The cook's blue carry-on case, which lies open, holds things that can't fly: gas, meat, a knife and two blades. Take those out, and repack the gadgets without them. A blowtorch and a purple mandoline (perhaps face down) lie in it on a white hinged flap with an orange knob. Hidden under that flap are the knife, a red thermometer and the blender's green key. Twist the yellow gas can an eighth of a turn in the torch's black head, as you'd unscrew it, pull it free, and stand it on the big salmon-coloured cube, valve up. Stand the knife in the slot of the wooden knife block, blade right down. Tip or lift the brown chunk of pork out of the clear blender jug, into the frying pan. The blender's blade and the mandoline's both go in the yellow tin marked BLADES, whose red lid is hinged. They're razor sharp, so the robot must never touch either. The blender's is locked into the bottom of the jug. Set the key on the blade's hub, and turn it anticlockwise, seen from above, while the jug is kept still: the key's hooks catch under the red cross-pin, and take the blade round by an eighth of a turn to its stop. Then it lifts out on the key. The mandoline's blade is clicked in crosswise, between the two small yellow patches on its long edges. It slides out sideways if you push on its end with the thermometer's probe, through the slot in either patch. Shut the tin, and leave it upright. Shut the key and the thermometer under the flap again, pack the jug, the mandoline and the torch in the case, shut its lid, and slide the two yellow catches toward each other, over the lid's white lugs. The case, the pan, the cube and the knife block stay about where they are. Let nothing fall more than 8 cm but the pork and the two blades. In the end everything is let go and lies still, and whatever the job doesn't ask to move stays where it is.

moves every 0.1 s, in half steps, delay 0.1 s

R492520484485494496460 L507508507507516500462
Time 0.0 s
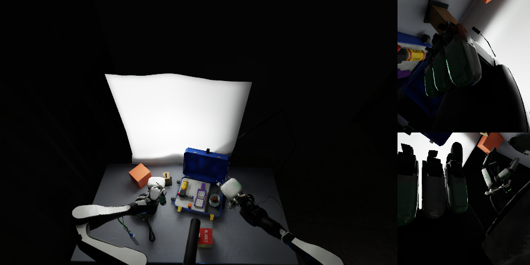C547 R545749368443582503546535418095 L457772376533594505480502598093

R484542470471488493460 L513514515514530500462
R477552462468488488460 L512520514515538504473
R478554464470488484461 L508518516515538504489
R477532472476494497473 L502512511509524503500
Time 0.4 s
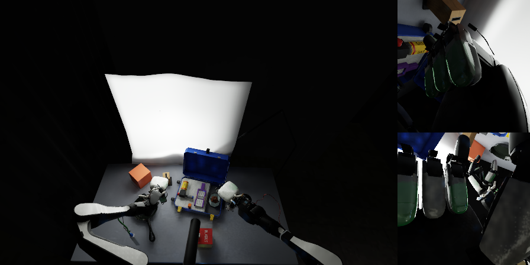C547 R542759360451585480555512417038 L461775379535593507505491599057

R475532474479494495487 L501510512509522506500
R470542467476494490500 L507510514512528504500
R474538469479494487500 L503510512508524504500
R470538474483492482500 L502512511507524507500
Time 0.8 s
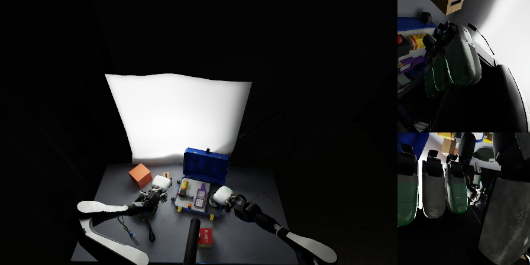C547 R539765354454582465557498418030 L462776381535594507520485597057

R462542473482492481500 L510510515509528503500
R461536471481492486500 L508510512509524506500
R449530472481492489500 L505512511510526508500
R440532468477496487500 L510512510508530504500
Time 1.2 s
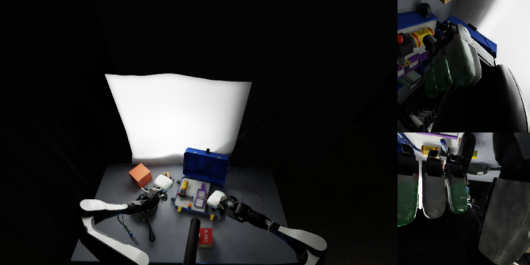C547 R533772349464581455558481421030 L465776383535593507536479591057

R446528474481494489500 L505512511507526507500
R436520473481494489500 L505510514508524509500
R430518472477500484500 L509510513509528506500
R435514476483498485500 L508510512509524506500
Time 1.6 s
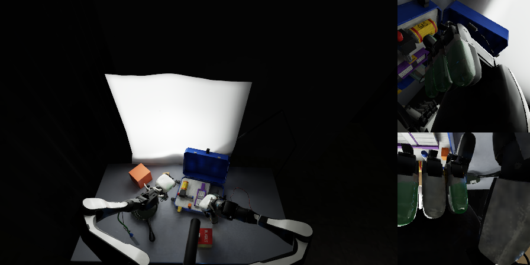C547 R524777343471577443554463424030 L468778384534594505554476581057

R428506472483498485500 L506510513510526508500
R426502466479500480500 L512508514509530506500
R439502474486498483500 L507508514510524508500
R436498466485498481500 L512506518511526509500
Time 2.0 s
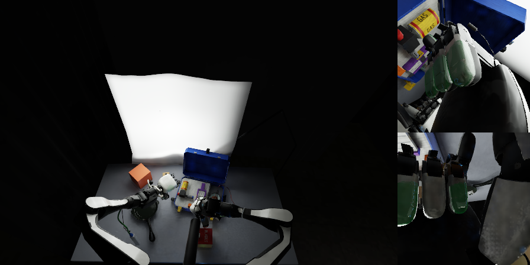C547 R513778338480573435548449429030 L469780386530595505568475568057

R439498457480502475500 L521504520512534507500
R445504448479500469500 L526502524514540507500
R454512442477498470500 L525500526516540509500
R477532441477500470500 L528498527514538510500
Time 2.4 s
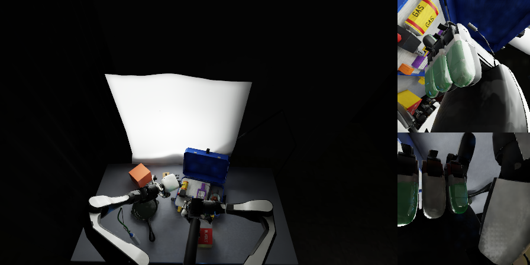C547 R505778330491566426534432435030 L474780388527596503584475548057

R492546445479502473500 L527498525513536508500
R500542454484502480500 L521500520511526505500
R499522474492500491500 L522500519509526506500
R498508489 L528500520507534510500
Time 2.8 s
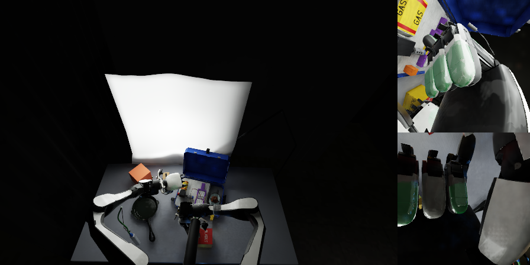C547 R505784322499559419524422442030 L479780391522597503594478525057

R498502497 L531498525509540513500
L530500526510538515500
L522500519507524510500
L518500517504520509500
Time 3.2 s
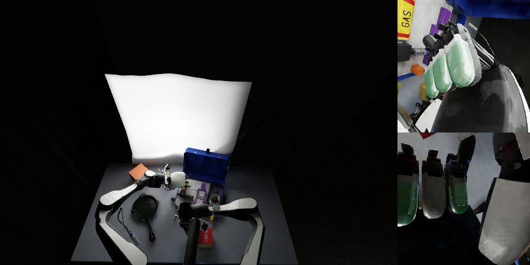C547 R505784322499559419524422443030 L483780395514599503599486503057

L515500514502520511500
L515498519504520509500
L515498512502514506500
L512498511501516509500
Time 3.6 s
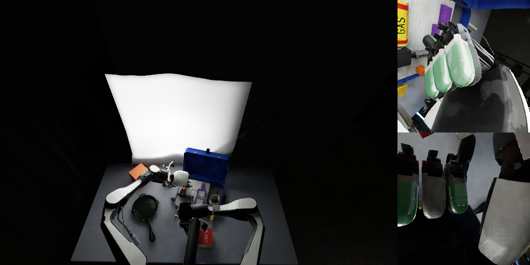C547 R505784322499559419524422443030 L485780397508600503599493490057

L511496512501518512500
L512496518500520514500
L512496514500514510500
L510498508501506504500
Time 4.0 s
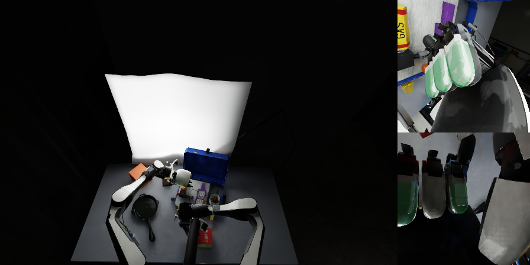C547 R505784322499559419524422443030 L486780399500600503598500480057

L506498501
hold
hold
hold
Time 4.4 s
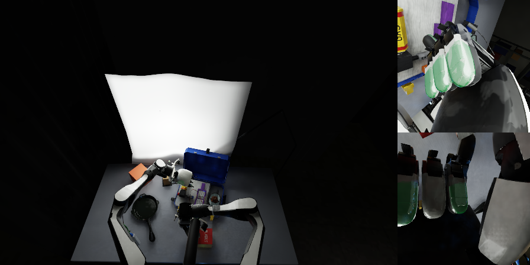C547 R505784322499559419524422443030 L487780400500600503598500479057

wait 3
R514496500 L500520507
R528490498 L501540512501500497500
R529480500 L500550507
R524472500 L500548500
R517462503 L503536498
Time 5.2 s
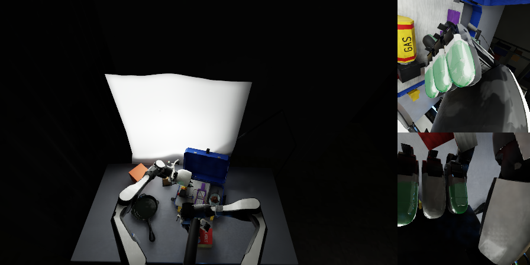C547 R508782321499559419524421443030 L486787402501600503598500480057

R514456503 L503528498
R521450503 L502522496500500500480
R527446504 L501516497500500500480
R538448503 L501510497498500501487
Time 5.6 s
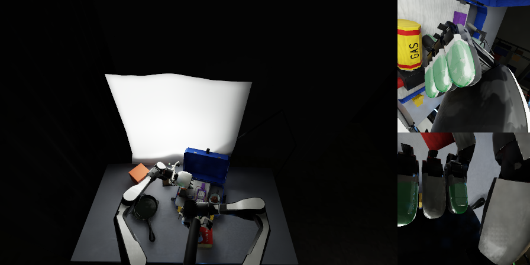C547 R511773321499558419524421443030 L487790401501600503598499480042

R546452503 L499506498
R553460503 L499504498
R557466502 L499504498
R562476502 L499504498500500500476
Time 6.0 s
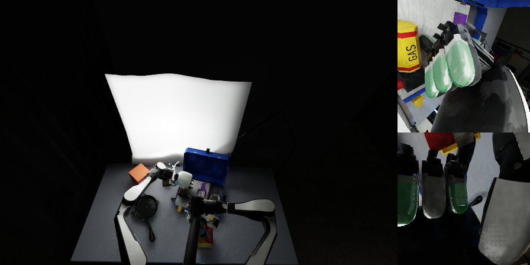C547 R520765321500559419524422443030 L487791402501600503598499480039

R564482502 L499504498500500500476
R566494501 L499504498500500500485
R562502499 L499502498500500500485
R542504498 L499502498500500500485
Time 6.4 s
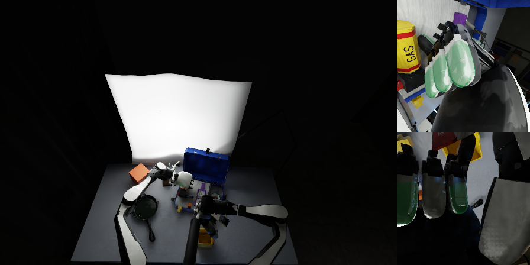C547 R532763322499559419524422442030 L487791402502600503598499480032

R535508498
R532514498
R531514496
R527512496
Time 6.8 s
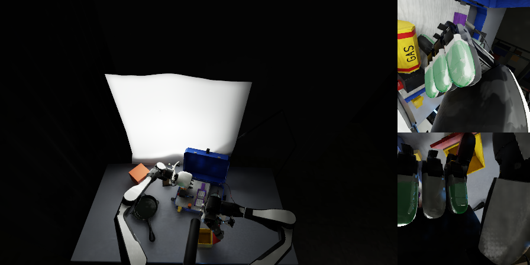C547 R537765321499559419524422442030 L487791402502600503598499480032

R521510498
R518510498
R516510499
R516510499
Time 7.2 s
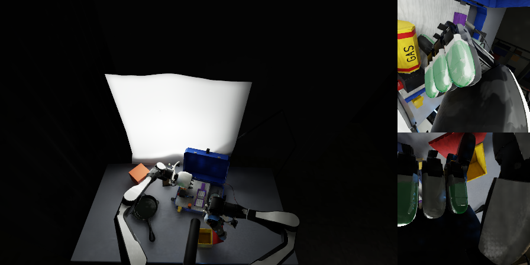C547 R539767321498559419524422442030 L487791402502600503598499480032

R515510497
R512508497
R508504497
R504502499
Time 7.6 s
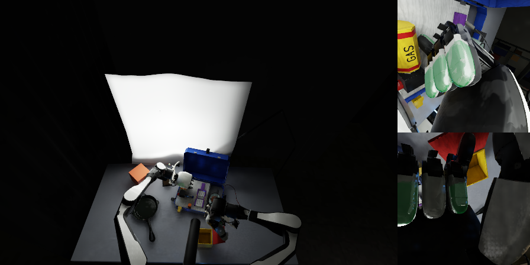C547 R541768321498559419523422442030 L487791402502600503598499480032

hold
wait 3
L497476499499498498490
L497452499497496495490
L498448497493492483490
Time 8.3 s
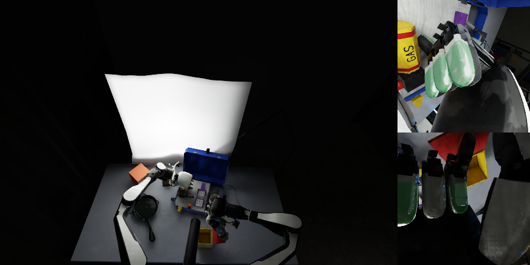C547 R542768321499559419523422443030 L486790400500600501598500480032

L498452501490486471490
L492464491481482469490
L487472480474482469490
L485468481473484470490
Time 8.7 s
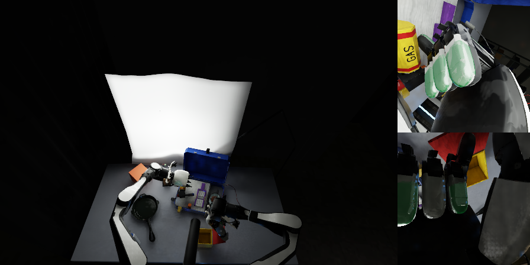C547 R542768321499559419524422443030 L484784396520597487597479492032

L487462480470484470490
L489456481469486472490
L494452480469486472490
L496450483468488474490
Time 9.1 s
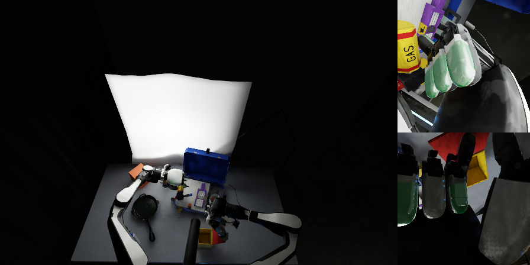C547 R542768321499559419524422443030 L482780391535589470594466506032

L498450482467488476490
L503450483467490479490
L505450482465492480490
L512454485464492483490
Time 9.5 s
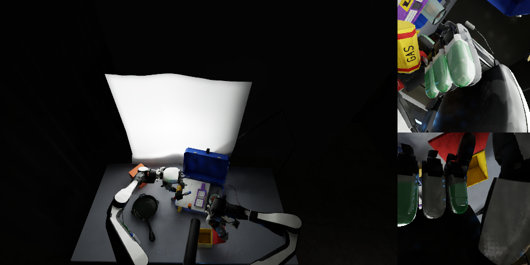C547 R542768321499559419524422443030 L481773385546573450589459522032

L515458487465492487490
R479482505502500499500 L519464489464492490490
R457464512504498499500 L522466490464492493490
R446468539514492500530 L524472493466492496490
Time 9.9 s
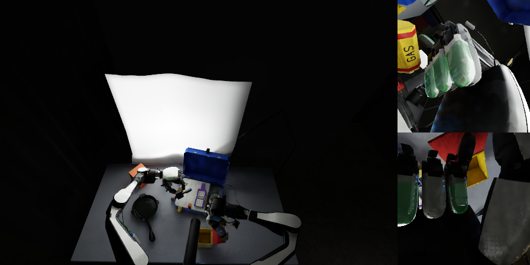C547 R540766321499559420522422442030 L483769380551556434586465537032

R445480559523490499530 L523478494467494498490
R463488549519492497522 L519482499477496498490
R466492550519492497513 L516484502483494500490
R468496560524494496509 L514486500478492500490
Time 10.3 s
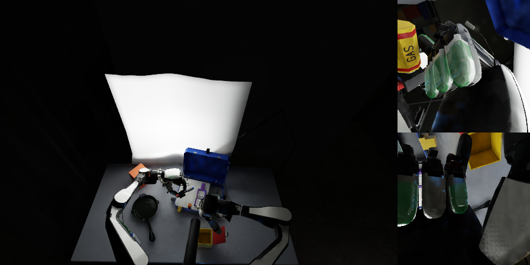C547 R532763331505569428524430433050 L485768378551543426586477546032

R467496568527494496507 L513486498476494500490
R466492567527494496505 L506490498478494500490
R466490567527494496505 L499496496478492500490
R465488570527494496500 L497498495475492502490
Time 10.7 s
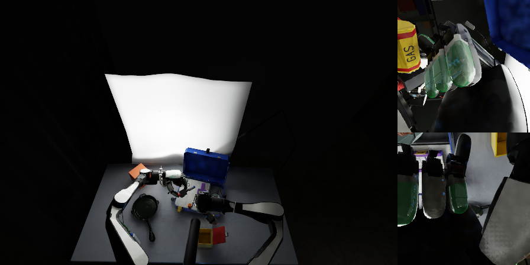C547 R527762345509582443525443422052 L485769376553532421584488552032

R465486570527496496500 L489498491474494501490
R464482568527498496500 L479496490476492500490
R466480567527496496500 L473496489476492497490
R462478565528496495500 L461492488476492497490
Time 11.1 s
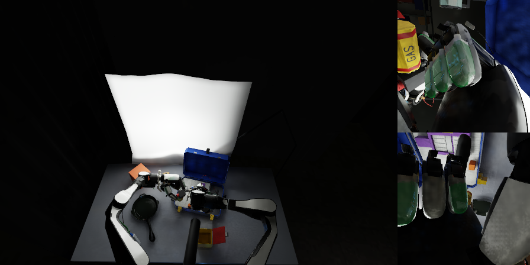C547 R522760359513591460525458413053 L481771372555518418583502556032

R459476561528496495500 L452488486475492495490
R456476556527496496500 L448486487475492495490
R449474549525494498500 L467486498487494495490
R440472543523492499500 L490486507498496494490
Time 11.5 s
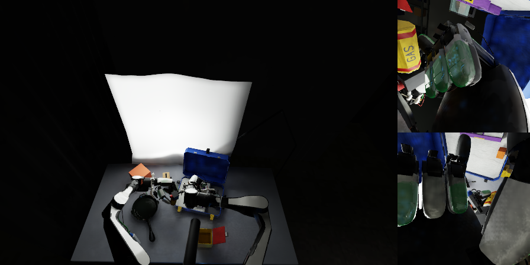C547 R515755371517596479527475407053 L471772367557504418581513557032

R436472538524490500500 L505482511503496493490
R428472522521486503500 L507484510503498493490
R422474509518484505500 L507484510503498493490
R416476501516482506500 L508486509501498494490
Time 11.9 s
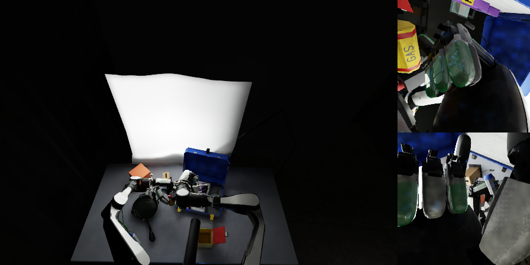C547 R503750376517598494534488407053 L471772367558504419581512558032

R441482499509488503500 L506488508
R443486488506488506500 L503492505
R435486479506484506500 L502496503
R427486474507482507500
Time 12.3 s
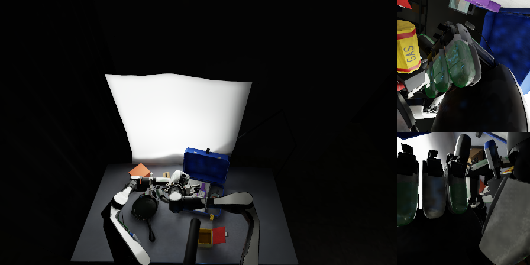C547 R493747375515599501542495409053 L472770368559503419580510559032

R438488477504484507500
R450490473501486504500
R459492475501488504500
R463492477501490504500
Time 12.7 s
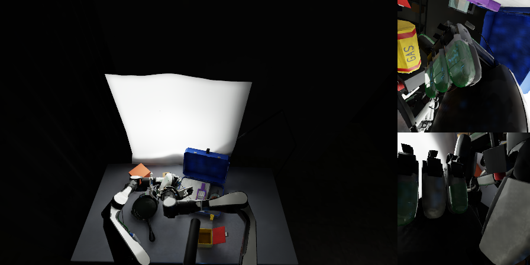C547 R483746371511599505550498414053 L472770368559503419580510559032

R468494478501490504500
R473494482501492504500
R477496484501494502500
R479496487501494502500
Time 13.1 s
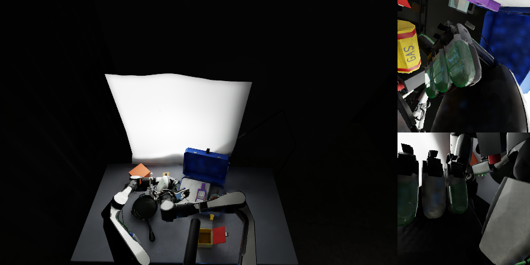C547 R478745367509599505555499416053 L472770368559503419580510559032

R481496489
R483496490499496503500
R482496488499496503500
R487494492
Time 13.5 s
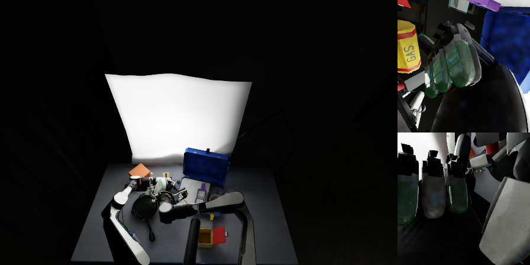C547 R476745366509599505556500417053 L472770368559503419580510559032

R491496494
R493496497
R493496497
R496496498
R496496498
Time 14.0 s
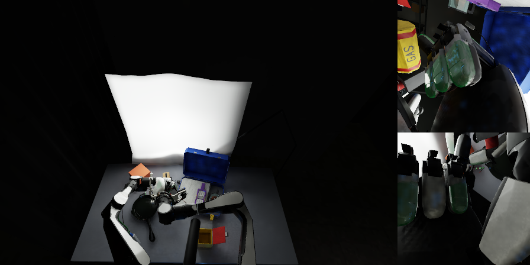C547 R475745365508600506557500418053 L472770368559503419580510559032

hold
hold
hold
hold
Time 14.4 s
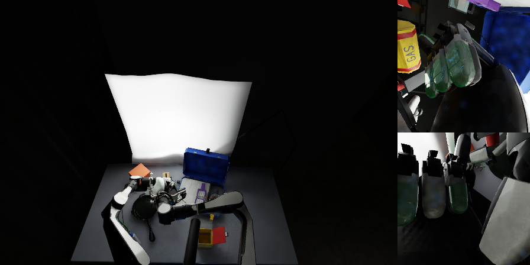C547 R475744365508600506557500418053 L472770368559503419580510559032

hold
R505508514493502512500
R506514527487504523500
R514522532489506519500
R517528529493506514500
R510534515496502508500
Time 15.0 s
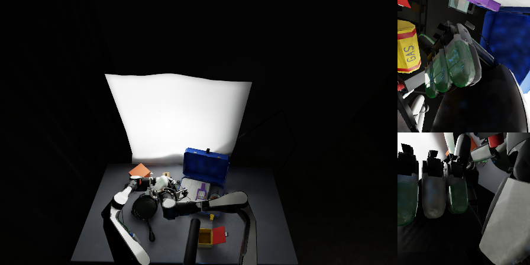C547 R474747369493600499556503417053 L472770368559503419580510559032

R505538504
R504534499
R502528499
R501518502
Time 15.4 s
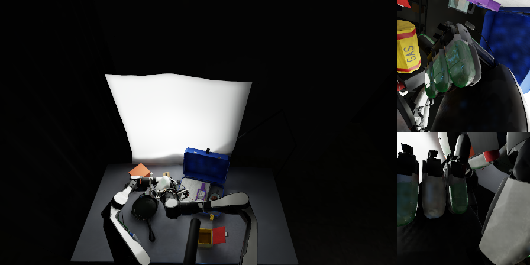C547 R475753369492600498555503417053 L472770368559503419580510559032

R501510502
R500504500499500498460
R500502500499500498460
R501502502500502500472
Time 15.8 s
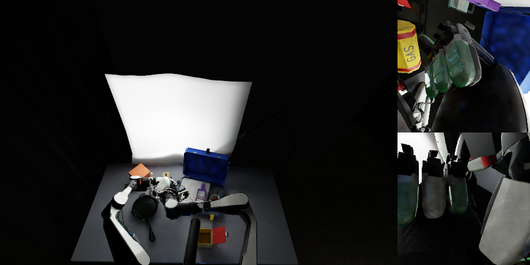C547 R475754369493600498555502417033 L472770368559503419580510559032

R503502501500502500484
R502502499500500500484
R502502499500500500484
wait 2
R500502500501484502490
R500502500504468502490
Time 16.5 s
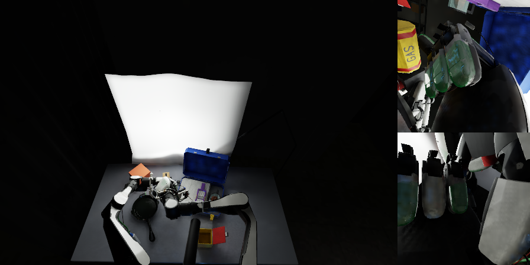C547 R475754369493600499561503421033 L472770369559503419580510559032

R503502501505460504490
R503502501503460505490
R504502499504460507490
R504502499504460507490
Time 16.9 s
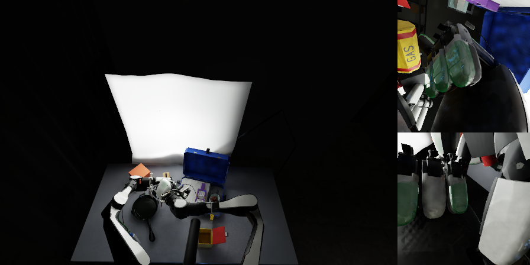C547 R474754370491600501580507441033 L471770369559504419580510559032

R506502498503458505490
R506502498502460503490
R506504498501462504490
R506504498502464506490
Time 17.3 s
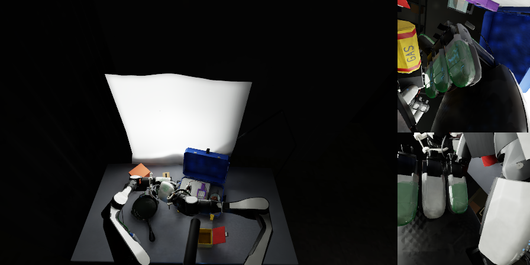C547 R474754370491600503594510468033 L471770369559504419580510559032

R506504498500468507490
R506504498499474506490
R504504499496482508490
R503502501496486508490
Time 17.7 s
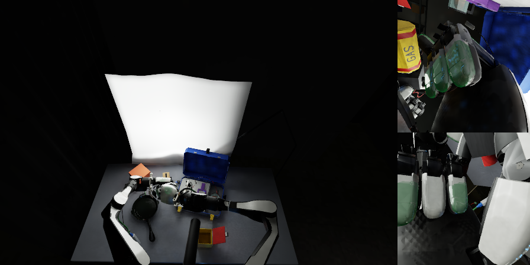C547 R475754369488599503599512488033 L471770369559504419580510559032

R502502499493498504490
R502504496492508503490
R500502500501508497490
R499500498502508496490
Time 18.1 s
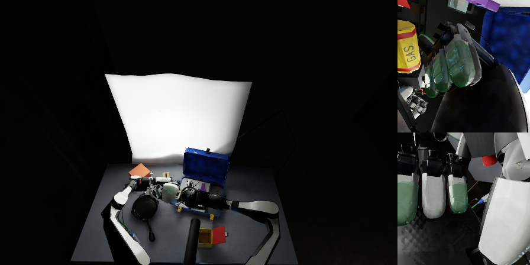C547 R475754370485599500597514483033 L472771369559504419580510559032

R500486500
R503472501
R506456501
R506442506 L498504501
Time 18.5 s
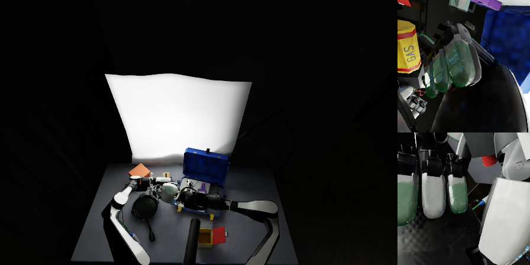C547 R475752369488599499598512482033 L472769368558502419581509558032

R506454508 L498506501
R502476506 L497506502
R499490503 L497504499
R501494502
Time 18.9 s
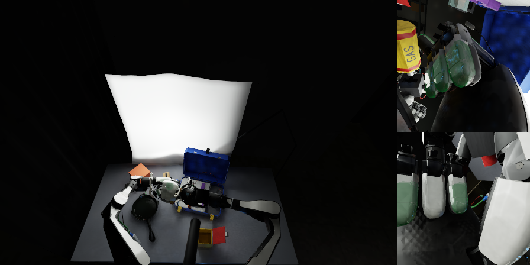C547 R476747369487599499598512482033 L472770369559503419580510559032

R500494500
R498494501
R499494503
R501496502
hold
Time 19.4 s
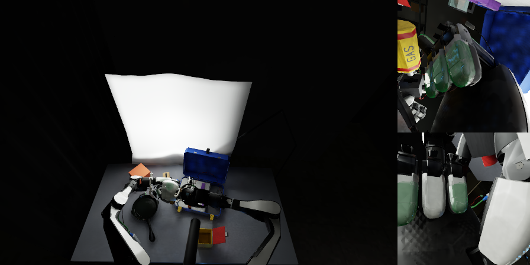C547 R476746370487599500598513482033 L472770369559503419580510559032

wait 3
R526514506504502502490 L487500513504490502490
R549528512508504502490 L475500527505480504490
R570542518510508500490 L466498535505474504490
R554534512504506499490 L475498524502482503490
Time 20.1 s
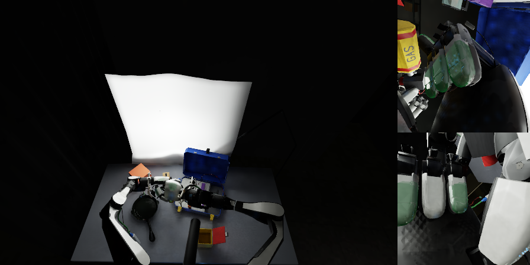C547 R483749372485599506597516480033 L468770373567506426574509567032

R553532510506504498490 L479496522502482503490
R558534511506504501490 L475494524506478501490
R568540515509504499490 L469494529506472501490
R553532510503506498490 L476494521501482502490
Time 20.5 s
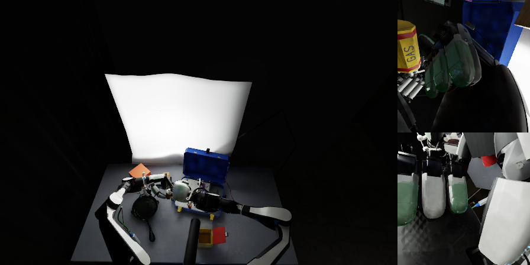C547 R494755374485598510596517478033 L463769378577510437562507578032

R552528513506504498490 L479492519501482502490
R558528514509502499490 L479490522504478499490
R571534519509506499490 L474490522504474499490
R556530515503510501490 L481490518503482501490
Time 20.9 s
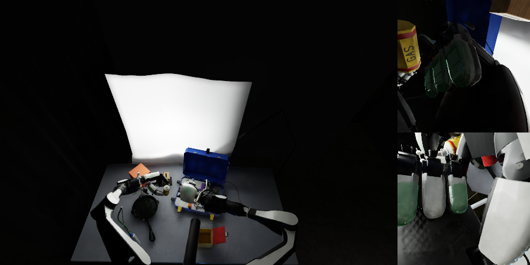C547 R502758377486598517597517481033 L460768382585512448552505585032

R556528511499510503490 L481490518502482499490
R562528509501506502490 L479490522503478498490
R574530517506502498490 L476490526502472499490
R588530523508502494490 L473488528502472499490
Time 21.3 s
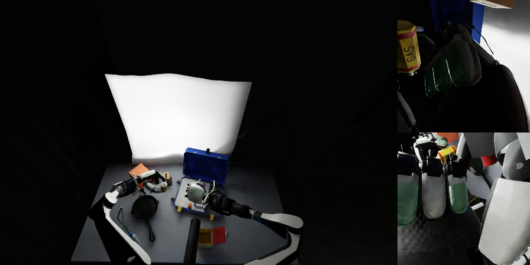C547 R512763379484597518596519479033 L456767386591513461539502592032

R588526523507502493490 L473488528503472498490
R587522521506504494490 L473490528503472498490
R556514515505502497490 L484492516501482497490
R557514512504502495490 L482494517499484498490
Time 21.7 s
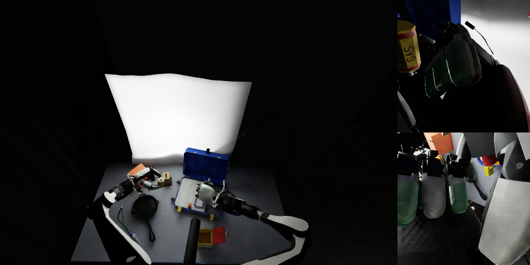C547 R526767383487597523596518478033 L451765391597512479522500598032

R567516513504498495490 L475494524502478499490
R579520514503498493490 L470492530503472498490
R562516513503502493490 L481494518502482499490
R559518508501500494490 L479496519499484498490
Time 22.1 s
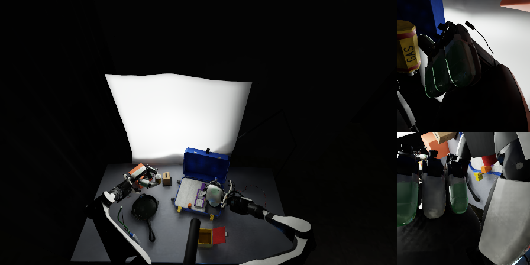C547 R537769385490596525597515480033 L447763396599511493508498600032

R564522505500496493490 L472496526502478499490
R577528506499496491490 L464496532502472499490
R561520507500500493490 L476496518501482497490
R557524502498498494490 L475496517501482497490
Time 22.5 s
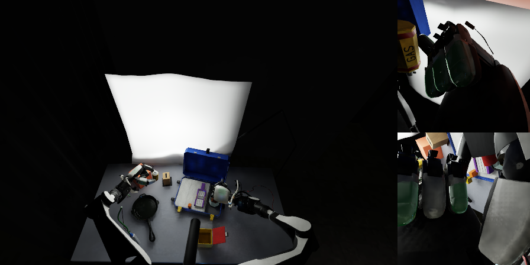C547 R547773386493597524598512481033 L442763400599511506494497600032

R560534496497494492490 L468496524502478499490
R572542495495494489490 L460494530502474496490
R549532498494498492490 L473496518501484497490
R542534494497498495490 L472498516501482497490
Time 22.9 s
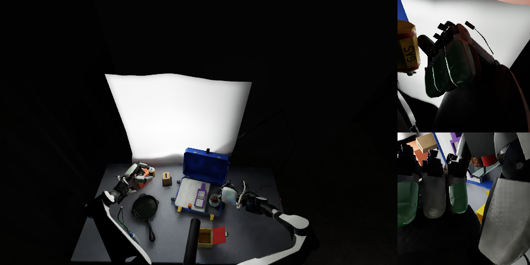C547 R559778385497598522599506484033 L435762405597509520480496598032

R545544489497494495490 L464498522503476498490
R558556485494494492490 L456498525502472496490
R555566489497496492490 L448498523503468493490
R544572487497498495490 L438500523504464492490
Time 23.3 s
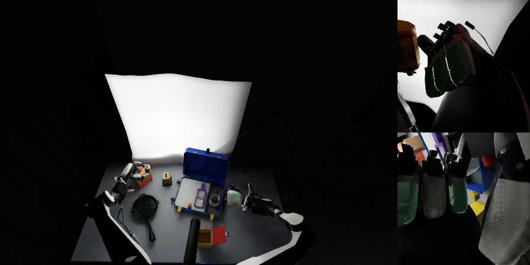C547 R567785384499598522599504488033 L427761409592507538462494592032

R526556485 L457500515504476495490
R511548488 L456504506502476496490
R504544495 L445508504502470496490
R502534496 L457508500502476496490
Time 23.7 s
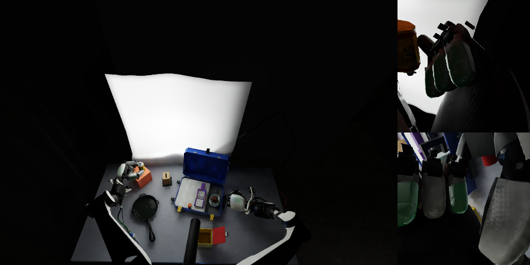C547 R570794383500598521599503488033 L416761412583503556444493583032

R498528494 L469516497502482499490
R499522496 L471524493502484499490
R502518499 L473526492501486497490
R501514497 L487530495500492500490
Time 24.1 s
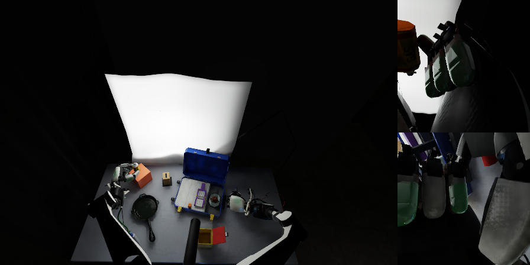C547 R570798383500598520599502488033 L411765411576501565435493576032

R501508497 L494526499
R501504497 L497522499
L497518499
L497514499
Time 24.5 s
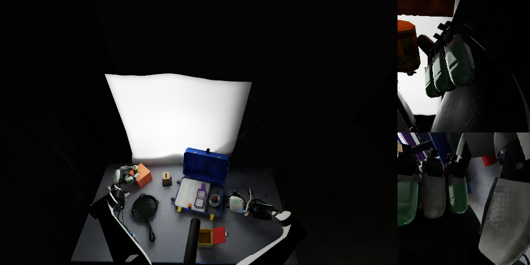C547 R570799382500598520599502488033 L410770411575502566434493575032

R502502499500500500520 L497514499
R500502500500500500520 L497514499
R500502500500500500512 L497516499
R500502500500500500509 L498512501
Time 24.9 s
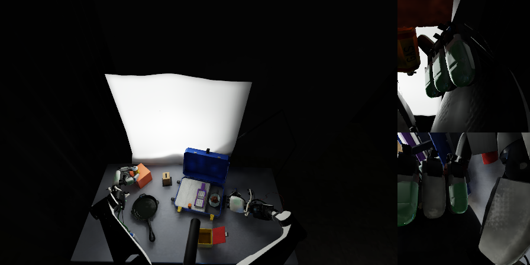C547 R570799382500598520599502488040 L410772411575502566434493575032

R500502500500500500507 L498506501
R500500500500500500505
R500500500500500500505
hold
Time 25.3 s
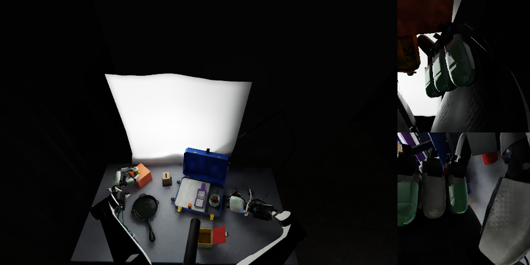C547 R570799382500598520599502488043 L410773411575502566434493575032

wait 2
L500500500500498500520
L500500500500498500520
L502500499500500500514
L502502499500500500509
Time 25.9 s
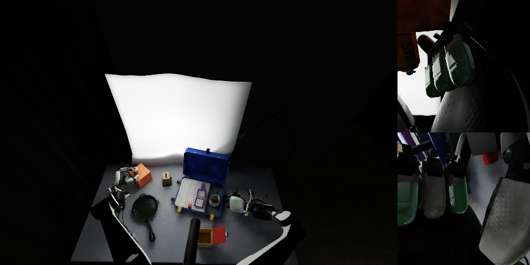C547 R570799382500598520599502488043 L409772411575502567434492574040

L502502499500500500507
L502502499499500498506
L502502499499500498505
L500502500500500500505
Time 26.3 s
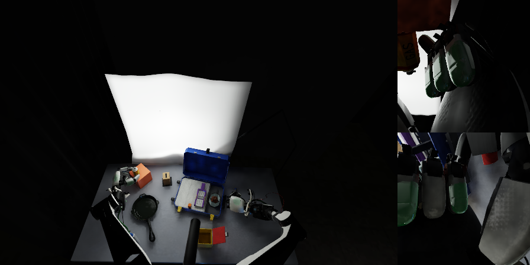C547 R570799382500598520599502488043 L409773411575501567434492574042

R498470497
R495440496497500499500
R498446501
R491442523496506501519
R476442528486510500519
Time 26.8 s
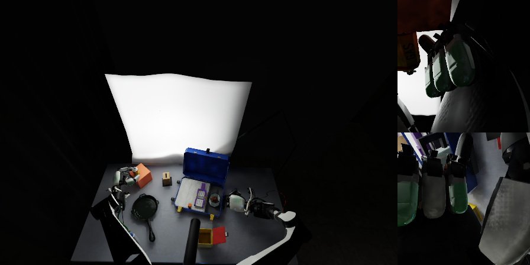C547 R569792381501599513599501486047 L409773411575501567434492574043

R474448530494506502515
R468448541497506502510 L487488485
R460454541485510503507 L471476469499502503500
R457454544491506504505 L470476470
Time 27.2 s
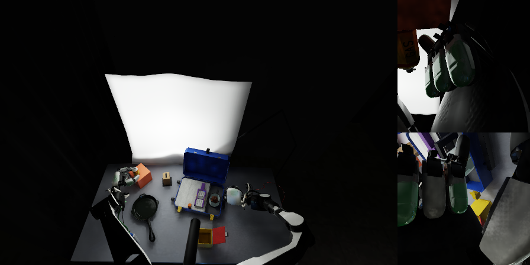C547 R564785385501600500598500480058 L408771408575501566434493575043

R444454543496504505500 L481478469501504509496
R435462537493504504500 L493486461503508512500
R424462537492504506500 L497492453502510513500
R445472525496502505500 L500496468500508507500
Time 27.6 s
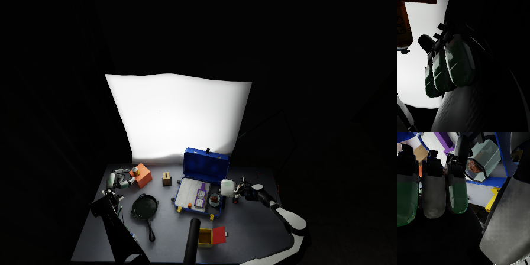C547 R553779390497600491597501476059 L404768401577506563438487577043

R443474526501500504500 L510500472501510509500
R438478523495502503500 L516498467505516514500
R427474528494500506500 L521498459503518515500
R436476524497498507500 L514500471501512512500
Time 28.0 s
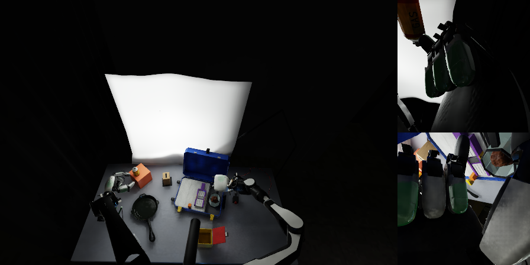C547 R543775394494599487597502475059 L407768395582511556446481582043

R439488524493498504500 L520496477502514511500
R433500526488498503500 L530494477503520512500
R421502534488498503500 L535494474505524514500
R421524527482494505500 L537494480503524512500
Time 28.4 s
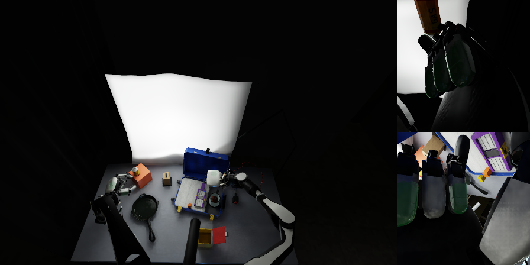C547 R532775399492597479596502474059 L412767390587517546459475588043

R432544522478492503500 L539494483503524512500
R445554518476492500500 L539492486505524511500
R465536512486494500500 L550490488505530511500
R479516505 L558492490506534513500
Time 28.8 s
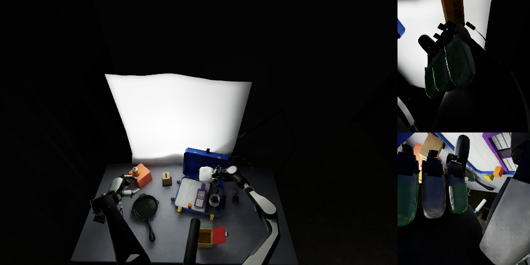C547 R522782402492594466597500478059 L420767387592524530477471593043

R493504500 L563488493509536513500
L563488496510536515500
L560490496510536515500
L557492495510536515500
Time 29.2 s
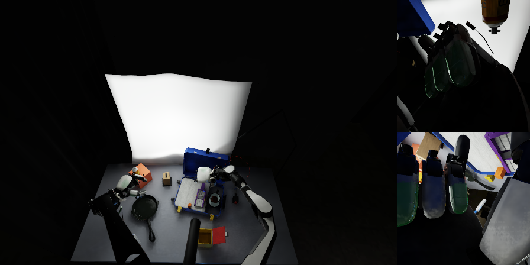C547 R521782402492593465598501478059 L435765385594533505508463593043

L553496496510534518500
L551498497511534519500
L545498496512534521500
L543500495513532520500
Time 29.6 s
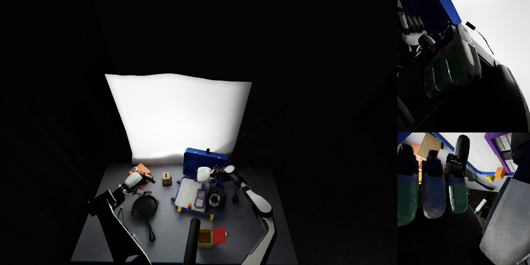C547 R521782402492593465598501478059 L445766383588546486534460585043

L540504495513530520500
L537508494513530520500
L536512493513532523500
L536514493515530522500
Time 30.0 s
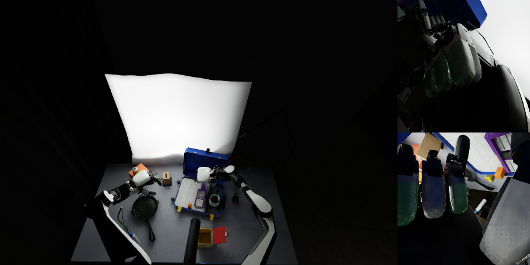C547 R521782402492593465598501478059 L451767382577558474555459573043

L536518493515530522500
L537520490515530522500
L538522489515530522500
L542522486513532520500
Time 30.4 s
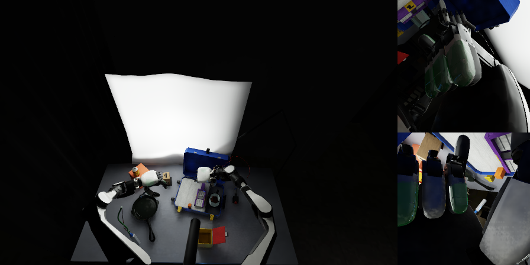C547 R521782402492593465598501478059 L458771379561572466575463555043

L543524485515532519500
L546524483515532519500
L550522481512532518500
L554520480513534515500
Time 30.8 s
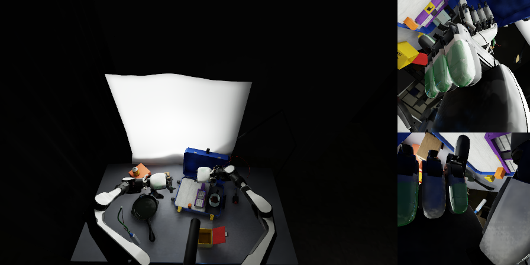C547 R521782402492593465598501478059 L467776376539584463591471530043

L558518478513534515500
L559518477514534517500
L560514479514536517500
L559510480513534515500
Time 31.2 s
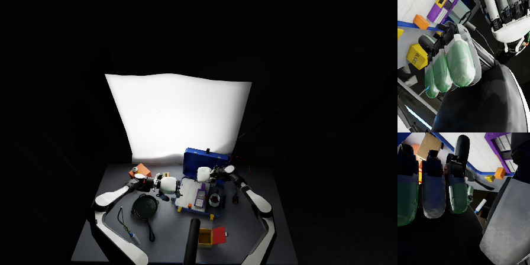C547 R521782402492593465598501478059 L475779373522590463598480509043

L541504489508522509500
L535502491508518509500
L533502492511518512500
L534500494512518511500
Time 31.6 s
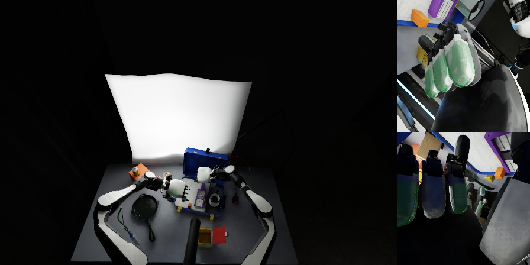C547 R521782402492593465598501478059 L481780371509594467599488495043

L529500493506514506500
L521500495506512506500
L519498499507510507500
L520496501507510507500
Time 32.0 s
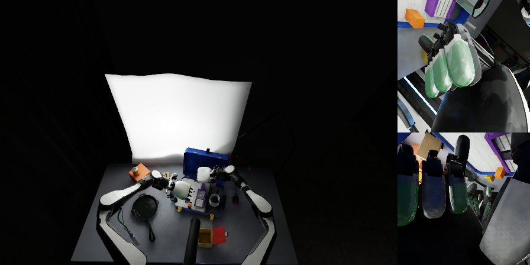C547 R521782402492593465598501478059 L485780370502596471599494486043

L522496500507510507500
L521498498507510507500
L521496498506510506500
L514498500504506502500
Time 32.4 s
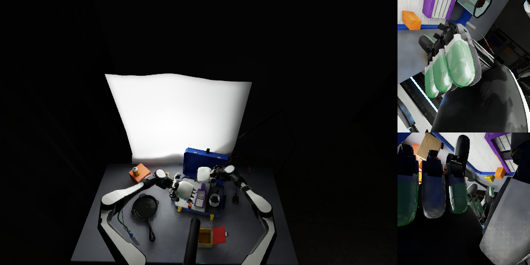C547 R521782402492593465598501478059 L488780370495597475598500480043

L509498499
hold
hold
hold
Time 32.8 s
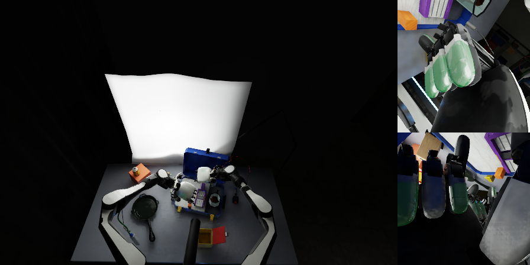C547 R521782402492593465598501478059 L490780370495597475598500479043

hold
R491518501502500499480
R481538501502500499480
R482550495499500498487
R484550491497500499495
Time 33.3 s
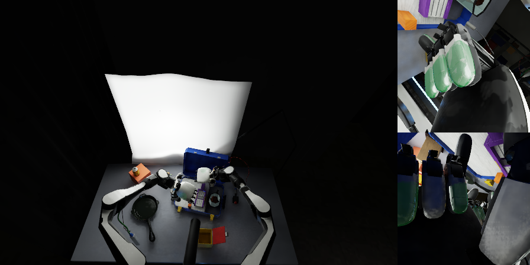C547 R520787403492594466598500478044 L490780370495597475598500479043

R491540494
R497532495
R498524497499500498483
R499518498500500500483
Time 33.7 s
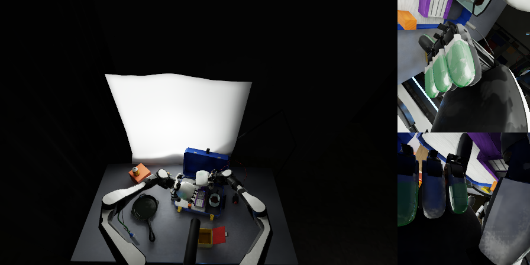C547 R519794402492594466598500478038 L490780370495597475598500479043

R497510499500500500488
R499506498
R501504497
R501504497
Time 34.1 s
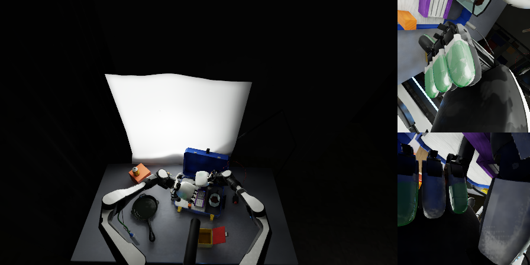C547 R519794402491594466597501478027 L490780370495597476598500479043

R502504499499500498481
R502504499499500498481
R500502500500500500488
R500502500500500500489
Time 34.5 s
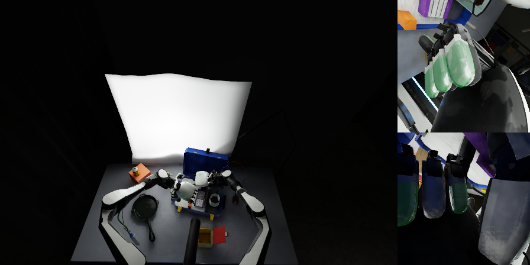C547 R519794402491594466597501478021 L490780370495597476598500479043

R499502498500500500489
hold
hold
R502472499
R502442499
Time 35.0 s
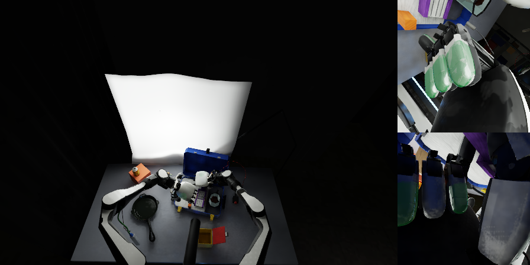C547 R519794402492593465597499477021 L490780370495597476598500479043

R499416503
R501402512503500505490
R513404508507498507490 L517506503
R526410502508494509490 L531514506
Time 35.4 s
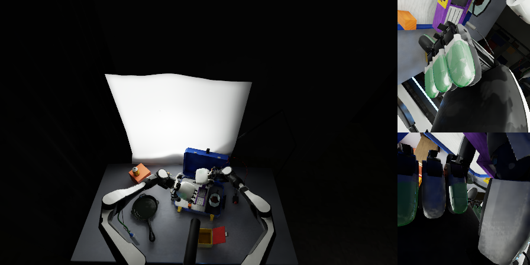C547 R520779401493594466598499479021 L491780371495597476598500479043

R526432499506496508490 L532512505
R534438494506494508490 L517508500
R541436482507490510490 L504504499
R548430477508488512490 L498504501
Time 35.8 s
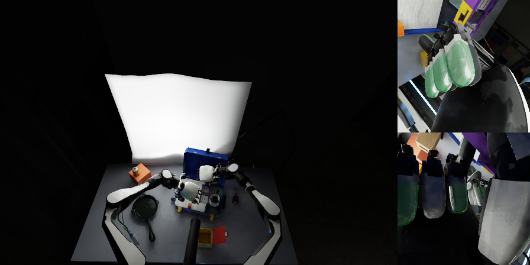C547 R526771399492595468599503485021 L496781371496597476597499478043

R548434467507486510490 L495504503
R543440456507482507490 L496502501
R535446452507480507490
R531460443505476504490
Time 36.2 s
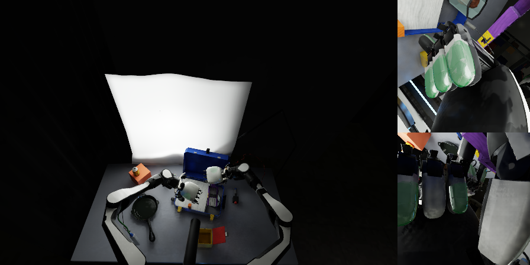C547 R533762391492595471600507497021 L495781371495597476598499478043

R531472435503472498490
R522480447503478498490
R522494451504476495490
R529508447503472491490
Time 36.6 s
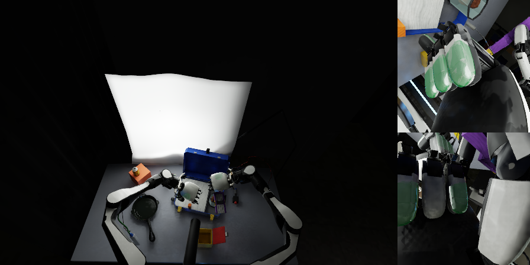C547 R538760381501596473599503514021 L495781371495597476598499478043

R523508455500478493490
R526516460501480494490
R535530459502476492490
R537532458499478491490
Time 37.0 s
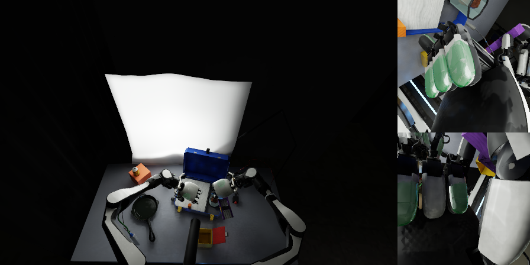C547 R544764373512596476595496530021 L495781371495597476598500478043

R541532460500480493490
R544534461499480496490
R550538456498480494490
R555538456498480494490
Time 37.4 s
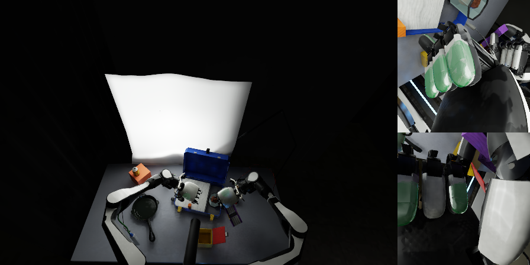C547 R552772366520596480589490545021 L495781371495597476598500478043

R556534455498480497490
R558534454496482498490
R540520470497492499490
R541518468497492499490
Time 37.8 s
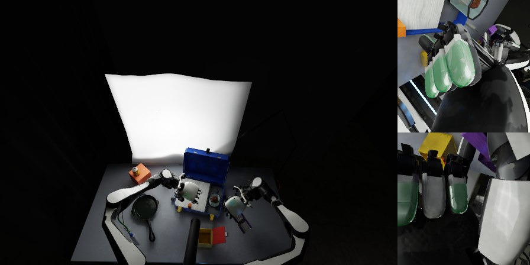C547 R562779358525595482582488556021 L495781371495597476598500478043

R544520461498488501490
R556528450496486498490
R542516466496492498490
R539514464496494498490
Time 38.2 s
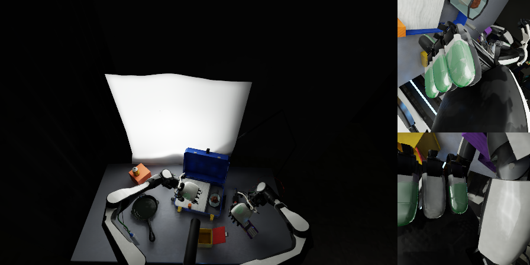C547 R570784352527595485577488563021 L495781371495597476598500478043

R540518459497490499490
R548522450495488496490
R536514461495492496490
R525510466493496497490
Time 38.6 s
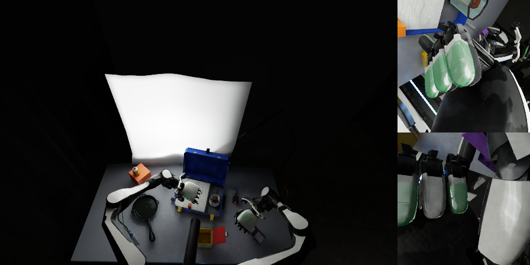C547 R577788345530594486572488569021 L495781371495597476598500478043

R519508468494494499490
R518508469496494498490
R515506475
R511504481497498499490
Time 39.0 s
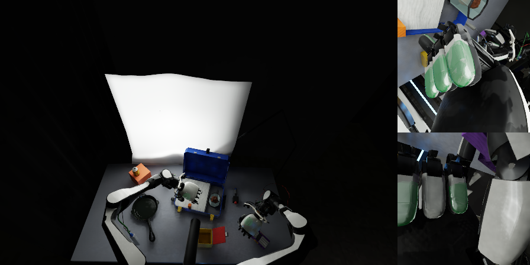C547 R581791339532594485568488572021 L495781371495597476598500478042

R509502484
R507500488497498499490
R507500488
R504500488498498501490
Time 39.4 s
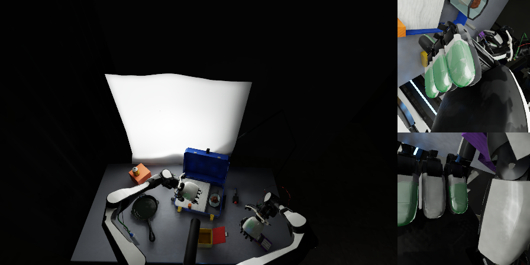C547 R582792337533593484567489573021 L495781371495597476598500478042

R505500487
R503498493
R501496497
R497494502
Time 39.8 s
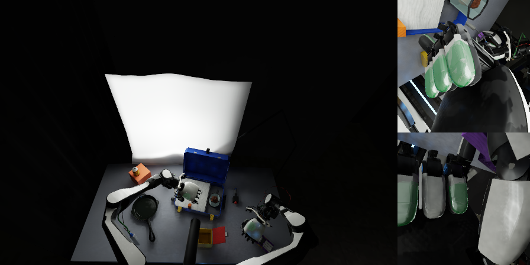C547 R584792335534593484567489574021 L495781371495597476598500478042

R497494502
R497494502
R495494503
R496496501
R497498499
hold
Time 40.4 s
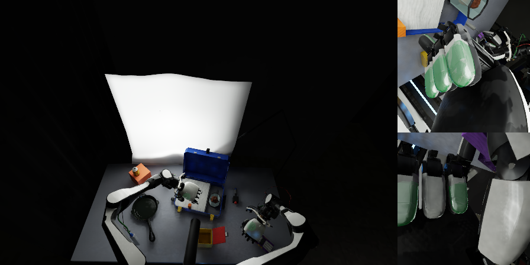C547 R584792335533593484567489573021 L495781371495597476598500478042

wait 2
R498520501 L507520496501498502500
R498540501 L515540490
R497546499499498498490 L511548488
R497542495 L510544483
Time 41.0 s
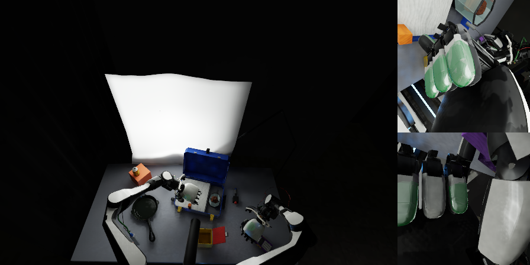C547 R583796336533593484567489573021 L496787370494597477598501479042

R496534498 L505534489
R496532498 L501526494
R496522498 L502514499
R496514498 L503504501
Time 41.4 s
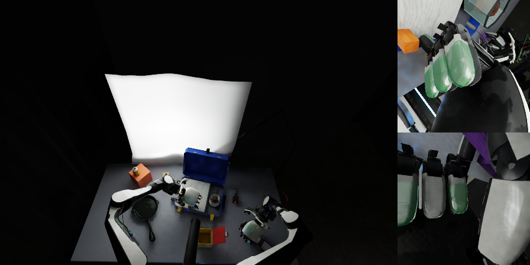C547 R583801335533593484566489574021 L496792368494597476598501479042

R497506499500500500520 L504500502499500498460
R498504501501500502520 L504500502499500498460
R498504501501500502513 L503500501500500500474
R500504500500500500509 L497500502503500501487
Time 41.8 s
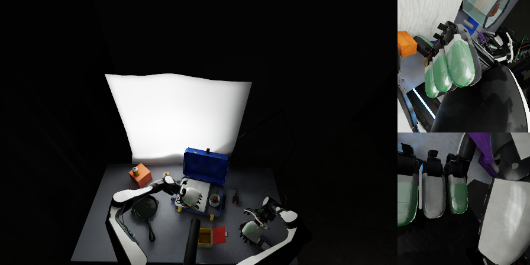C547 R583801335532593484567490574029 L497792368495597475598500480017

R500504500500500500507 L497500502503500501487
R497504499500500500505 L497500502501500502487
R497504499500500500505
hold
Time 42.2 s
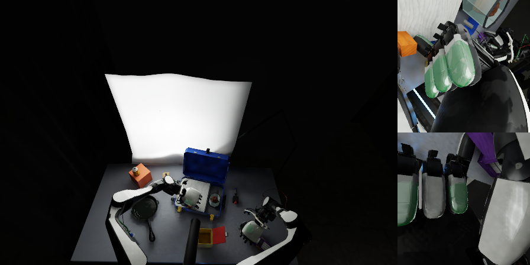C547 R583801335532593484567490574031 L497792368495597476598500479017

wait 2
R494484502 L500474507504500499490
R491464504 L501448512511500498490
R492446506 L501426523515498494490
R494436509 L504414531517498493490
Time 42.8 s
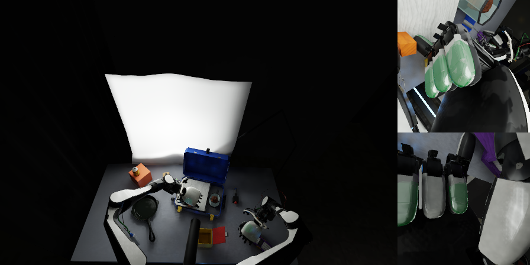C547 R581798335533593483567490574031 L497785369495598481598501478017

R502456506 L506418537517498493490
R503476505 L506424542518498495490
R506488501 L506442537514498495490
R504492499 L509444545514498495490
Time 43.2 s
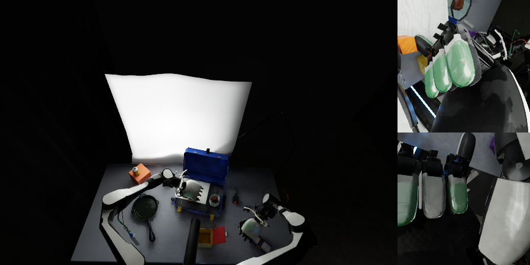C547 R580793336532593484567490574031 L499772375497600491598501478016

R504492499 L509444552514496495490
R504492499 L510448551514496495490
R503494501 L510454558515496494490
R503496501 L513454566515498494490
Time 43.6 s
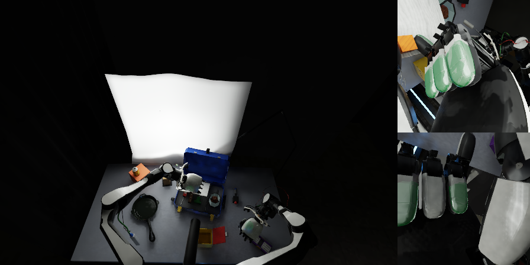C547 R581792336532593484567490574031 L500763383499600498597501478016

L512458564515496494490
L514464570517496496490
L516468574518496495490
L515474572517496496490
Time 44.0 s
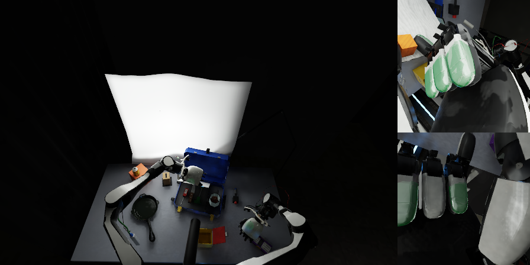C547 R581792336532593484567490574031 L503755394502600508597500477016

L515480572515494497490
L516484574515496497490
L515488569514496495490
L514494560512496497490
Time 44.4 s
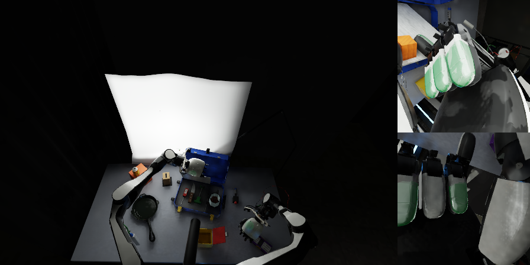C547 R581792336532593484567490574031 L505752405504599515597500476016

L514496560514494495490
L513498559515492497490
L512502550512492497490
L508502540511492498490
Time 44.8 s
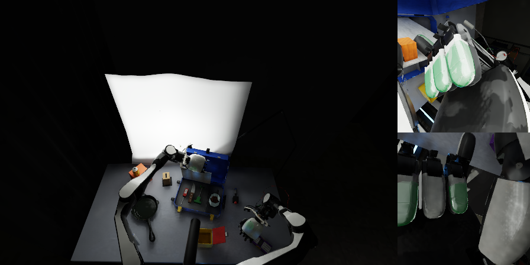C547 R581792336532593484567490574032 L506750412506598519597499476015

L507504536509492499490
L508506533509492499490
L507506536511492498490
L507508536511492498490
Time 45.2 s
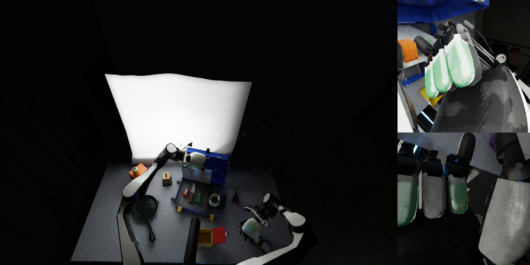C547 R581792336532593484567490574032 L507750415506597522597499476015

L506508534509492499490
L505510528507492500490
L505510521504492499490
L502510518504494499490
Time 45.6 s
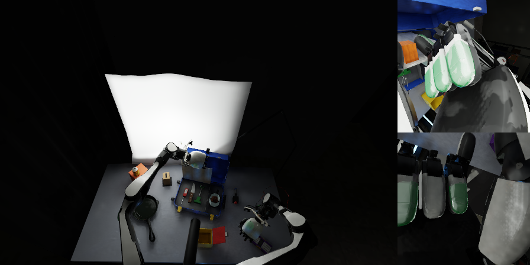C547 R581792336532593484567490574032 L507750417507597524597499476015

L503510515504494499527
L503510512504494499527
L503510508502494499521
L506498494498502497512
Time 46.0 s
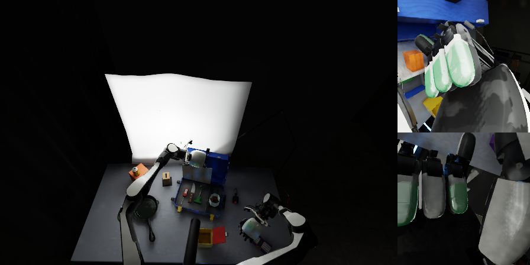C547 R581792336532593484567490574032 L506752421504596528598501481029

L510494493498502497508
L508494494499502498506
L505496497500502500505
L503498498500502500505
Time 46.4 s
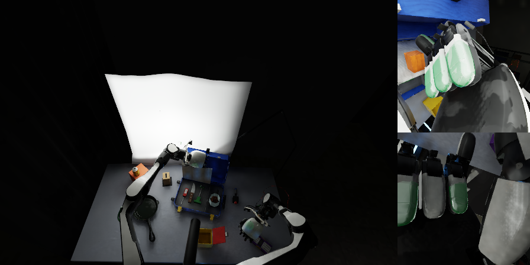C547 R581792336532593484567490574032 L507752420505596527598500481032

L502498499499500498505
hold
hold
hold
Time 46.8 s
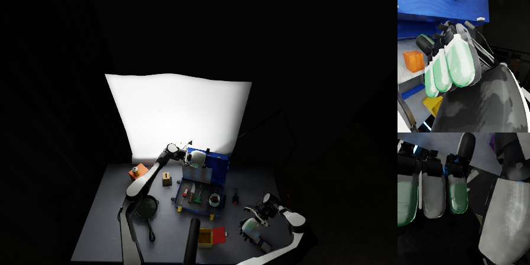C547 R581792336532593484567490574032 L507752420505596527598500480033

hold
L502472492500502500500
L504444485
L510430472506510494500
L509436463508516490500
L506458445509524489540
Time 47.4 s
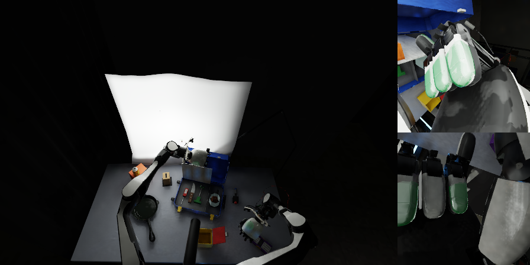C547 R581792336532593484567490574032 L510740415510595528597497475033

L507472435511528488540
L510492433511532488535
L512504436514532488522
L515524444512532489514
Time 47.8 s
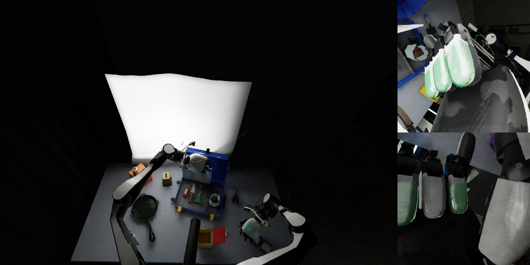C547 R581792336532593484567490574032 L513736403525591534589492454069

L519536449512532489509
L522550458510530490506
L526556463510532490505
L528566469510530490500
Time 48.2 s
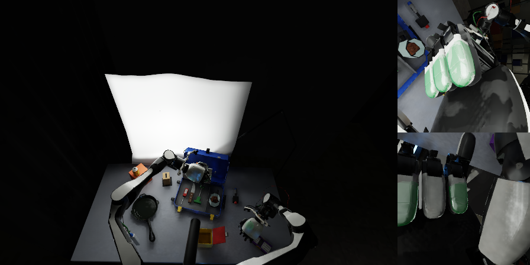C547 R581792336532593484567490574032 L517744395540584536575493434074

L530570473512528489500
L519550482506518494500
L518550480504518495500
L526554478509522489500
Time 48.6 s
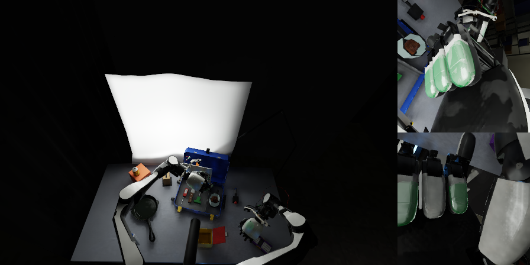C547 R581792336532593484567490574032 L521754391552578536563494422075

L521554478507518493500
L520560472506518494500
L521556471510520490500
L519554470507518493500
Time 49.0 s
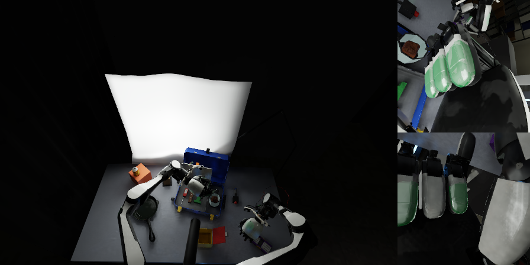C547 R581792336532593484567490574032 L525764387562571534551496414075

L510538479502510496500
L508526483502508496500
L509524482504508495500
L507526481504508495500
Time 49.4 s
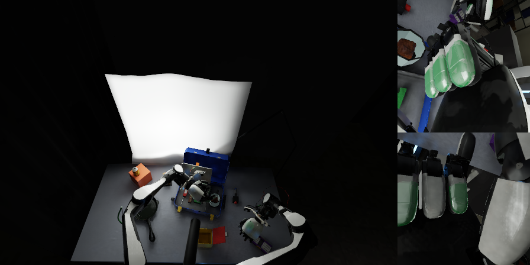C547 R581792336532593484567490574032 L527770383567567531545498411075

L505524482502508496500
L505518487501506497500
L505516489503504498500
L503514491503504498500
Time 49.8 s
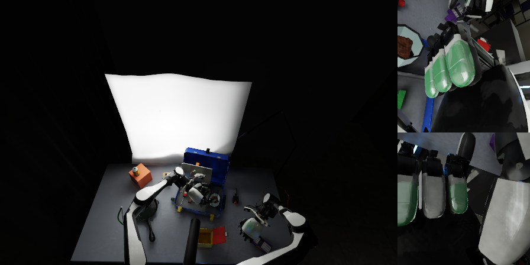C547 R581792336532593484567490574032 L528774380570565530540499408075

L502516489502504499500
L504516488501504497500
L502512492
L501508497
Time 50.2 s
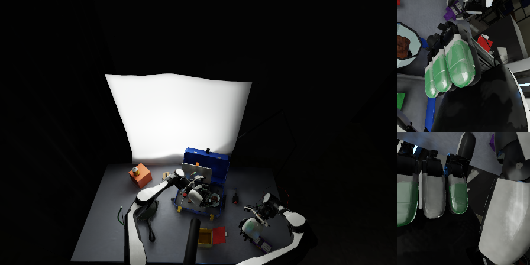C547 R581792336532593484567490574032 L529776378571564529538499408075

hold
hold
hold
hold
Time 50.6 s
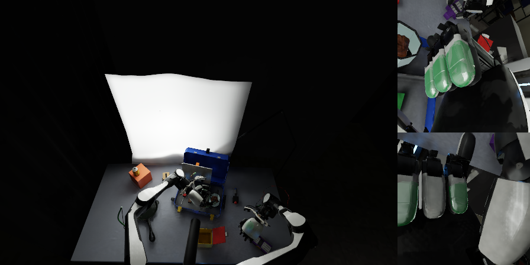C547 R581792336532593484567490574032 L529776378572564529538499408075

L509514492
L517528486
L521540488
L522544497
L521538503
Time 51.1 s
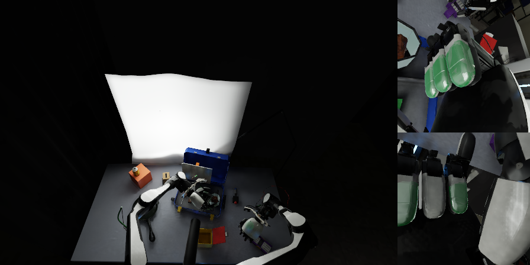C547 R581792336532593484567490574032 L532782377572563529538499408075

L518530502
L514522500
L510520500
L507512500
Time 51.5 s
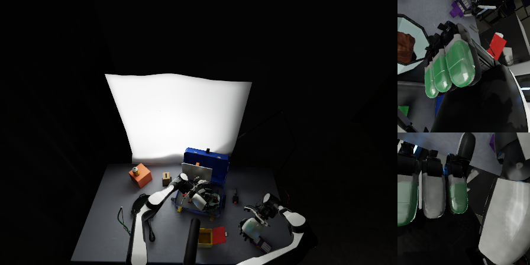C547 R581792336532593484567490574032 L534787378572563529538499408075

L504506499
L502500499500500500467
L500500500500500500467
L498500501500500500477
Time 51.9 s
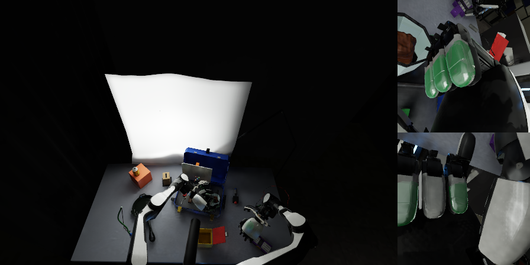C547 R581792336532593484567490574032 L535788377572564528538499407061

L500500500500500500487
L499500503502498499487
L500500500502500499487
hold
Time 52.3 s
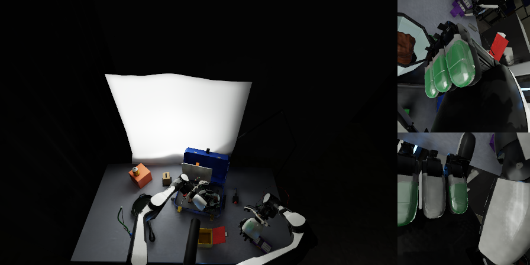C547 R581792336532593484567490574032 L535788377572563529538499407061

hold
L501470502
L499438503500498500490
L497446502
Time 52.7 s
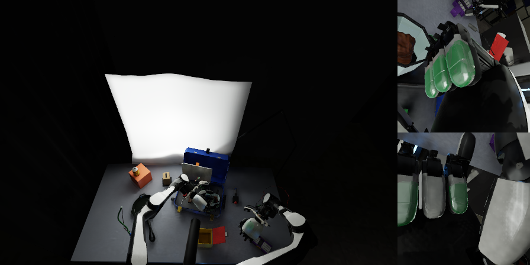C547 R581792336532593484567490574032 L535786376570566528538499408061

L498464508
L498490504
L500496500
L502494499
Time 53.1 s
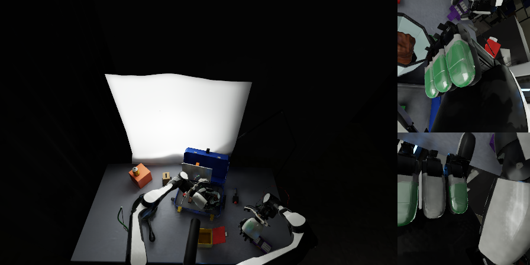C547 R581792336532593484567490574032 L534782377571564529539499408061

L503494501
L501494502
L503494501
L501496502
L503496501
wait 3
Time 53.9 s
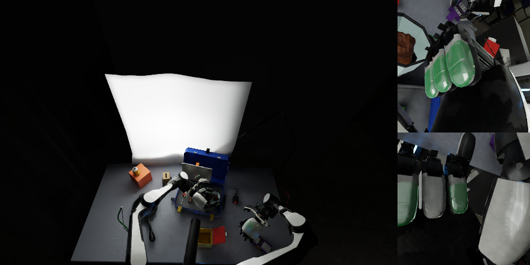C547 R581792336532593484567490574032 L535781377571564529539499408061

L489482498494496499490
L479464497489490498490
L457468498481482496490
L441482502475476495490
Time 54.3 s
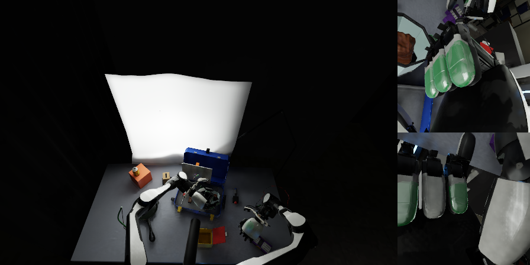C547 R581792336532593484567490574032 L532776377571564528544491411061

L428498501470472499490
L422506499471472503490
L425502500471470503490
L429496502471470503490
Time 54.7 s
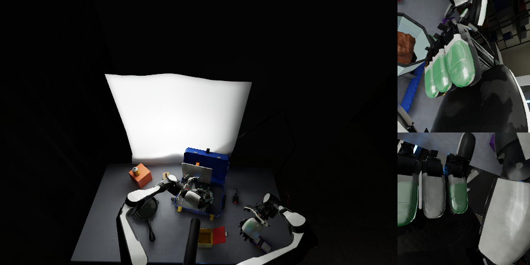C547 R581792336532593484567490574032 L520775376566570528560473425061

L429496502471470503490
L431498501471470503490
L431498498469470504490
L433496497469472504490
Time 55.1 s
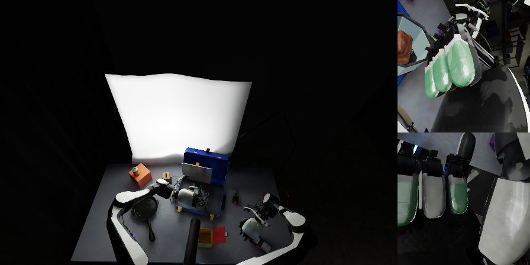C547 R581792336532593484567490574032 L508774377560576525574460446061

L435494496471472503490
L435494496471470503490
L438494494469472504490
L439492493469472504490
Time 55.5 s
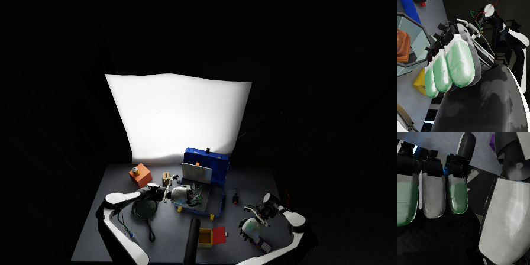C547 R581792336532593484567490574032 L497773376554582520583452471061

L441492492471470503490
L442492489469470501490
L445492487469472501490
L445492487469472501490
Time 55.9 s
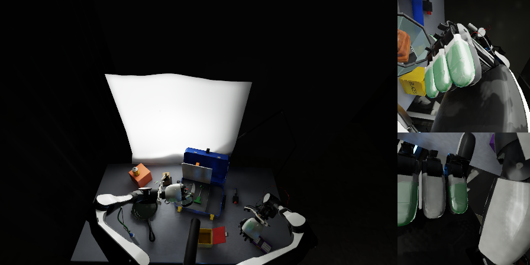C547 R581792336532593484567490574032 L487771375551585513586449499061

L447492485469470501490
L448492484472470502490
L452492482472470502490
L453492481469470501490
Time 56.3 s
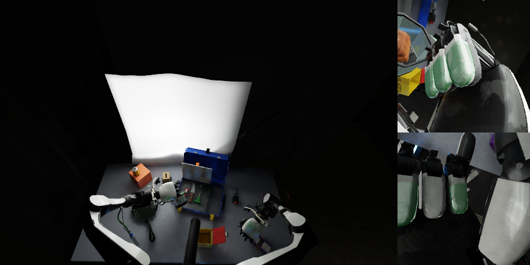C547 R581792336532593484567490574032 L478769373549587507583451527061

L455494480469470501490
L455494480472470502490
L455496480472470502490
L455498477471472503490
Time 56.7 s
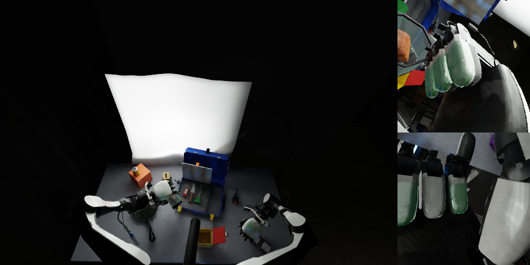C547 R581792336532593484567490574032 L470768370549587500574459553061

L455498477471470503490
L455498477472470502490
L456500474472470502490
L458502473472470505490
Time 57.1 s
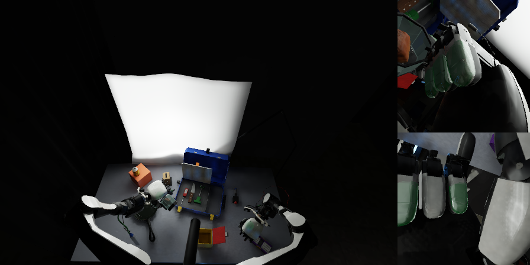C547 R581792336532593484567490574032 L462768366549587493561472574061

L459502475471470503490
L459500475471472503490
L455502477472472502490
L455502480472472502490
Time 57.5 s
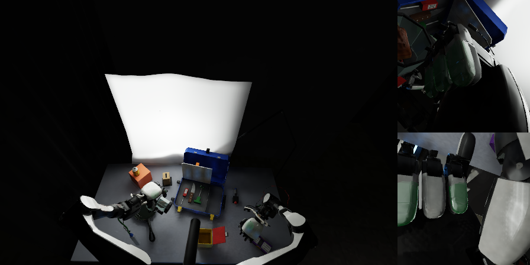C547 R581792336532593484567490574032 L454768362551585486544489589061

L459506486475478495490
L462508494479484487490
L465516502485494478490
L468520507488500472490
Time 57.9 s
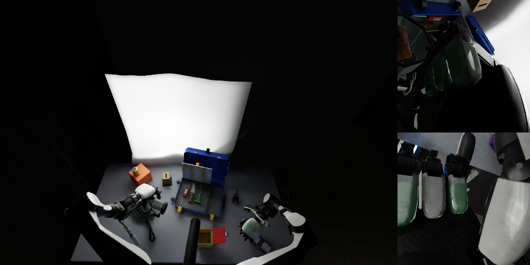C547 R581792336532593484567490574032 L447769361565574480530500595061

L473524506489504469490
L475524502489504469490
L483518500494504480490
L484518498494504480490
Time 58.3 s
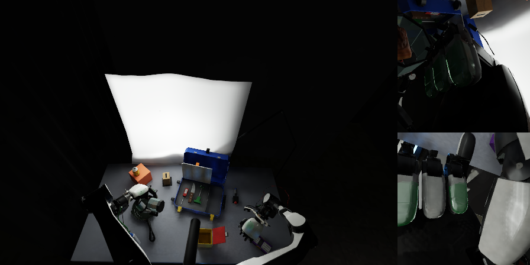C547 R581792336532593484567490574032 L443773362575561475531501595061

L487510499489502473490
L487512499493502483490
L488514496493504483490
L489508498491502472490
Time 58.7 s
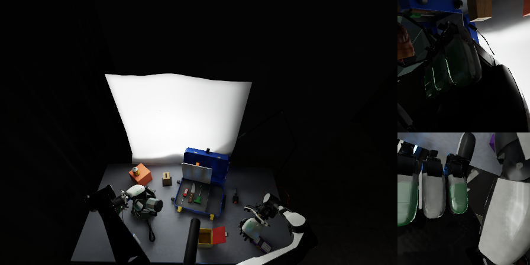C547 R581792336532593484567490574032 L442773363586544472531501595061

L487510499495502482490
L488512496493502483490
L488508496489504473490
L489508498493504483490
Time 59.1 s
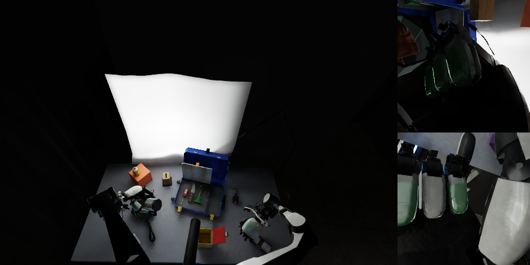C547 R581792336532593484567490574032 L440774363591529470531501595061

L494510494
L497504492
L498500494
L498500494
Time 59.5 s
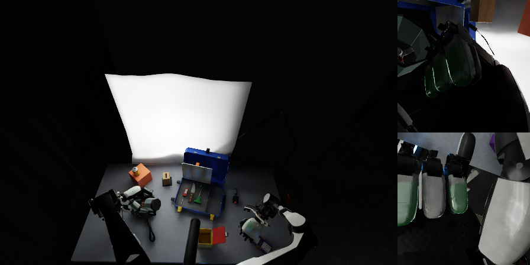C547 R581792336532593484567490574032 L440776363591528470531501595061

L498500494
L499500496
hold
hold
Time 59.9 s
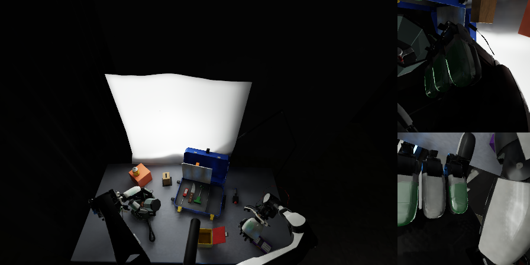C547 R581792336532593484567490574032 L439776363591527469532502595061

hold
L506494498506500515490
L515488497511498531490
L521478495512498535490
L525474498512498535490
L522476497510498537490
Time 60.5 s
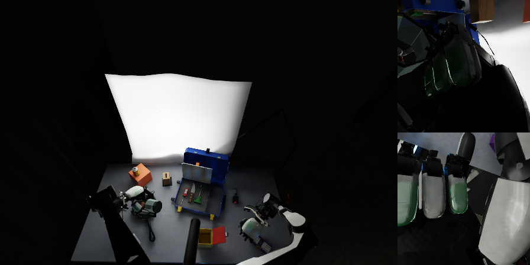C547 R581792336532593484567490574032 L442775362581552472532500595061

L524476496510498537490
L523476494513498537490
L523476494513498537490
L523478494512500533490
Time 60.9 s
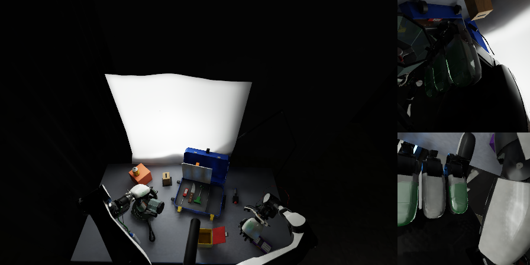C547 R581792336532593484567490574032 L445772361562575479533500595061

L523480494513502530490
L516490502515512522490
L514498507516520513490
L506508515522526511490
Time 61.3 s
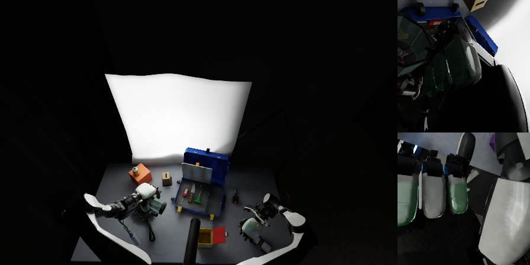C547 R581792336532593484567490574032 L448770361547587483541495591061

L506510520524528508490
L505508518524530508490
L505510514523532509490
L503508512524532508490
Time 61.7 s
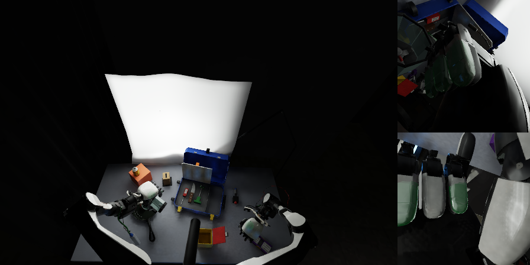C547 R581792336532593484567490574032 L449771365539591490559483579061

L503508512527532508490
L504506509524530508490
L506504506523530506490
L507502503526532506490
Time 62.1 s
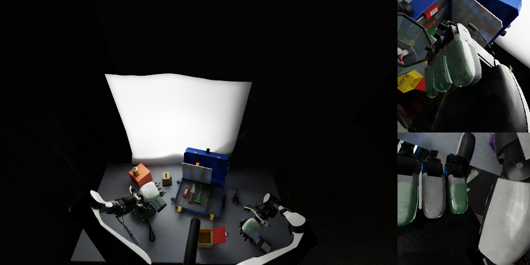C547 R581792336532593484567490574032 L450772367533594499576474560061

L507502503526532506490
L509502499525532505490
L509502499527532504490
L511502495527532504490
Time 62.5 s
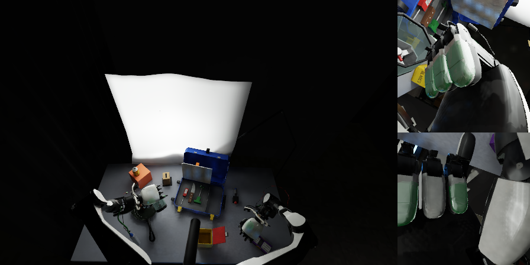C547 R581792336532593484567490574032 L451771367530595510588468536061

L513502494524530503490
L514502493523530502490
L514502493526532502490
L515502490527532501490
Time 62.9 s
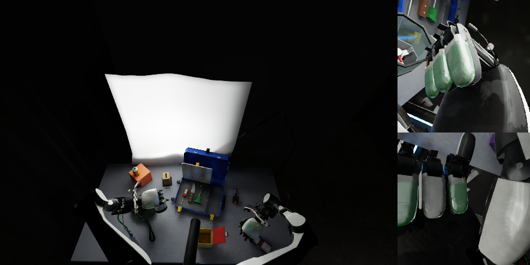C547 R581792336532593484567490574032 L454771365532592522594466506061

L517504486526532499490
L519504485523532499490
L519506485523532499490
L519506485525532498490
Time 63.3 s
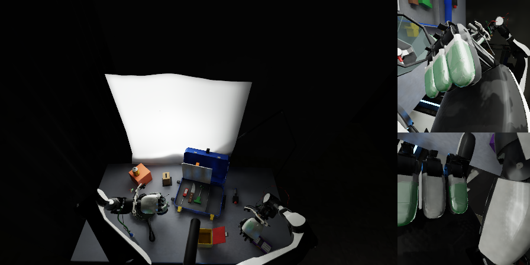C547 R581792336532593484567490574032 L456772363536589528593468482061

L520506484527532496490
L522508483527532496490
L522508483525532498490
L522510483525532498490
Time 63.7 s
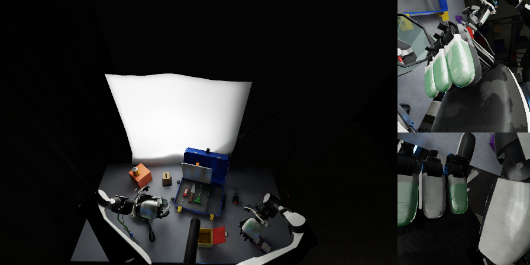C547 R581792336532593484567490574032 L460774358546582535584473453061

L521510481525532495490
L520510479525532495490
L518512480527532496490
L517512482528530495490
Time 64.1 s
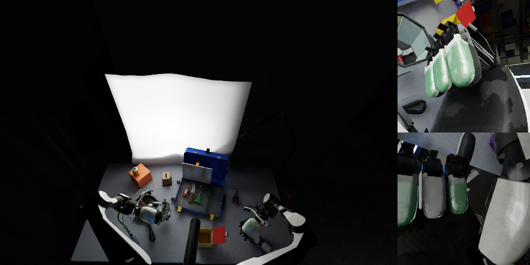C547 R581792336532593484567490574032 L463776354555574538571482432061

L515512480527530494490
L511514478525530495490
L509514477525530495490
L505522482521524495490
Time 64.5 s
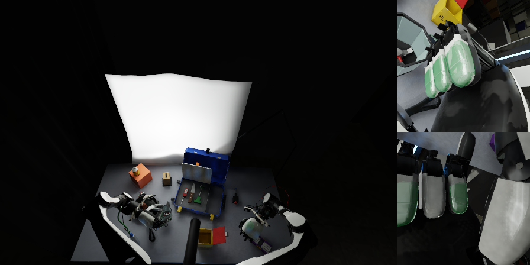C547 R581792336532593484567490574032 L464778350564566538556493418061

L504526488515518497490
L503524493511512498490
L504520495506506498490
L504518499
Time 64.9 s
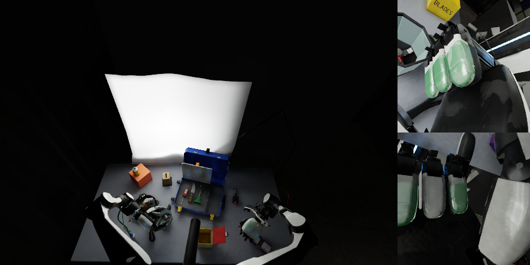C547 R581792336532593484567490574032 L464782349569562537548498412061

L504516499
L503516501
L503516501
L504516502
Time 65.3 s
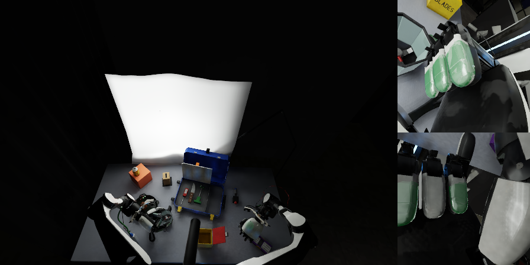C547 R581792336532593484567490574032 L464785348569563537548498412061

L504510502
L504504502
hold
hold
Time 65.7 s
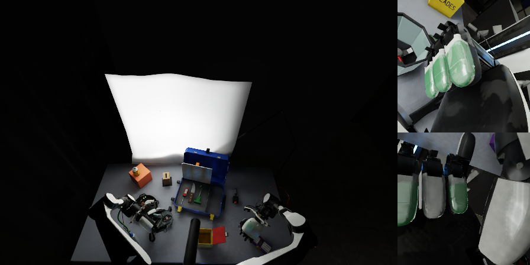C547 R581792336532593484567490574032 L464786348569563536548498412061

hold
hold
hold
L500510500
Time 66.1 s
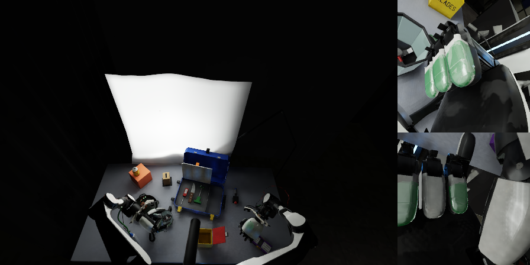C547 R581792336532593484567490574032 L464786348569562537548499412061

L500518500
L501516497
L503506498
L502502499500502500527
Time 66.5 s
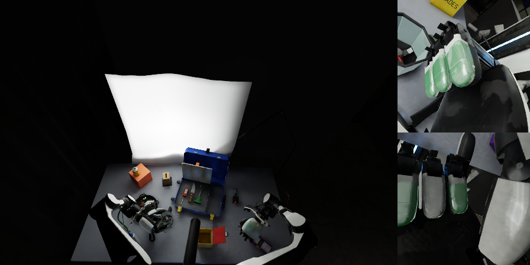C547 R581792336532593484567490574032 L465789348569562537548499412061

L500500500500502500527
L499502498500502500519
L499502498500500500511
L499502498500500500507
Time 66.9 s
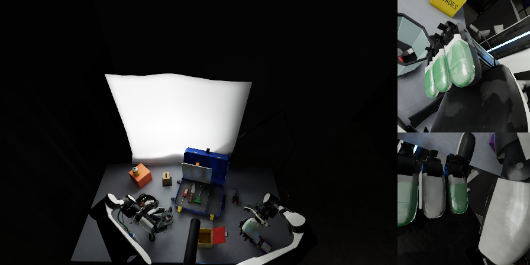C547 R581792336532593484567490574032 L464788349570561537548499412077

L500502500500500500506
L500502500500500500505
hold
hold
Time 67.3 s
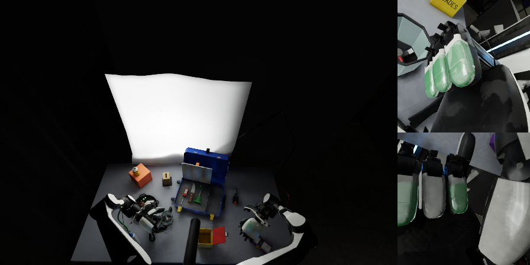C547 R581792336532593484567490574032 L464788349570561537548499412079

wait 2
R477494520504510502522 L492484496501498502500
R456488542507520503522 L486468490501498504500
R444486553510524508518 L482460488501496504500
R440484550513524508511 L490468492504490509500
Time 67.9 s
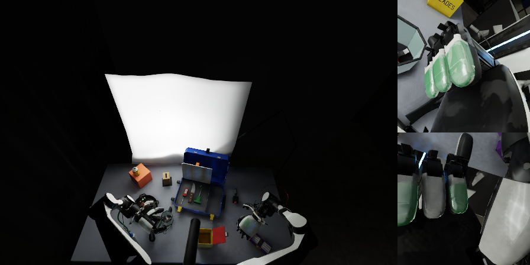C547 R576790342530594483575488565047 L463784347569562538549499413079

R439484546512524507508 L500478493505484514500
R440482543512522507506 L506482491506484513500
R438482544512524507505 L517482496506480515500
R435482544512526507500 L527482501505478518500
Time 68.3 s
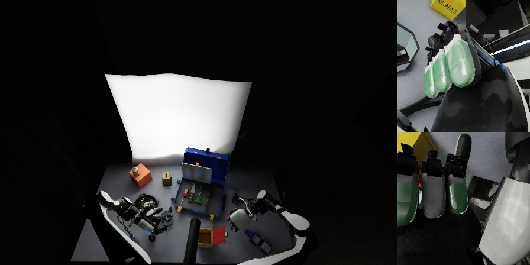C547 R565788350524596484585487551050 L464782346558567547558507419079

R438482540513524508500 L531478503506478515500
R438484540513524508500 L536476507506478513500
R439488541512526507500 L543476510505476514500
R439490539512522507500 L543476510505478511500
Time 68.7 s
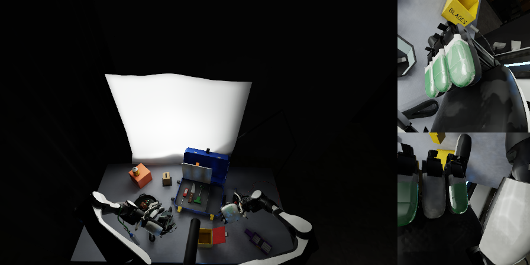C547 R554785358517598488594487533050 L471779347541571557569516429079

R439494539510522508500 L540476509505478511500
R433500540508524509500 L537480509505476514500
R435502539508524509500 L537478509508478512500
R432508539507522507500 L531482506507480510500
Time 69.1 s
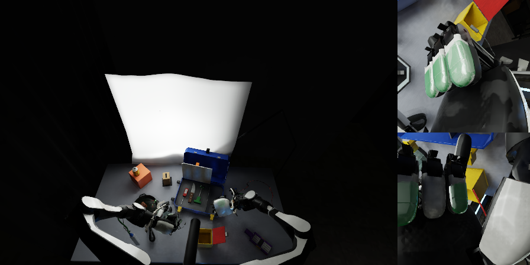C547 R543785367511599493598490515050 L478775349525572564578524442079

R433514540507524507500 L524488508507478510500
R430516543507524507500 L523488509508478512500
R429518541504522507500 L517490508507476510500
R429516541504522507500 L516488509512478507500
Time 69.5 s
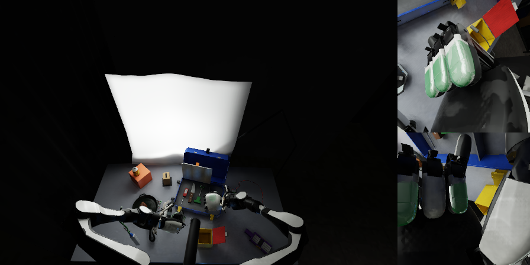C547 R532787375506600495600494497050 L481773352508571570584533457079

R428516544507524507500 L513494508510476508500
R453512527505514504500 L510500500501484504500
R451508524501516504500 L509500499504484502500
R441502535503522505500 L507492507504484509500
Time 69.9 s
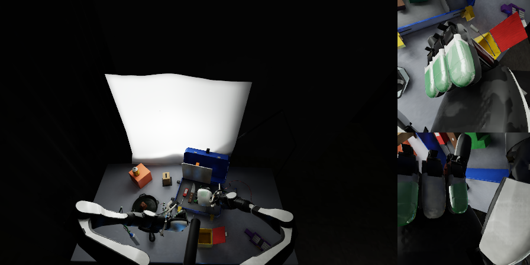C547 R523789382502600498599498484050 L483772354497566575586540469079

R456498527504516502500 L504498502498484504500
R471500503 L506498498
R489500498 L503500498
hold
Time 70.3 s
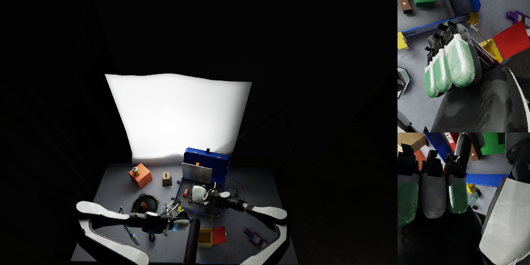C547 R517789385501600499597499477050 L483772355490566574587541474079

hold
hold
L501496502502492503500
L500498500507490500500
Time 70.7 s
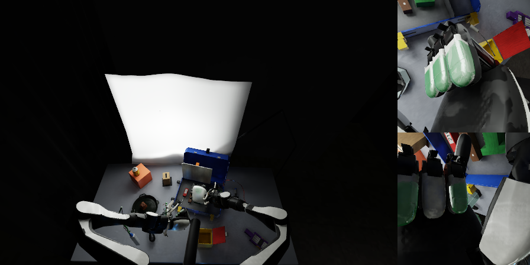C547 R517789385501600500597499477050 L482772355486567572588542478079

L504498499515486497500
L507494503525486498500
L508494502528480498500
L511494495529476490500
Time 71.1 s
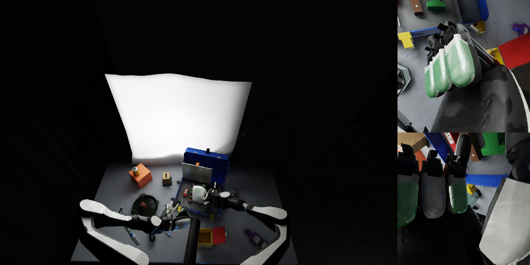C547 R517789385501600500597499477050 L481772356477560577590543493079

L509504484524474486500
L499512477522474483500
L493518471520472479500
L484524465517476479500
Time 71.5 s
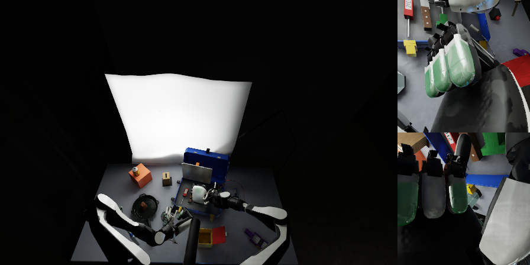C547 R517789385501600500597499477050 L480773352467550580594529520079

L475528466516474477500
L470526470518476480500
L473524475516480484500
L478520479511486488500
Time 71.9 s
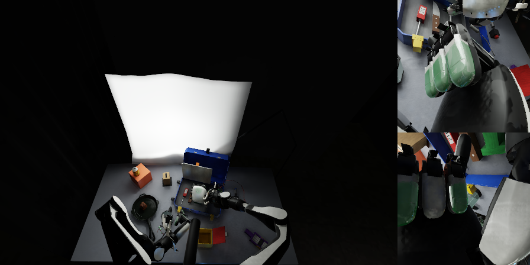C547 R517789385501600500597499477050 L475777348461546580592515536079

L487514487506490491500
L487510492507492493500
L486508493510492493500
L483510492508492494500
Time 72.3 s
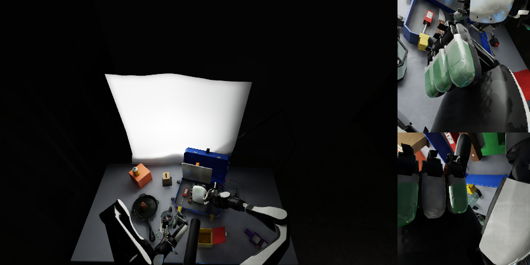C547 R517789385501600500597499477050 L472778346459543580590507543079

L486510493508492494500
L487508495508494494500
L486508493508494494500
L489506495505496497500
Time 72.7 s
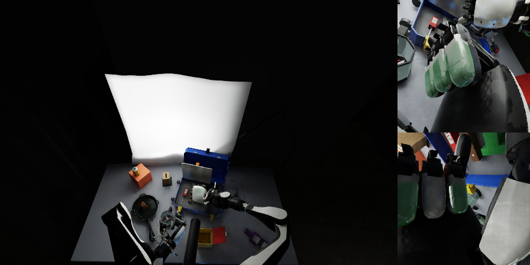C547 R517789385501600500597499477050 L469779346456540581588501547079

L495504496
hold
hold
hold
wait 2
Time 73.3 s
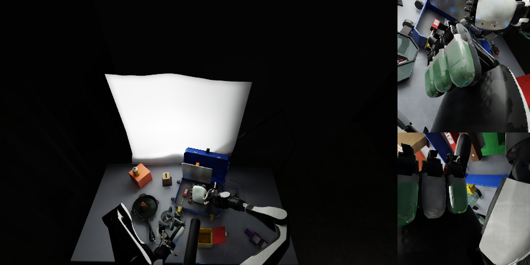C547 R517789385501600500597499477050 L469780345456540580588500548079

hold
hold
R488510493500500500481 L496516505
R477522487501502502481 L490532510498498501500
R476536482497502502487 L489532512
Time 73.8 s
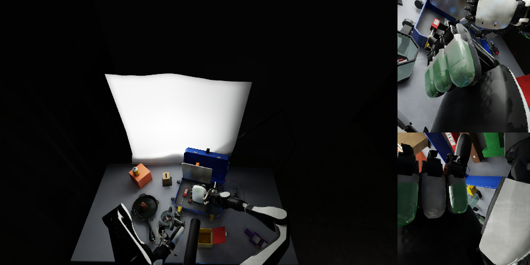C547 R516789387501600504597500476040 L468782346456540580587499549079

R482546476492500503495 L492524510
R490538485 L496516508
R497532492 L497514507
R499528496 L496512505
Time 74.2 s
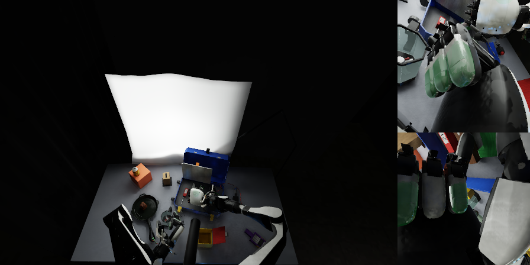C547 R513795384500600501597500476036 L466786348455540580587500549079

R499524496 L498510504
R498518494 L498508504
R499516496 L499504503
R499518496
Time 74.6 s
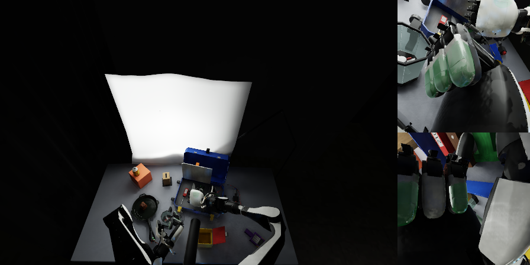C547 R513798384499600501597501476036 L466787348455540580587500549079

R501518497
R502518496497502499490 L500500500500500500463
R501514497499500498490 L502500499500500500463
R501512497499500498494 L500500500501500502474
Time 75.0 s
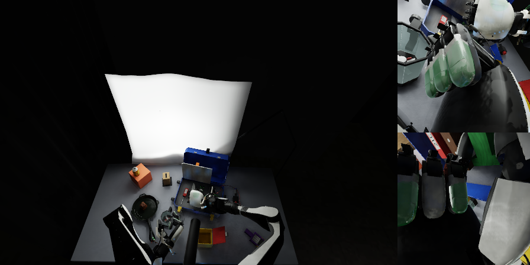C547 R513800384500600500597500476028 L466787348455540580587500549061

R501508497 L500500500500500500487
R501504497 L500502500500500500487
R501504497 L500500500500500500487
R501504497
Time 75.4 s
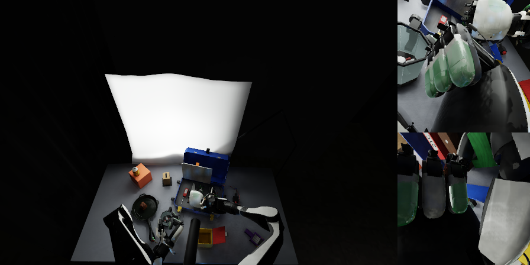C547 R513801384500600500597500476027 L466787348455540580587500549061

R501504497
R501504497
R501504497
R501502497
R502502499
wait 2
R502502499500500500480
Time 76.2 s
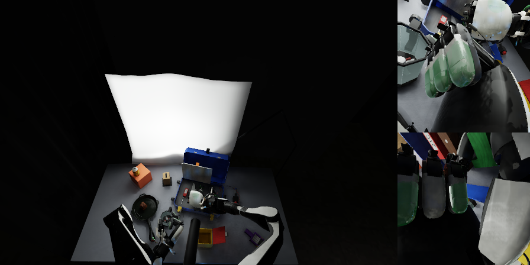C547 R513801383500600500597500476027 L466787348455540580587500549061

R502502499500500500480
R500500500500500500489
R500500500500500500489
R500500500500500500489
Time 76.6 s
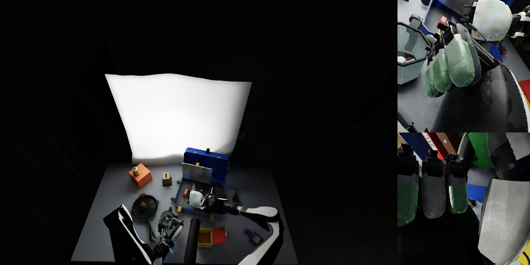C547 R513801383500600500597500476021 L466787348455540580587500549061

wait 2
R500470500 L499472496499504503490
R500440500 L499444488498508504490
R499422503501500504490 L503436479497518509490
R501416512502502511490 L505438472497524514490
R506428506493506519490 L516452474495530521490
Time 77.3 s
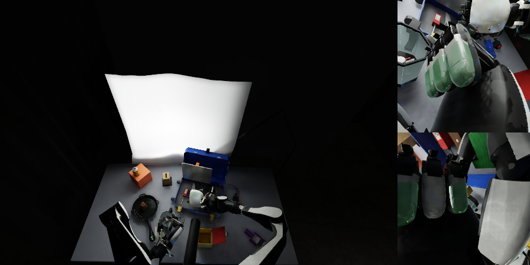C547 R513792381498600495597501474021 L467779344461541582592508539061

R508438497486508526490 L528456481494532523490
R508440494486510529490 L538464491497532524490
R509438492484514533490 L542468501498532526490
R507436488484516533490 L544476509499530527490
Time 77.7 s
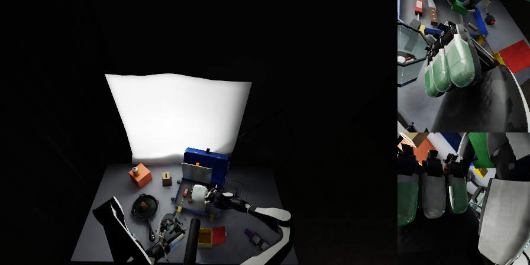C547 R514783378478596483593515466021 L474774340473540588595527517061

R507436488484516533490 L545480513499530527490
R504436488484518533490 L546486515498530526490
R504436488485520532490 L546490515500532524490
R503438483484520530490 L543494517498532523490
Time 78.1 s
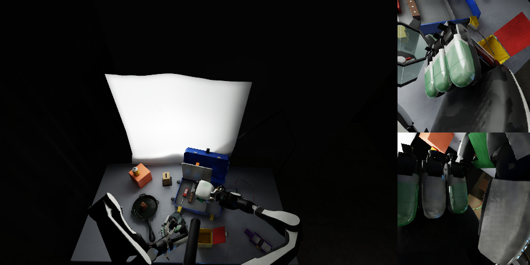C547 R514772375456586475582528451021 L483773342486538591589545495061

R504440481484520530490 L541498518496534522490
R504442478483522528490 L540500519493534519490
R505444475480522528490 L537500519493536514490
R503448472480522528490 L533500521490536507490
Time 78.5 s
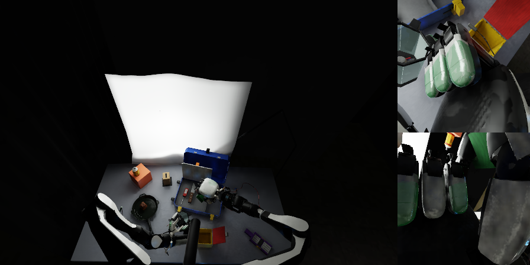C547 R515762370434570472565535433021 L492774343507544589577555467061

R501448473482522527490 L532498519488536501490
R499450469480520528490 L526496521492538498490
R498452468480520528490 L522498521492538496490
R497454471480522528490 L515498522489536488490
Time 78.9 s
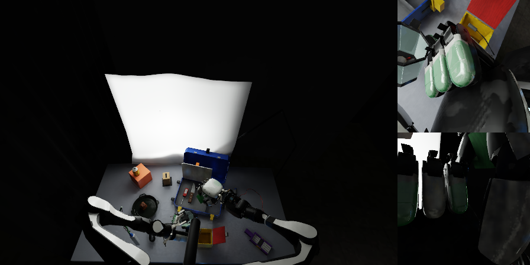C547 R514754364418551473548534419021 L498774345532550581564551443061

R496454469480522528490 L506502523479528483490
R495456472481522530490 L505502525482528481490
R496456476483524528490 L507502522485528478490
R498462482485526527490 L512504514483528475490
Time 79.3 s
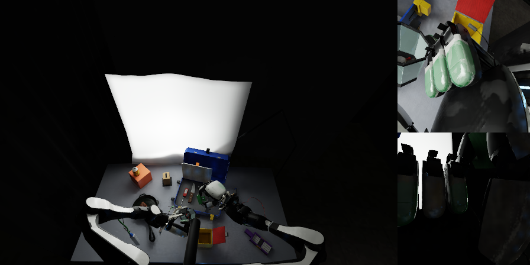C547 R513747359408534480530529409021 L499775348551553568558538428061

R498462482485526527490 L518504509481526472490
R500468486486528526490 L526504506480522470490
R501472487485530525490 L534500501480522467490
R501480487486530522490 L547492497482518466490
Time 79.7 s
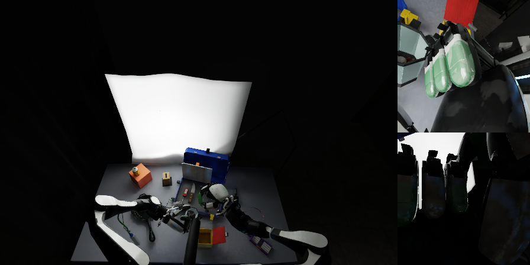C547 R513742357401515496507521403021 L503774349571548551550517415061

R501484487487526521490 L549486498483514468490
R500490490493518514490 L537488497487510477490
R503498486489522512490 L519492497494506487490
R504504481484530516490 L509496499499502496490
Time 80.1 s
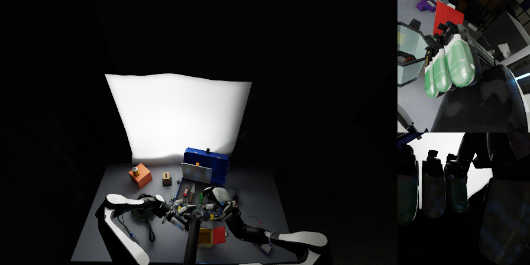C547 R514741355401505512489513401021 L510774348581542542545502411061

R498502482491518511490 L504496502
R495504482493508504490 L504494502
R498504487495510503490 L504494502
R501504487493512504490 L502494503
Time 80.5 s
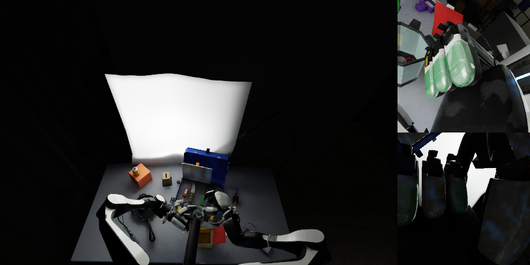C547 R514742352403501523477505403021 L510774348580542542546501411061

R497504485493508504490 L501496502
R497504485493508504490 L501496502
R500504486495510503490
R499502488497508502490
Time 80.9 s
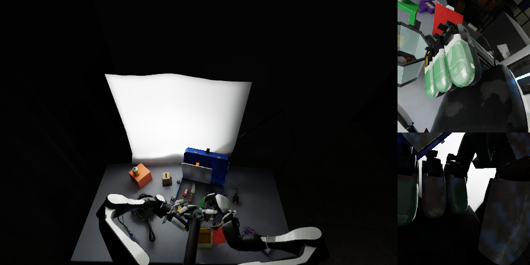C547 R515744349405500530470499405021 L510773348581541542545502411061

R498498494
R497496499
R498496501
R498494501
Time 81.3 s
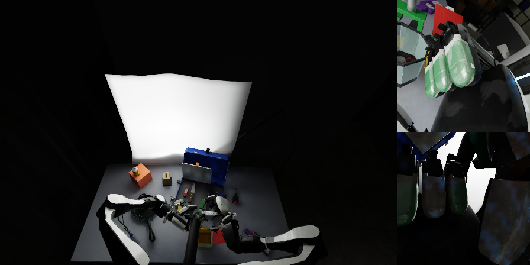C547 R514744348405500531469498405021 L510773348581541542545502411061

R499494503
R498496501
hold
hold
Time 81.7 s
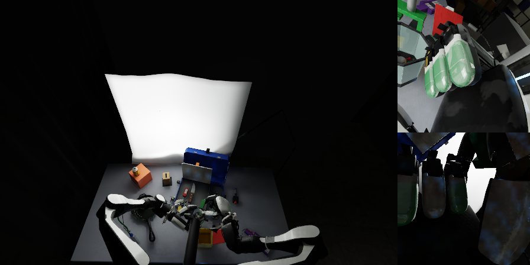C547 R515744349405500531469498405021 L510773348581541542545502411061

hold
R497504502
R495510503
R494510502
R495512503500502500490
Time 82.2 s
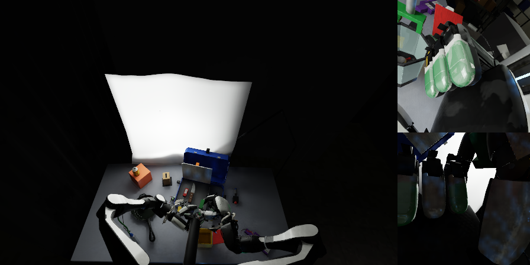C547 R513744349405499531469498405021 L510773348581541542545502411060

R493514504
R494514502
R494516502501502502490
R493516504
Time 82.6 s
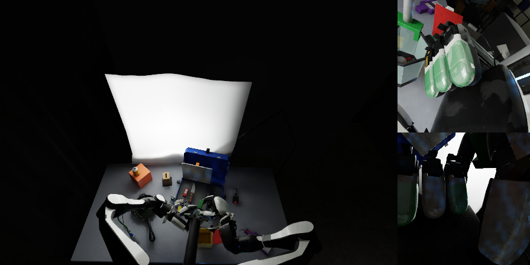C547 R512746349405498532468499405021 L510773348581541542545502411060

R494516502
R496516501
R497516502
R499516503
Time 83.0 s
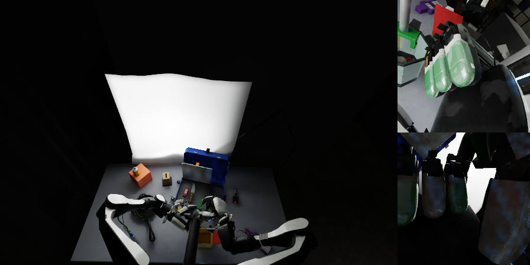C547 R511749350406498533467499406021 L510773348581541542545502411060

R498516501
R501516502
R503516501
R503516501
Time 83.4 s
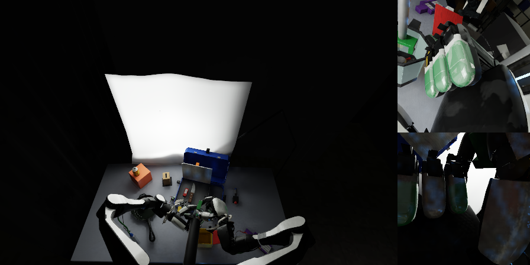C547 R511751350405498533467499405021 L510773348581541542545502411060

R503518501
R501516502
R500516500
R500516500
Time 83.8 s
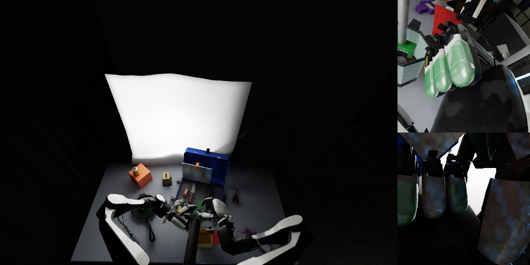C547 R511753350406498533467499405021 L510773348581541542545502411060

R502516499
R503516501
R503518501
R501516502
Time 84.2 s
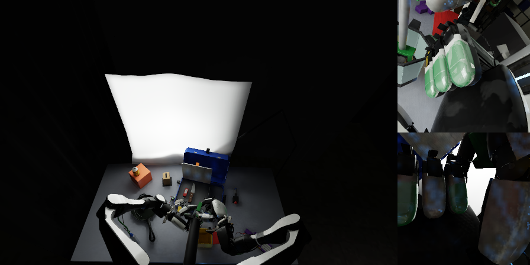C547 R511756350406498533467499405021 L510773348581541542545502411060

R501516502
R500518500
R503516501
R502516499
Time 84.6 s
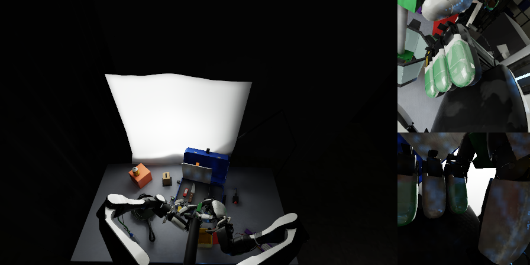C547 R511758350406498533467499405021 L510773348581541542545502411060

R503516501
R503516501
R503516501
R500518500
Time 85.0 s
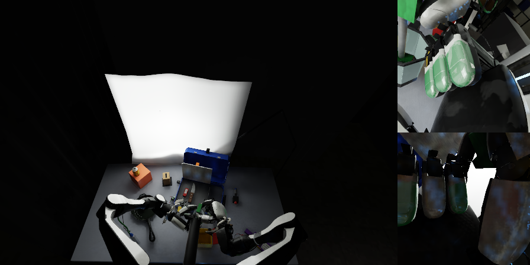C547 R511761350406498533467499406021 L510773348581541542545502411060

R500516500
R502516499
R503516501
R503516501
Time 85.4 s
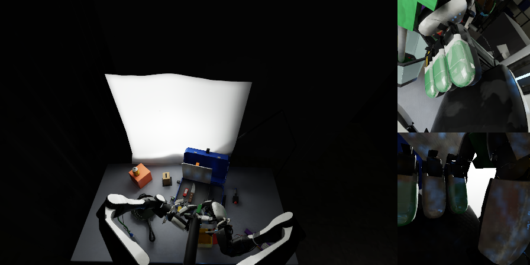C547 R511763350405497533467499405021 L510773349581541542546502411060

R502518499
R502522499
R502522499
R503518498 L502496496
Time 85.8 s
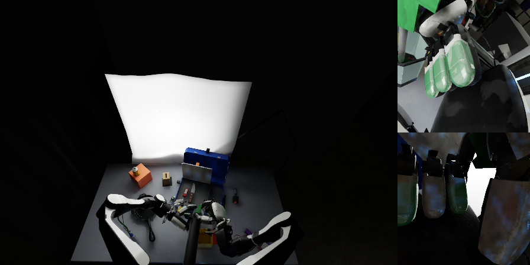C547 R510764350406495533467500405021 L509774349580542543546503411060

R505516497 L504494495
R500500500500500500490 L502494496
L502494496
L502496496
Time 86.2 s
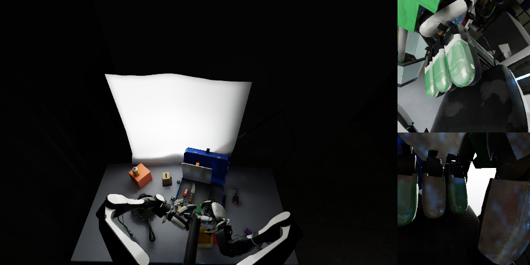C547 R510763350406494532467501405021 L509773349580542543546502411060

R502506499
R502506499
R502506499
R501506502499484498490
R499504503500468500490
R505504504501462497490
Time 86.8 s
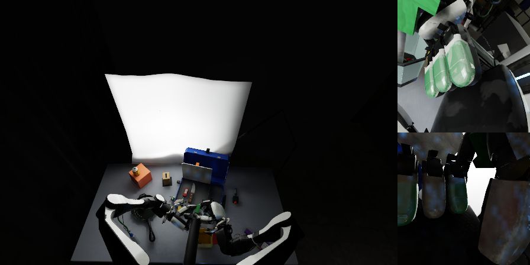C547 R509763350403493522478501403021 L509773348581542542545502411060

R512506504501462494490
R511506505501460494490
R511506505501460494490
R509506506502460496490
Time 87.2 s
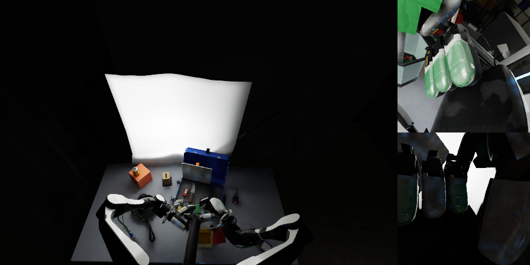C547 R509763350400492496504500400021 L509773348581542542546502411060

R509508506504462495490
R507508507503462493490
R506508508504460495490
R507508510506462494490
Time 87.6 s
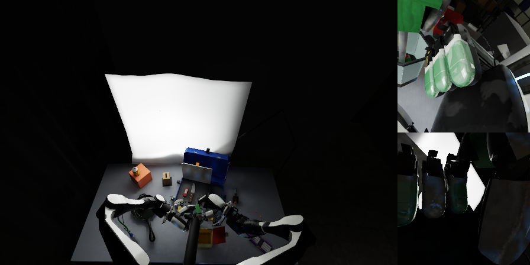C547 R510763350405491469531500405021 L510773349581541542546502411060

R504510509506462494490
R504510509506462494490
R502510511507462496490
R501510512508462494490
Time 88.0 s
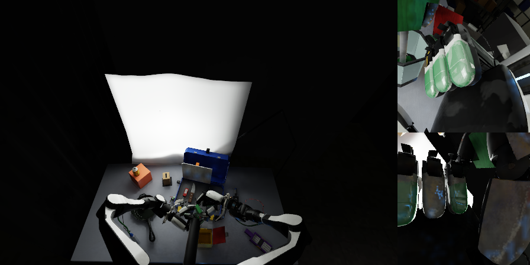C547 R510763351419491443558500418021 L510773349581541542546502411060

R500510510509460496490
R500510510508460497490
R497510509508460497490
R497510509508460497490
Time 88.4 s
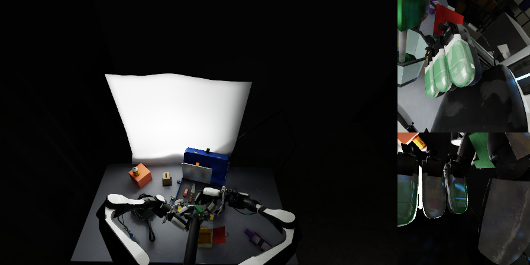C547 R510763351434492425575501434021 L510773349580541542546502411060

R496510508506460498490
R496510508506464498490
R494510506506468498490
R496508505505472497490
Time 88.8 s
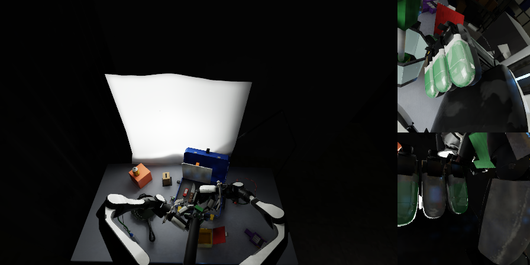C547 R510763352454493411589502454021 L509773349580542543546502411060

R495508503503474498490
R497510502503474498490
R497510502503476498490
R495510503503476498490
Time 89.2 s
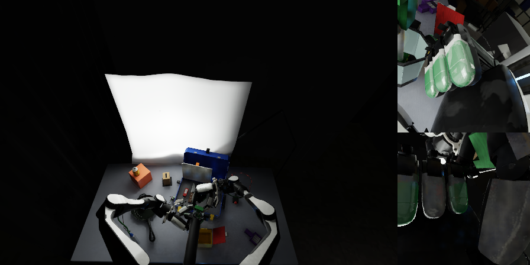C547 R510763352471493405596503471021 L509773349580542543546503411060

R497510502503476498490
R496510501505484497490
R496510501505494497490
R500500500500500500490 L502498496
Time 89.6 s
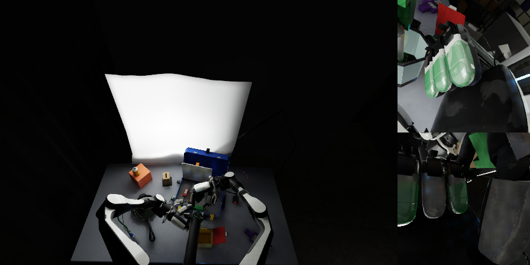C547 R510763352478494403598503478021 L509773350580542543547503412060

L502498496
L502500496
hold
hold
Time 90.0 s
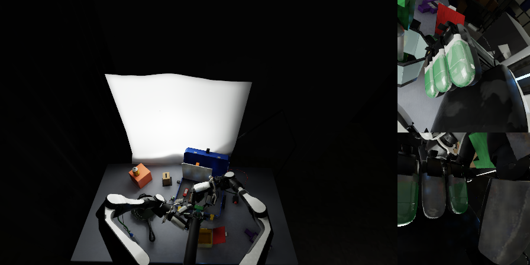C547 R510763352478493403597503478020 L509773349580542543546502411060

R500496500502502499490
R500490500502506499490
R501490502502508499490
R502488503502506499490
R502484503 L498502504
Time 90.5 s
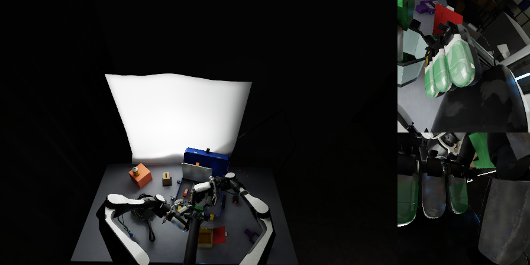C547 R510762352475494403597502475020 L510773348581541542545502411060

R502482503 L498502504
R501480504 L498504504
R499476503 L496506505
R499478503 L497506502
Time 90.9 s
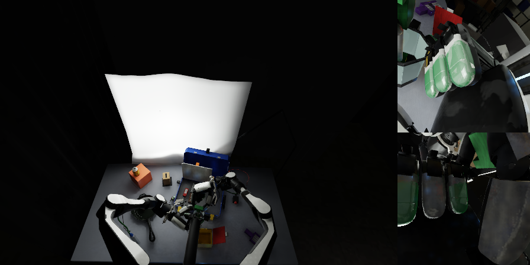C547 R510761352475496403597501475020 L510772348581540542545501411060

R499476503 L497506502
R499474503 L497506502
R501478502 L497504502
R503478501 L498502504
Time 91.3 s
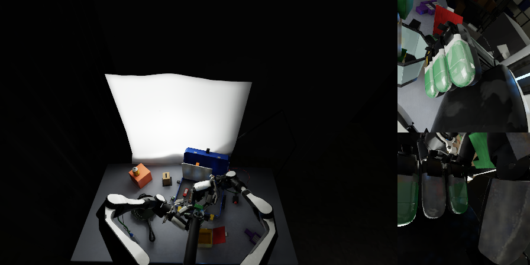C547 R510758352474496403597502474020 L510773349581541542545502411060

R503478498
R502480499
R503480501
R503478501
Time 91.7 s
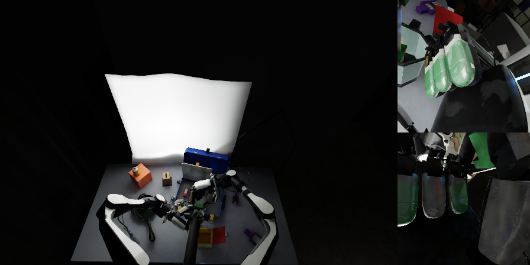C547 R510756352474496403597502474020 L510773349581541542545502411060

R503480498
R504480499
R504478499
R503480501
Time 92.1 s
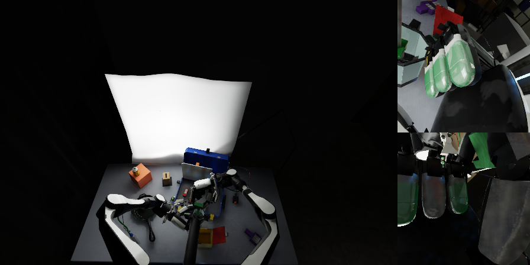C547 R510753353474496403597502474020 L510773349581541542546502411060

R502480499
R503478498
R503480498
R503480501
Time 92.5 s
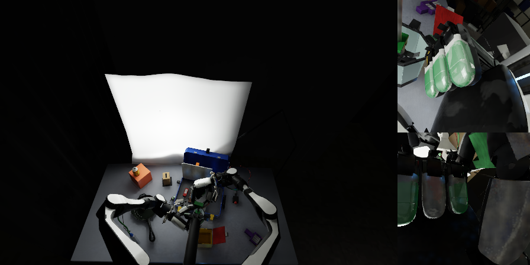C547 R510751353474496403597502474020 L510773349581541542546502411060

R503480501
R502480499
R503480498
R503478498
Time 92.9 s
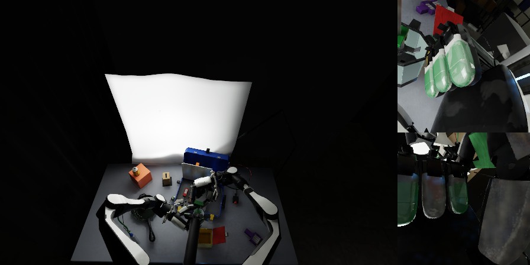C547 R510748353474496403597502474020 L510773349581541542546502411060

R502480499
R503480501
R503478501
R503480498
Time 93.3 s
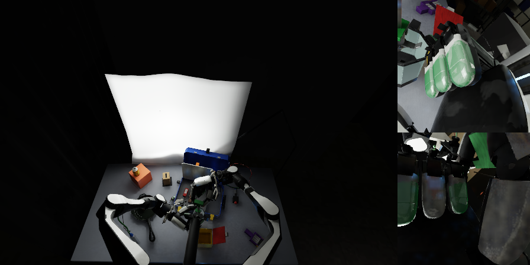C547 R510746353474496404597502474020 L510773349581541542546502411060

R503480498
R503480498
R504480499
R504486499
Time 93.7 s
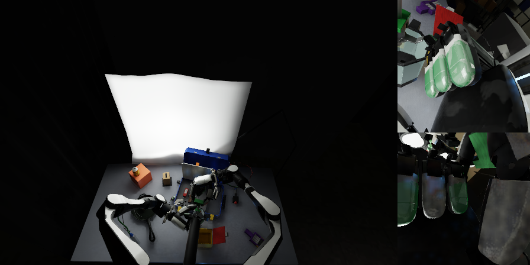C547 R510743353474496404597502474020 L510773349581541542546502411060

R503492498
R503494498
R503494498
R503494498
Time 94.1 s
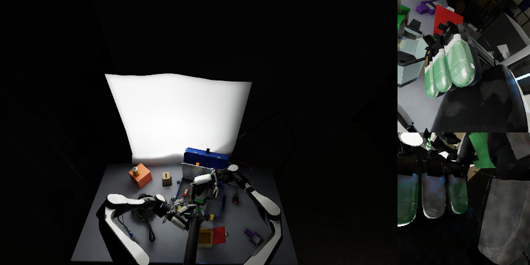C547 R510743353474496404597502474020 L510773349581541542546502411060

R502496499
hold
hold
hold
R511506471500494500490 L479500495
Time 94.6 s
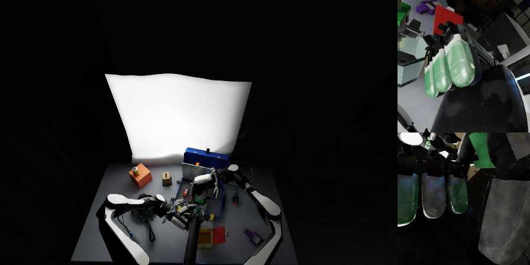C547 R510742353474495404596502474020 L510773349581541542546502411060

R521512445502490499490 L457500490
R520512448502490496490 L457502493
R522518447501490494490 L451500495
R522520439502490496490 L442496493
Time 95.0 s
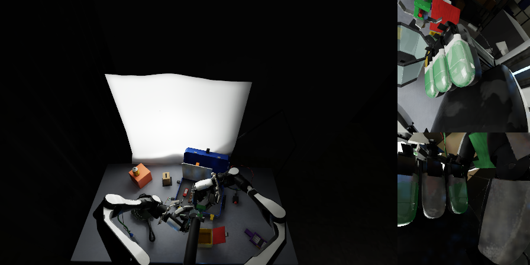C547 R513744344481497402598501480020 L503773347581541542545502411060

R520518448501492497490 L452498494
R521524449502492496490 L445500494
R521530442505490497490 L437496492
R518526452502492496490 L447498493
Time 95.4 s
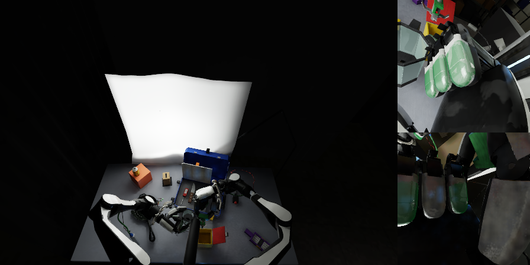C547 R516748333487500401599501487020 L492773345582540542545502411060

R514532457507492496490 L443500495
R512542458515492497490 L435496493
R508532466511494498490 L447500493
R507536471515494497490 L473500499
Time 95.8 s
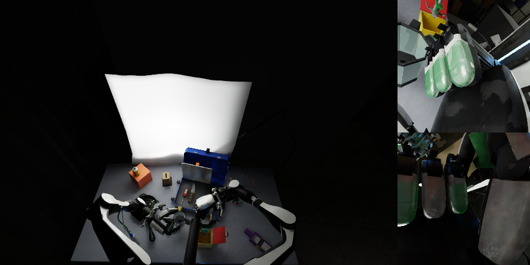C547 R519754325494508401600500494020 L481773343581542541545502411060

R504550473525492498490 L493496504
R503546469528490498490 L499496503
R505536468528490498490
R505524468529492500490
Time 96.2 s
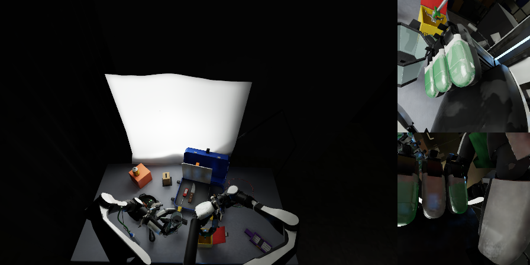C547 R519763321500528404600500500020 L480773343581542542545502411060

R506518469532492500490
R507516471530492501490
R506514474530492501490
R506516474529494500490
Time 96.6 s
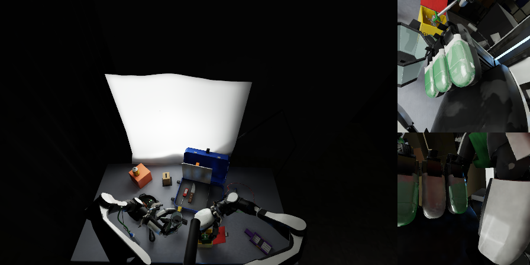C547 R520766316505548412600501506020 L480773343581542542545502411060

R506516474530492501490
R508516476531492503490
R510518476531492503490
R513520477528494503490
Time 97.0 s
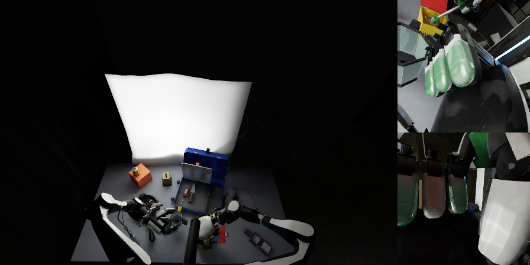C547 R521770311509569428599502514020 L480773343581542542545502411060

R513520477528494503490
R512514482514498500490
R512512482512498499490
R509514489518496502490
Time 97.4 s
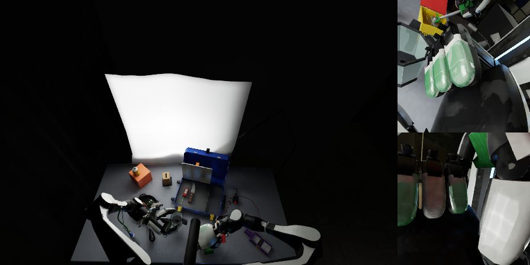C547 R522772309510578438598502518020 L480773343581541542545502411060

R509514484517496500490
R508508487507498500490
R507508488507498500490
R509512492516496502490
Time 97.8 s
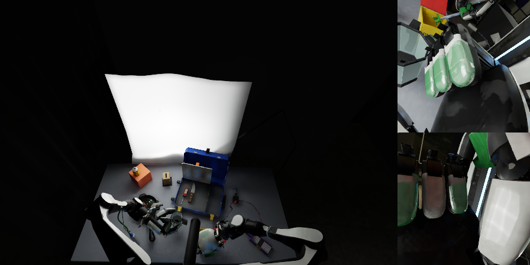C547 R523774308510584447598502521020 L480773343581541542545502411060

R510512486516496502490
R510510483509498499490
R508508490
R505504497
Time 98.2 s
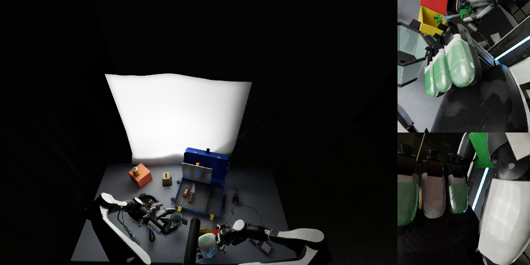C547 R524775306510588454597501523020 L480773343581541542545502411060

hold
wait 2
R501474504502502499490
R498446508
R490454543512510504490
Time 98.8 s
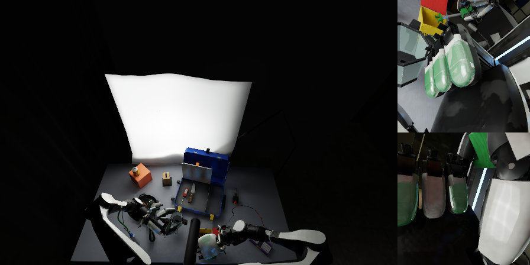C547 R524771306511587452598499521020 L480773343581541542545502411060

R484478573519516504490
R493494553513514501490
R491506554511512502490
R490516560510516500490
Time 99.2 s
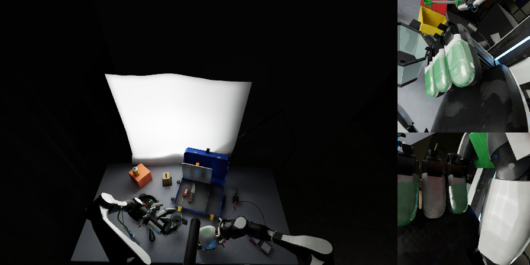C547 R523769315506591459599499513020 L480773343581541542545502411060

R489524573512520499490
R491518552507512500490
R489518548507512500490
R487522559510516500490
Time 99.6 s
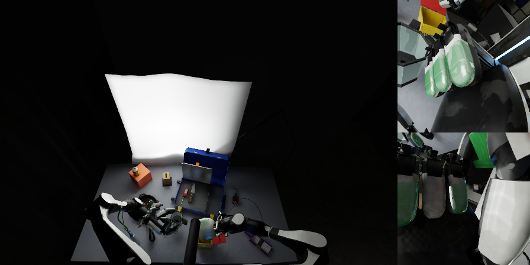C547 R521772327502594465600499502020 L480773343581541542545502411060

R488524571512520499490
R492520549506514498490
R489518548507512500490
R485520561510516500490
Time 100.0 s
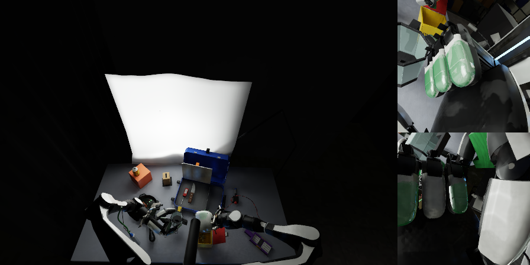C547 R520776338498596472600499490020 L480773343581541542545502411060

R486526572511520498490
R490520550508514497490
R486518548509512499490
R484520559509516499490
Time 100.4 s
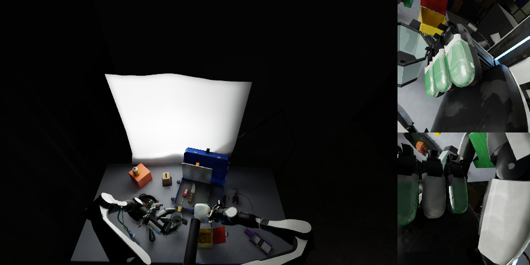C547 R518779350497598480598499479020 L480773343581541542545502411060

R484526569509522499490
R487518552507514500490
R484518547507514500490
R483516560507518496490
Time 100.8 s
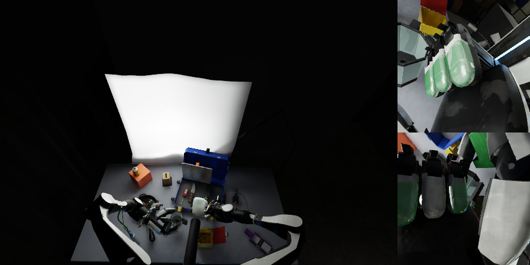C547 R517784363498599485594497466020 L480773343581541542545502411060

R484510544508512497490
R486504519508504504490
R485508532511508505490
R490508538513506501490
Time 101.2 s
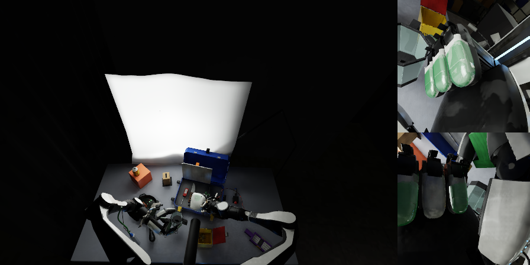C547 R515785368495599486591499458020 L480773343581541542545502411060

R489514558517510496490
R486520565514516495490
R479524569512520497490
R482516541506512498490
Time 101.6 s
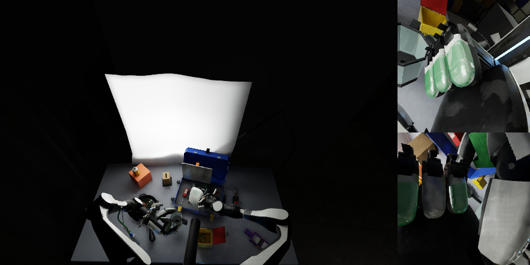C547 R514788381498600498586501449020 L480773343581541542545502411060

R482526527504508499490
R485534525504508499490
R489536527505506497490
R490536514
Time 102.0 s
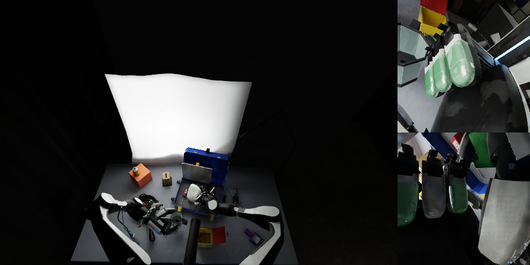C547 R512792386498600500583502444020 L480773343581541542545502411060

R492532506
R496526501
R498522501
R498516501
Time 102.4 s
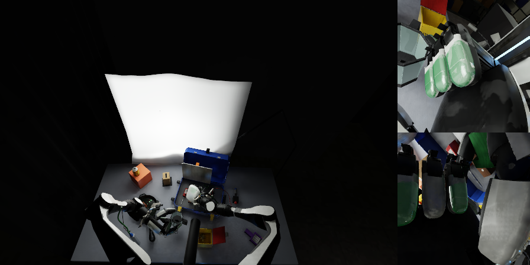C547 R511797386498600500583502444020 L480773343581541542545502411060

R498516501
R497516499
R498518501
R498514501
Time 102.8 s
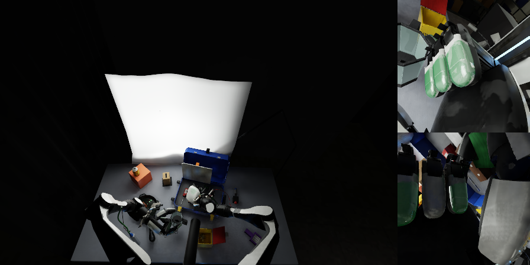C547 R511800386498600500583502444020 L480773343581541542545502411060

R498506501
hold
hold
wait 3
R499502498500500500517
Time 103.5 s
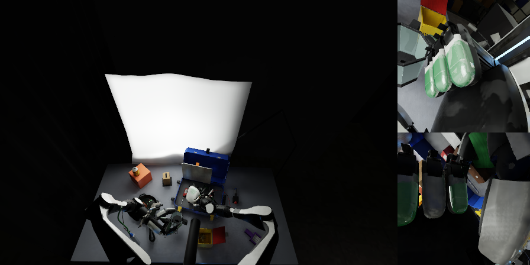C547 R511800387499600501583502444020 L480773343581541542545502411060

R500502500500500500517
R499502498500500500512
R499502498500500500507
R499502498498500501506
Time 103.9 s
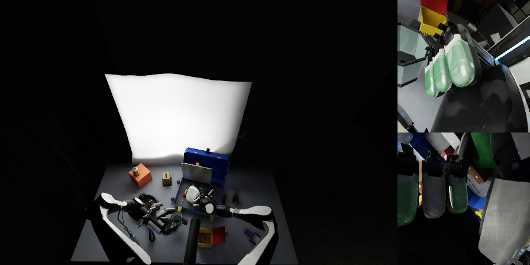C547 R511800387499600502583502444026 L480773343581541542545502411060

R500502500500500500505
R502502499
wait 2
R502472499
R502440499
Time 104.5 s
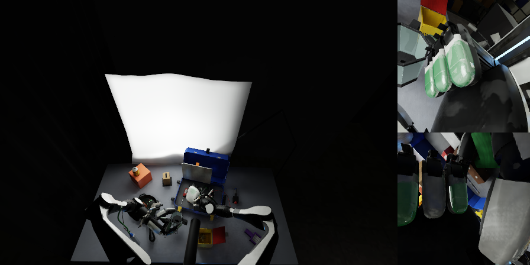C547 R512800386500600501583501445027 L480773343581541542545502411060

R510430493498508504500
R521426498500516507500
R546446486499526506512
R564464476499534506512
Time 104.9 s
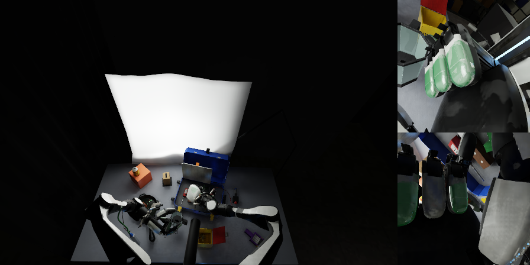C547 R515790383498600498578501438029 L480773343581541542545502411060

R548478485501524502510
R552482484501524502507
R561484476501530504505
R551486480499524503500
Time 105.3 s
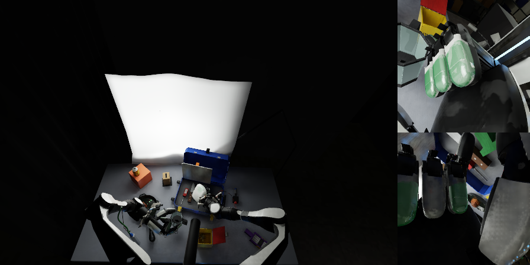C547 R524787378494600497565502424035 L480773343581541542545502411060

R554486483500524500500 L524496518501490504490
R554486480501528502500 L548490535500480510490
R554488480501526502500 L555484538500476510490
R555490477501526502500 L554480536501476509490
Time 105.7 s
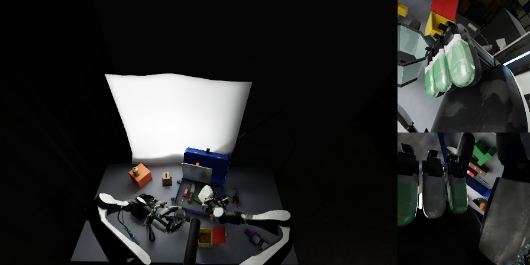C547 R533786374492600498552502415035 L487772349573546550555503416060

R556492476499528503500 L555484538501476512490
R552492477501528502500 L556482540500476510490
R552492477501528502500 L559480540500476510490
R551494472502528503500 L560482539501474512490
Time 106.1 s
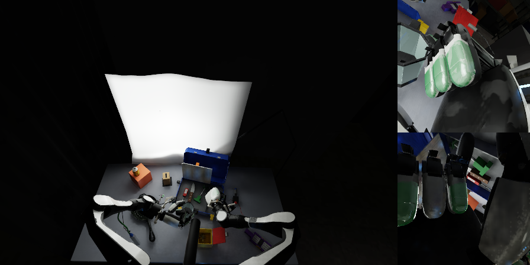C547 R542786369489599498535502406035 L498769357559553560568507427060

R548496475501526502500 L557482534502478511490
R551498472501528502500 L557484534500476510490
R551500468501532504500 L561484536501472512490
R543500474500526500500 L551486528503478508490
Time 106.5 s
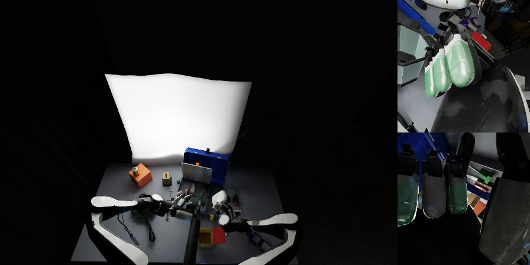C547 R551787362485599500516503401035 L508767365542559569580512442060

R545502470500528500500 L552486527504476507490
R549504462501534504500 L558490533501468509490
R559506455502538503500 L564486541504462507490
R562506453501540502500 L567484534507464503490
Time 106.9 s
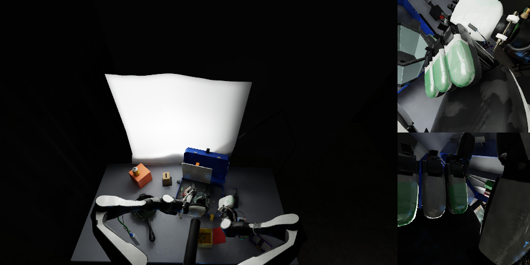C547 R559788355481598503494502400035 L517765373522560577591517461060

R560508452500540500500 L562492528507464500490
R557508452501540502500 L560498525508464497490
R558506454503538501500 L558502521510464493490
R561504451502538499500 L555502521513464491490
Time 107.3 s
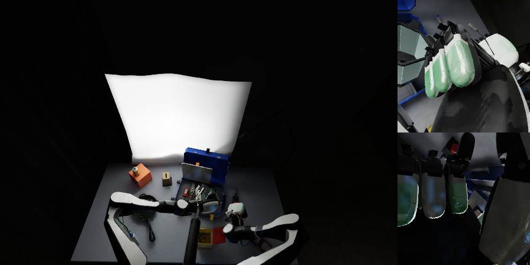C547 R569791345480598509466501406035 L527765378502559581598515487060

R562500453502540499500 L550510517513464487490
R562498456501538502500 L548516514512464485490
R564492462501538502500 L538526510513470487490
R566486462501538502500 L533532506511474488490
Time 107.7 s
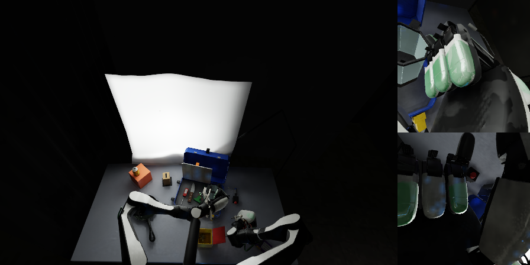C547 R581792335480597514439499420035 L535768382486554583599504514060

R544486482504524499500 L522542504510484493490
R522488497503508498500 L511546502505490497490
R505494504 L506538501504496499490
R499496503 L501530502
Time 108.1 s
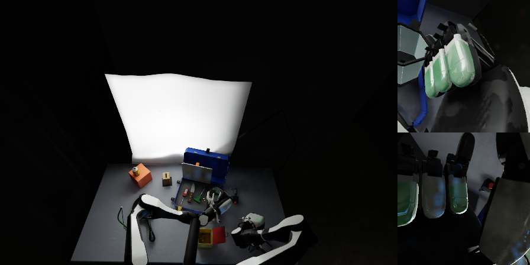C547 R585791333481597516434500425035 L538777382483554583598502519060

R501496504 L499520503
R501496504 L498516504
R501496504 L499514503
L499512503
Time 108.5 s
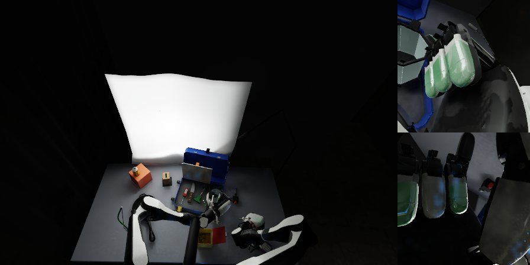C547 R586791333482597516434500425035 L537781383482553583598502520060

L498510501
L500512500
L500512500
L500508500
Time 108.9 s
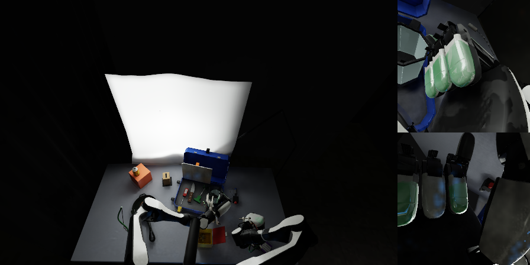C547 R586791333482597516434500425035 L537784382482553583598502520060

hold
hold
L499496503
L499496503
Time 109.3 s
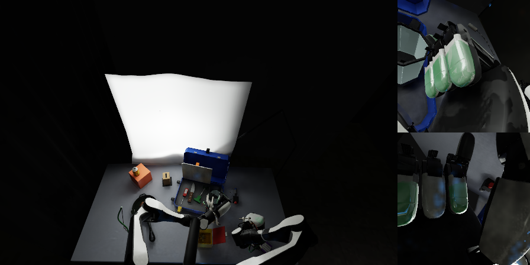C547 R586791333482597516434500425035 L537784382482552583598502520060

hold
hold
hold
hold
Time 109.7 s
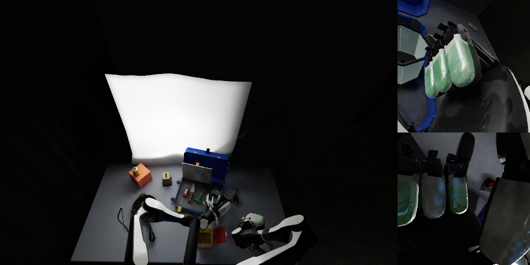C547 R586791333482597516434500425035 L537784383482552584598502520060

L498500501500500500527
L500500500500500500527
L499500498500500500519
L499502498500500500512
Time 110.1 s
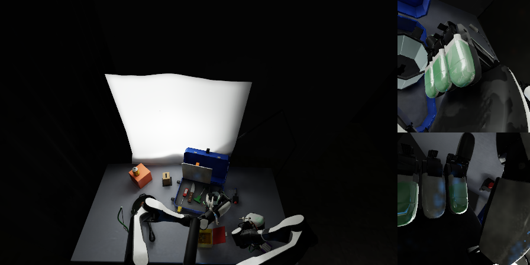C547 R586791333482597516434500425035 L537783383482551584598501520075

L499504498498500501507
L500502500498500501505
hold
hold
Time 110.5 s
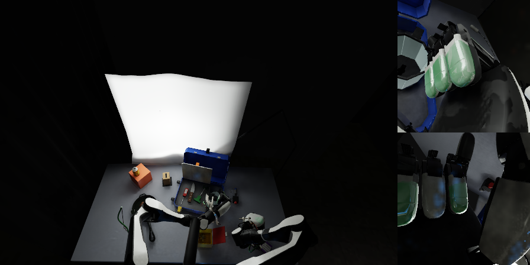C547 R586791333482597516434500425035 L537783383482551584598501520078

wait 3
L502474489
L502448477
L490442463495502496500
L473452456492504498500
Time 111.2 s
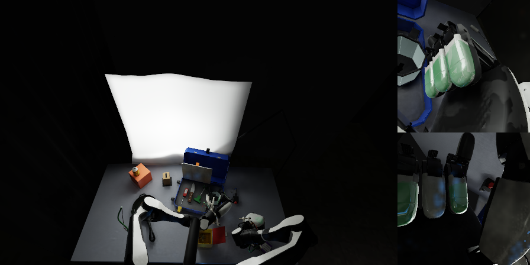C547 R586791333482597516434500425035 L538776379483552584598502519078

L446480457485506506460
L436504459478508507460
L443508473483506507463
L443524483479508512479
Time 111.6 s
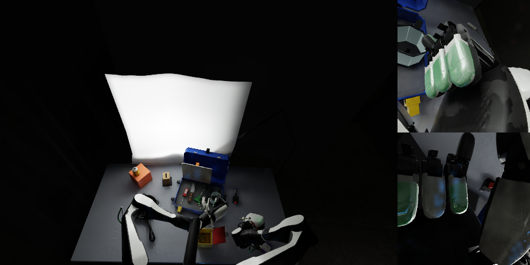C547 R586791333482597516434500425035 L528774371484560579599507515042

L442538489471512515491
L441546506465512512500
L442546525465510509500
L443532544468512502500
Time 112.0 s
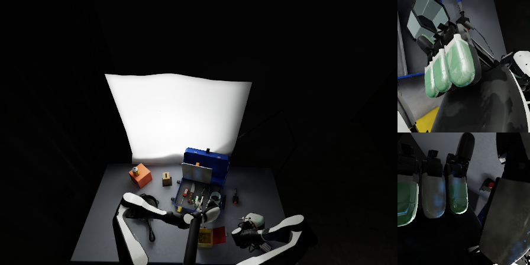C547 R586791333482597516434500425035 L518785370487577563598518499034

L440520555468512495500
L429506553470512491500
L427500542473510489500
L437494535485512496500
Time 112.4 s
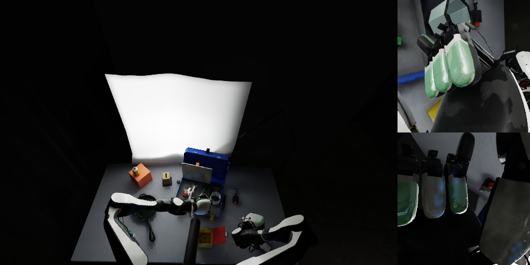C547 R586791333482597516434500425035 L508787377496588548599511488034

L447496526489508495500
L457500515493506493500
L463504506490502492500
L468508502491502497500
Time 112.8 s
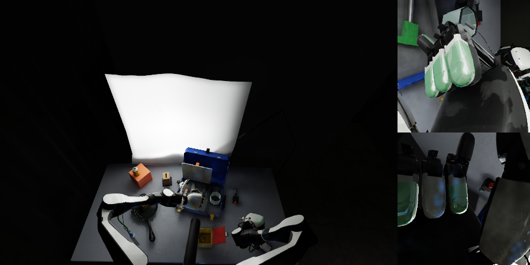C547 R586791333482597516434500425035 L500786380503591542598505482034

L475504505493502497500
L477504506494502499500
L478504503494502499500
L479504502496502498500
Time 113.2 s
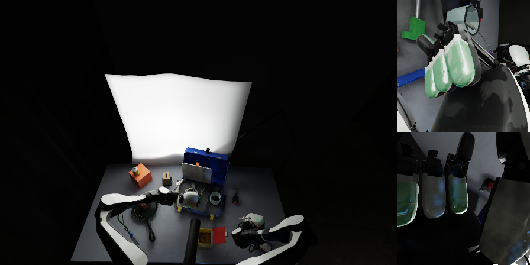C547 R586791333482597516434500425035 L497786380505592539598503481034

L479504502496502498500
L485504503
L491502504
L496502501
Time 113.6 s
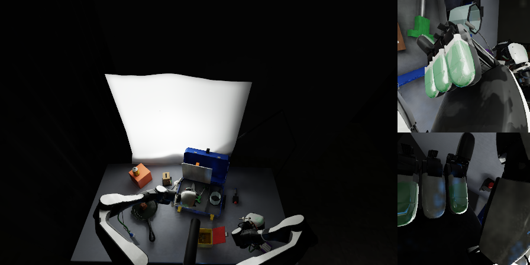C547 R586791333482597516434500425035 L495787381506593537598501480034

hold
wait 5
R497524499 L507516496496500501500
R497544502 L513528491492502503500
R496540498 L514524493494502502500
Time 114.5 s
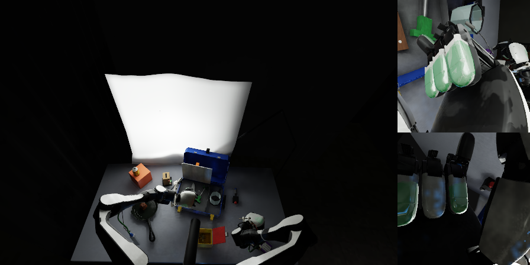C547 R585795334481597518434501425035 L495790380505594534598502480034

R497534495 L515528494
R498530497 L511532498498500501500
R498526497 L507534496
R498522497 L507526500
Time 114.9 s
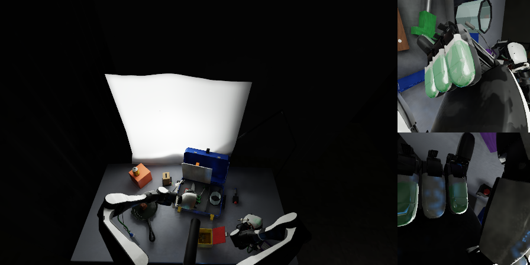C547 R585799334481597517434500425035 L496794380505594533598502479034

R499518498 L504522499
R500516500 L503520501
R499512498 L504514499
R501512497500498500487 L505514497
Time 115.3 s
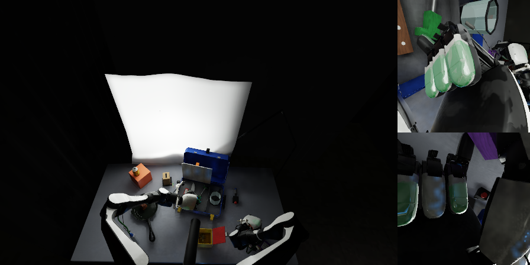C547 R584802334481597517434500425035 L496798380506594533598502479033

R502512499500500500487 L502518499
R503512498499500498492 L502518499
R499508496 L501518497497500502490
R499508496 L498518497498500504490
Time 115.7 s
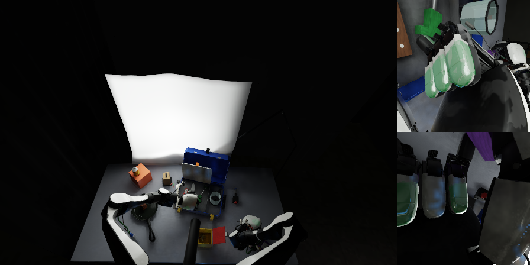C547 R585802334482597518434502425027 L497800380506594532598501479029

R499508496 L498514497499500503493
R499508496 L503504501
R499508496 L503504498
R499508496
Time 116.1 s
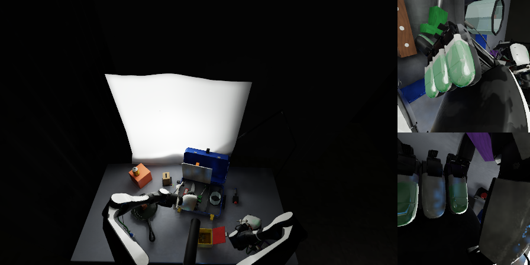C547 R585802334482597518434502425027 L496800380506595532598501479025

R499508496 L503502498
R499508496
R499508496 L503502498
R499508496
R499508496
R499508496497500502481
R499508496497500502481
R502506499498500501489
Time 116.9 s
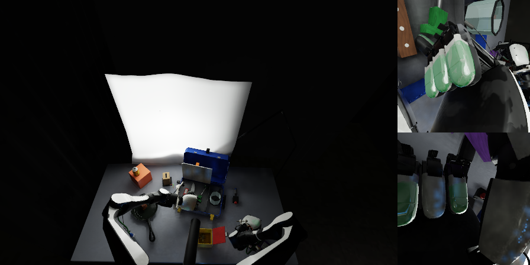C547 R584802334482597518434501425021 L496800380506595532598501479025

R502506499498500501489
R502506499498500501489
R502506499 L502502499500500500476
R502506499 L502502499500500500476
R502506499 L502500496500502500485
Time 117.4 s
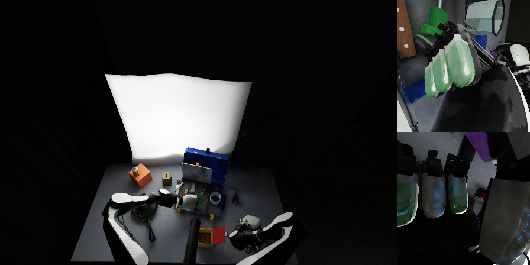C547 R584802334482597518434501425021 L497801380505594533598502479018

R501506497 L499500498500500500485
R501506497 L500500500500500500485
R502506499
R502506499
R501476497 L498470497
R500446500 L497438492
R484432501498504504490 L490426492501494497490
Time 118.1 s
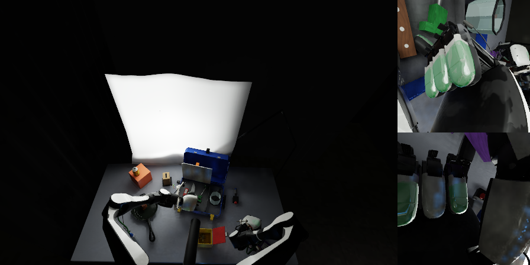C547 R584800332481597514434498425021 L497798378504595530598503479018

R472428512499508506490 L483424500501484497490
R454436507496512512490 L471446496496476498490
R443442502495516518490 L469458497497476495490
R444450499495514518490 L471470496492476496490
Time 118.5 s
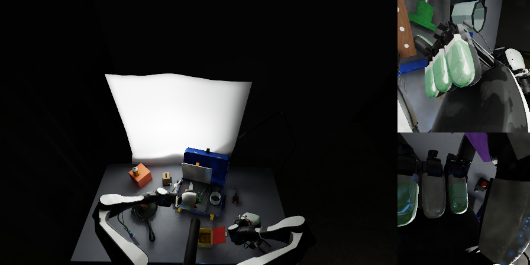C547 R577788332476596510430490430021 L494787376503596528600499491018

R452448489493512519490 L469470501491476494490
R458442478492512520490 L470466506492474491490
R464440471492514520490 L471466507492474491490
R461438461490516524490 L470456516490472485490
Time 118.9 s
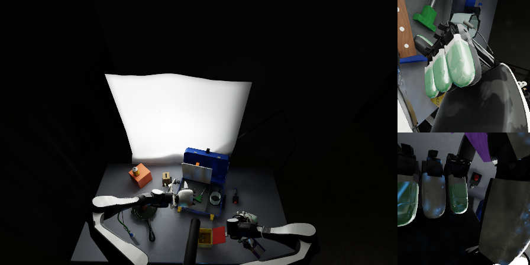C547 R568779327464593504427475437021 L488783375504598520600495508018

R457436447486518529490 L471444525490470478490
R457444447487518531490 L471440532489470473490
R457452454490518531490 L475442531488474472490
R472468473495512521490 L484458526494482480490
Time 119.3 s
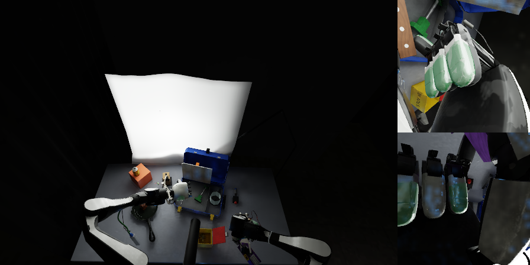C547 R559769316447585498428453449021 L484774379516598513594481527018

R470472481493510522490 L483458528494482480490
R461470478489510529490 L480452531489478473490
R452468489485512534490 L475444534488476467490
R451470506486514533490 L470446535488476467490
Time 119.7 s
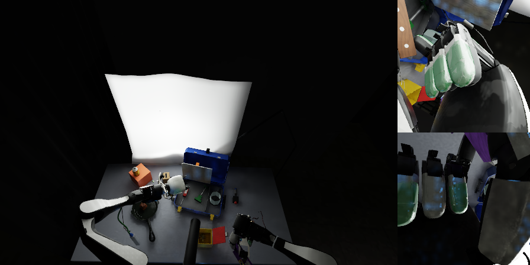C547 R552764310432573494435436459021 L482766383531595507585469542018

R451472531486512536490 L468450531487476470490
R450472544485508534490 L469454529484476470490
R452476557485508532490 L469460526486478473490
R451482562486504529490 L470464523486478476490
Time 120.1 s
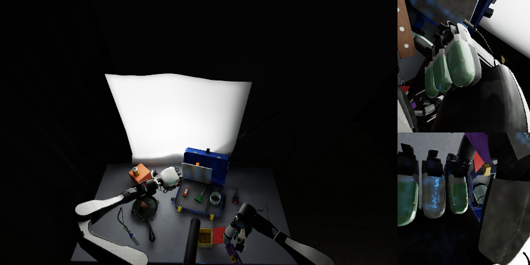C547 R542759316417555492449419471021 L477758388550587503570458558018

R463488552489504522490 L475472517490484482490
R460496551487502521490 L475474517492486484490
R455500552483502521490 L475474517488484482490
R455502555485502520490 L475476517488482482490
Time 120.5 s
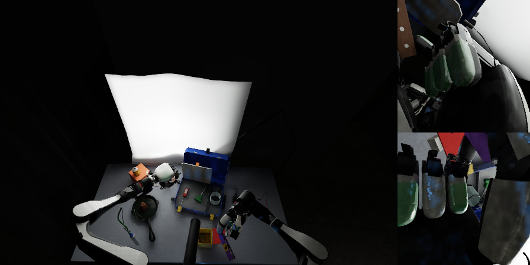C547 R533756328408537490465408481021 L473753390562579500556456571018

R452512550486502522490 L473476518489482481490
R446522549484502523490 L473476518487482480490
R451524542485502520490 L473478518489484483490
R451536535485504520490 L472478519489482483490
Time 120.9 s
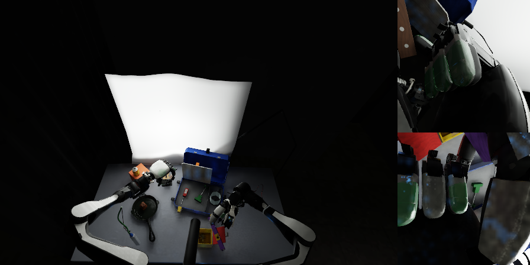C547 R525759337403523489478403489021 L470750392570571499544457579018

R449546532482508524490 L470480520485480481490
R460544522485506517490 L473482518487484485490
R471558515485510517490 L473484521487482485490
R474568508486514522490 L470484523485478481490
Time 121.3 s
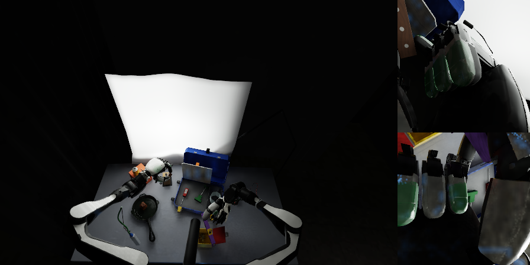C547 R517766341401506491494400498021 L466747395579562501529461587018

R483562507487514513490 L473486518488482486490
R494536499492508503490 L471486522485482486490
R498512497 L469486526481478479490
L465488534478474479490
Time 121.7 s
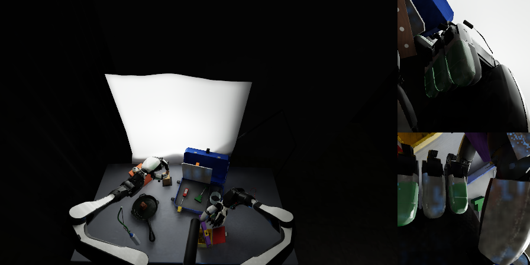C547 R515774342400501497499400503021 L462746398585552504513471595018

L466490535478472479490
L471492539475474478490
L478494542475476478490
L486494529487486487490
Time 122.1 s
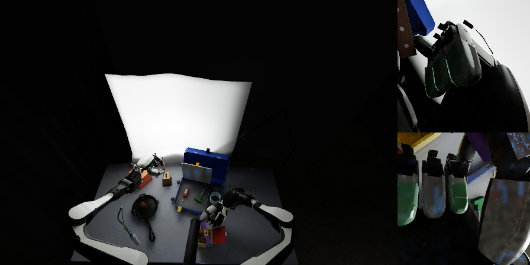C547 R515774342400501497499400504021 L456746405591540512493488599018

L495496525488490489490
L497498528486492490490
L500496532486492490490
L498496523491494494490
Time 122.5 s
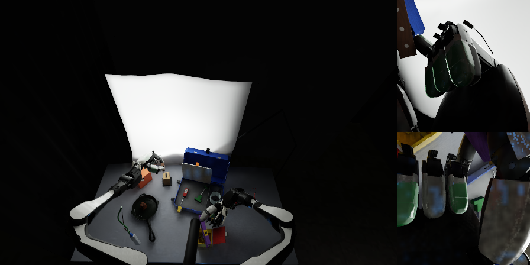C547 R515774342400500497500400504021 L456746410592536513487499599018

L500498517496496493490
L498500516
L498504516499498498490
L498506516
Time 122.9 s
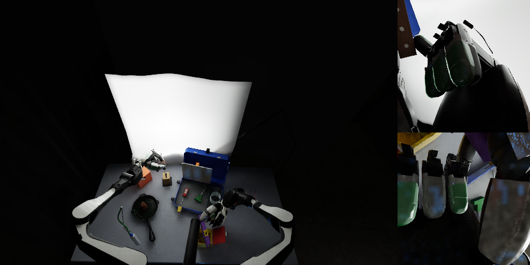C547 R515774342400500497500400504021 L456747413593533514485502599018

L498506516499498498490
L498504511
L497498507
L498496504
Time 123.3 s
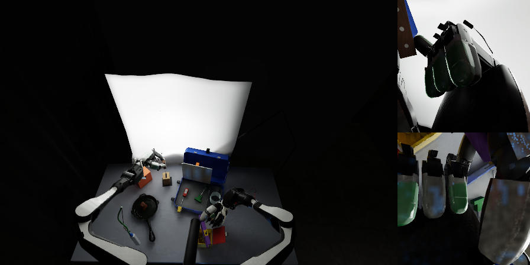C547 R515774342400500497500400504021 L456748414593533514484503599018

L495496503
L495494503
L495494503
L497496502
hold
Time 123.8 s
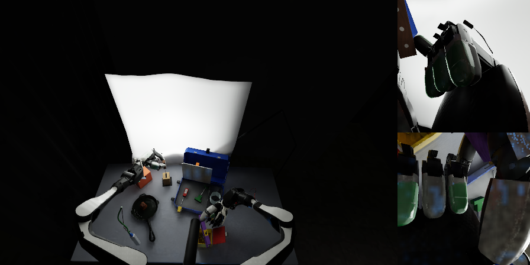C547 R515774342400500497500400504021 L456748414593533514484503599018

hold
L500506500
L500512500501500502490
L499512498
L502512499
L502514499
L500512500
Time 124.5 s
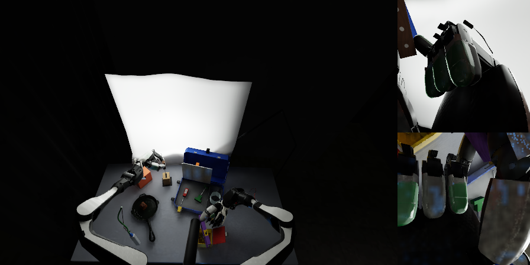C547 R515774342400500497500400504021 L456751414593534514484502599017

L502512499
L502512499
L502512499
L502514496
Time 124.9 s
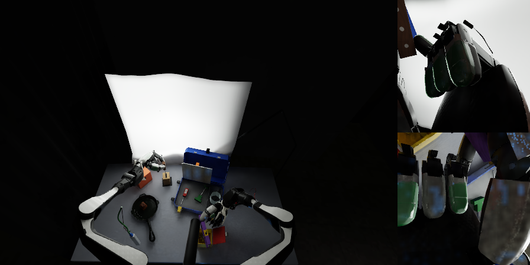C547 R515774342400500497500400504021 L456752414593533514484502599017

L503516493
L503514493
L503512493
L502514492
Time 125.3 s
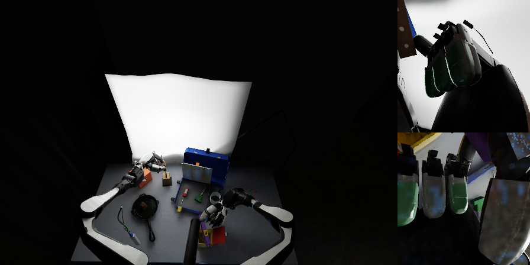C547 R515774342400500497500400504021 L456754414593533515484502599017

L502512492
L501508494
L501504497
hold
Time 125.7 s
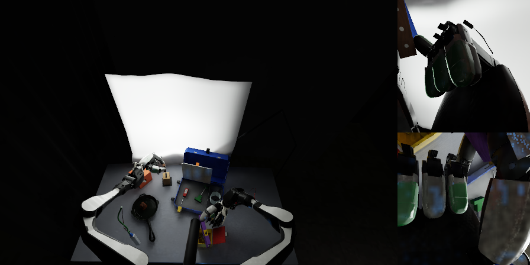C547 R515774342400500497500400504021 L456756413593534515484502599017

hold
L502518496
L501532494
L504540495
L503538498
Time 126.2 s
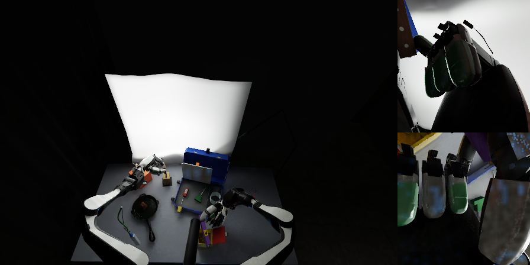C547 R515774342400500497500400504021 L456760412593534514484502599017

L503532501
L503524501
L503520501
L500516500
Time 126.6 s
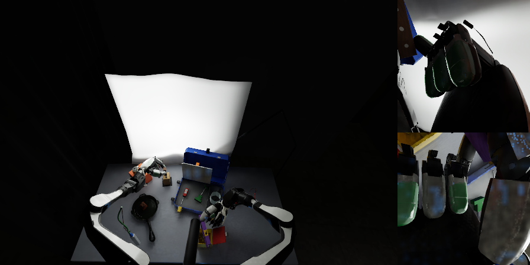C547 R515774342400500497500400504021 L456765412593534514484502599017

L500512500
L501512502
L503514501
L503514501
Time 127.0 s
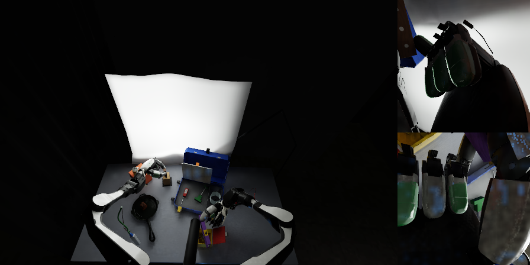C547 R515774342400500497500400504021 L456768412593534514484502599017

L500508500
hold
hold
hold
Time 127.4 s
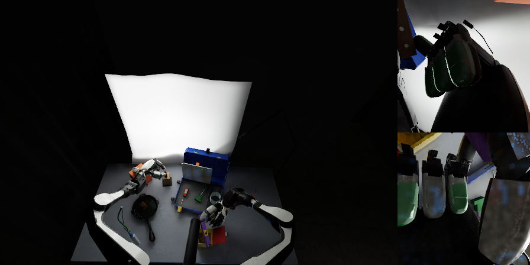C547 R515774342400500497500400504021 L456769412593534514484502599017

hold
L500500500500502500525
L502500499500502500525
L500500500501500502517
L500500500500500500512
L501498502500500500508
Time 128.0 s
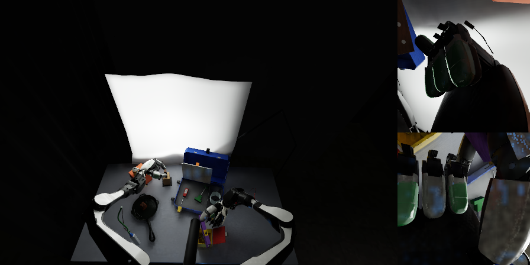C547 R515774342400500497500400504021 L456769412593534514484502599032

L502500499500500500506
L502500499500500500505
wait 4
L496472498501502502500
L492444496502504503500
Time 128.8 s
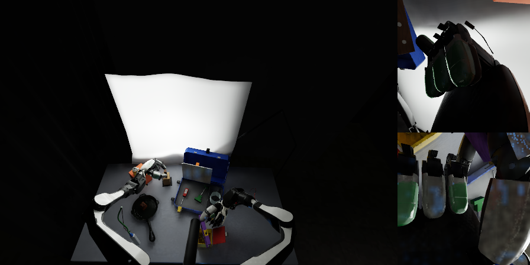C547 R515774342400500497500400504021 L457769411593534513485503599033

L496440493510510508496
L496450491516514516500
L509472484519520521500
L521482481519526521500
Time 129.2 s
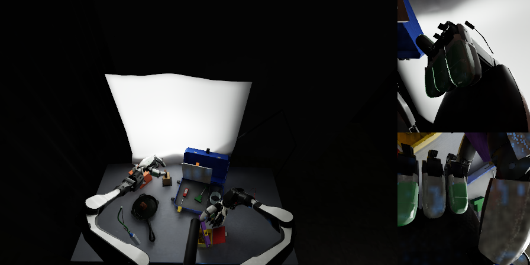C547 R515774342400500497500400504021 L456759410590542508495492600033

L527494479518528524500
L528496481520528525500
L528502481520528523500
L527504482520526523500
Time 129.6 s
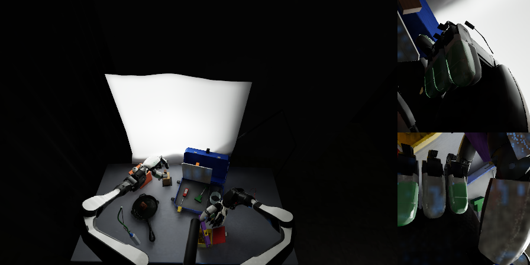C547 R515774342400500497500400504021 L462759405582557497517481597033

L528510484518526524500
L530510484518528524500
L530516484518530524500
L530516484518528524500
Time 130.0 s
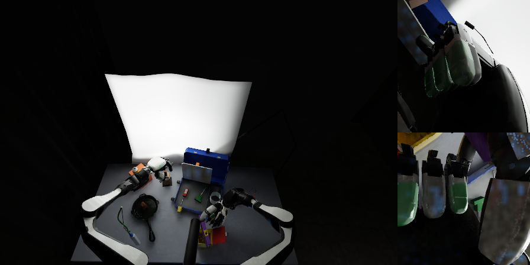C547 R515774342400500497500400504021 L467762402568573490541473587033

L529518485518528524500
L526518485518528524500
L526522485518530524500
L527522486518530524500
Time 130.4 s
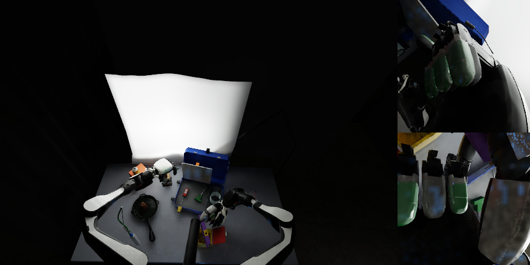C547 R515774342400500497500400504021 L471766399554583488560472575033

L527522486518530524500
L525520488519528521500
L524520489519528521500
L524522486519530521500
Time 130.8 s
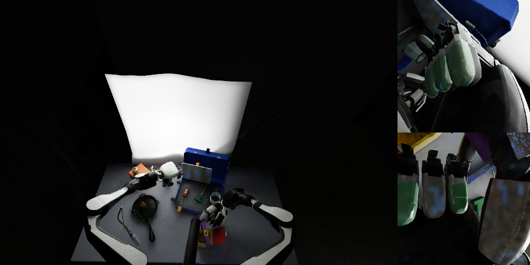C547 R515774342400500497500400504021 L475770396538592490577474558033

L524522486519532521500
L524522486519532521500
L524522489519530521500
L524522489518530519500
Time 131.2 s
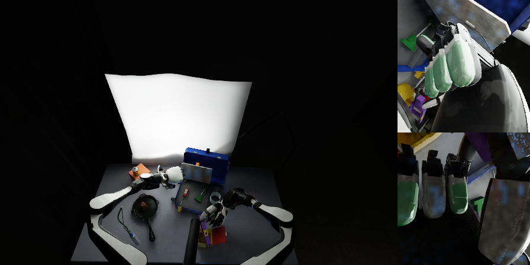C547 R515774342400500497500400504021 L479775394522598497591481537033

L524522489518532519500
L524522489518534519500
L523522492518532519500
L523522494518532519500
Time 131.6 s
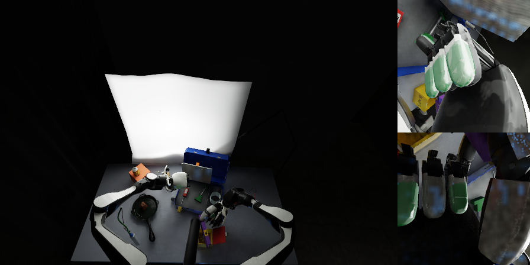C547 R515774342400500497500400504021 L483779391508600505599491514033

L524522496519532521500
L523522499519532521500
L527520504520530518500
L524518508516526516500
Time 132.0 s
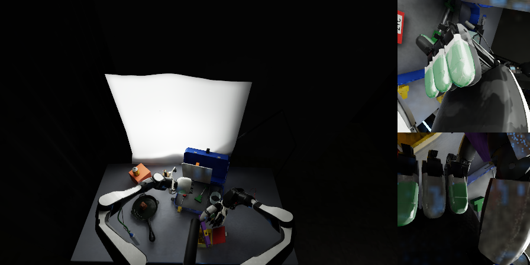C547 R515774342400500497500400504021 L487784391496598518600505492033

L519512507511520512500
L517508508508514509500
L514506510508512509500
L514506510510512508500
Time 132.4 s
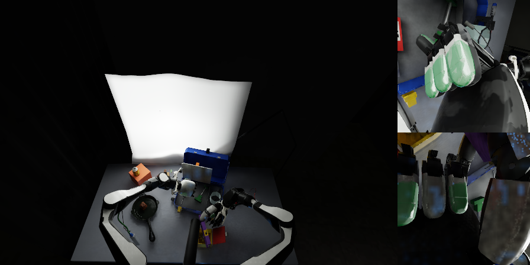C547 R515774342400500497500400504021 L489786393491596526597514481033

L514506510510512508500
L514506510508512509500
L510502508506508506500
L507500503
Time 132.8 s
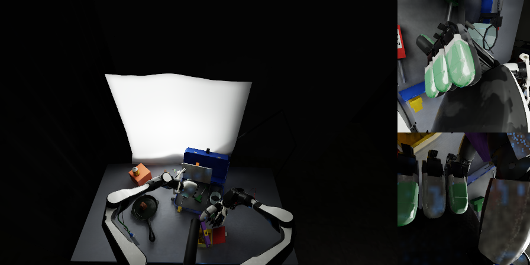C547 R515774342400500497500400504021 L492787394488594532595520475033

hold
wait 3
L499524506
L500548507
L498558501
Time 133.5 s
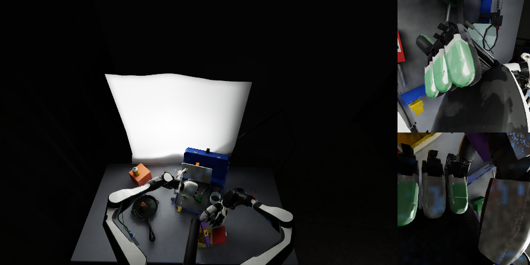C547 R515774342400500497500400504021 L492790395489594534595520474033

L497554499496496501500
L501538502
L501528502
L500520500500500500490
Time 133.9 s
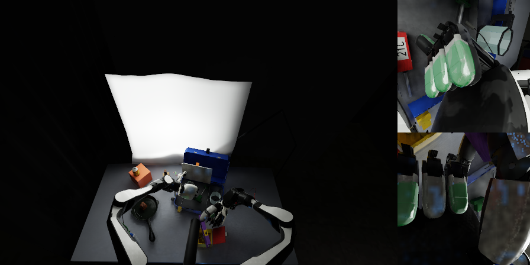C547 R515774342400500497500400504021 L492798395489594532595520475032

L500516500500500500490
L499510498498500501493
L499506498
hold
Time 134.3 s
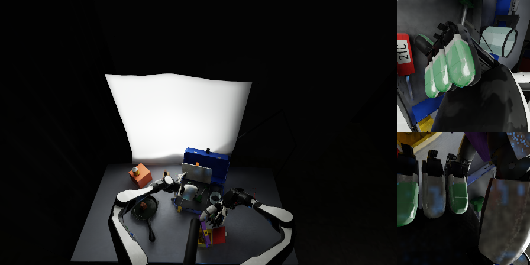C547 R515774342400500497500400504021 L492799396489594532595520475025

hold
L499502498500498500477
L500502500500498500477
L499502498500500500485
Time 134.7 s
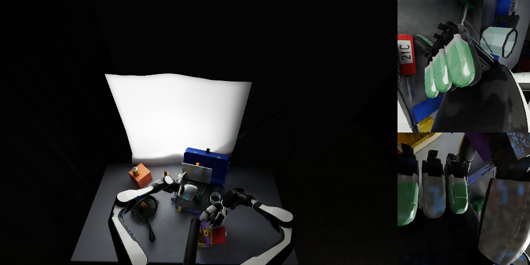C547 R515774342400500497500400504021 L492799396489594533595520476018

L499502498500500500485
L499502498500500500485
hold
hold
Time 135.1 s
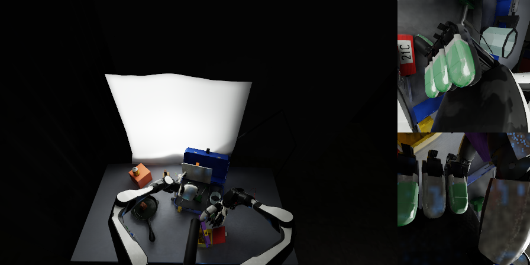C547 R515774342400500497500400504021 L492799396489594532595520476018

L501470497
L502438499
L509420496506506491490
L512414497513508484490
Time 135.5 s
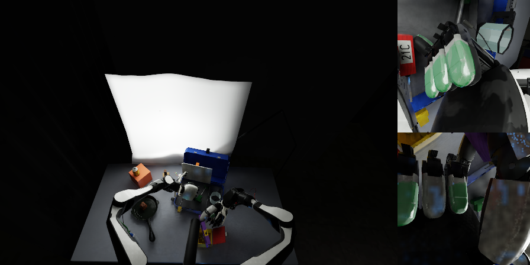C547 R515774342400500497500400504021 L493792394490594533595519474018

L511426478515510480490
L515434466519514475490
L516440456517520472490
L508448451514522471490
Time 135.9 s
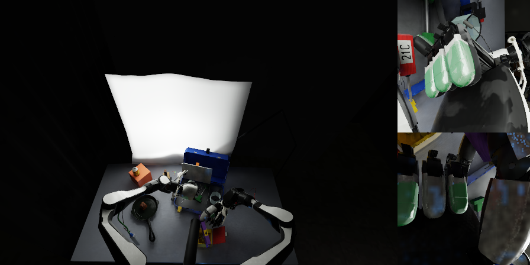C547 R515774342400500497500400504021 L497777388513587547593506463018

L502454453514522474490
L503454454512524475490
L507454454511526473490
L509454456513526472490
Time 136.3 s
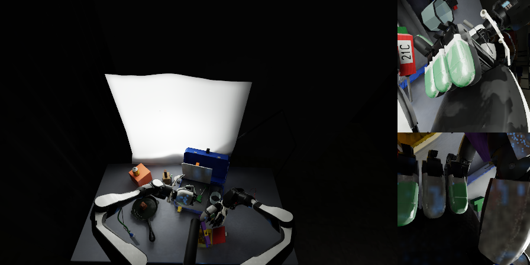C547 R515774342400500497500400504021 L499770380534579551585496448018

L510454454514524471490
L511452452514524471490
L513450448514522471490
L515446447517522472490
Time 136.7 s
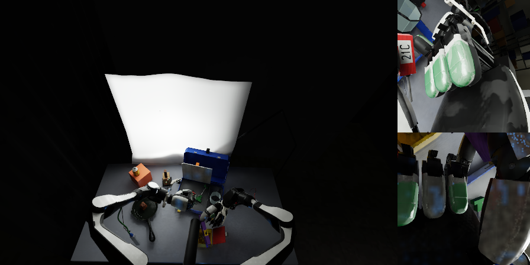C547 R515774342400500497500400504021 L502760369560561552572488432018

L517444440516520470490
L522442437518520469490
L525444430518518469490
L529442425519516468490
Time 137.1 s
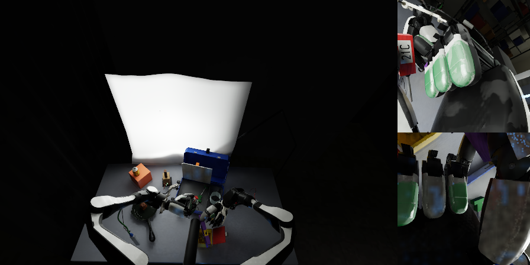C547 R515774342400500497500400504021 L505750358576542550560485422018

L532442418519516468490
L535442416519514468490
L532452423517512472490
L529460429514512474490
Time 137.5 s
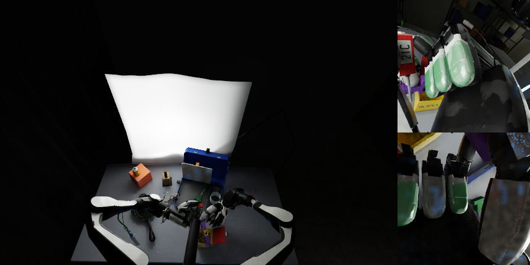C547 R515774342400500497500400504021 L511739343587516547549486414018

L525468444511510478490
L526472446511510478490
L525474447514512478490
L522480454511512481490
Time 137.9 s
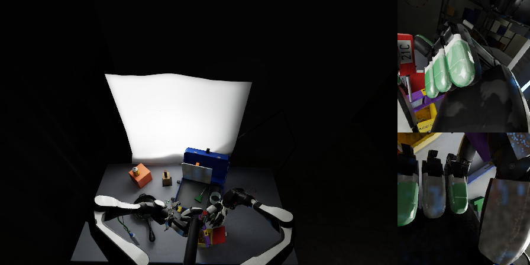C547 R515774342400500497500400504021 L515734332591498542542488410018

L519486460511512481490
L516492467509512482490
L515496473508512483490
L512498482505508487490
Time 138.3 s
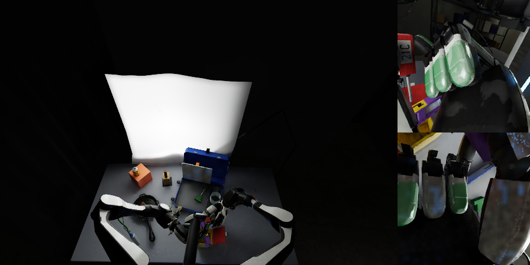C547 R515774342400500497500400504021 L518732326592484535534490406018

L508504487504506492490
L504510492503504493490
L503512493503504493490
L503512493504504495490
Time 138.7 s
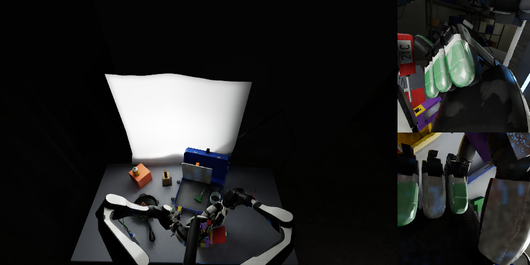C547 R515774342400500497500400504021 L519734324593479532530491405018

L504510495504504495490
L503506498
hold
hold
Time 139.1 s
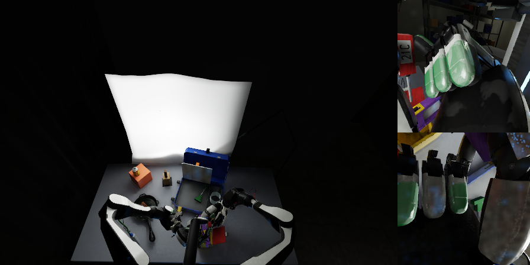C547 R515774342400500497500400504021 L520736323593478530529492405018

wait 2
L498502501498498497490
L497510502495498496490
L498512501493498497490
L498512501493498497490
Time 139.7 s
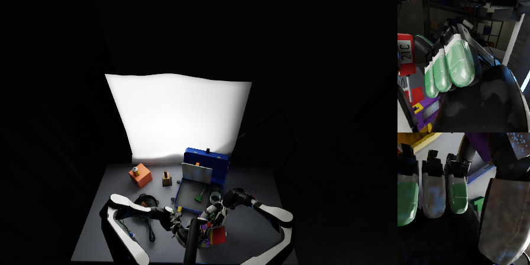C547 R515774342400500497500400504021 L519737323592476531529490405018

L498512501493498497490
L498512501
L498512501497500499490
L498514501497500499490
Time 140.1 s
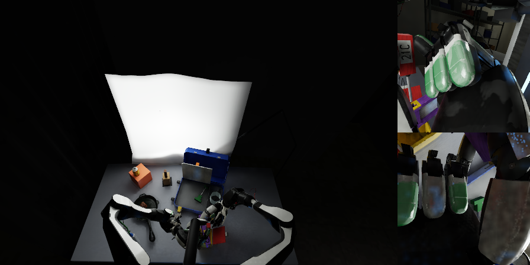C547 R515774342400500497500400504021 L519739323592476532529486405018

L498514501
L500512500
L501512502
L501512502
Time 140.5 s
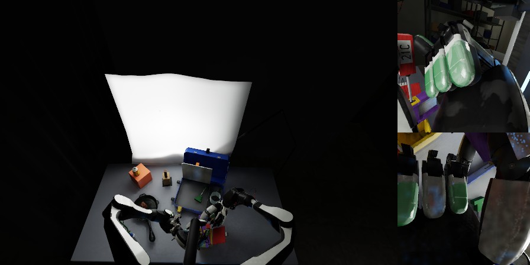C547 R515774342400500497500400504021 L519742323592476532529486405018

L500514500
L500518500
L502516499
L503518501
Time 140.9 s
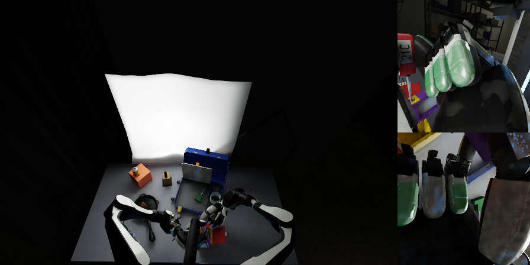C547 R515774342400501497499400503021 L518743323591474532529485406018

L501520502
L500518500
L500518500
L500518500
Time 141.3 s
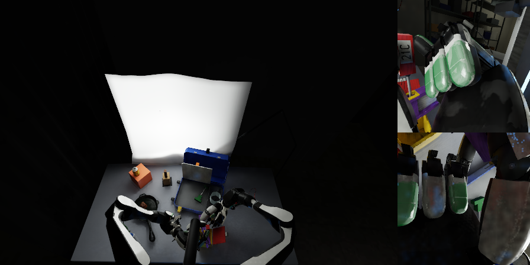C547 R515774342400500497499400504021 L518746323591475532529484406018

L500518500
L500518500
L500518500
L500516500
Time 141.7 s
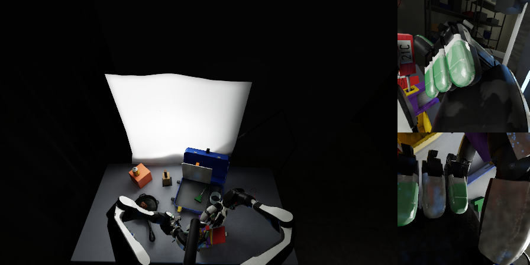C547 R515774342400500497499400504021 L518748323591475532529485406018

L503512501
L502506499
hold
hold
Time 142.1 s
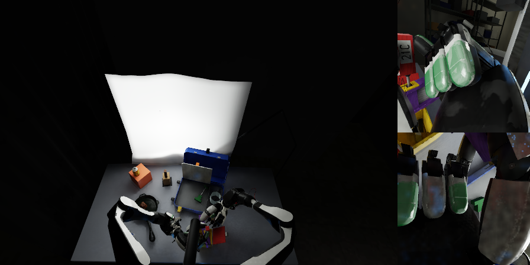C547 R515774342400500497500400504021 L518750323591475532529485406018

hold
hold
hold
hold
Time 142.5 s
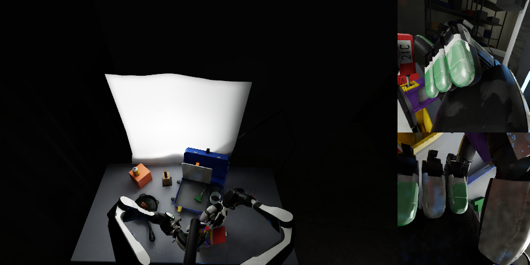C547 R515774342400500497499400504021 L518750323591475532529485406018

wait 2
L501470502
L501440504
L499446503
L494444506499498498490
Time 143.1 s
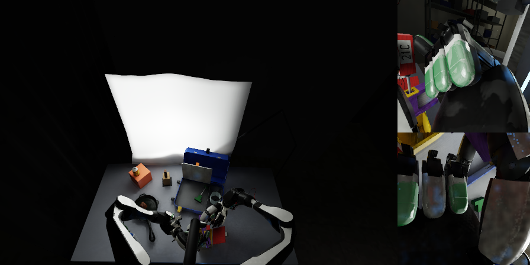C547 R515774342400501497499400504021 L519743323592476532529485405017

L493440507497496502490
L481444518492494510490
L471460529488490518490
L466482540486486526490
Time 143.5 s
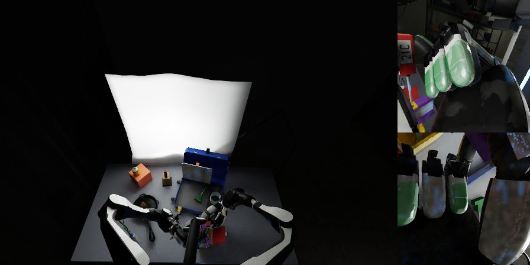C547 R515774342400501497499400504021 L516736325592486536533480408017

L465494545484484530490
L470506552484482530490
L475514556483482528490
L480522559483482528490
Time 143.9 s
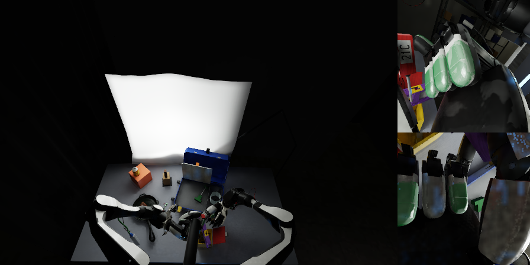C547 R515774342400500497499400504021 L511738334589512545546477415017

L482528563483482528490
L484532566485482527490
L485534568485482527490
L489520548492486517490
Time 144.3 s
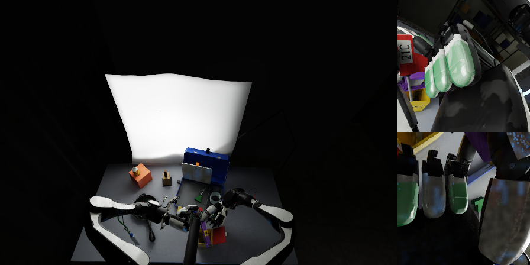C547 R515774342400500497499400504021 L509746345578537550560476424017

L489520548494486516490
L488532554486486522490
L492524549491488518490
L490526550492488517490
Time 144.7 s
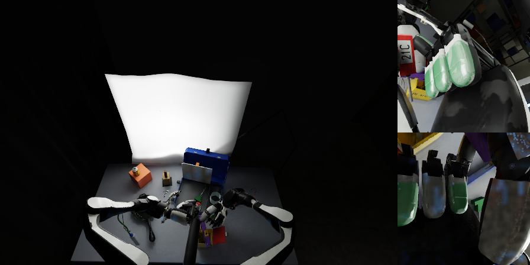C547 R515774342400500497499400504021 L506752355566553553571479433017

L488534554487486521490
L491526547491488516490
L490526550491486516490
L489534551485484520490
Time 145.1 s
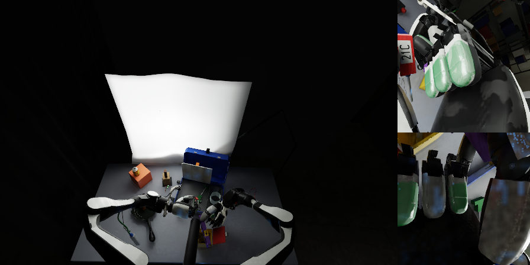C547 R515774342400500497499400504021 L504759364554567552579482442017

L491524544491488516490
L491524547494488516490
L486534551486484522490
L492524542493488514490
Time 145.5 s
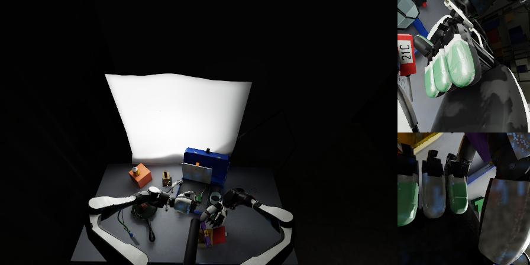C547 R515774342400500497499400504021 L501766371540577549586487450017

L490522546494488516490
L486536548486482522490
L494520541496488515490
R492478517 L491522540494488516490
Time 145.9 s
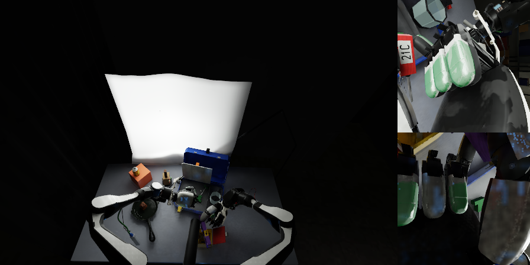C547 R515774342400501497499400504021 L498772380523586546592496461017

R483454536 L487534545486482522490
R484462530 L493522539496488515490
R490462531511500502490 L494522541498488516490
R497460536519500499490 L491534540487482521490
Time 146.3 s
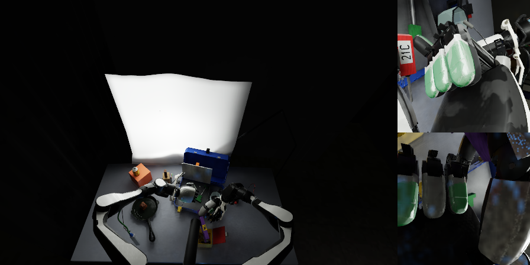C547 R513768347400501498499400503021 L495778385509591540595504469017

R508456543532504500490 L493542551490478524490
R513456544537506501490 L497544553492478524490
R524464539540506499490 L503550537495486518490
R526468538541506496490 L510554525500494510490
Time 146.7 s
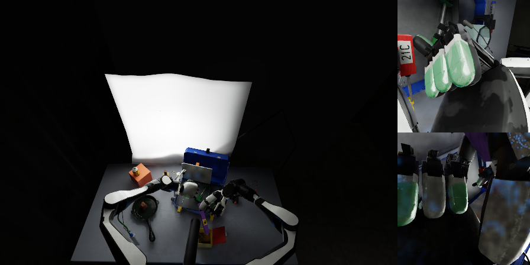C547 R514761355400502500498402480021 L493787394489594533597518483017

R528474534542504494490 L507556510
R527480530540502492490 L503554501
R528484527541500489490 L503540498
R528488524540498488490 L502530499
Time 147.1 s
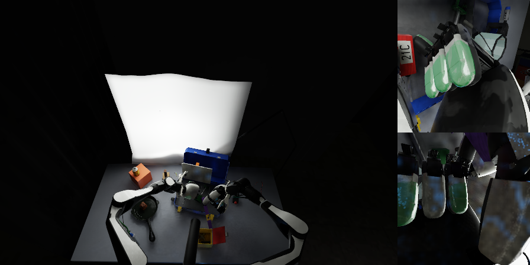C547 R520758362400509503491412453021 L494797395487594532597519483017

R527490523539496486490 L501514502
R523494520536496485490 L500504500
R515494512523498492490 L501498502
R513496508519496492490 L499498503500498500516
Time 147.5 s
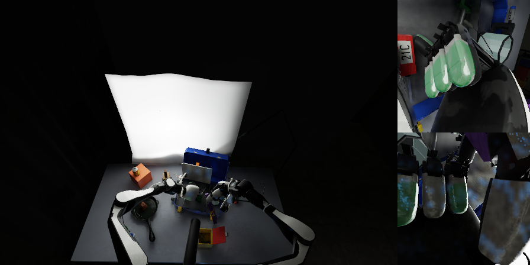C547 R524757366401517503485426435021 L494799395487594532597519484017

R515500512520494491490 L501498502500498500516
R513498513522496490490 L501498502500500500513
R508498509514498493490 L501498502500500500508
R508498504513494494490 L500500500500500500506
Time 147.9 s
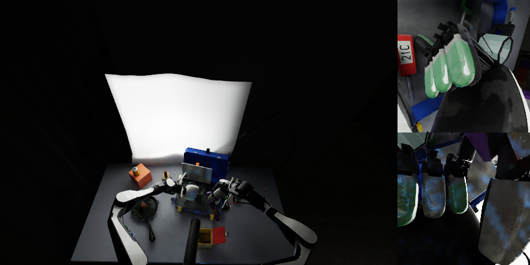C547 R526757368403523503482435426021 L494799395486594532597519484023

R510500508516494492490 L500500500500500500505
R512500511519494489490
R511500509518494490490
R505498504509496496490
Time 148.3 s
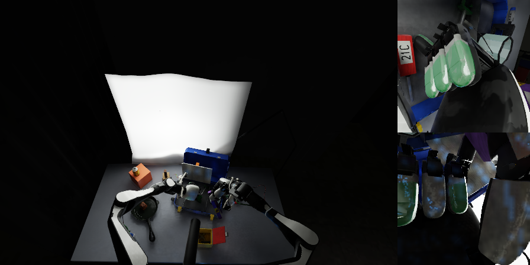C547 R528757370404529502482445419021 L494799395486594532597519484024

hold
hold
hold
R507502507514494493490 L501470497
R515504514528488484490 L502440496
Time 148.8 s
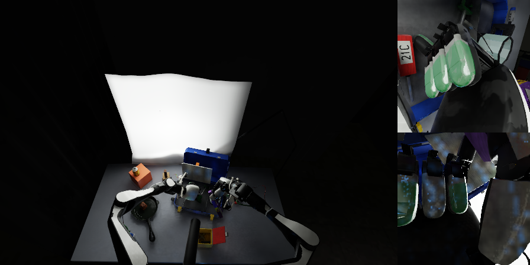C547 R529757371405530502482449416021 L493798395485594531597520485024

R516504513528486481490 L505418497504502495500
R514506507525486480490 L501418497506504494500
R508504504517488486490 L496442493
R506504501515488487490 L502442499504504495516
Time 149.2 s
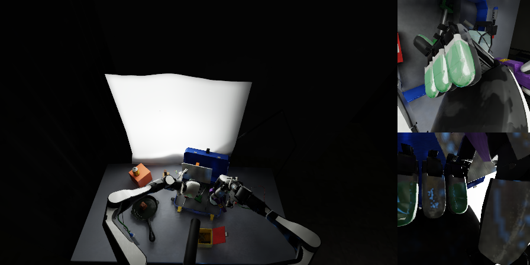C547 R531757374409542500486468407021 L495784394489594532597517484024

R507506503517486486490 L508432502502504492516
R508506504517486486490 L511428505502504489513
R507506503515484487490 L513430515500506490509
R506508501515484487490 L516432520497506492507
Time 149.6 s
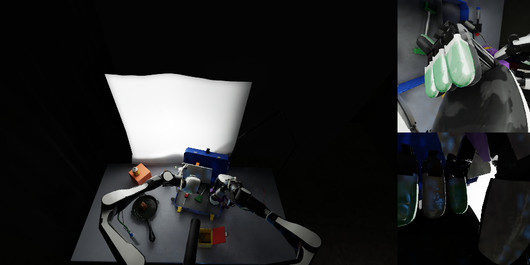C547 R532758375413550496493480402021 L497772394495595532597511480035

R506508501515484487490 L521430527497506492506
R507510500514482485490 L518428527499504491505
R506510498514482485490 L514428524497504492500
R504510499514482485490 L511428527498504494500
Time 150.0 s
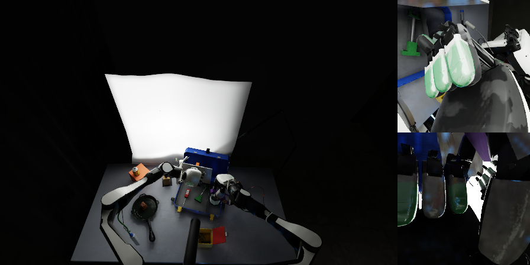C547 R533759375419558492503491400021 L500758399502595530597505478037

R503508498508488490490 L507456517
R502508496506488491490 L505456521499500496500
R503508498511482488490 L501446526498500497500
R503510498513480487490 L502434535501500494500
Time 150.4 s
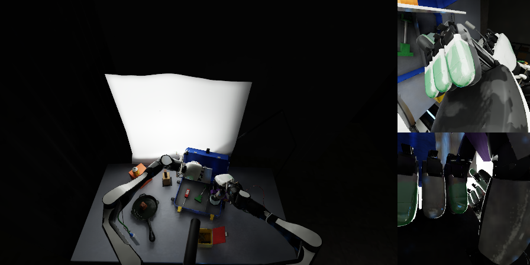C547 R533760375425565489513498401021 L501748403504596529597503477037

R504512495513478487490 L512448550499498496500
R506512494512476485490 L520468561494496499500
R506510494509480489490 L521478556496496501500
R503510493511476488490 L517486529
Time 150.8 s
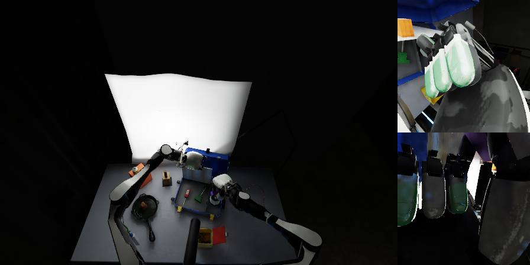C547 R533761374432572484528504404021 L502740414505596527598501480037

R506514494515470483490 L509494506
R503514491514468485490 L504500499
R505514489514466485490
R507510493516466484490
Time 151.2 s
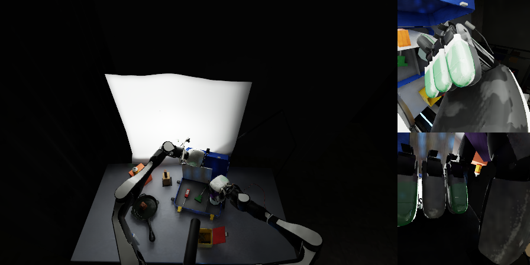C547 R533763372445580477550510414021 L504740414505596527598501480037

R507504496518466488490
R503504491518464490490
R500504486513466494490
R498506479508470497490
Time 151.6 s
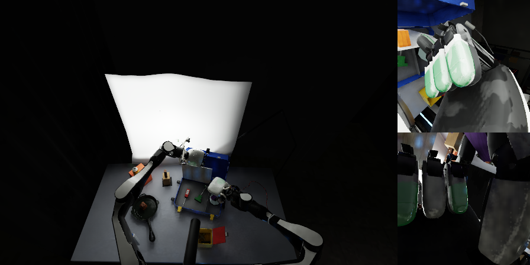C547 R533764370458587474571514431021 L504740414505596527598501480037

R503504483512466489490
R505504482513466487490
R505504482514464485490
R507504481510466486490
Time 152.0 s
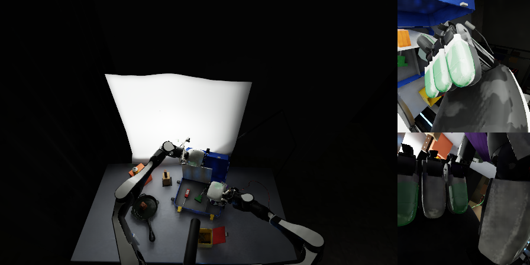C547 R532764366472592474587513452021 L504740414505596527598501480037

R509506484508470487490
R509504492508478490490
R510504493506484491490
R512504492505486489490
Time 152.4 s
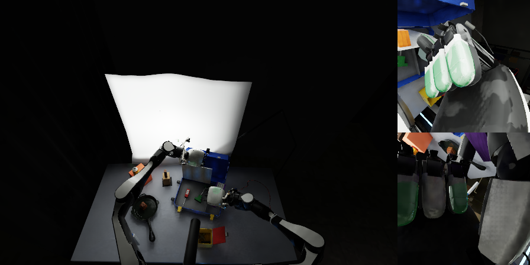C547 R533766363484595474595507468021 L504740414505596527598501480037

R512506492505486489490
R510504493507486488490
R507504496504490492490
hold
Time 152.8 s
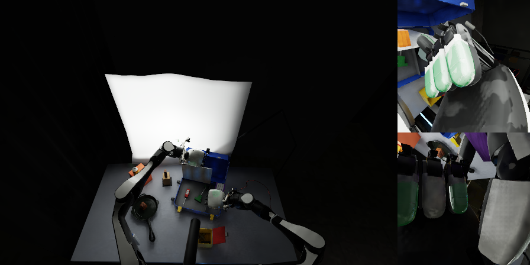C547 R536767361493597476597501477021 L504740414505596527598501480037

hold
hold
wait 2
L512516499
L524532500500502500500
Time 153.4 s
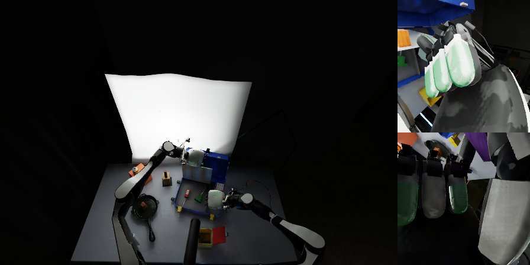C547 R536767361493597476597501477021 L504740415505596528598501479037

L523546502
L515550504
L504540507
L502532506
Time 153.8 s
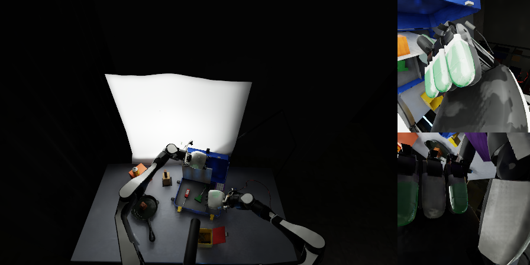C547 R536767361493597476597501477021 L508748416506596528597500478037

L499520503
L499514498
L499506498498500501461
L499506498498500501461
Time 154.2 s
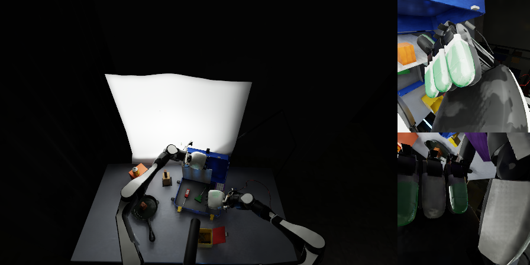C547 R536767361493597476597501477021 L508749416506596528598500479025

L499506498500500500477
L499506498500500500488
L497506499498500501488
L499506498498500501488
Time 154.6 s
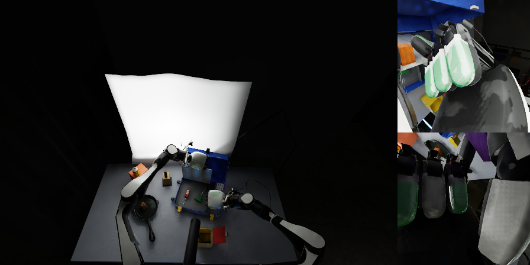C547 R536767361493597476597501477021 L508749416506596527598500479015

L499504498
L499504498
L493506476495500503490
L489506452491500504490
L485510428486504505490
L479518420485504506490
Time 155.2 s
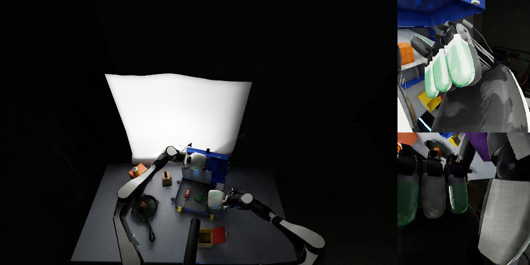C547 R536767361493597476597501477021 L506749410506597523598499481011

L486518437487504506492
L487526439487506506494
L500500500500500500500
L500500500500500500500
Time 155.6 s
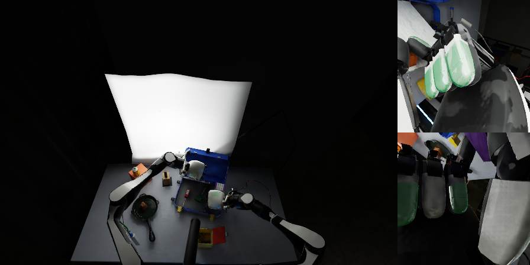C547 R536767361493597476597501477021 L504754399501599515597502477000

hold
L502496492
L503492498
L503492501
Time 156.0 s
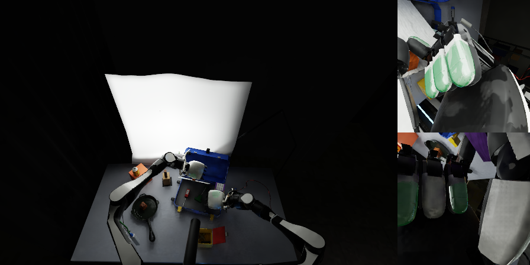C547 R536767361493597476597501477021 L504754400501599516598502478000

L503492501
L503492501
L503492501501500497539
L503496501499500498539
L501496502500500500532
L503498501500500500519
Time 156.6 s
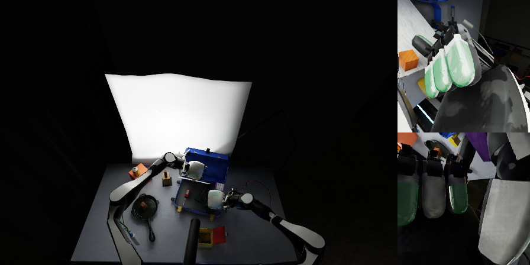C547 R536767361493597476597501477021 L504754400501599515598502478027

L501498502502500499512
L500498500500500500508
L500500500500500500506
L501500502500500500505
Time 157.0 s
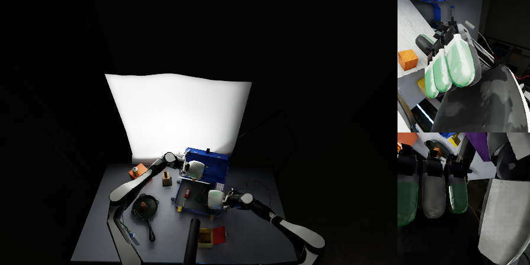C547 R536767361493597476597501477021 L504754400501599515598502478032

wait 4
L498500489
L497502478496500498500
L496502469495500496500
L493502471495500496500
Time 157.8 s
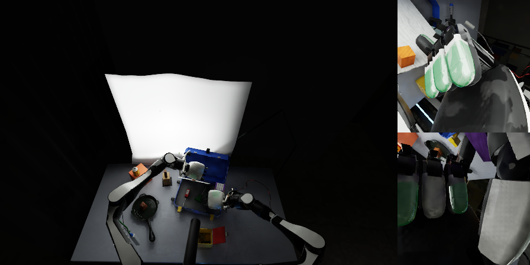C547 R536767361493597476597501477021 L504753397503599514598500478033

L492504481
L494504492
L498504497498498501465
L499504498498500501465
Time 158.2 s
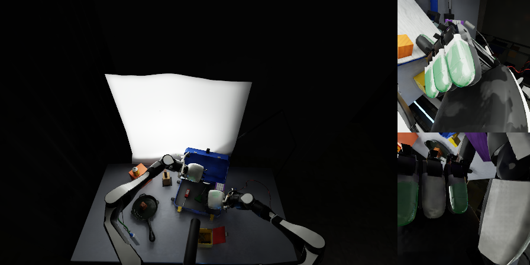C547 R536767361493597476597501477021 L503753395504599512598499478023

L499502498500500500479
L499502498500500500487
L500504500500500500487
L500502500498500501487
L499502498
hold
L495512482496500501490
L492524460489500502490
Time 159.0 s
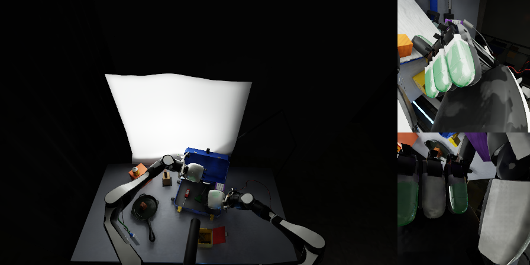C547 R536767361493597476597501477021 L503754394504599512598499478016

L487540441485500506490
L483550436483500507490
L487540456489502505490
L489542462489500505490
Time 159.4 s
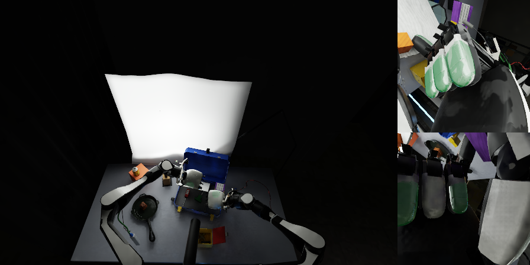C547 R536767361493597476597501477021 L501761383502600501598498478016

L491550458486500505490
L491544465491500504490
L491550470491500504490
L493556468488498503490
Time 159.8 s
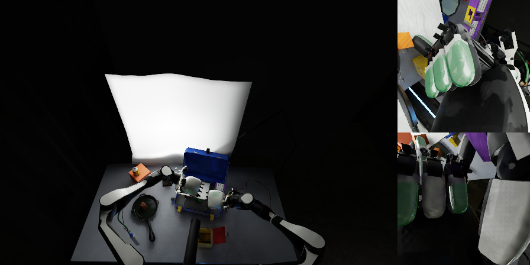C547 R536767361493597476597501477021 L499769376500600492597498477016

L495548475489498505490
L497550481489498505490
L496554483489498502490
L497552485491498504490
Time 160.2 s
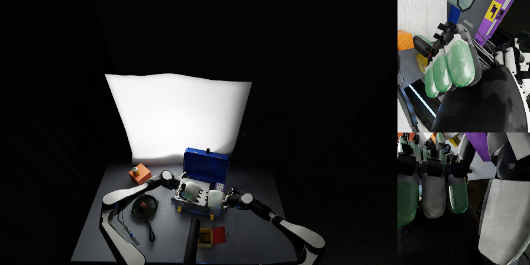C547 R536767361493597476597501477021 L498779370498599483597498478016

L499542491492498503490
L501534497494500502490
L501530497494500502490
L502524499
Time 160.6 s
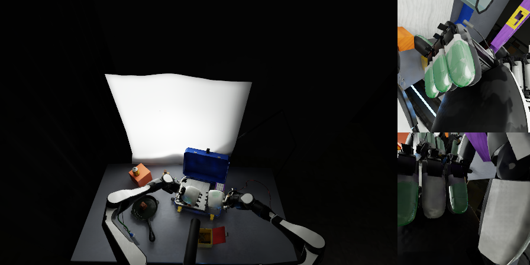C547 R536767361493597476597501477021 L497787368497597478598498478016

L502514503
L502512503498498501490
L502512503
L502514503498500501490
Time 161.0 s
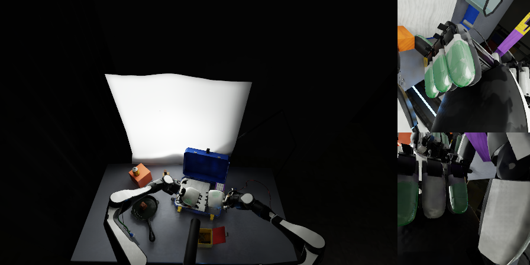C547 R536767361493597476597501477021 L497790367496597476598499478016

L502514503498500501490
L502514503498500501490
L502508503
L502504506
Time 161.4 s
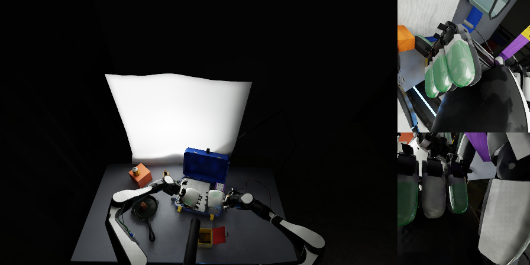C547 R536767361493597476597501477021 L497792367496596474598498478016

L503504505501498502526
L503502505503498501526
L502502506503500501518
L503498501500500500512
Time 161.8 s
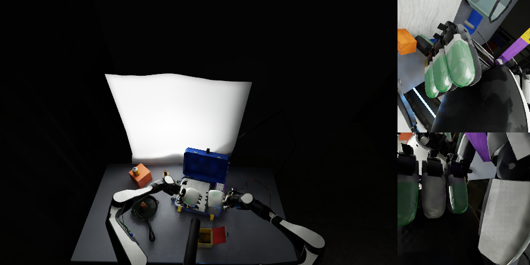C547 R536767361493597476597501477021 L497793368495597475598499479028

L503498501500500500508
L503498501502500499507
L500498500500500500506
L500498500499500498505
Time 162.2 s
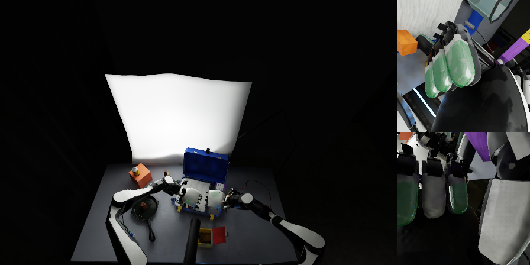C547 R536767361493597476597501477021 L497793368495597475598499479033

hold
hold
hold
hold
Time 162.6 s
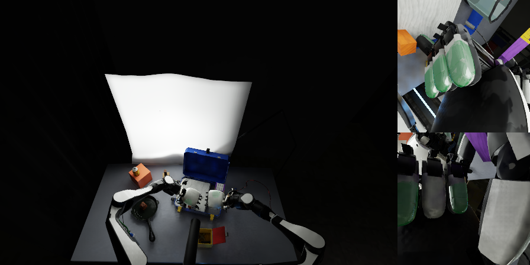C547 R536767361493597476597501477021 L497793368496597475598499479033

hold
L502474503
L503448508
L492450488498504494511
L476466465494506492511
R481510518500496500490 L458490441487508492509
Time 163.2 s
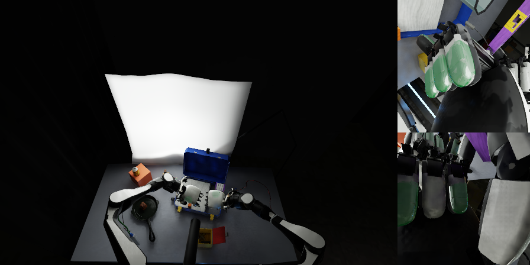C547 R535767362494597476597501477021 L496784364499596472597494476038

R461522536500492500490 L454498435488506489507
R444530545501490502490 L454502432488504489506
R434532542499490503490 L454496432489504488505
R434534538498490501490 L454492432490502485500
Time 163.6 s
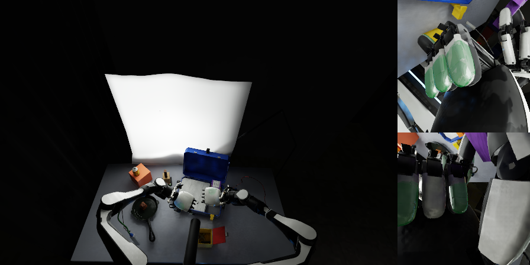C547 R527772370494597476598502482021 L488784352507594466595483473040

R435534539498490501490 L452490433490500485500
R435540532498490501490 L451488449494498485500
R434546528500490500490 L454486464503496483500
R439546520497490499490 L456486474506496484500
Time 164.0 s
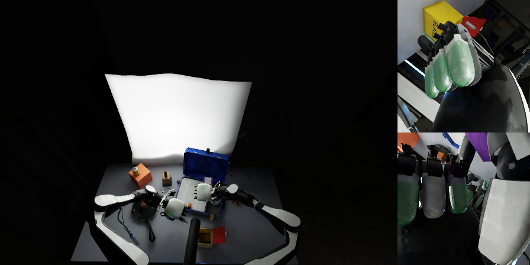C547 R518778377495597477599502487020 L481783344517593467592473473040

R447556511497492499490 L459486494515498487500
R456566506499494498490 L462486516527498489500
R472564497 L472476526530498491500
R484556494 L477468527530500491500
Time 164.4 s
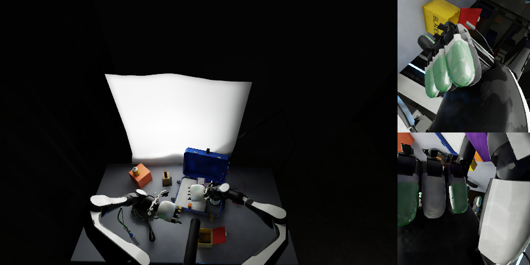C547 R510788379497597477600501491020 L474780345526595483590470468040

R494540494 L493468529529498485500
R499532496 L500470529528494481500
R499518498 L506504537520488479500
R499510498 L509534545513484477500
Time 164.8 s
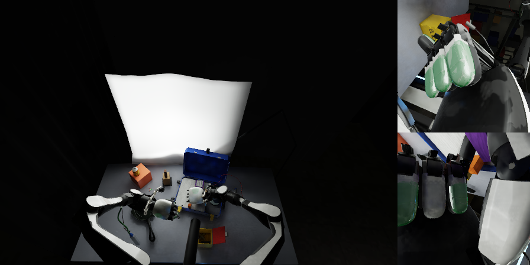C547 R510794379497597476600501491020 L475774352539592504586465463040

R496504498 L506536530505490487500
R499502498500500500520 L505520504
R498502497500500500520 L504504495
R499502498500500500514
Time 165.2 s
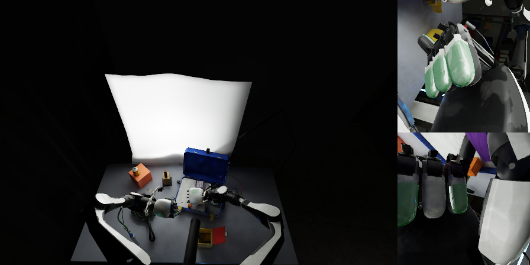C547 R510794379497597476600501491026 L476779356544589509586461467040

R499502498500500500509
R497500499500500500507
R497500499500500500505
R499500498500500500505
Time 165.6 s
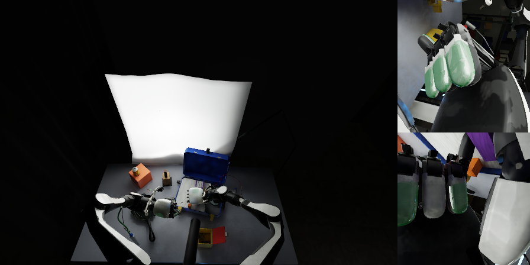C547 R510794379497597476600501491031 L475779356544589509586461467040

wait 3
R504472499500498500500
R506442498
R523440480503492501522
R540450466506486501522
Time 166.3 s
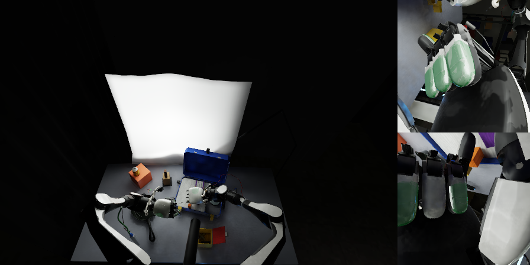C547 R510787377497597476600501493036 L475779356544589509586461467040

R538474467502490499517
R549488465500490500511
R556494457502486499508
R566498444499484498506
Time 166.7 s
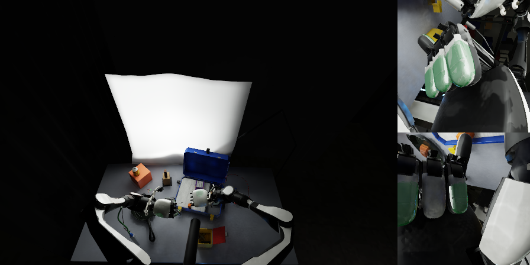C547 R517783369499597477600501503048 L475779356544589509586461467040

R549500462499490498505
R556500472498490501505
R567498474501484502500
R581500467500482500500
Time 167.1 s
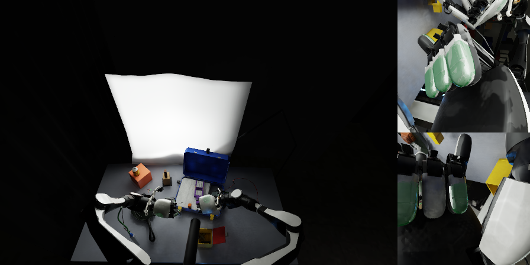C547 R526783361500598478599503515050 L475779356544589509586461467040

R563502482502490499500
R564500488500492500500
R571496488503484501500
R585496483503482501500
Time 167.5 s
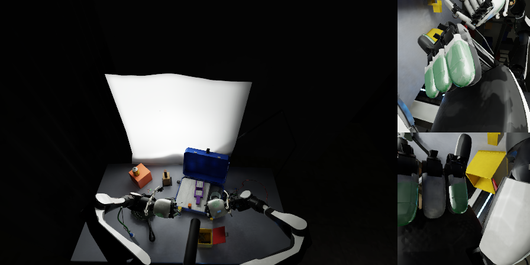C547 R537782358501598481596504526050 L475779356544589509586461467040

R567498491502490499500
R565500482501488497500
R567498474502480499500
R577498467499478498500
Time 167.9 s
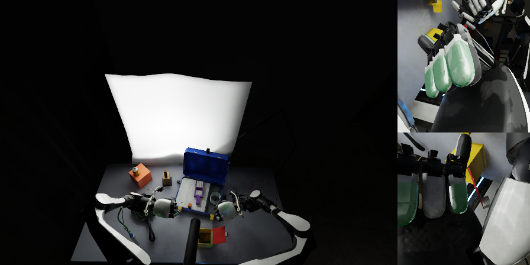C547 R549782354503599484592504538050 L475779356544589509586461467040

R560498481499488496500
R551502468499486496500
R545502453501478497500
R550506442497476495500
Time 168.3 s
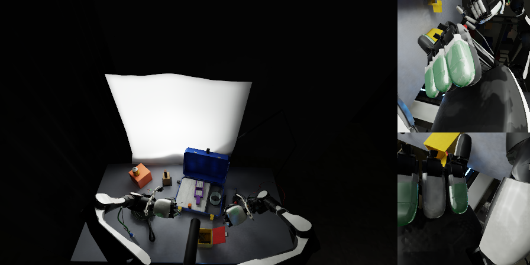C547 R558782348506599486586502551050 L475779356544589509586461467040

R537504463497486495500
R517504464499492498500
R504506463500490500500
R505508461497490499500
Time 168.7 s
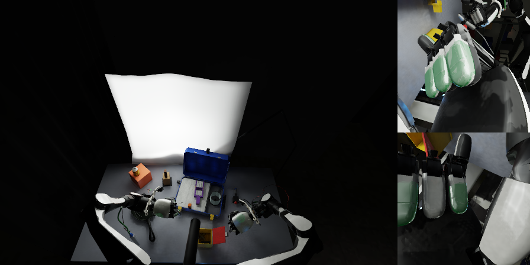C547 R562783341509599486581501558050 L475779356544589509586461467040

R503506469500492500500
R504504473499494498500
R504504478
R503502483500496500500
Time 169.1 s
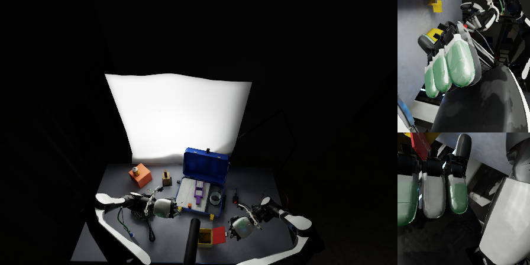C547 R562784336509599487578501562050 L475779356544589509586461467040

R503502483
R503504483500496500500
R503504483499494498500
R502502489
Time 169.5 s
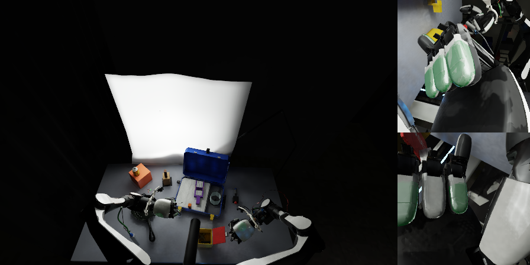C547 R562785333509599487576501565050 L475779356544589509586461467040

R502500496
hold
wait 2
R492484498
R482470498
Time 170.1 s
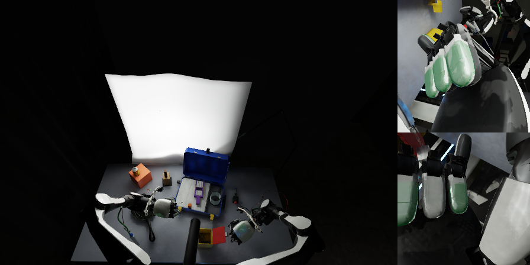C547 R563785332511598486576501565050 L475779356544589509586461467040

R474460501
R473458504
R473458504
R473458504
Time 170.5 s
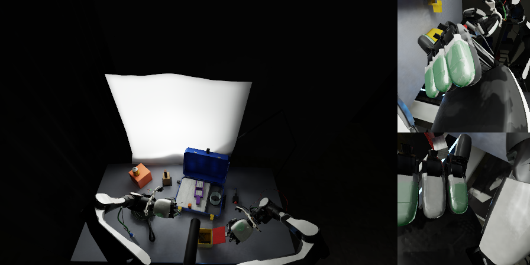C547 R558777332512598486576500565050 L475779356544589509586461467040

R466456504
R457454505
R446456505503500505500
R437458507504498507500
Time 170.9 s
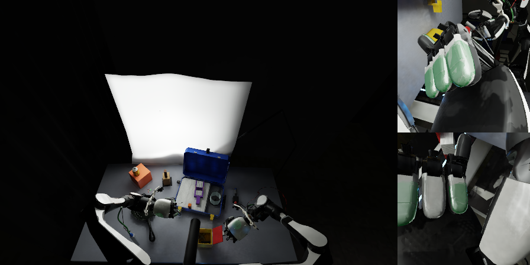C547 R551770332512598485577500564050 L475779356544589509586461467040

R431468505506498506500
R428476505505498504500
R425486503
R423494504503496505500
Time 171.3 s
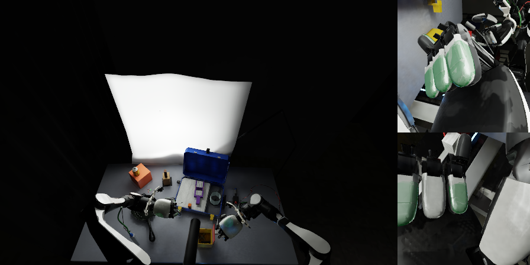C547 R541766332511598486577500563050 L475779356544589509586461467040

R426508502
R428518501
R435530496
R439536495
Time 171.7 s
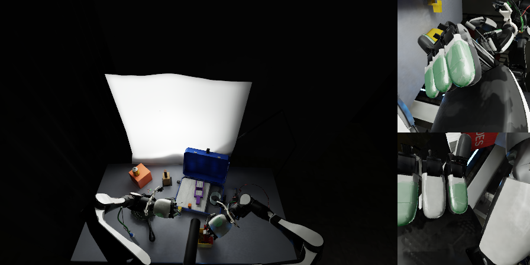C547 R528768334509599488577500564050 L475779356544589509586461467040

R451544492
R458548492
R471548493
R478544496
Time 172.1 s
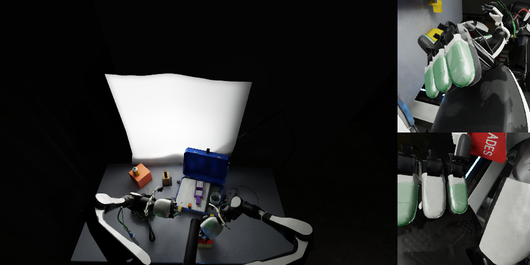C547 R520776333509599489576500565050 L475779356544589509586461467040

R491502501
R503464505498502497500
R525466529499510498505
R539478551499518503505
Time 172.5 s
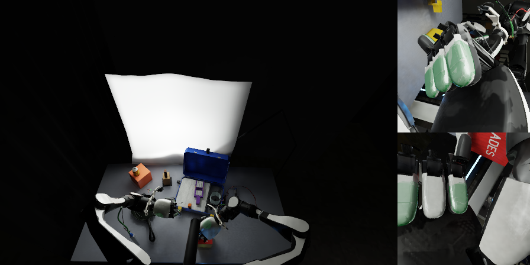C547 R521774335509598484579502562050 L475779356544589509586461467040

R540494545500516500500
R545504545499518498500
R550510546496520498500
R560516553498522497500
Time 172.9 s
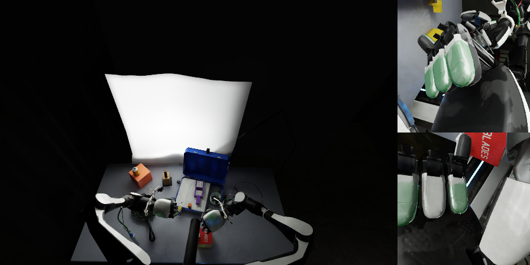C547 R529774344507598483586503552051 L475779356544589509586461467040

R545512537498514497500
R544512536496514498500
R548512542497518499500
R559516552498522497500
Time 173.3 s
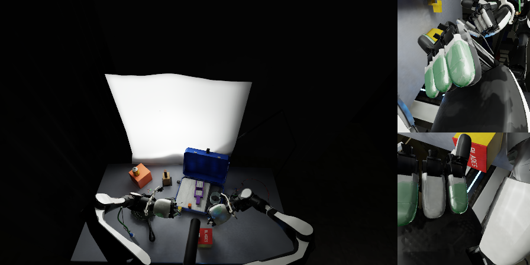C547 R538776352506598481591503542051 L475779356544589509586461467040

R542514534498516497500
R541514535498516497500
R545514542497518499500
R556516554498522497500
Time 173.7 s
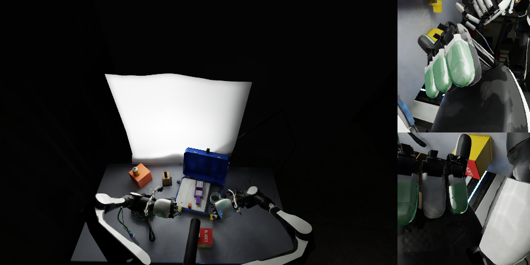C547 R545778359505598479595502532051 L475779356544589509586461467040

R541514535498514497500
R536514536497514499500
R541516542496518501500
R551520555498522497500
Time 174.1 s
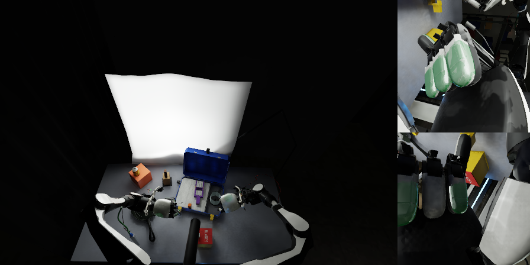C547 R554780367502597477598503520051 L475779356544589509586461467040

R537516537499514498500
R532518536499514498500
R538522542497518499500
R544526550497522499500
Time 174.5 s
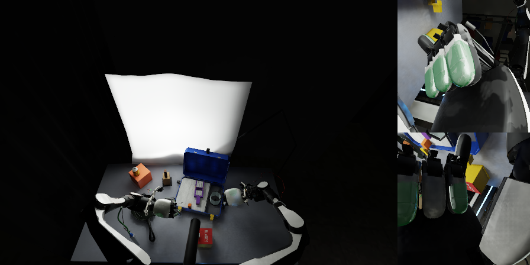C547 R563783377500597476600502506051 L475779356544589509586461467040

R534520535498516497500
R527520525498512497500
R523518523497510499500
R523518523499510498500
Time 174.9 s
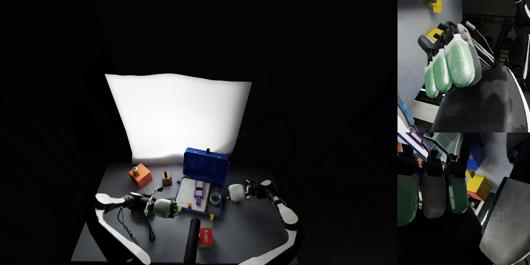C547 R568786382499597475600501498051 L475779356544589509586461467040

R520514518499508498500
R515512514500506500500
R511510512500506500500
R508510509
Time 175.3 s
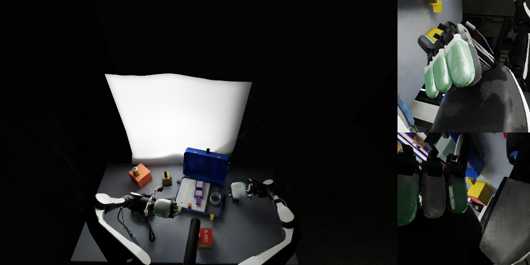C547 R572788385498597475600500492051 L475779356544589509586461467040

R508510509498504501500
R508508509498506501500
R510508508
R505506504
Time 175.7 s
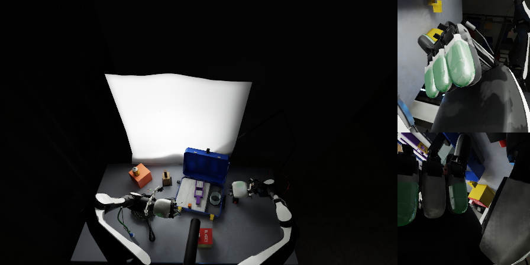C547 R574789387497597475599500489051 L475779356544589509586461467040

R501506502
R497504499
hold
hold
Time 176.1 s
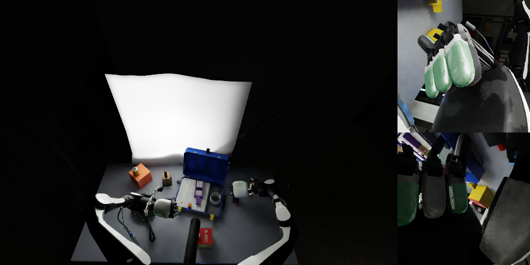C547 R574789388497597475599500489051 L475779356544589509586461467040

hold
R490512490
R483520478
R483530475
R491532480
R499528488
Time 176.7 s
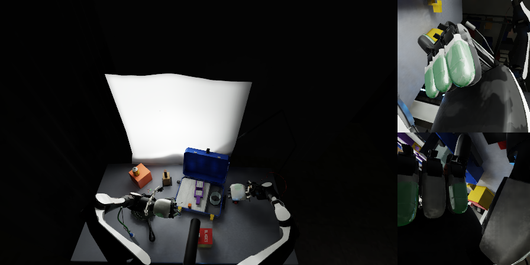C547 R571794384496597475599501490051 L475779356544589509586461467040

R500526493498502497500
R497522495
R498518497
R499514498
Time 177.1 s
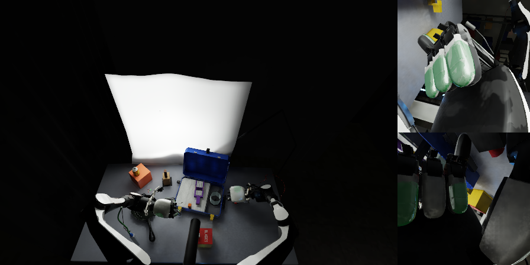C547 R571798383497597474599500489051 L475779356544589509586461467040

R500516500
R500516500
R499514498
R499508498
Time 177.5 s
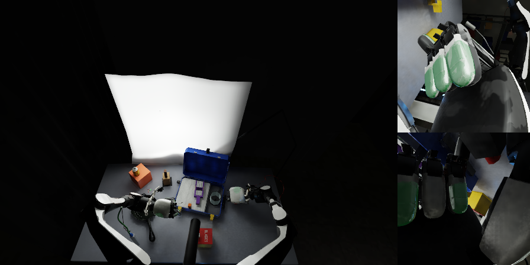C547 R571800383498597474599500489051 L475779356544589509586461467040

hold
R501500502500500500460
R501500502500500500460
R500500500500500500473
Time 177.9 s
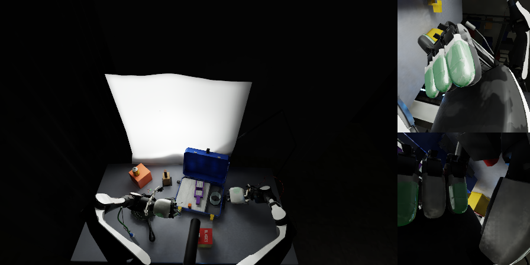C547 R571801383498597474599499489033 L475779356544589509586461467040

R500500500500500500485
R500500500500500500485
R500500500500500500485
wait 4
R501472502
R501444504
R493432522494508499490
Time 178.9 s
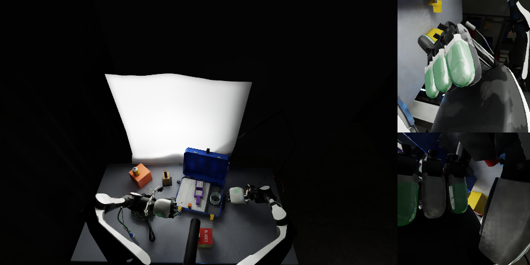C547 R570798382499596472599498490033 L475779356544589509586461467040

R491430540491516497490
R479422551487518492490
R466414550485520488490
R444408545497520488490
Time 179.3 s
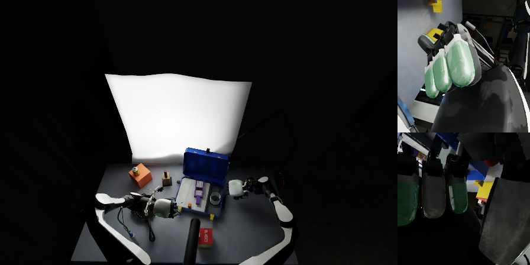C547 R570786387502590457596487476033 L475779356544589509586461467041

R425410532505520487490
R413434511513510494490
R413454501520502501490
R422470488516502502490
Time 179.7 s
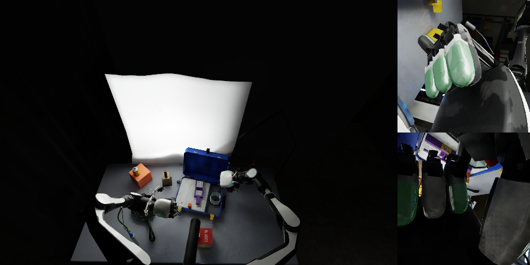C547 R554774390503592461592483466033 L475779356544589509586461467041

R456484489510500500490
R452490486509498503490
R445498479511498505490
R430500472511494505490
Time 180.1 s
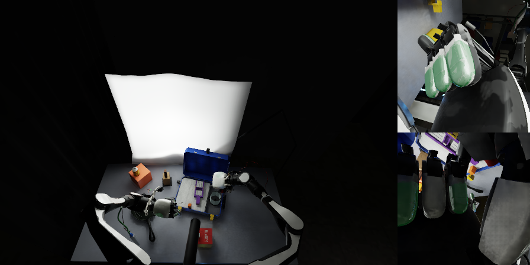C547 R545772387502595468593486465033 L475779356544589509586461467041

R450502476505496504490
R450506476503496505490
R443510476506496506490
R429514471504492507490
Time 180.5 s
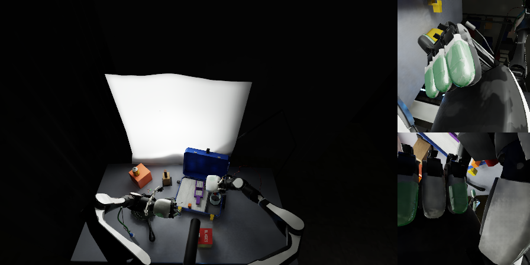C547 R534773383499596472594491466033 L475779356544589509586461467041

R446510474503494505490
R444514482501494504490
R437518485502494506490
R425522486502492506490
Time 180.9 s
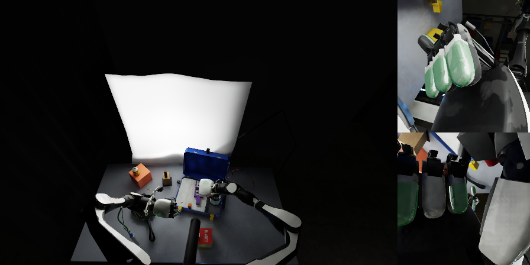C547 R523775380497597474595495470033 L475779356544589509586461467041

R447516485501494504490
R445516497501494504490
R437518511501494504490
R426522519501494504490
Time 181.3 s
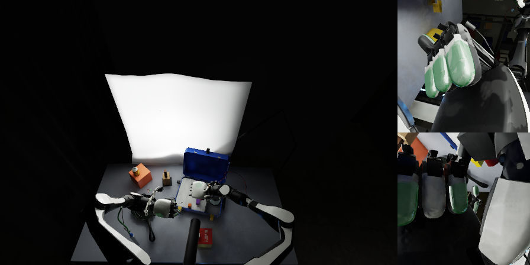C547 R513778379495597475596498474033 L475779356544589509586461467041

R446516510
R448512516
R443512529500496500490
R434512542503494501490
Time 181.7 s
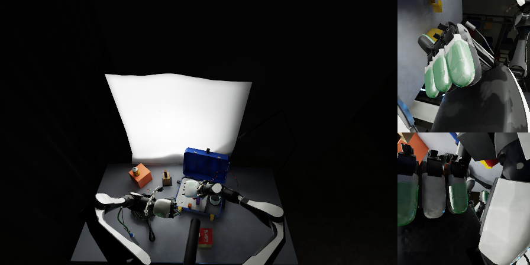C547 R502782384495597474597498476033 L475779356544589509586461467041

R448506523
R450512522
R448524530501496502490
R462536526
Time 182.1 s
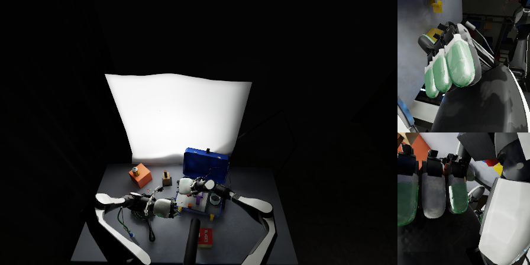C547 R494784389495597476598499478033 L475779356544589509586461467041

R475544505
R489542495
R498534497
R500518500
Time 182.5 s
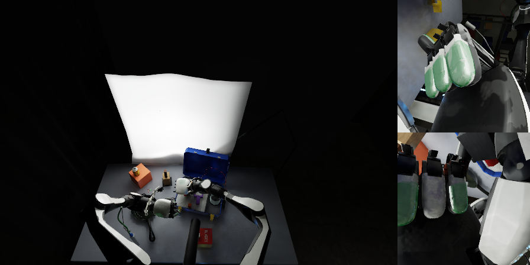C547 R491792390495597475598500479033 L475779356544589509586461467041

R500508500
R498500501500500500520
R498498501500500500520
R498498501500500500512
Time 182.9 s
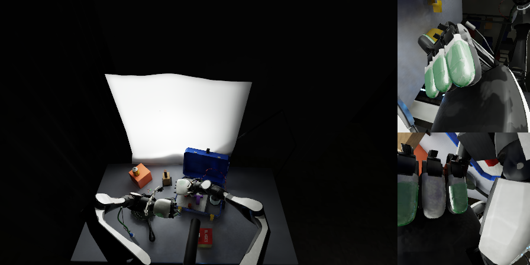C547 R491793390495597475598499479038 L475779356544589509586461467041

R498500501500500500509
R500500500500500500507
R500500500500500500505
R500498500500500500505
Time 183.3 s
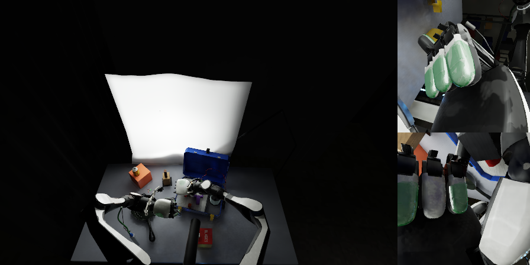C547 R491793390495597475598499479043 L475779356544589509586461467041

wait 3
R502470506
R503442512
R514418532513498501523
R527412544519498499523
R545410552522500497518
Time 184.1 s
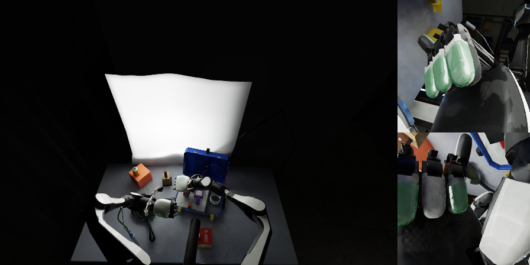C547 R493781394496598479598500480055 L475779356544589509586461467041

R553410561527500496511
R556408561529500497507
R558408560529500497505
R555406557529500497500
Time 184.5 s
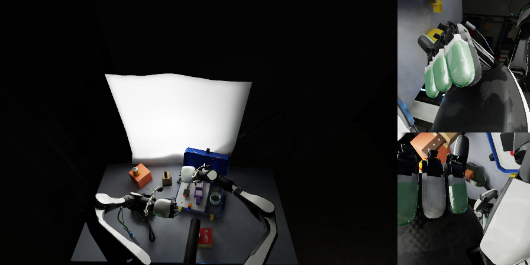C547 R502764405499600497598500481062 L475779356544589509586461467041

R557404556528502495500
R556406554528502495500
R554406555529502497500
R556412558528502495500
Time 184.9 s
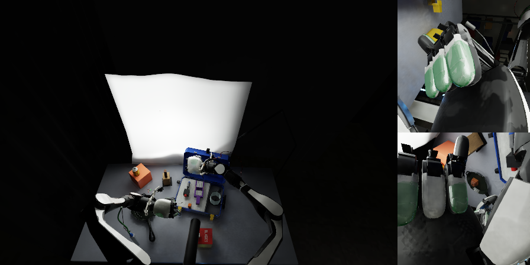C547 R511746415503598517598501482063 L475779356544589509586461467041

R561416562530504494500
R553440553524506496500
R539466536513504498500
R527484525509502499500
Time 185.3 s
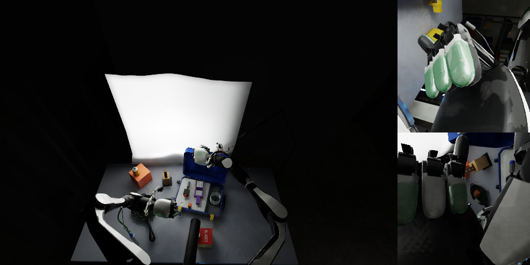C547 R520733425506594534598500481063 L475779356544589509586461467041

R521490520506502498500
R516492516504504499500
R513494513503502498500
R511492512506502498500
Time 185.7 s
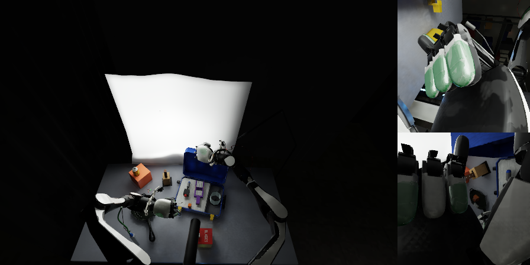C547 R524732428508593537598500479063 L475779356544589509586461467041

R511492512
R510494510504502499500
R512494511
R507496507
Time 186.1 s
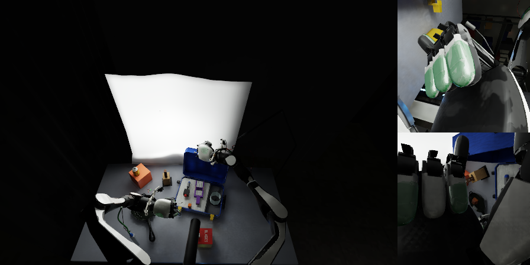C547 R526731430509591539598500478063 L475779356544589509586461467041

R503496505
hold
hold
hold
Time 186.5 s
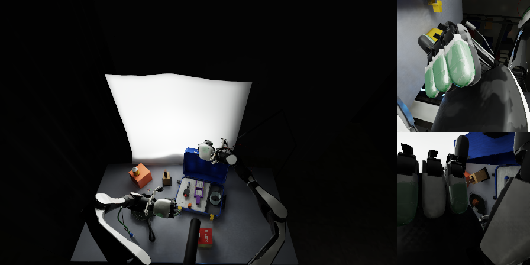C547 R526731431509591540598500478063 L475779356544589509586461467041

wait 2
R491518508502500499480
R482534517500500500480
R485548517498500501487
R491552516497500499495
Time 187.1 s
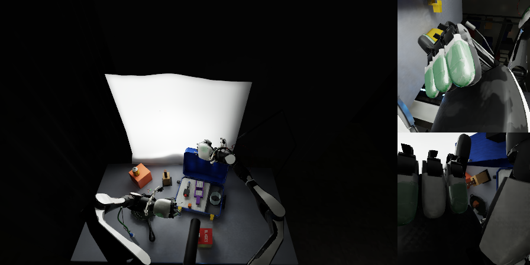C547 R524734433508591541598501479048 L475779356544589509586461467041

R501546512
R504536509
R502522503
R501512502
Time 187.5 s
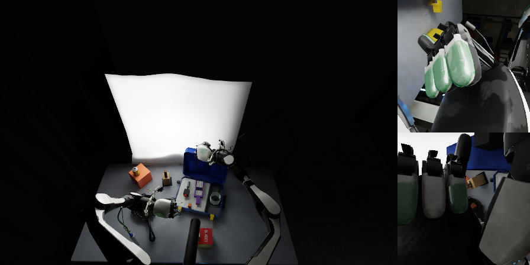C547 R524740435509591540598500479048 L475779356544589509586461467041

R500504500500500500460
R500502500500500500460
R502504499500500500470
R503504501500500500485
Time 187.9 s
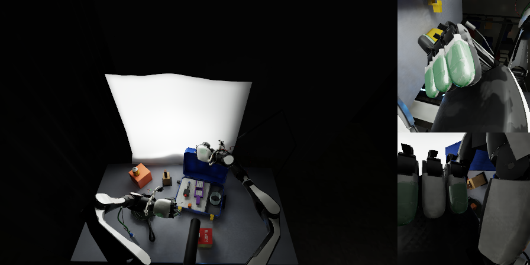C547 R523740435508591540598500479019 L475779356544589509586461467041

R503504501500500500485
R502504499499502498485
hold
hold
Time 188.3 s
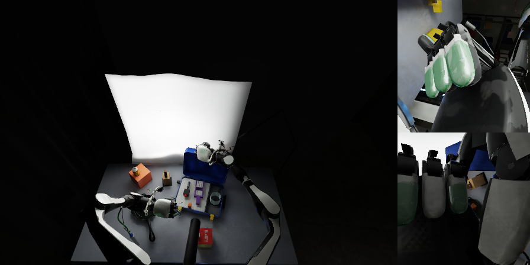C547 R524740435509591540598500478019 L475779356544589509586461467041

R496496476496500501490
R490488453491500501490
R486482432488498503490
R483484422486496505490
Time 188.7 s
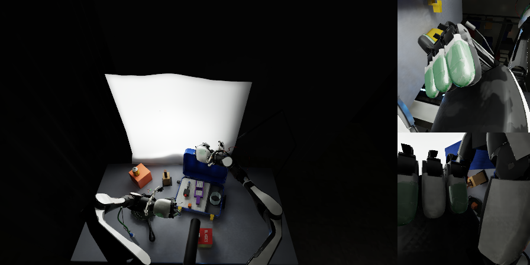C547 R522738429509592537597500476019 L475779356544589509586461467041

R486490440489496502490
R487496439488496501490
R484498426485496503490
R485498428485496503490
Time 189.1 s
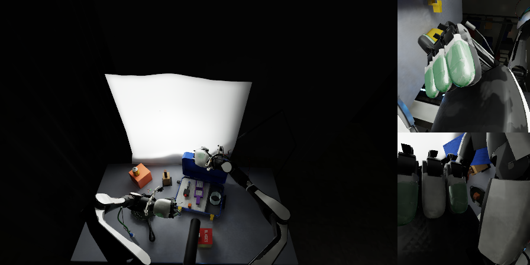C547 R520736418507595531597501476019 L475779356544589509586461467041

R484506426487496502490
R482510420487496502490
R484512426487496502490
R483518425484496501490
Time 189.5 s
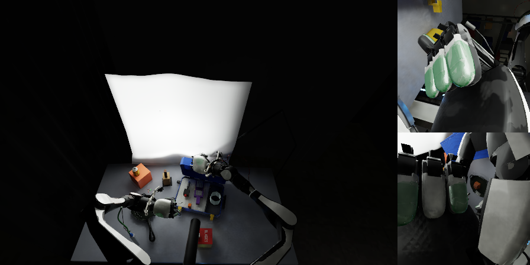C547 R517736406504597525597502477019 L475779356544589509586461467041

R482524420482496502490
R484526426484496501490
R484532426484496501490
R483540422481496501490
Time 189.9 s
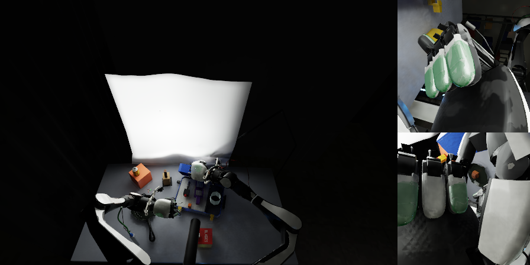C547 R515739395502598518597502477019 L475779356544589509586461467041

R485540428483496500490
R488548429483496500490
R486556425481496501490
R486554430480498499490
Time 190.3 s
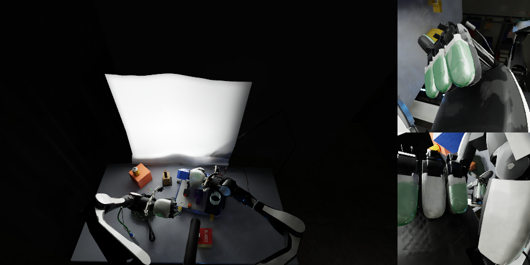C547 R512744384499599511597504477019 L475779356544589509586461467041

R487562431479498497490
R487568434482496498490
R488564443484496498490
R490566449484496498490
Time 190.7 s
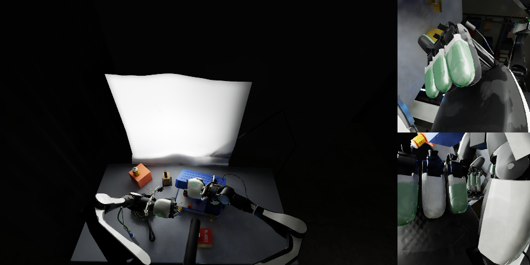C547 R509755372497600498597502477019 L475779356544589509586461467041

R491566455487498499490
R493558461490498500490
R494560466490498500490
R494566466488498501490
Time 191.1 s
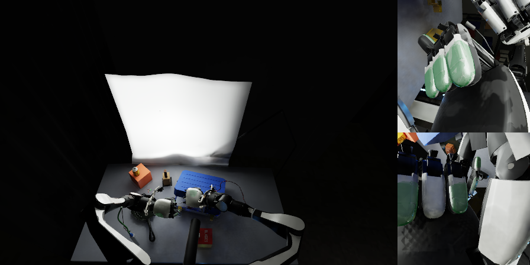C547 R508765364496599490598501478019 L475779356544589509586461467041

R495562472488498501490
R498562475487500502490
R498558479488502501490
R499552481488504501490
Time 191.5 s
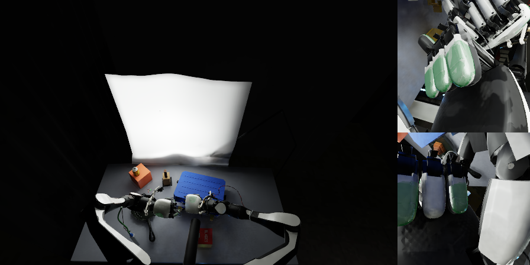C547 R506778359495598483598501480019 L475779356544589509586461467041

R499544488491502501490
R500538490491502501490
R502532492491502501490
R501522494493502500490
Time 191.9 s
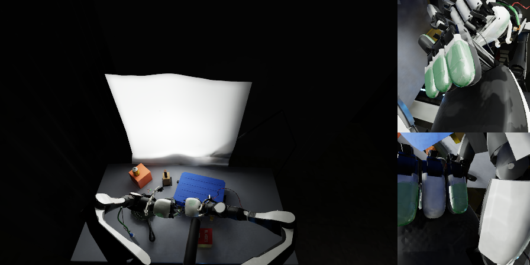C547 R506783358495598480598501480019 L475779356544589509586461467041

R501518494494502499490
R501516497
R501518497496502501490
R501518494
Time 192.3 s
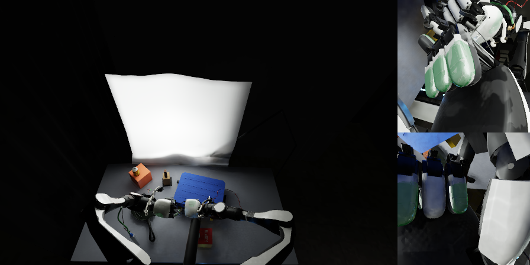C547 R506786357495597478598500479019 L475779356544589509586461467041

R501518494496502501490
R501512497
R503510498
R503510498
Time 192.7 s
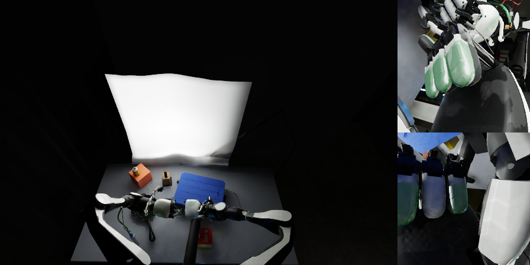C547 R506787357494597477598501479019 L475779356544589509586461467041

R503510498
R503510498
R503510498
R503510498
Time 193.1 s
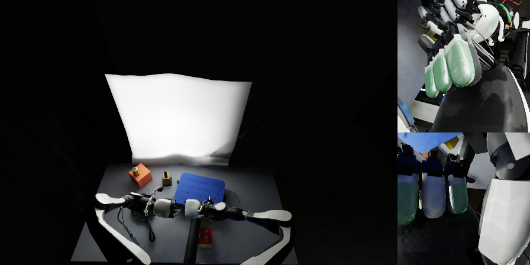C547 R506787357494597477598501479019 L475779356544589509586461467041

R503510498
R503510498
R502510496497500499522
R501510494497500499522
R503510493498500497518
R499502498499500498510
R497496502503500501507
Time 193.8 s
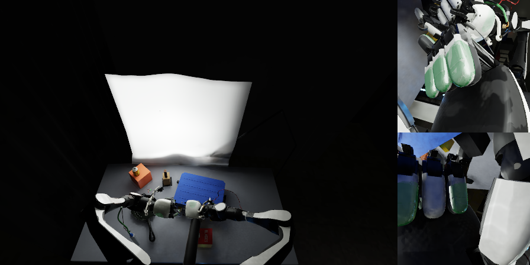C547 R507789356495597474598499478029 L475779356544589509586461467041

R497496502501500502506
R493482486500500500505 L492510503507496496500
R492466474 L484520508516494492500
R492454477504496502500 L491530504517492489500
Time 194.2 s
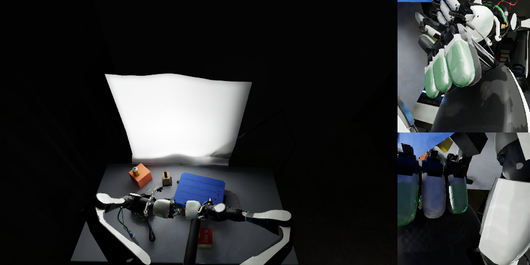C547 R506788353495596473597499477031 L474780358547587516585461465041

R497450488506496501500 L506532501518492488500
R514452495509494499513 L528510505513494487500
R527454496512490497513 L541488511507496486500
R542468486508488497511 L531484510505496489500
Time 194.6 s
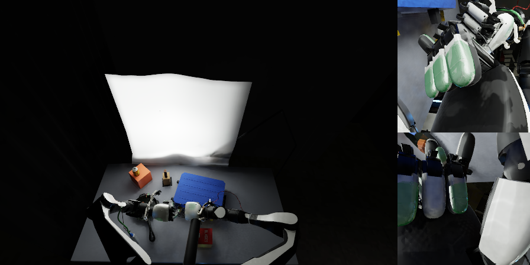C547 R508779350497597477599499483038 L477782360553580527583457465041

R549480484508486497508 L513492505
R550492478503488501506 L504498499
R550500481506488501505
R549510484504492502500
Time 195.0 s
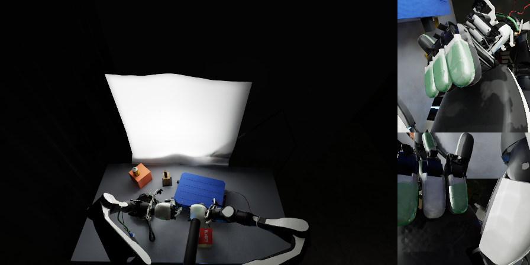C547 R515777348499599483600500493040 L478781360554579528583456465041

R547518490505492504500
R544524497506494506500
R540526502508496504500
R534524504504498502500
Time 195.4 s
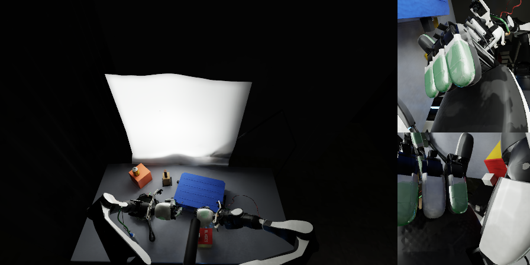C547 R522780347497600491600504501040 L479781360554579528583455465041

R527518504504500502500
R520512508508500502500
R519510507507502503500
R516508506507502503500
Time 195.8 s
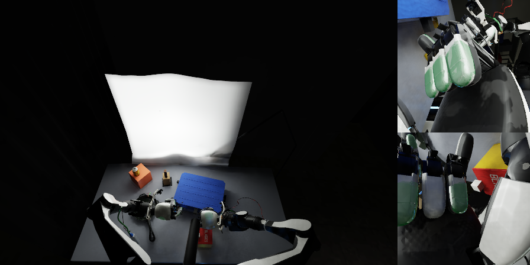C547 R526783348495600496600505502040 L479781360554579528583455465041

R516508506506502501500
R516508506506502501500
R513506508506500501500
R508504504
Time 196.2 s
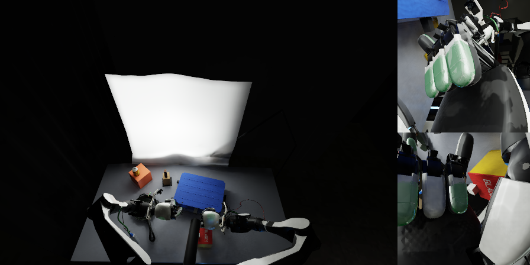C547 R528785349494600499600506502040 L479781360554579528583455465041

R503500505
R501498504
R501498504
R499498503
hold
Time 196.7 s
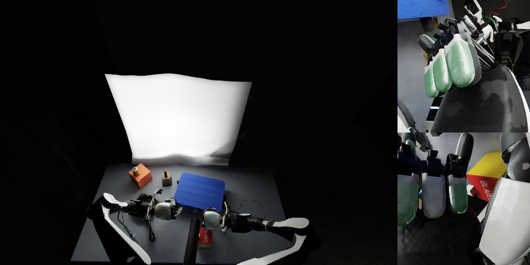C547 R529785349495600500600506502040 L479781360554579528583455465041

hold
hold
hold
R497520502501502502500 L505520504
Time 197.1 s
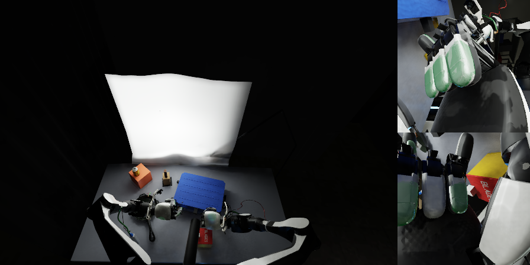C547 R529785350494600500600506502040 L479781360554579528583455465041

R495542503 L512538507
R489550498 L518544505
R482542498 L520540501
R474524501 L522526497
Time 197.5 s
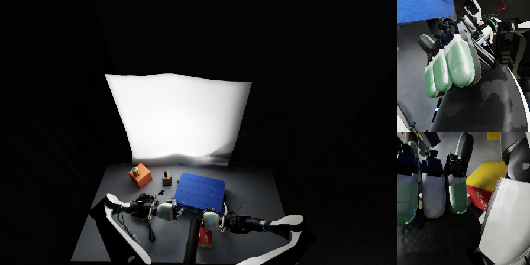C547 R528791351493600501600507501040 L481787361554579528583455465041

R471512503 L524514496
R467504505 L527504496
R462498509 L527502496
R461498507 L527500494
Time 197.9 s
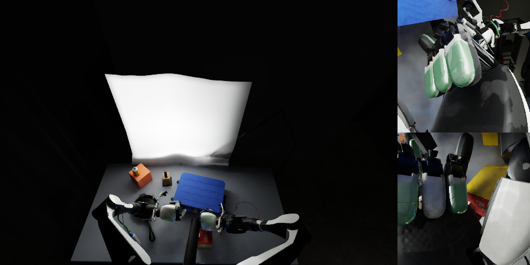C547 R524794351495600500600505501041 L485789361554579528583456465041

R461498507 L529500493
R473498504 L529500493
R484496501 L529500493
R484494501 L520500494
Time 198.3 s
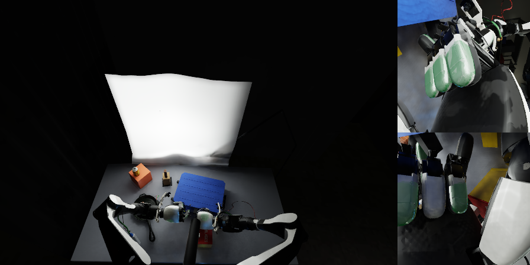C547 R521794352496600499600504500041 L490789360554580528583456465041

R484494501 L512500497
R486494500 L512500497
R486494500 L512500497
R498492497 L499498498
R509488496 L484494501
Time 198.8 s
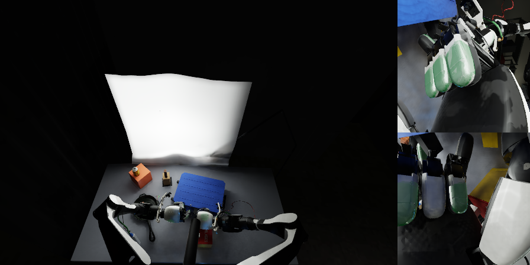C547 R521794352496600499600504500041 L490789360553580528583457465041

R517472496 L474480501
R521456495 L468464500
R531440499 L457446498
R541430504 L451436492
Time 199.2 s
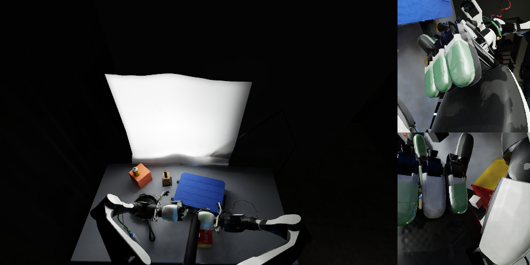C547 R522787350493600498600507502042 L486783359555579528582455465041

R559422501503504498500 L436428490
R572416499504504499500 L424424491
R584416496505506497500 L417420491
R588416494504506495500 L415418492
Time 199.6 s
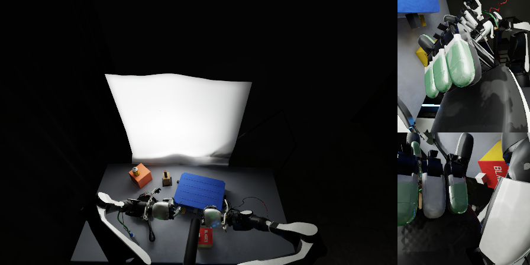C547 R531772348492600498600508503042 L473769357555579528582455465041

R562446499505506497500 L445448497
R534474508507504496500 L477478501
R516498502 L496498501
R508500502 L498502497
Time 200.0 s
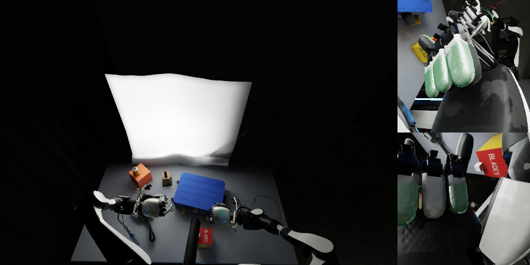C547 R538766348493600500600507502042 L467762357555578529582455465041

R506500501
R507500500
R506500501
R506500501
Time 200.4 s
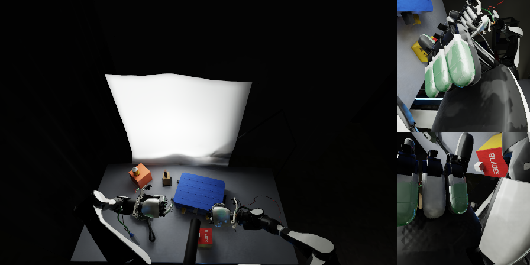C547 R538766348493600500600507502042 L466762357555579529582455465041

hold
hold
hold
hold
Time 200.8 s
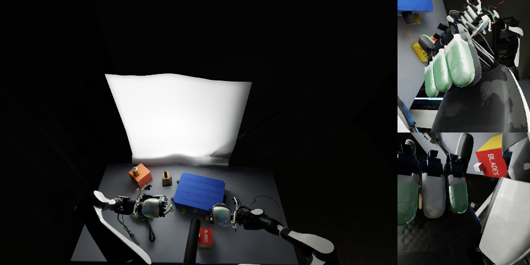C547 R539766348494600500600506501042 L466762357555579528583455465041

hold
hold
hold
hold
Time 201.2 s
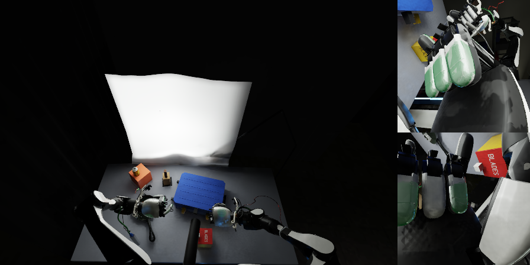C547 R539766348494600500600506501042 L466762357554579528583456465041

hold
hold
hold
hold
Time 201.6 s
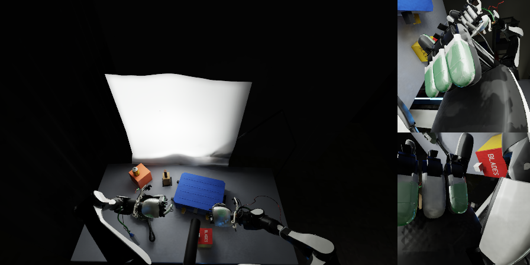C547 R539766348494600500600506501042 L466762357554579528583456465041

hold
hold
hold
hold
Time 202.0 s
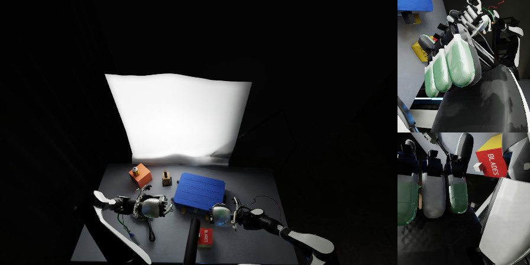C547 R539766348494600500600506501042 L466762357554579528583456465041

done
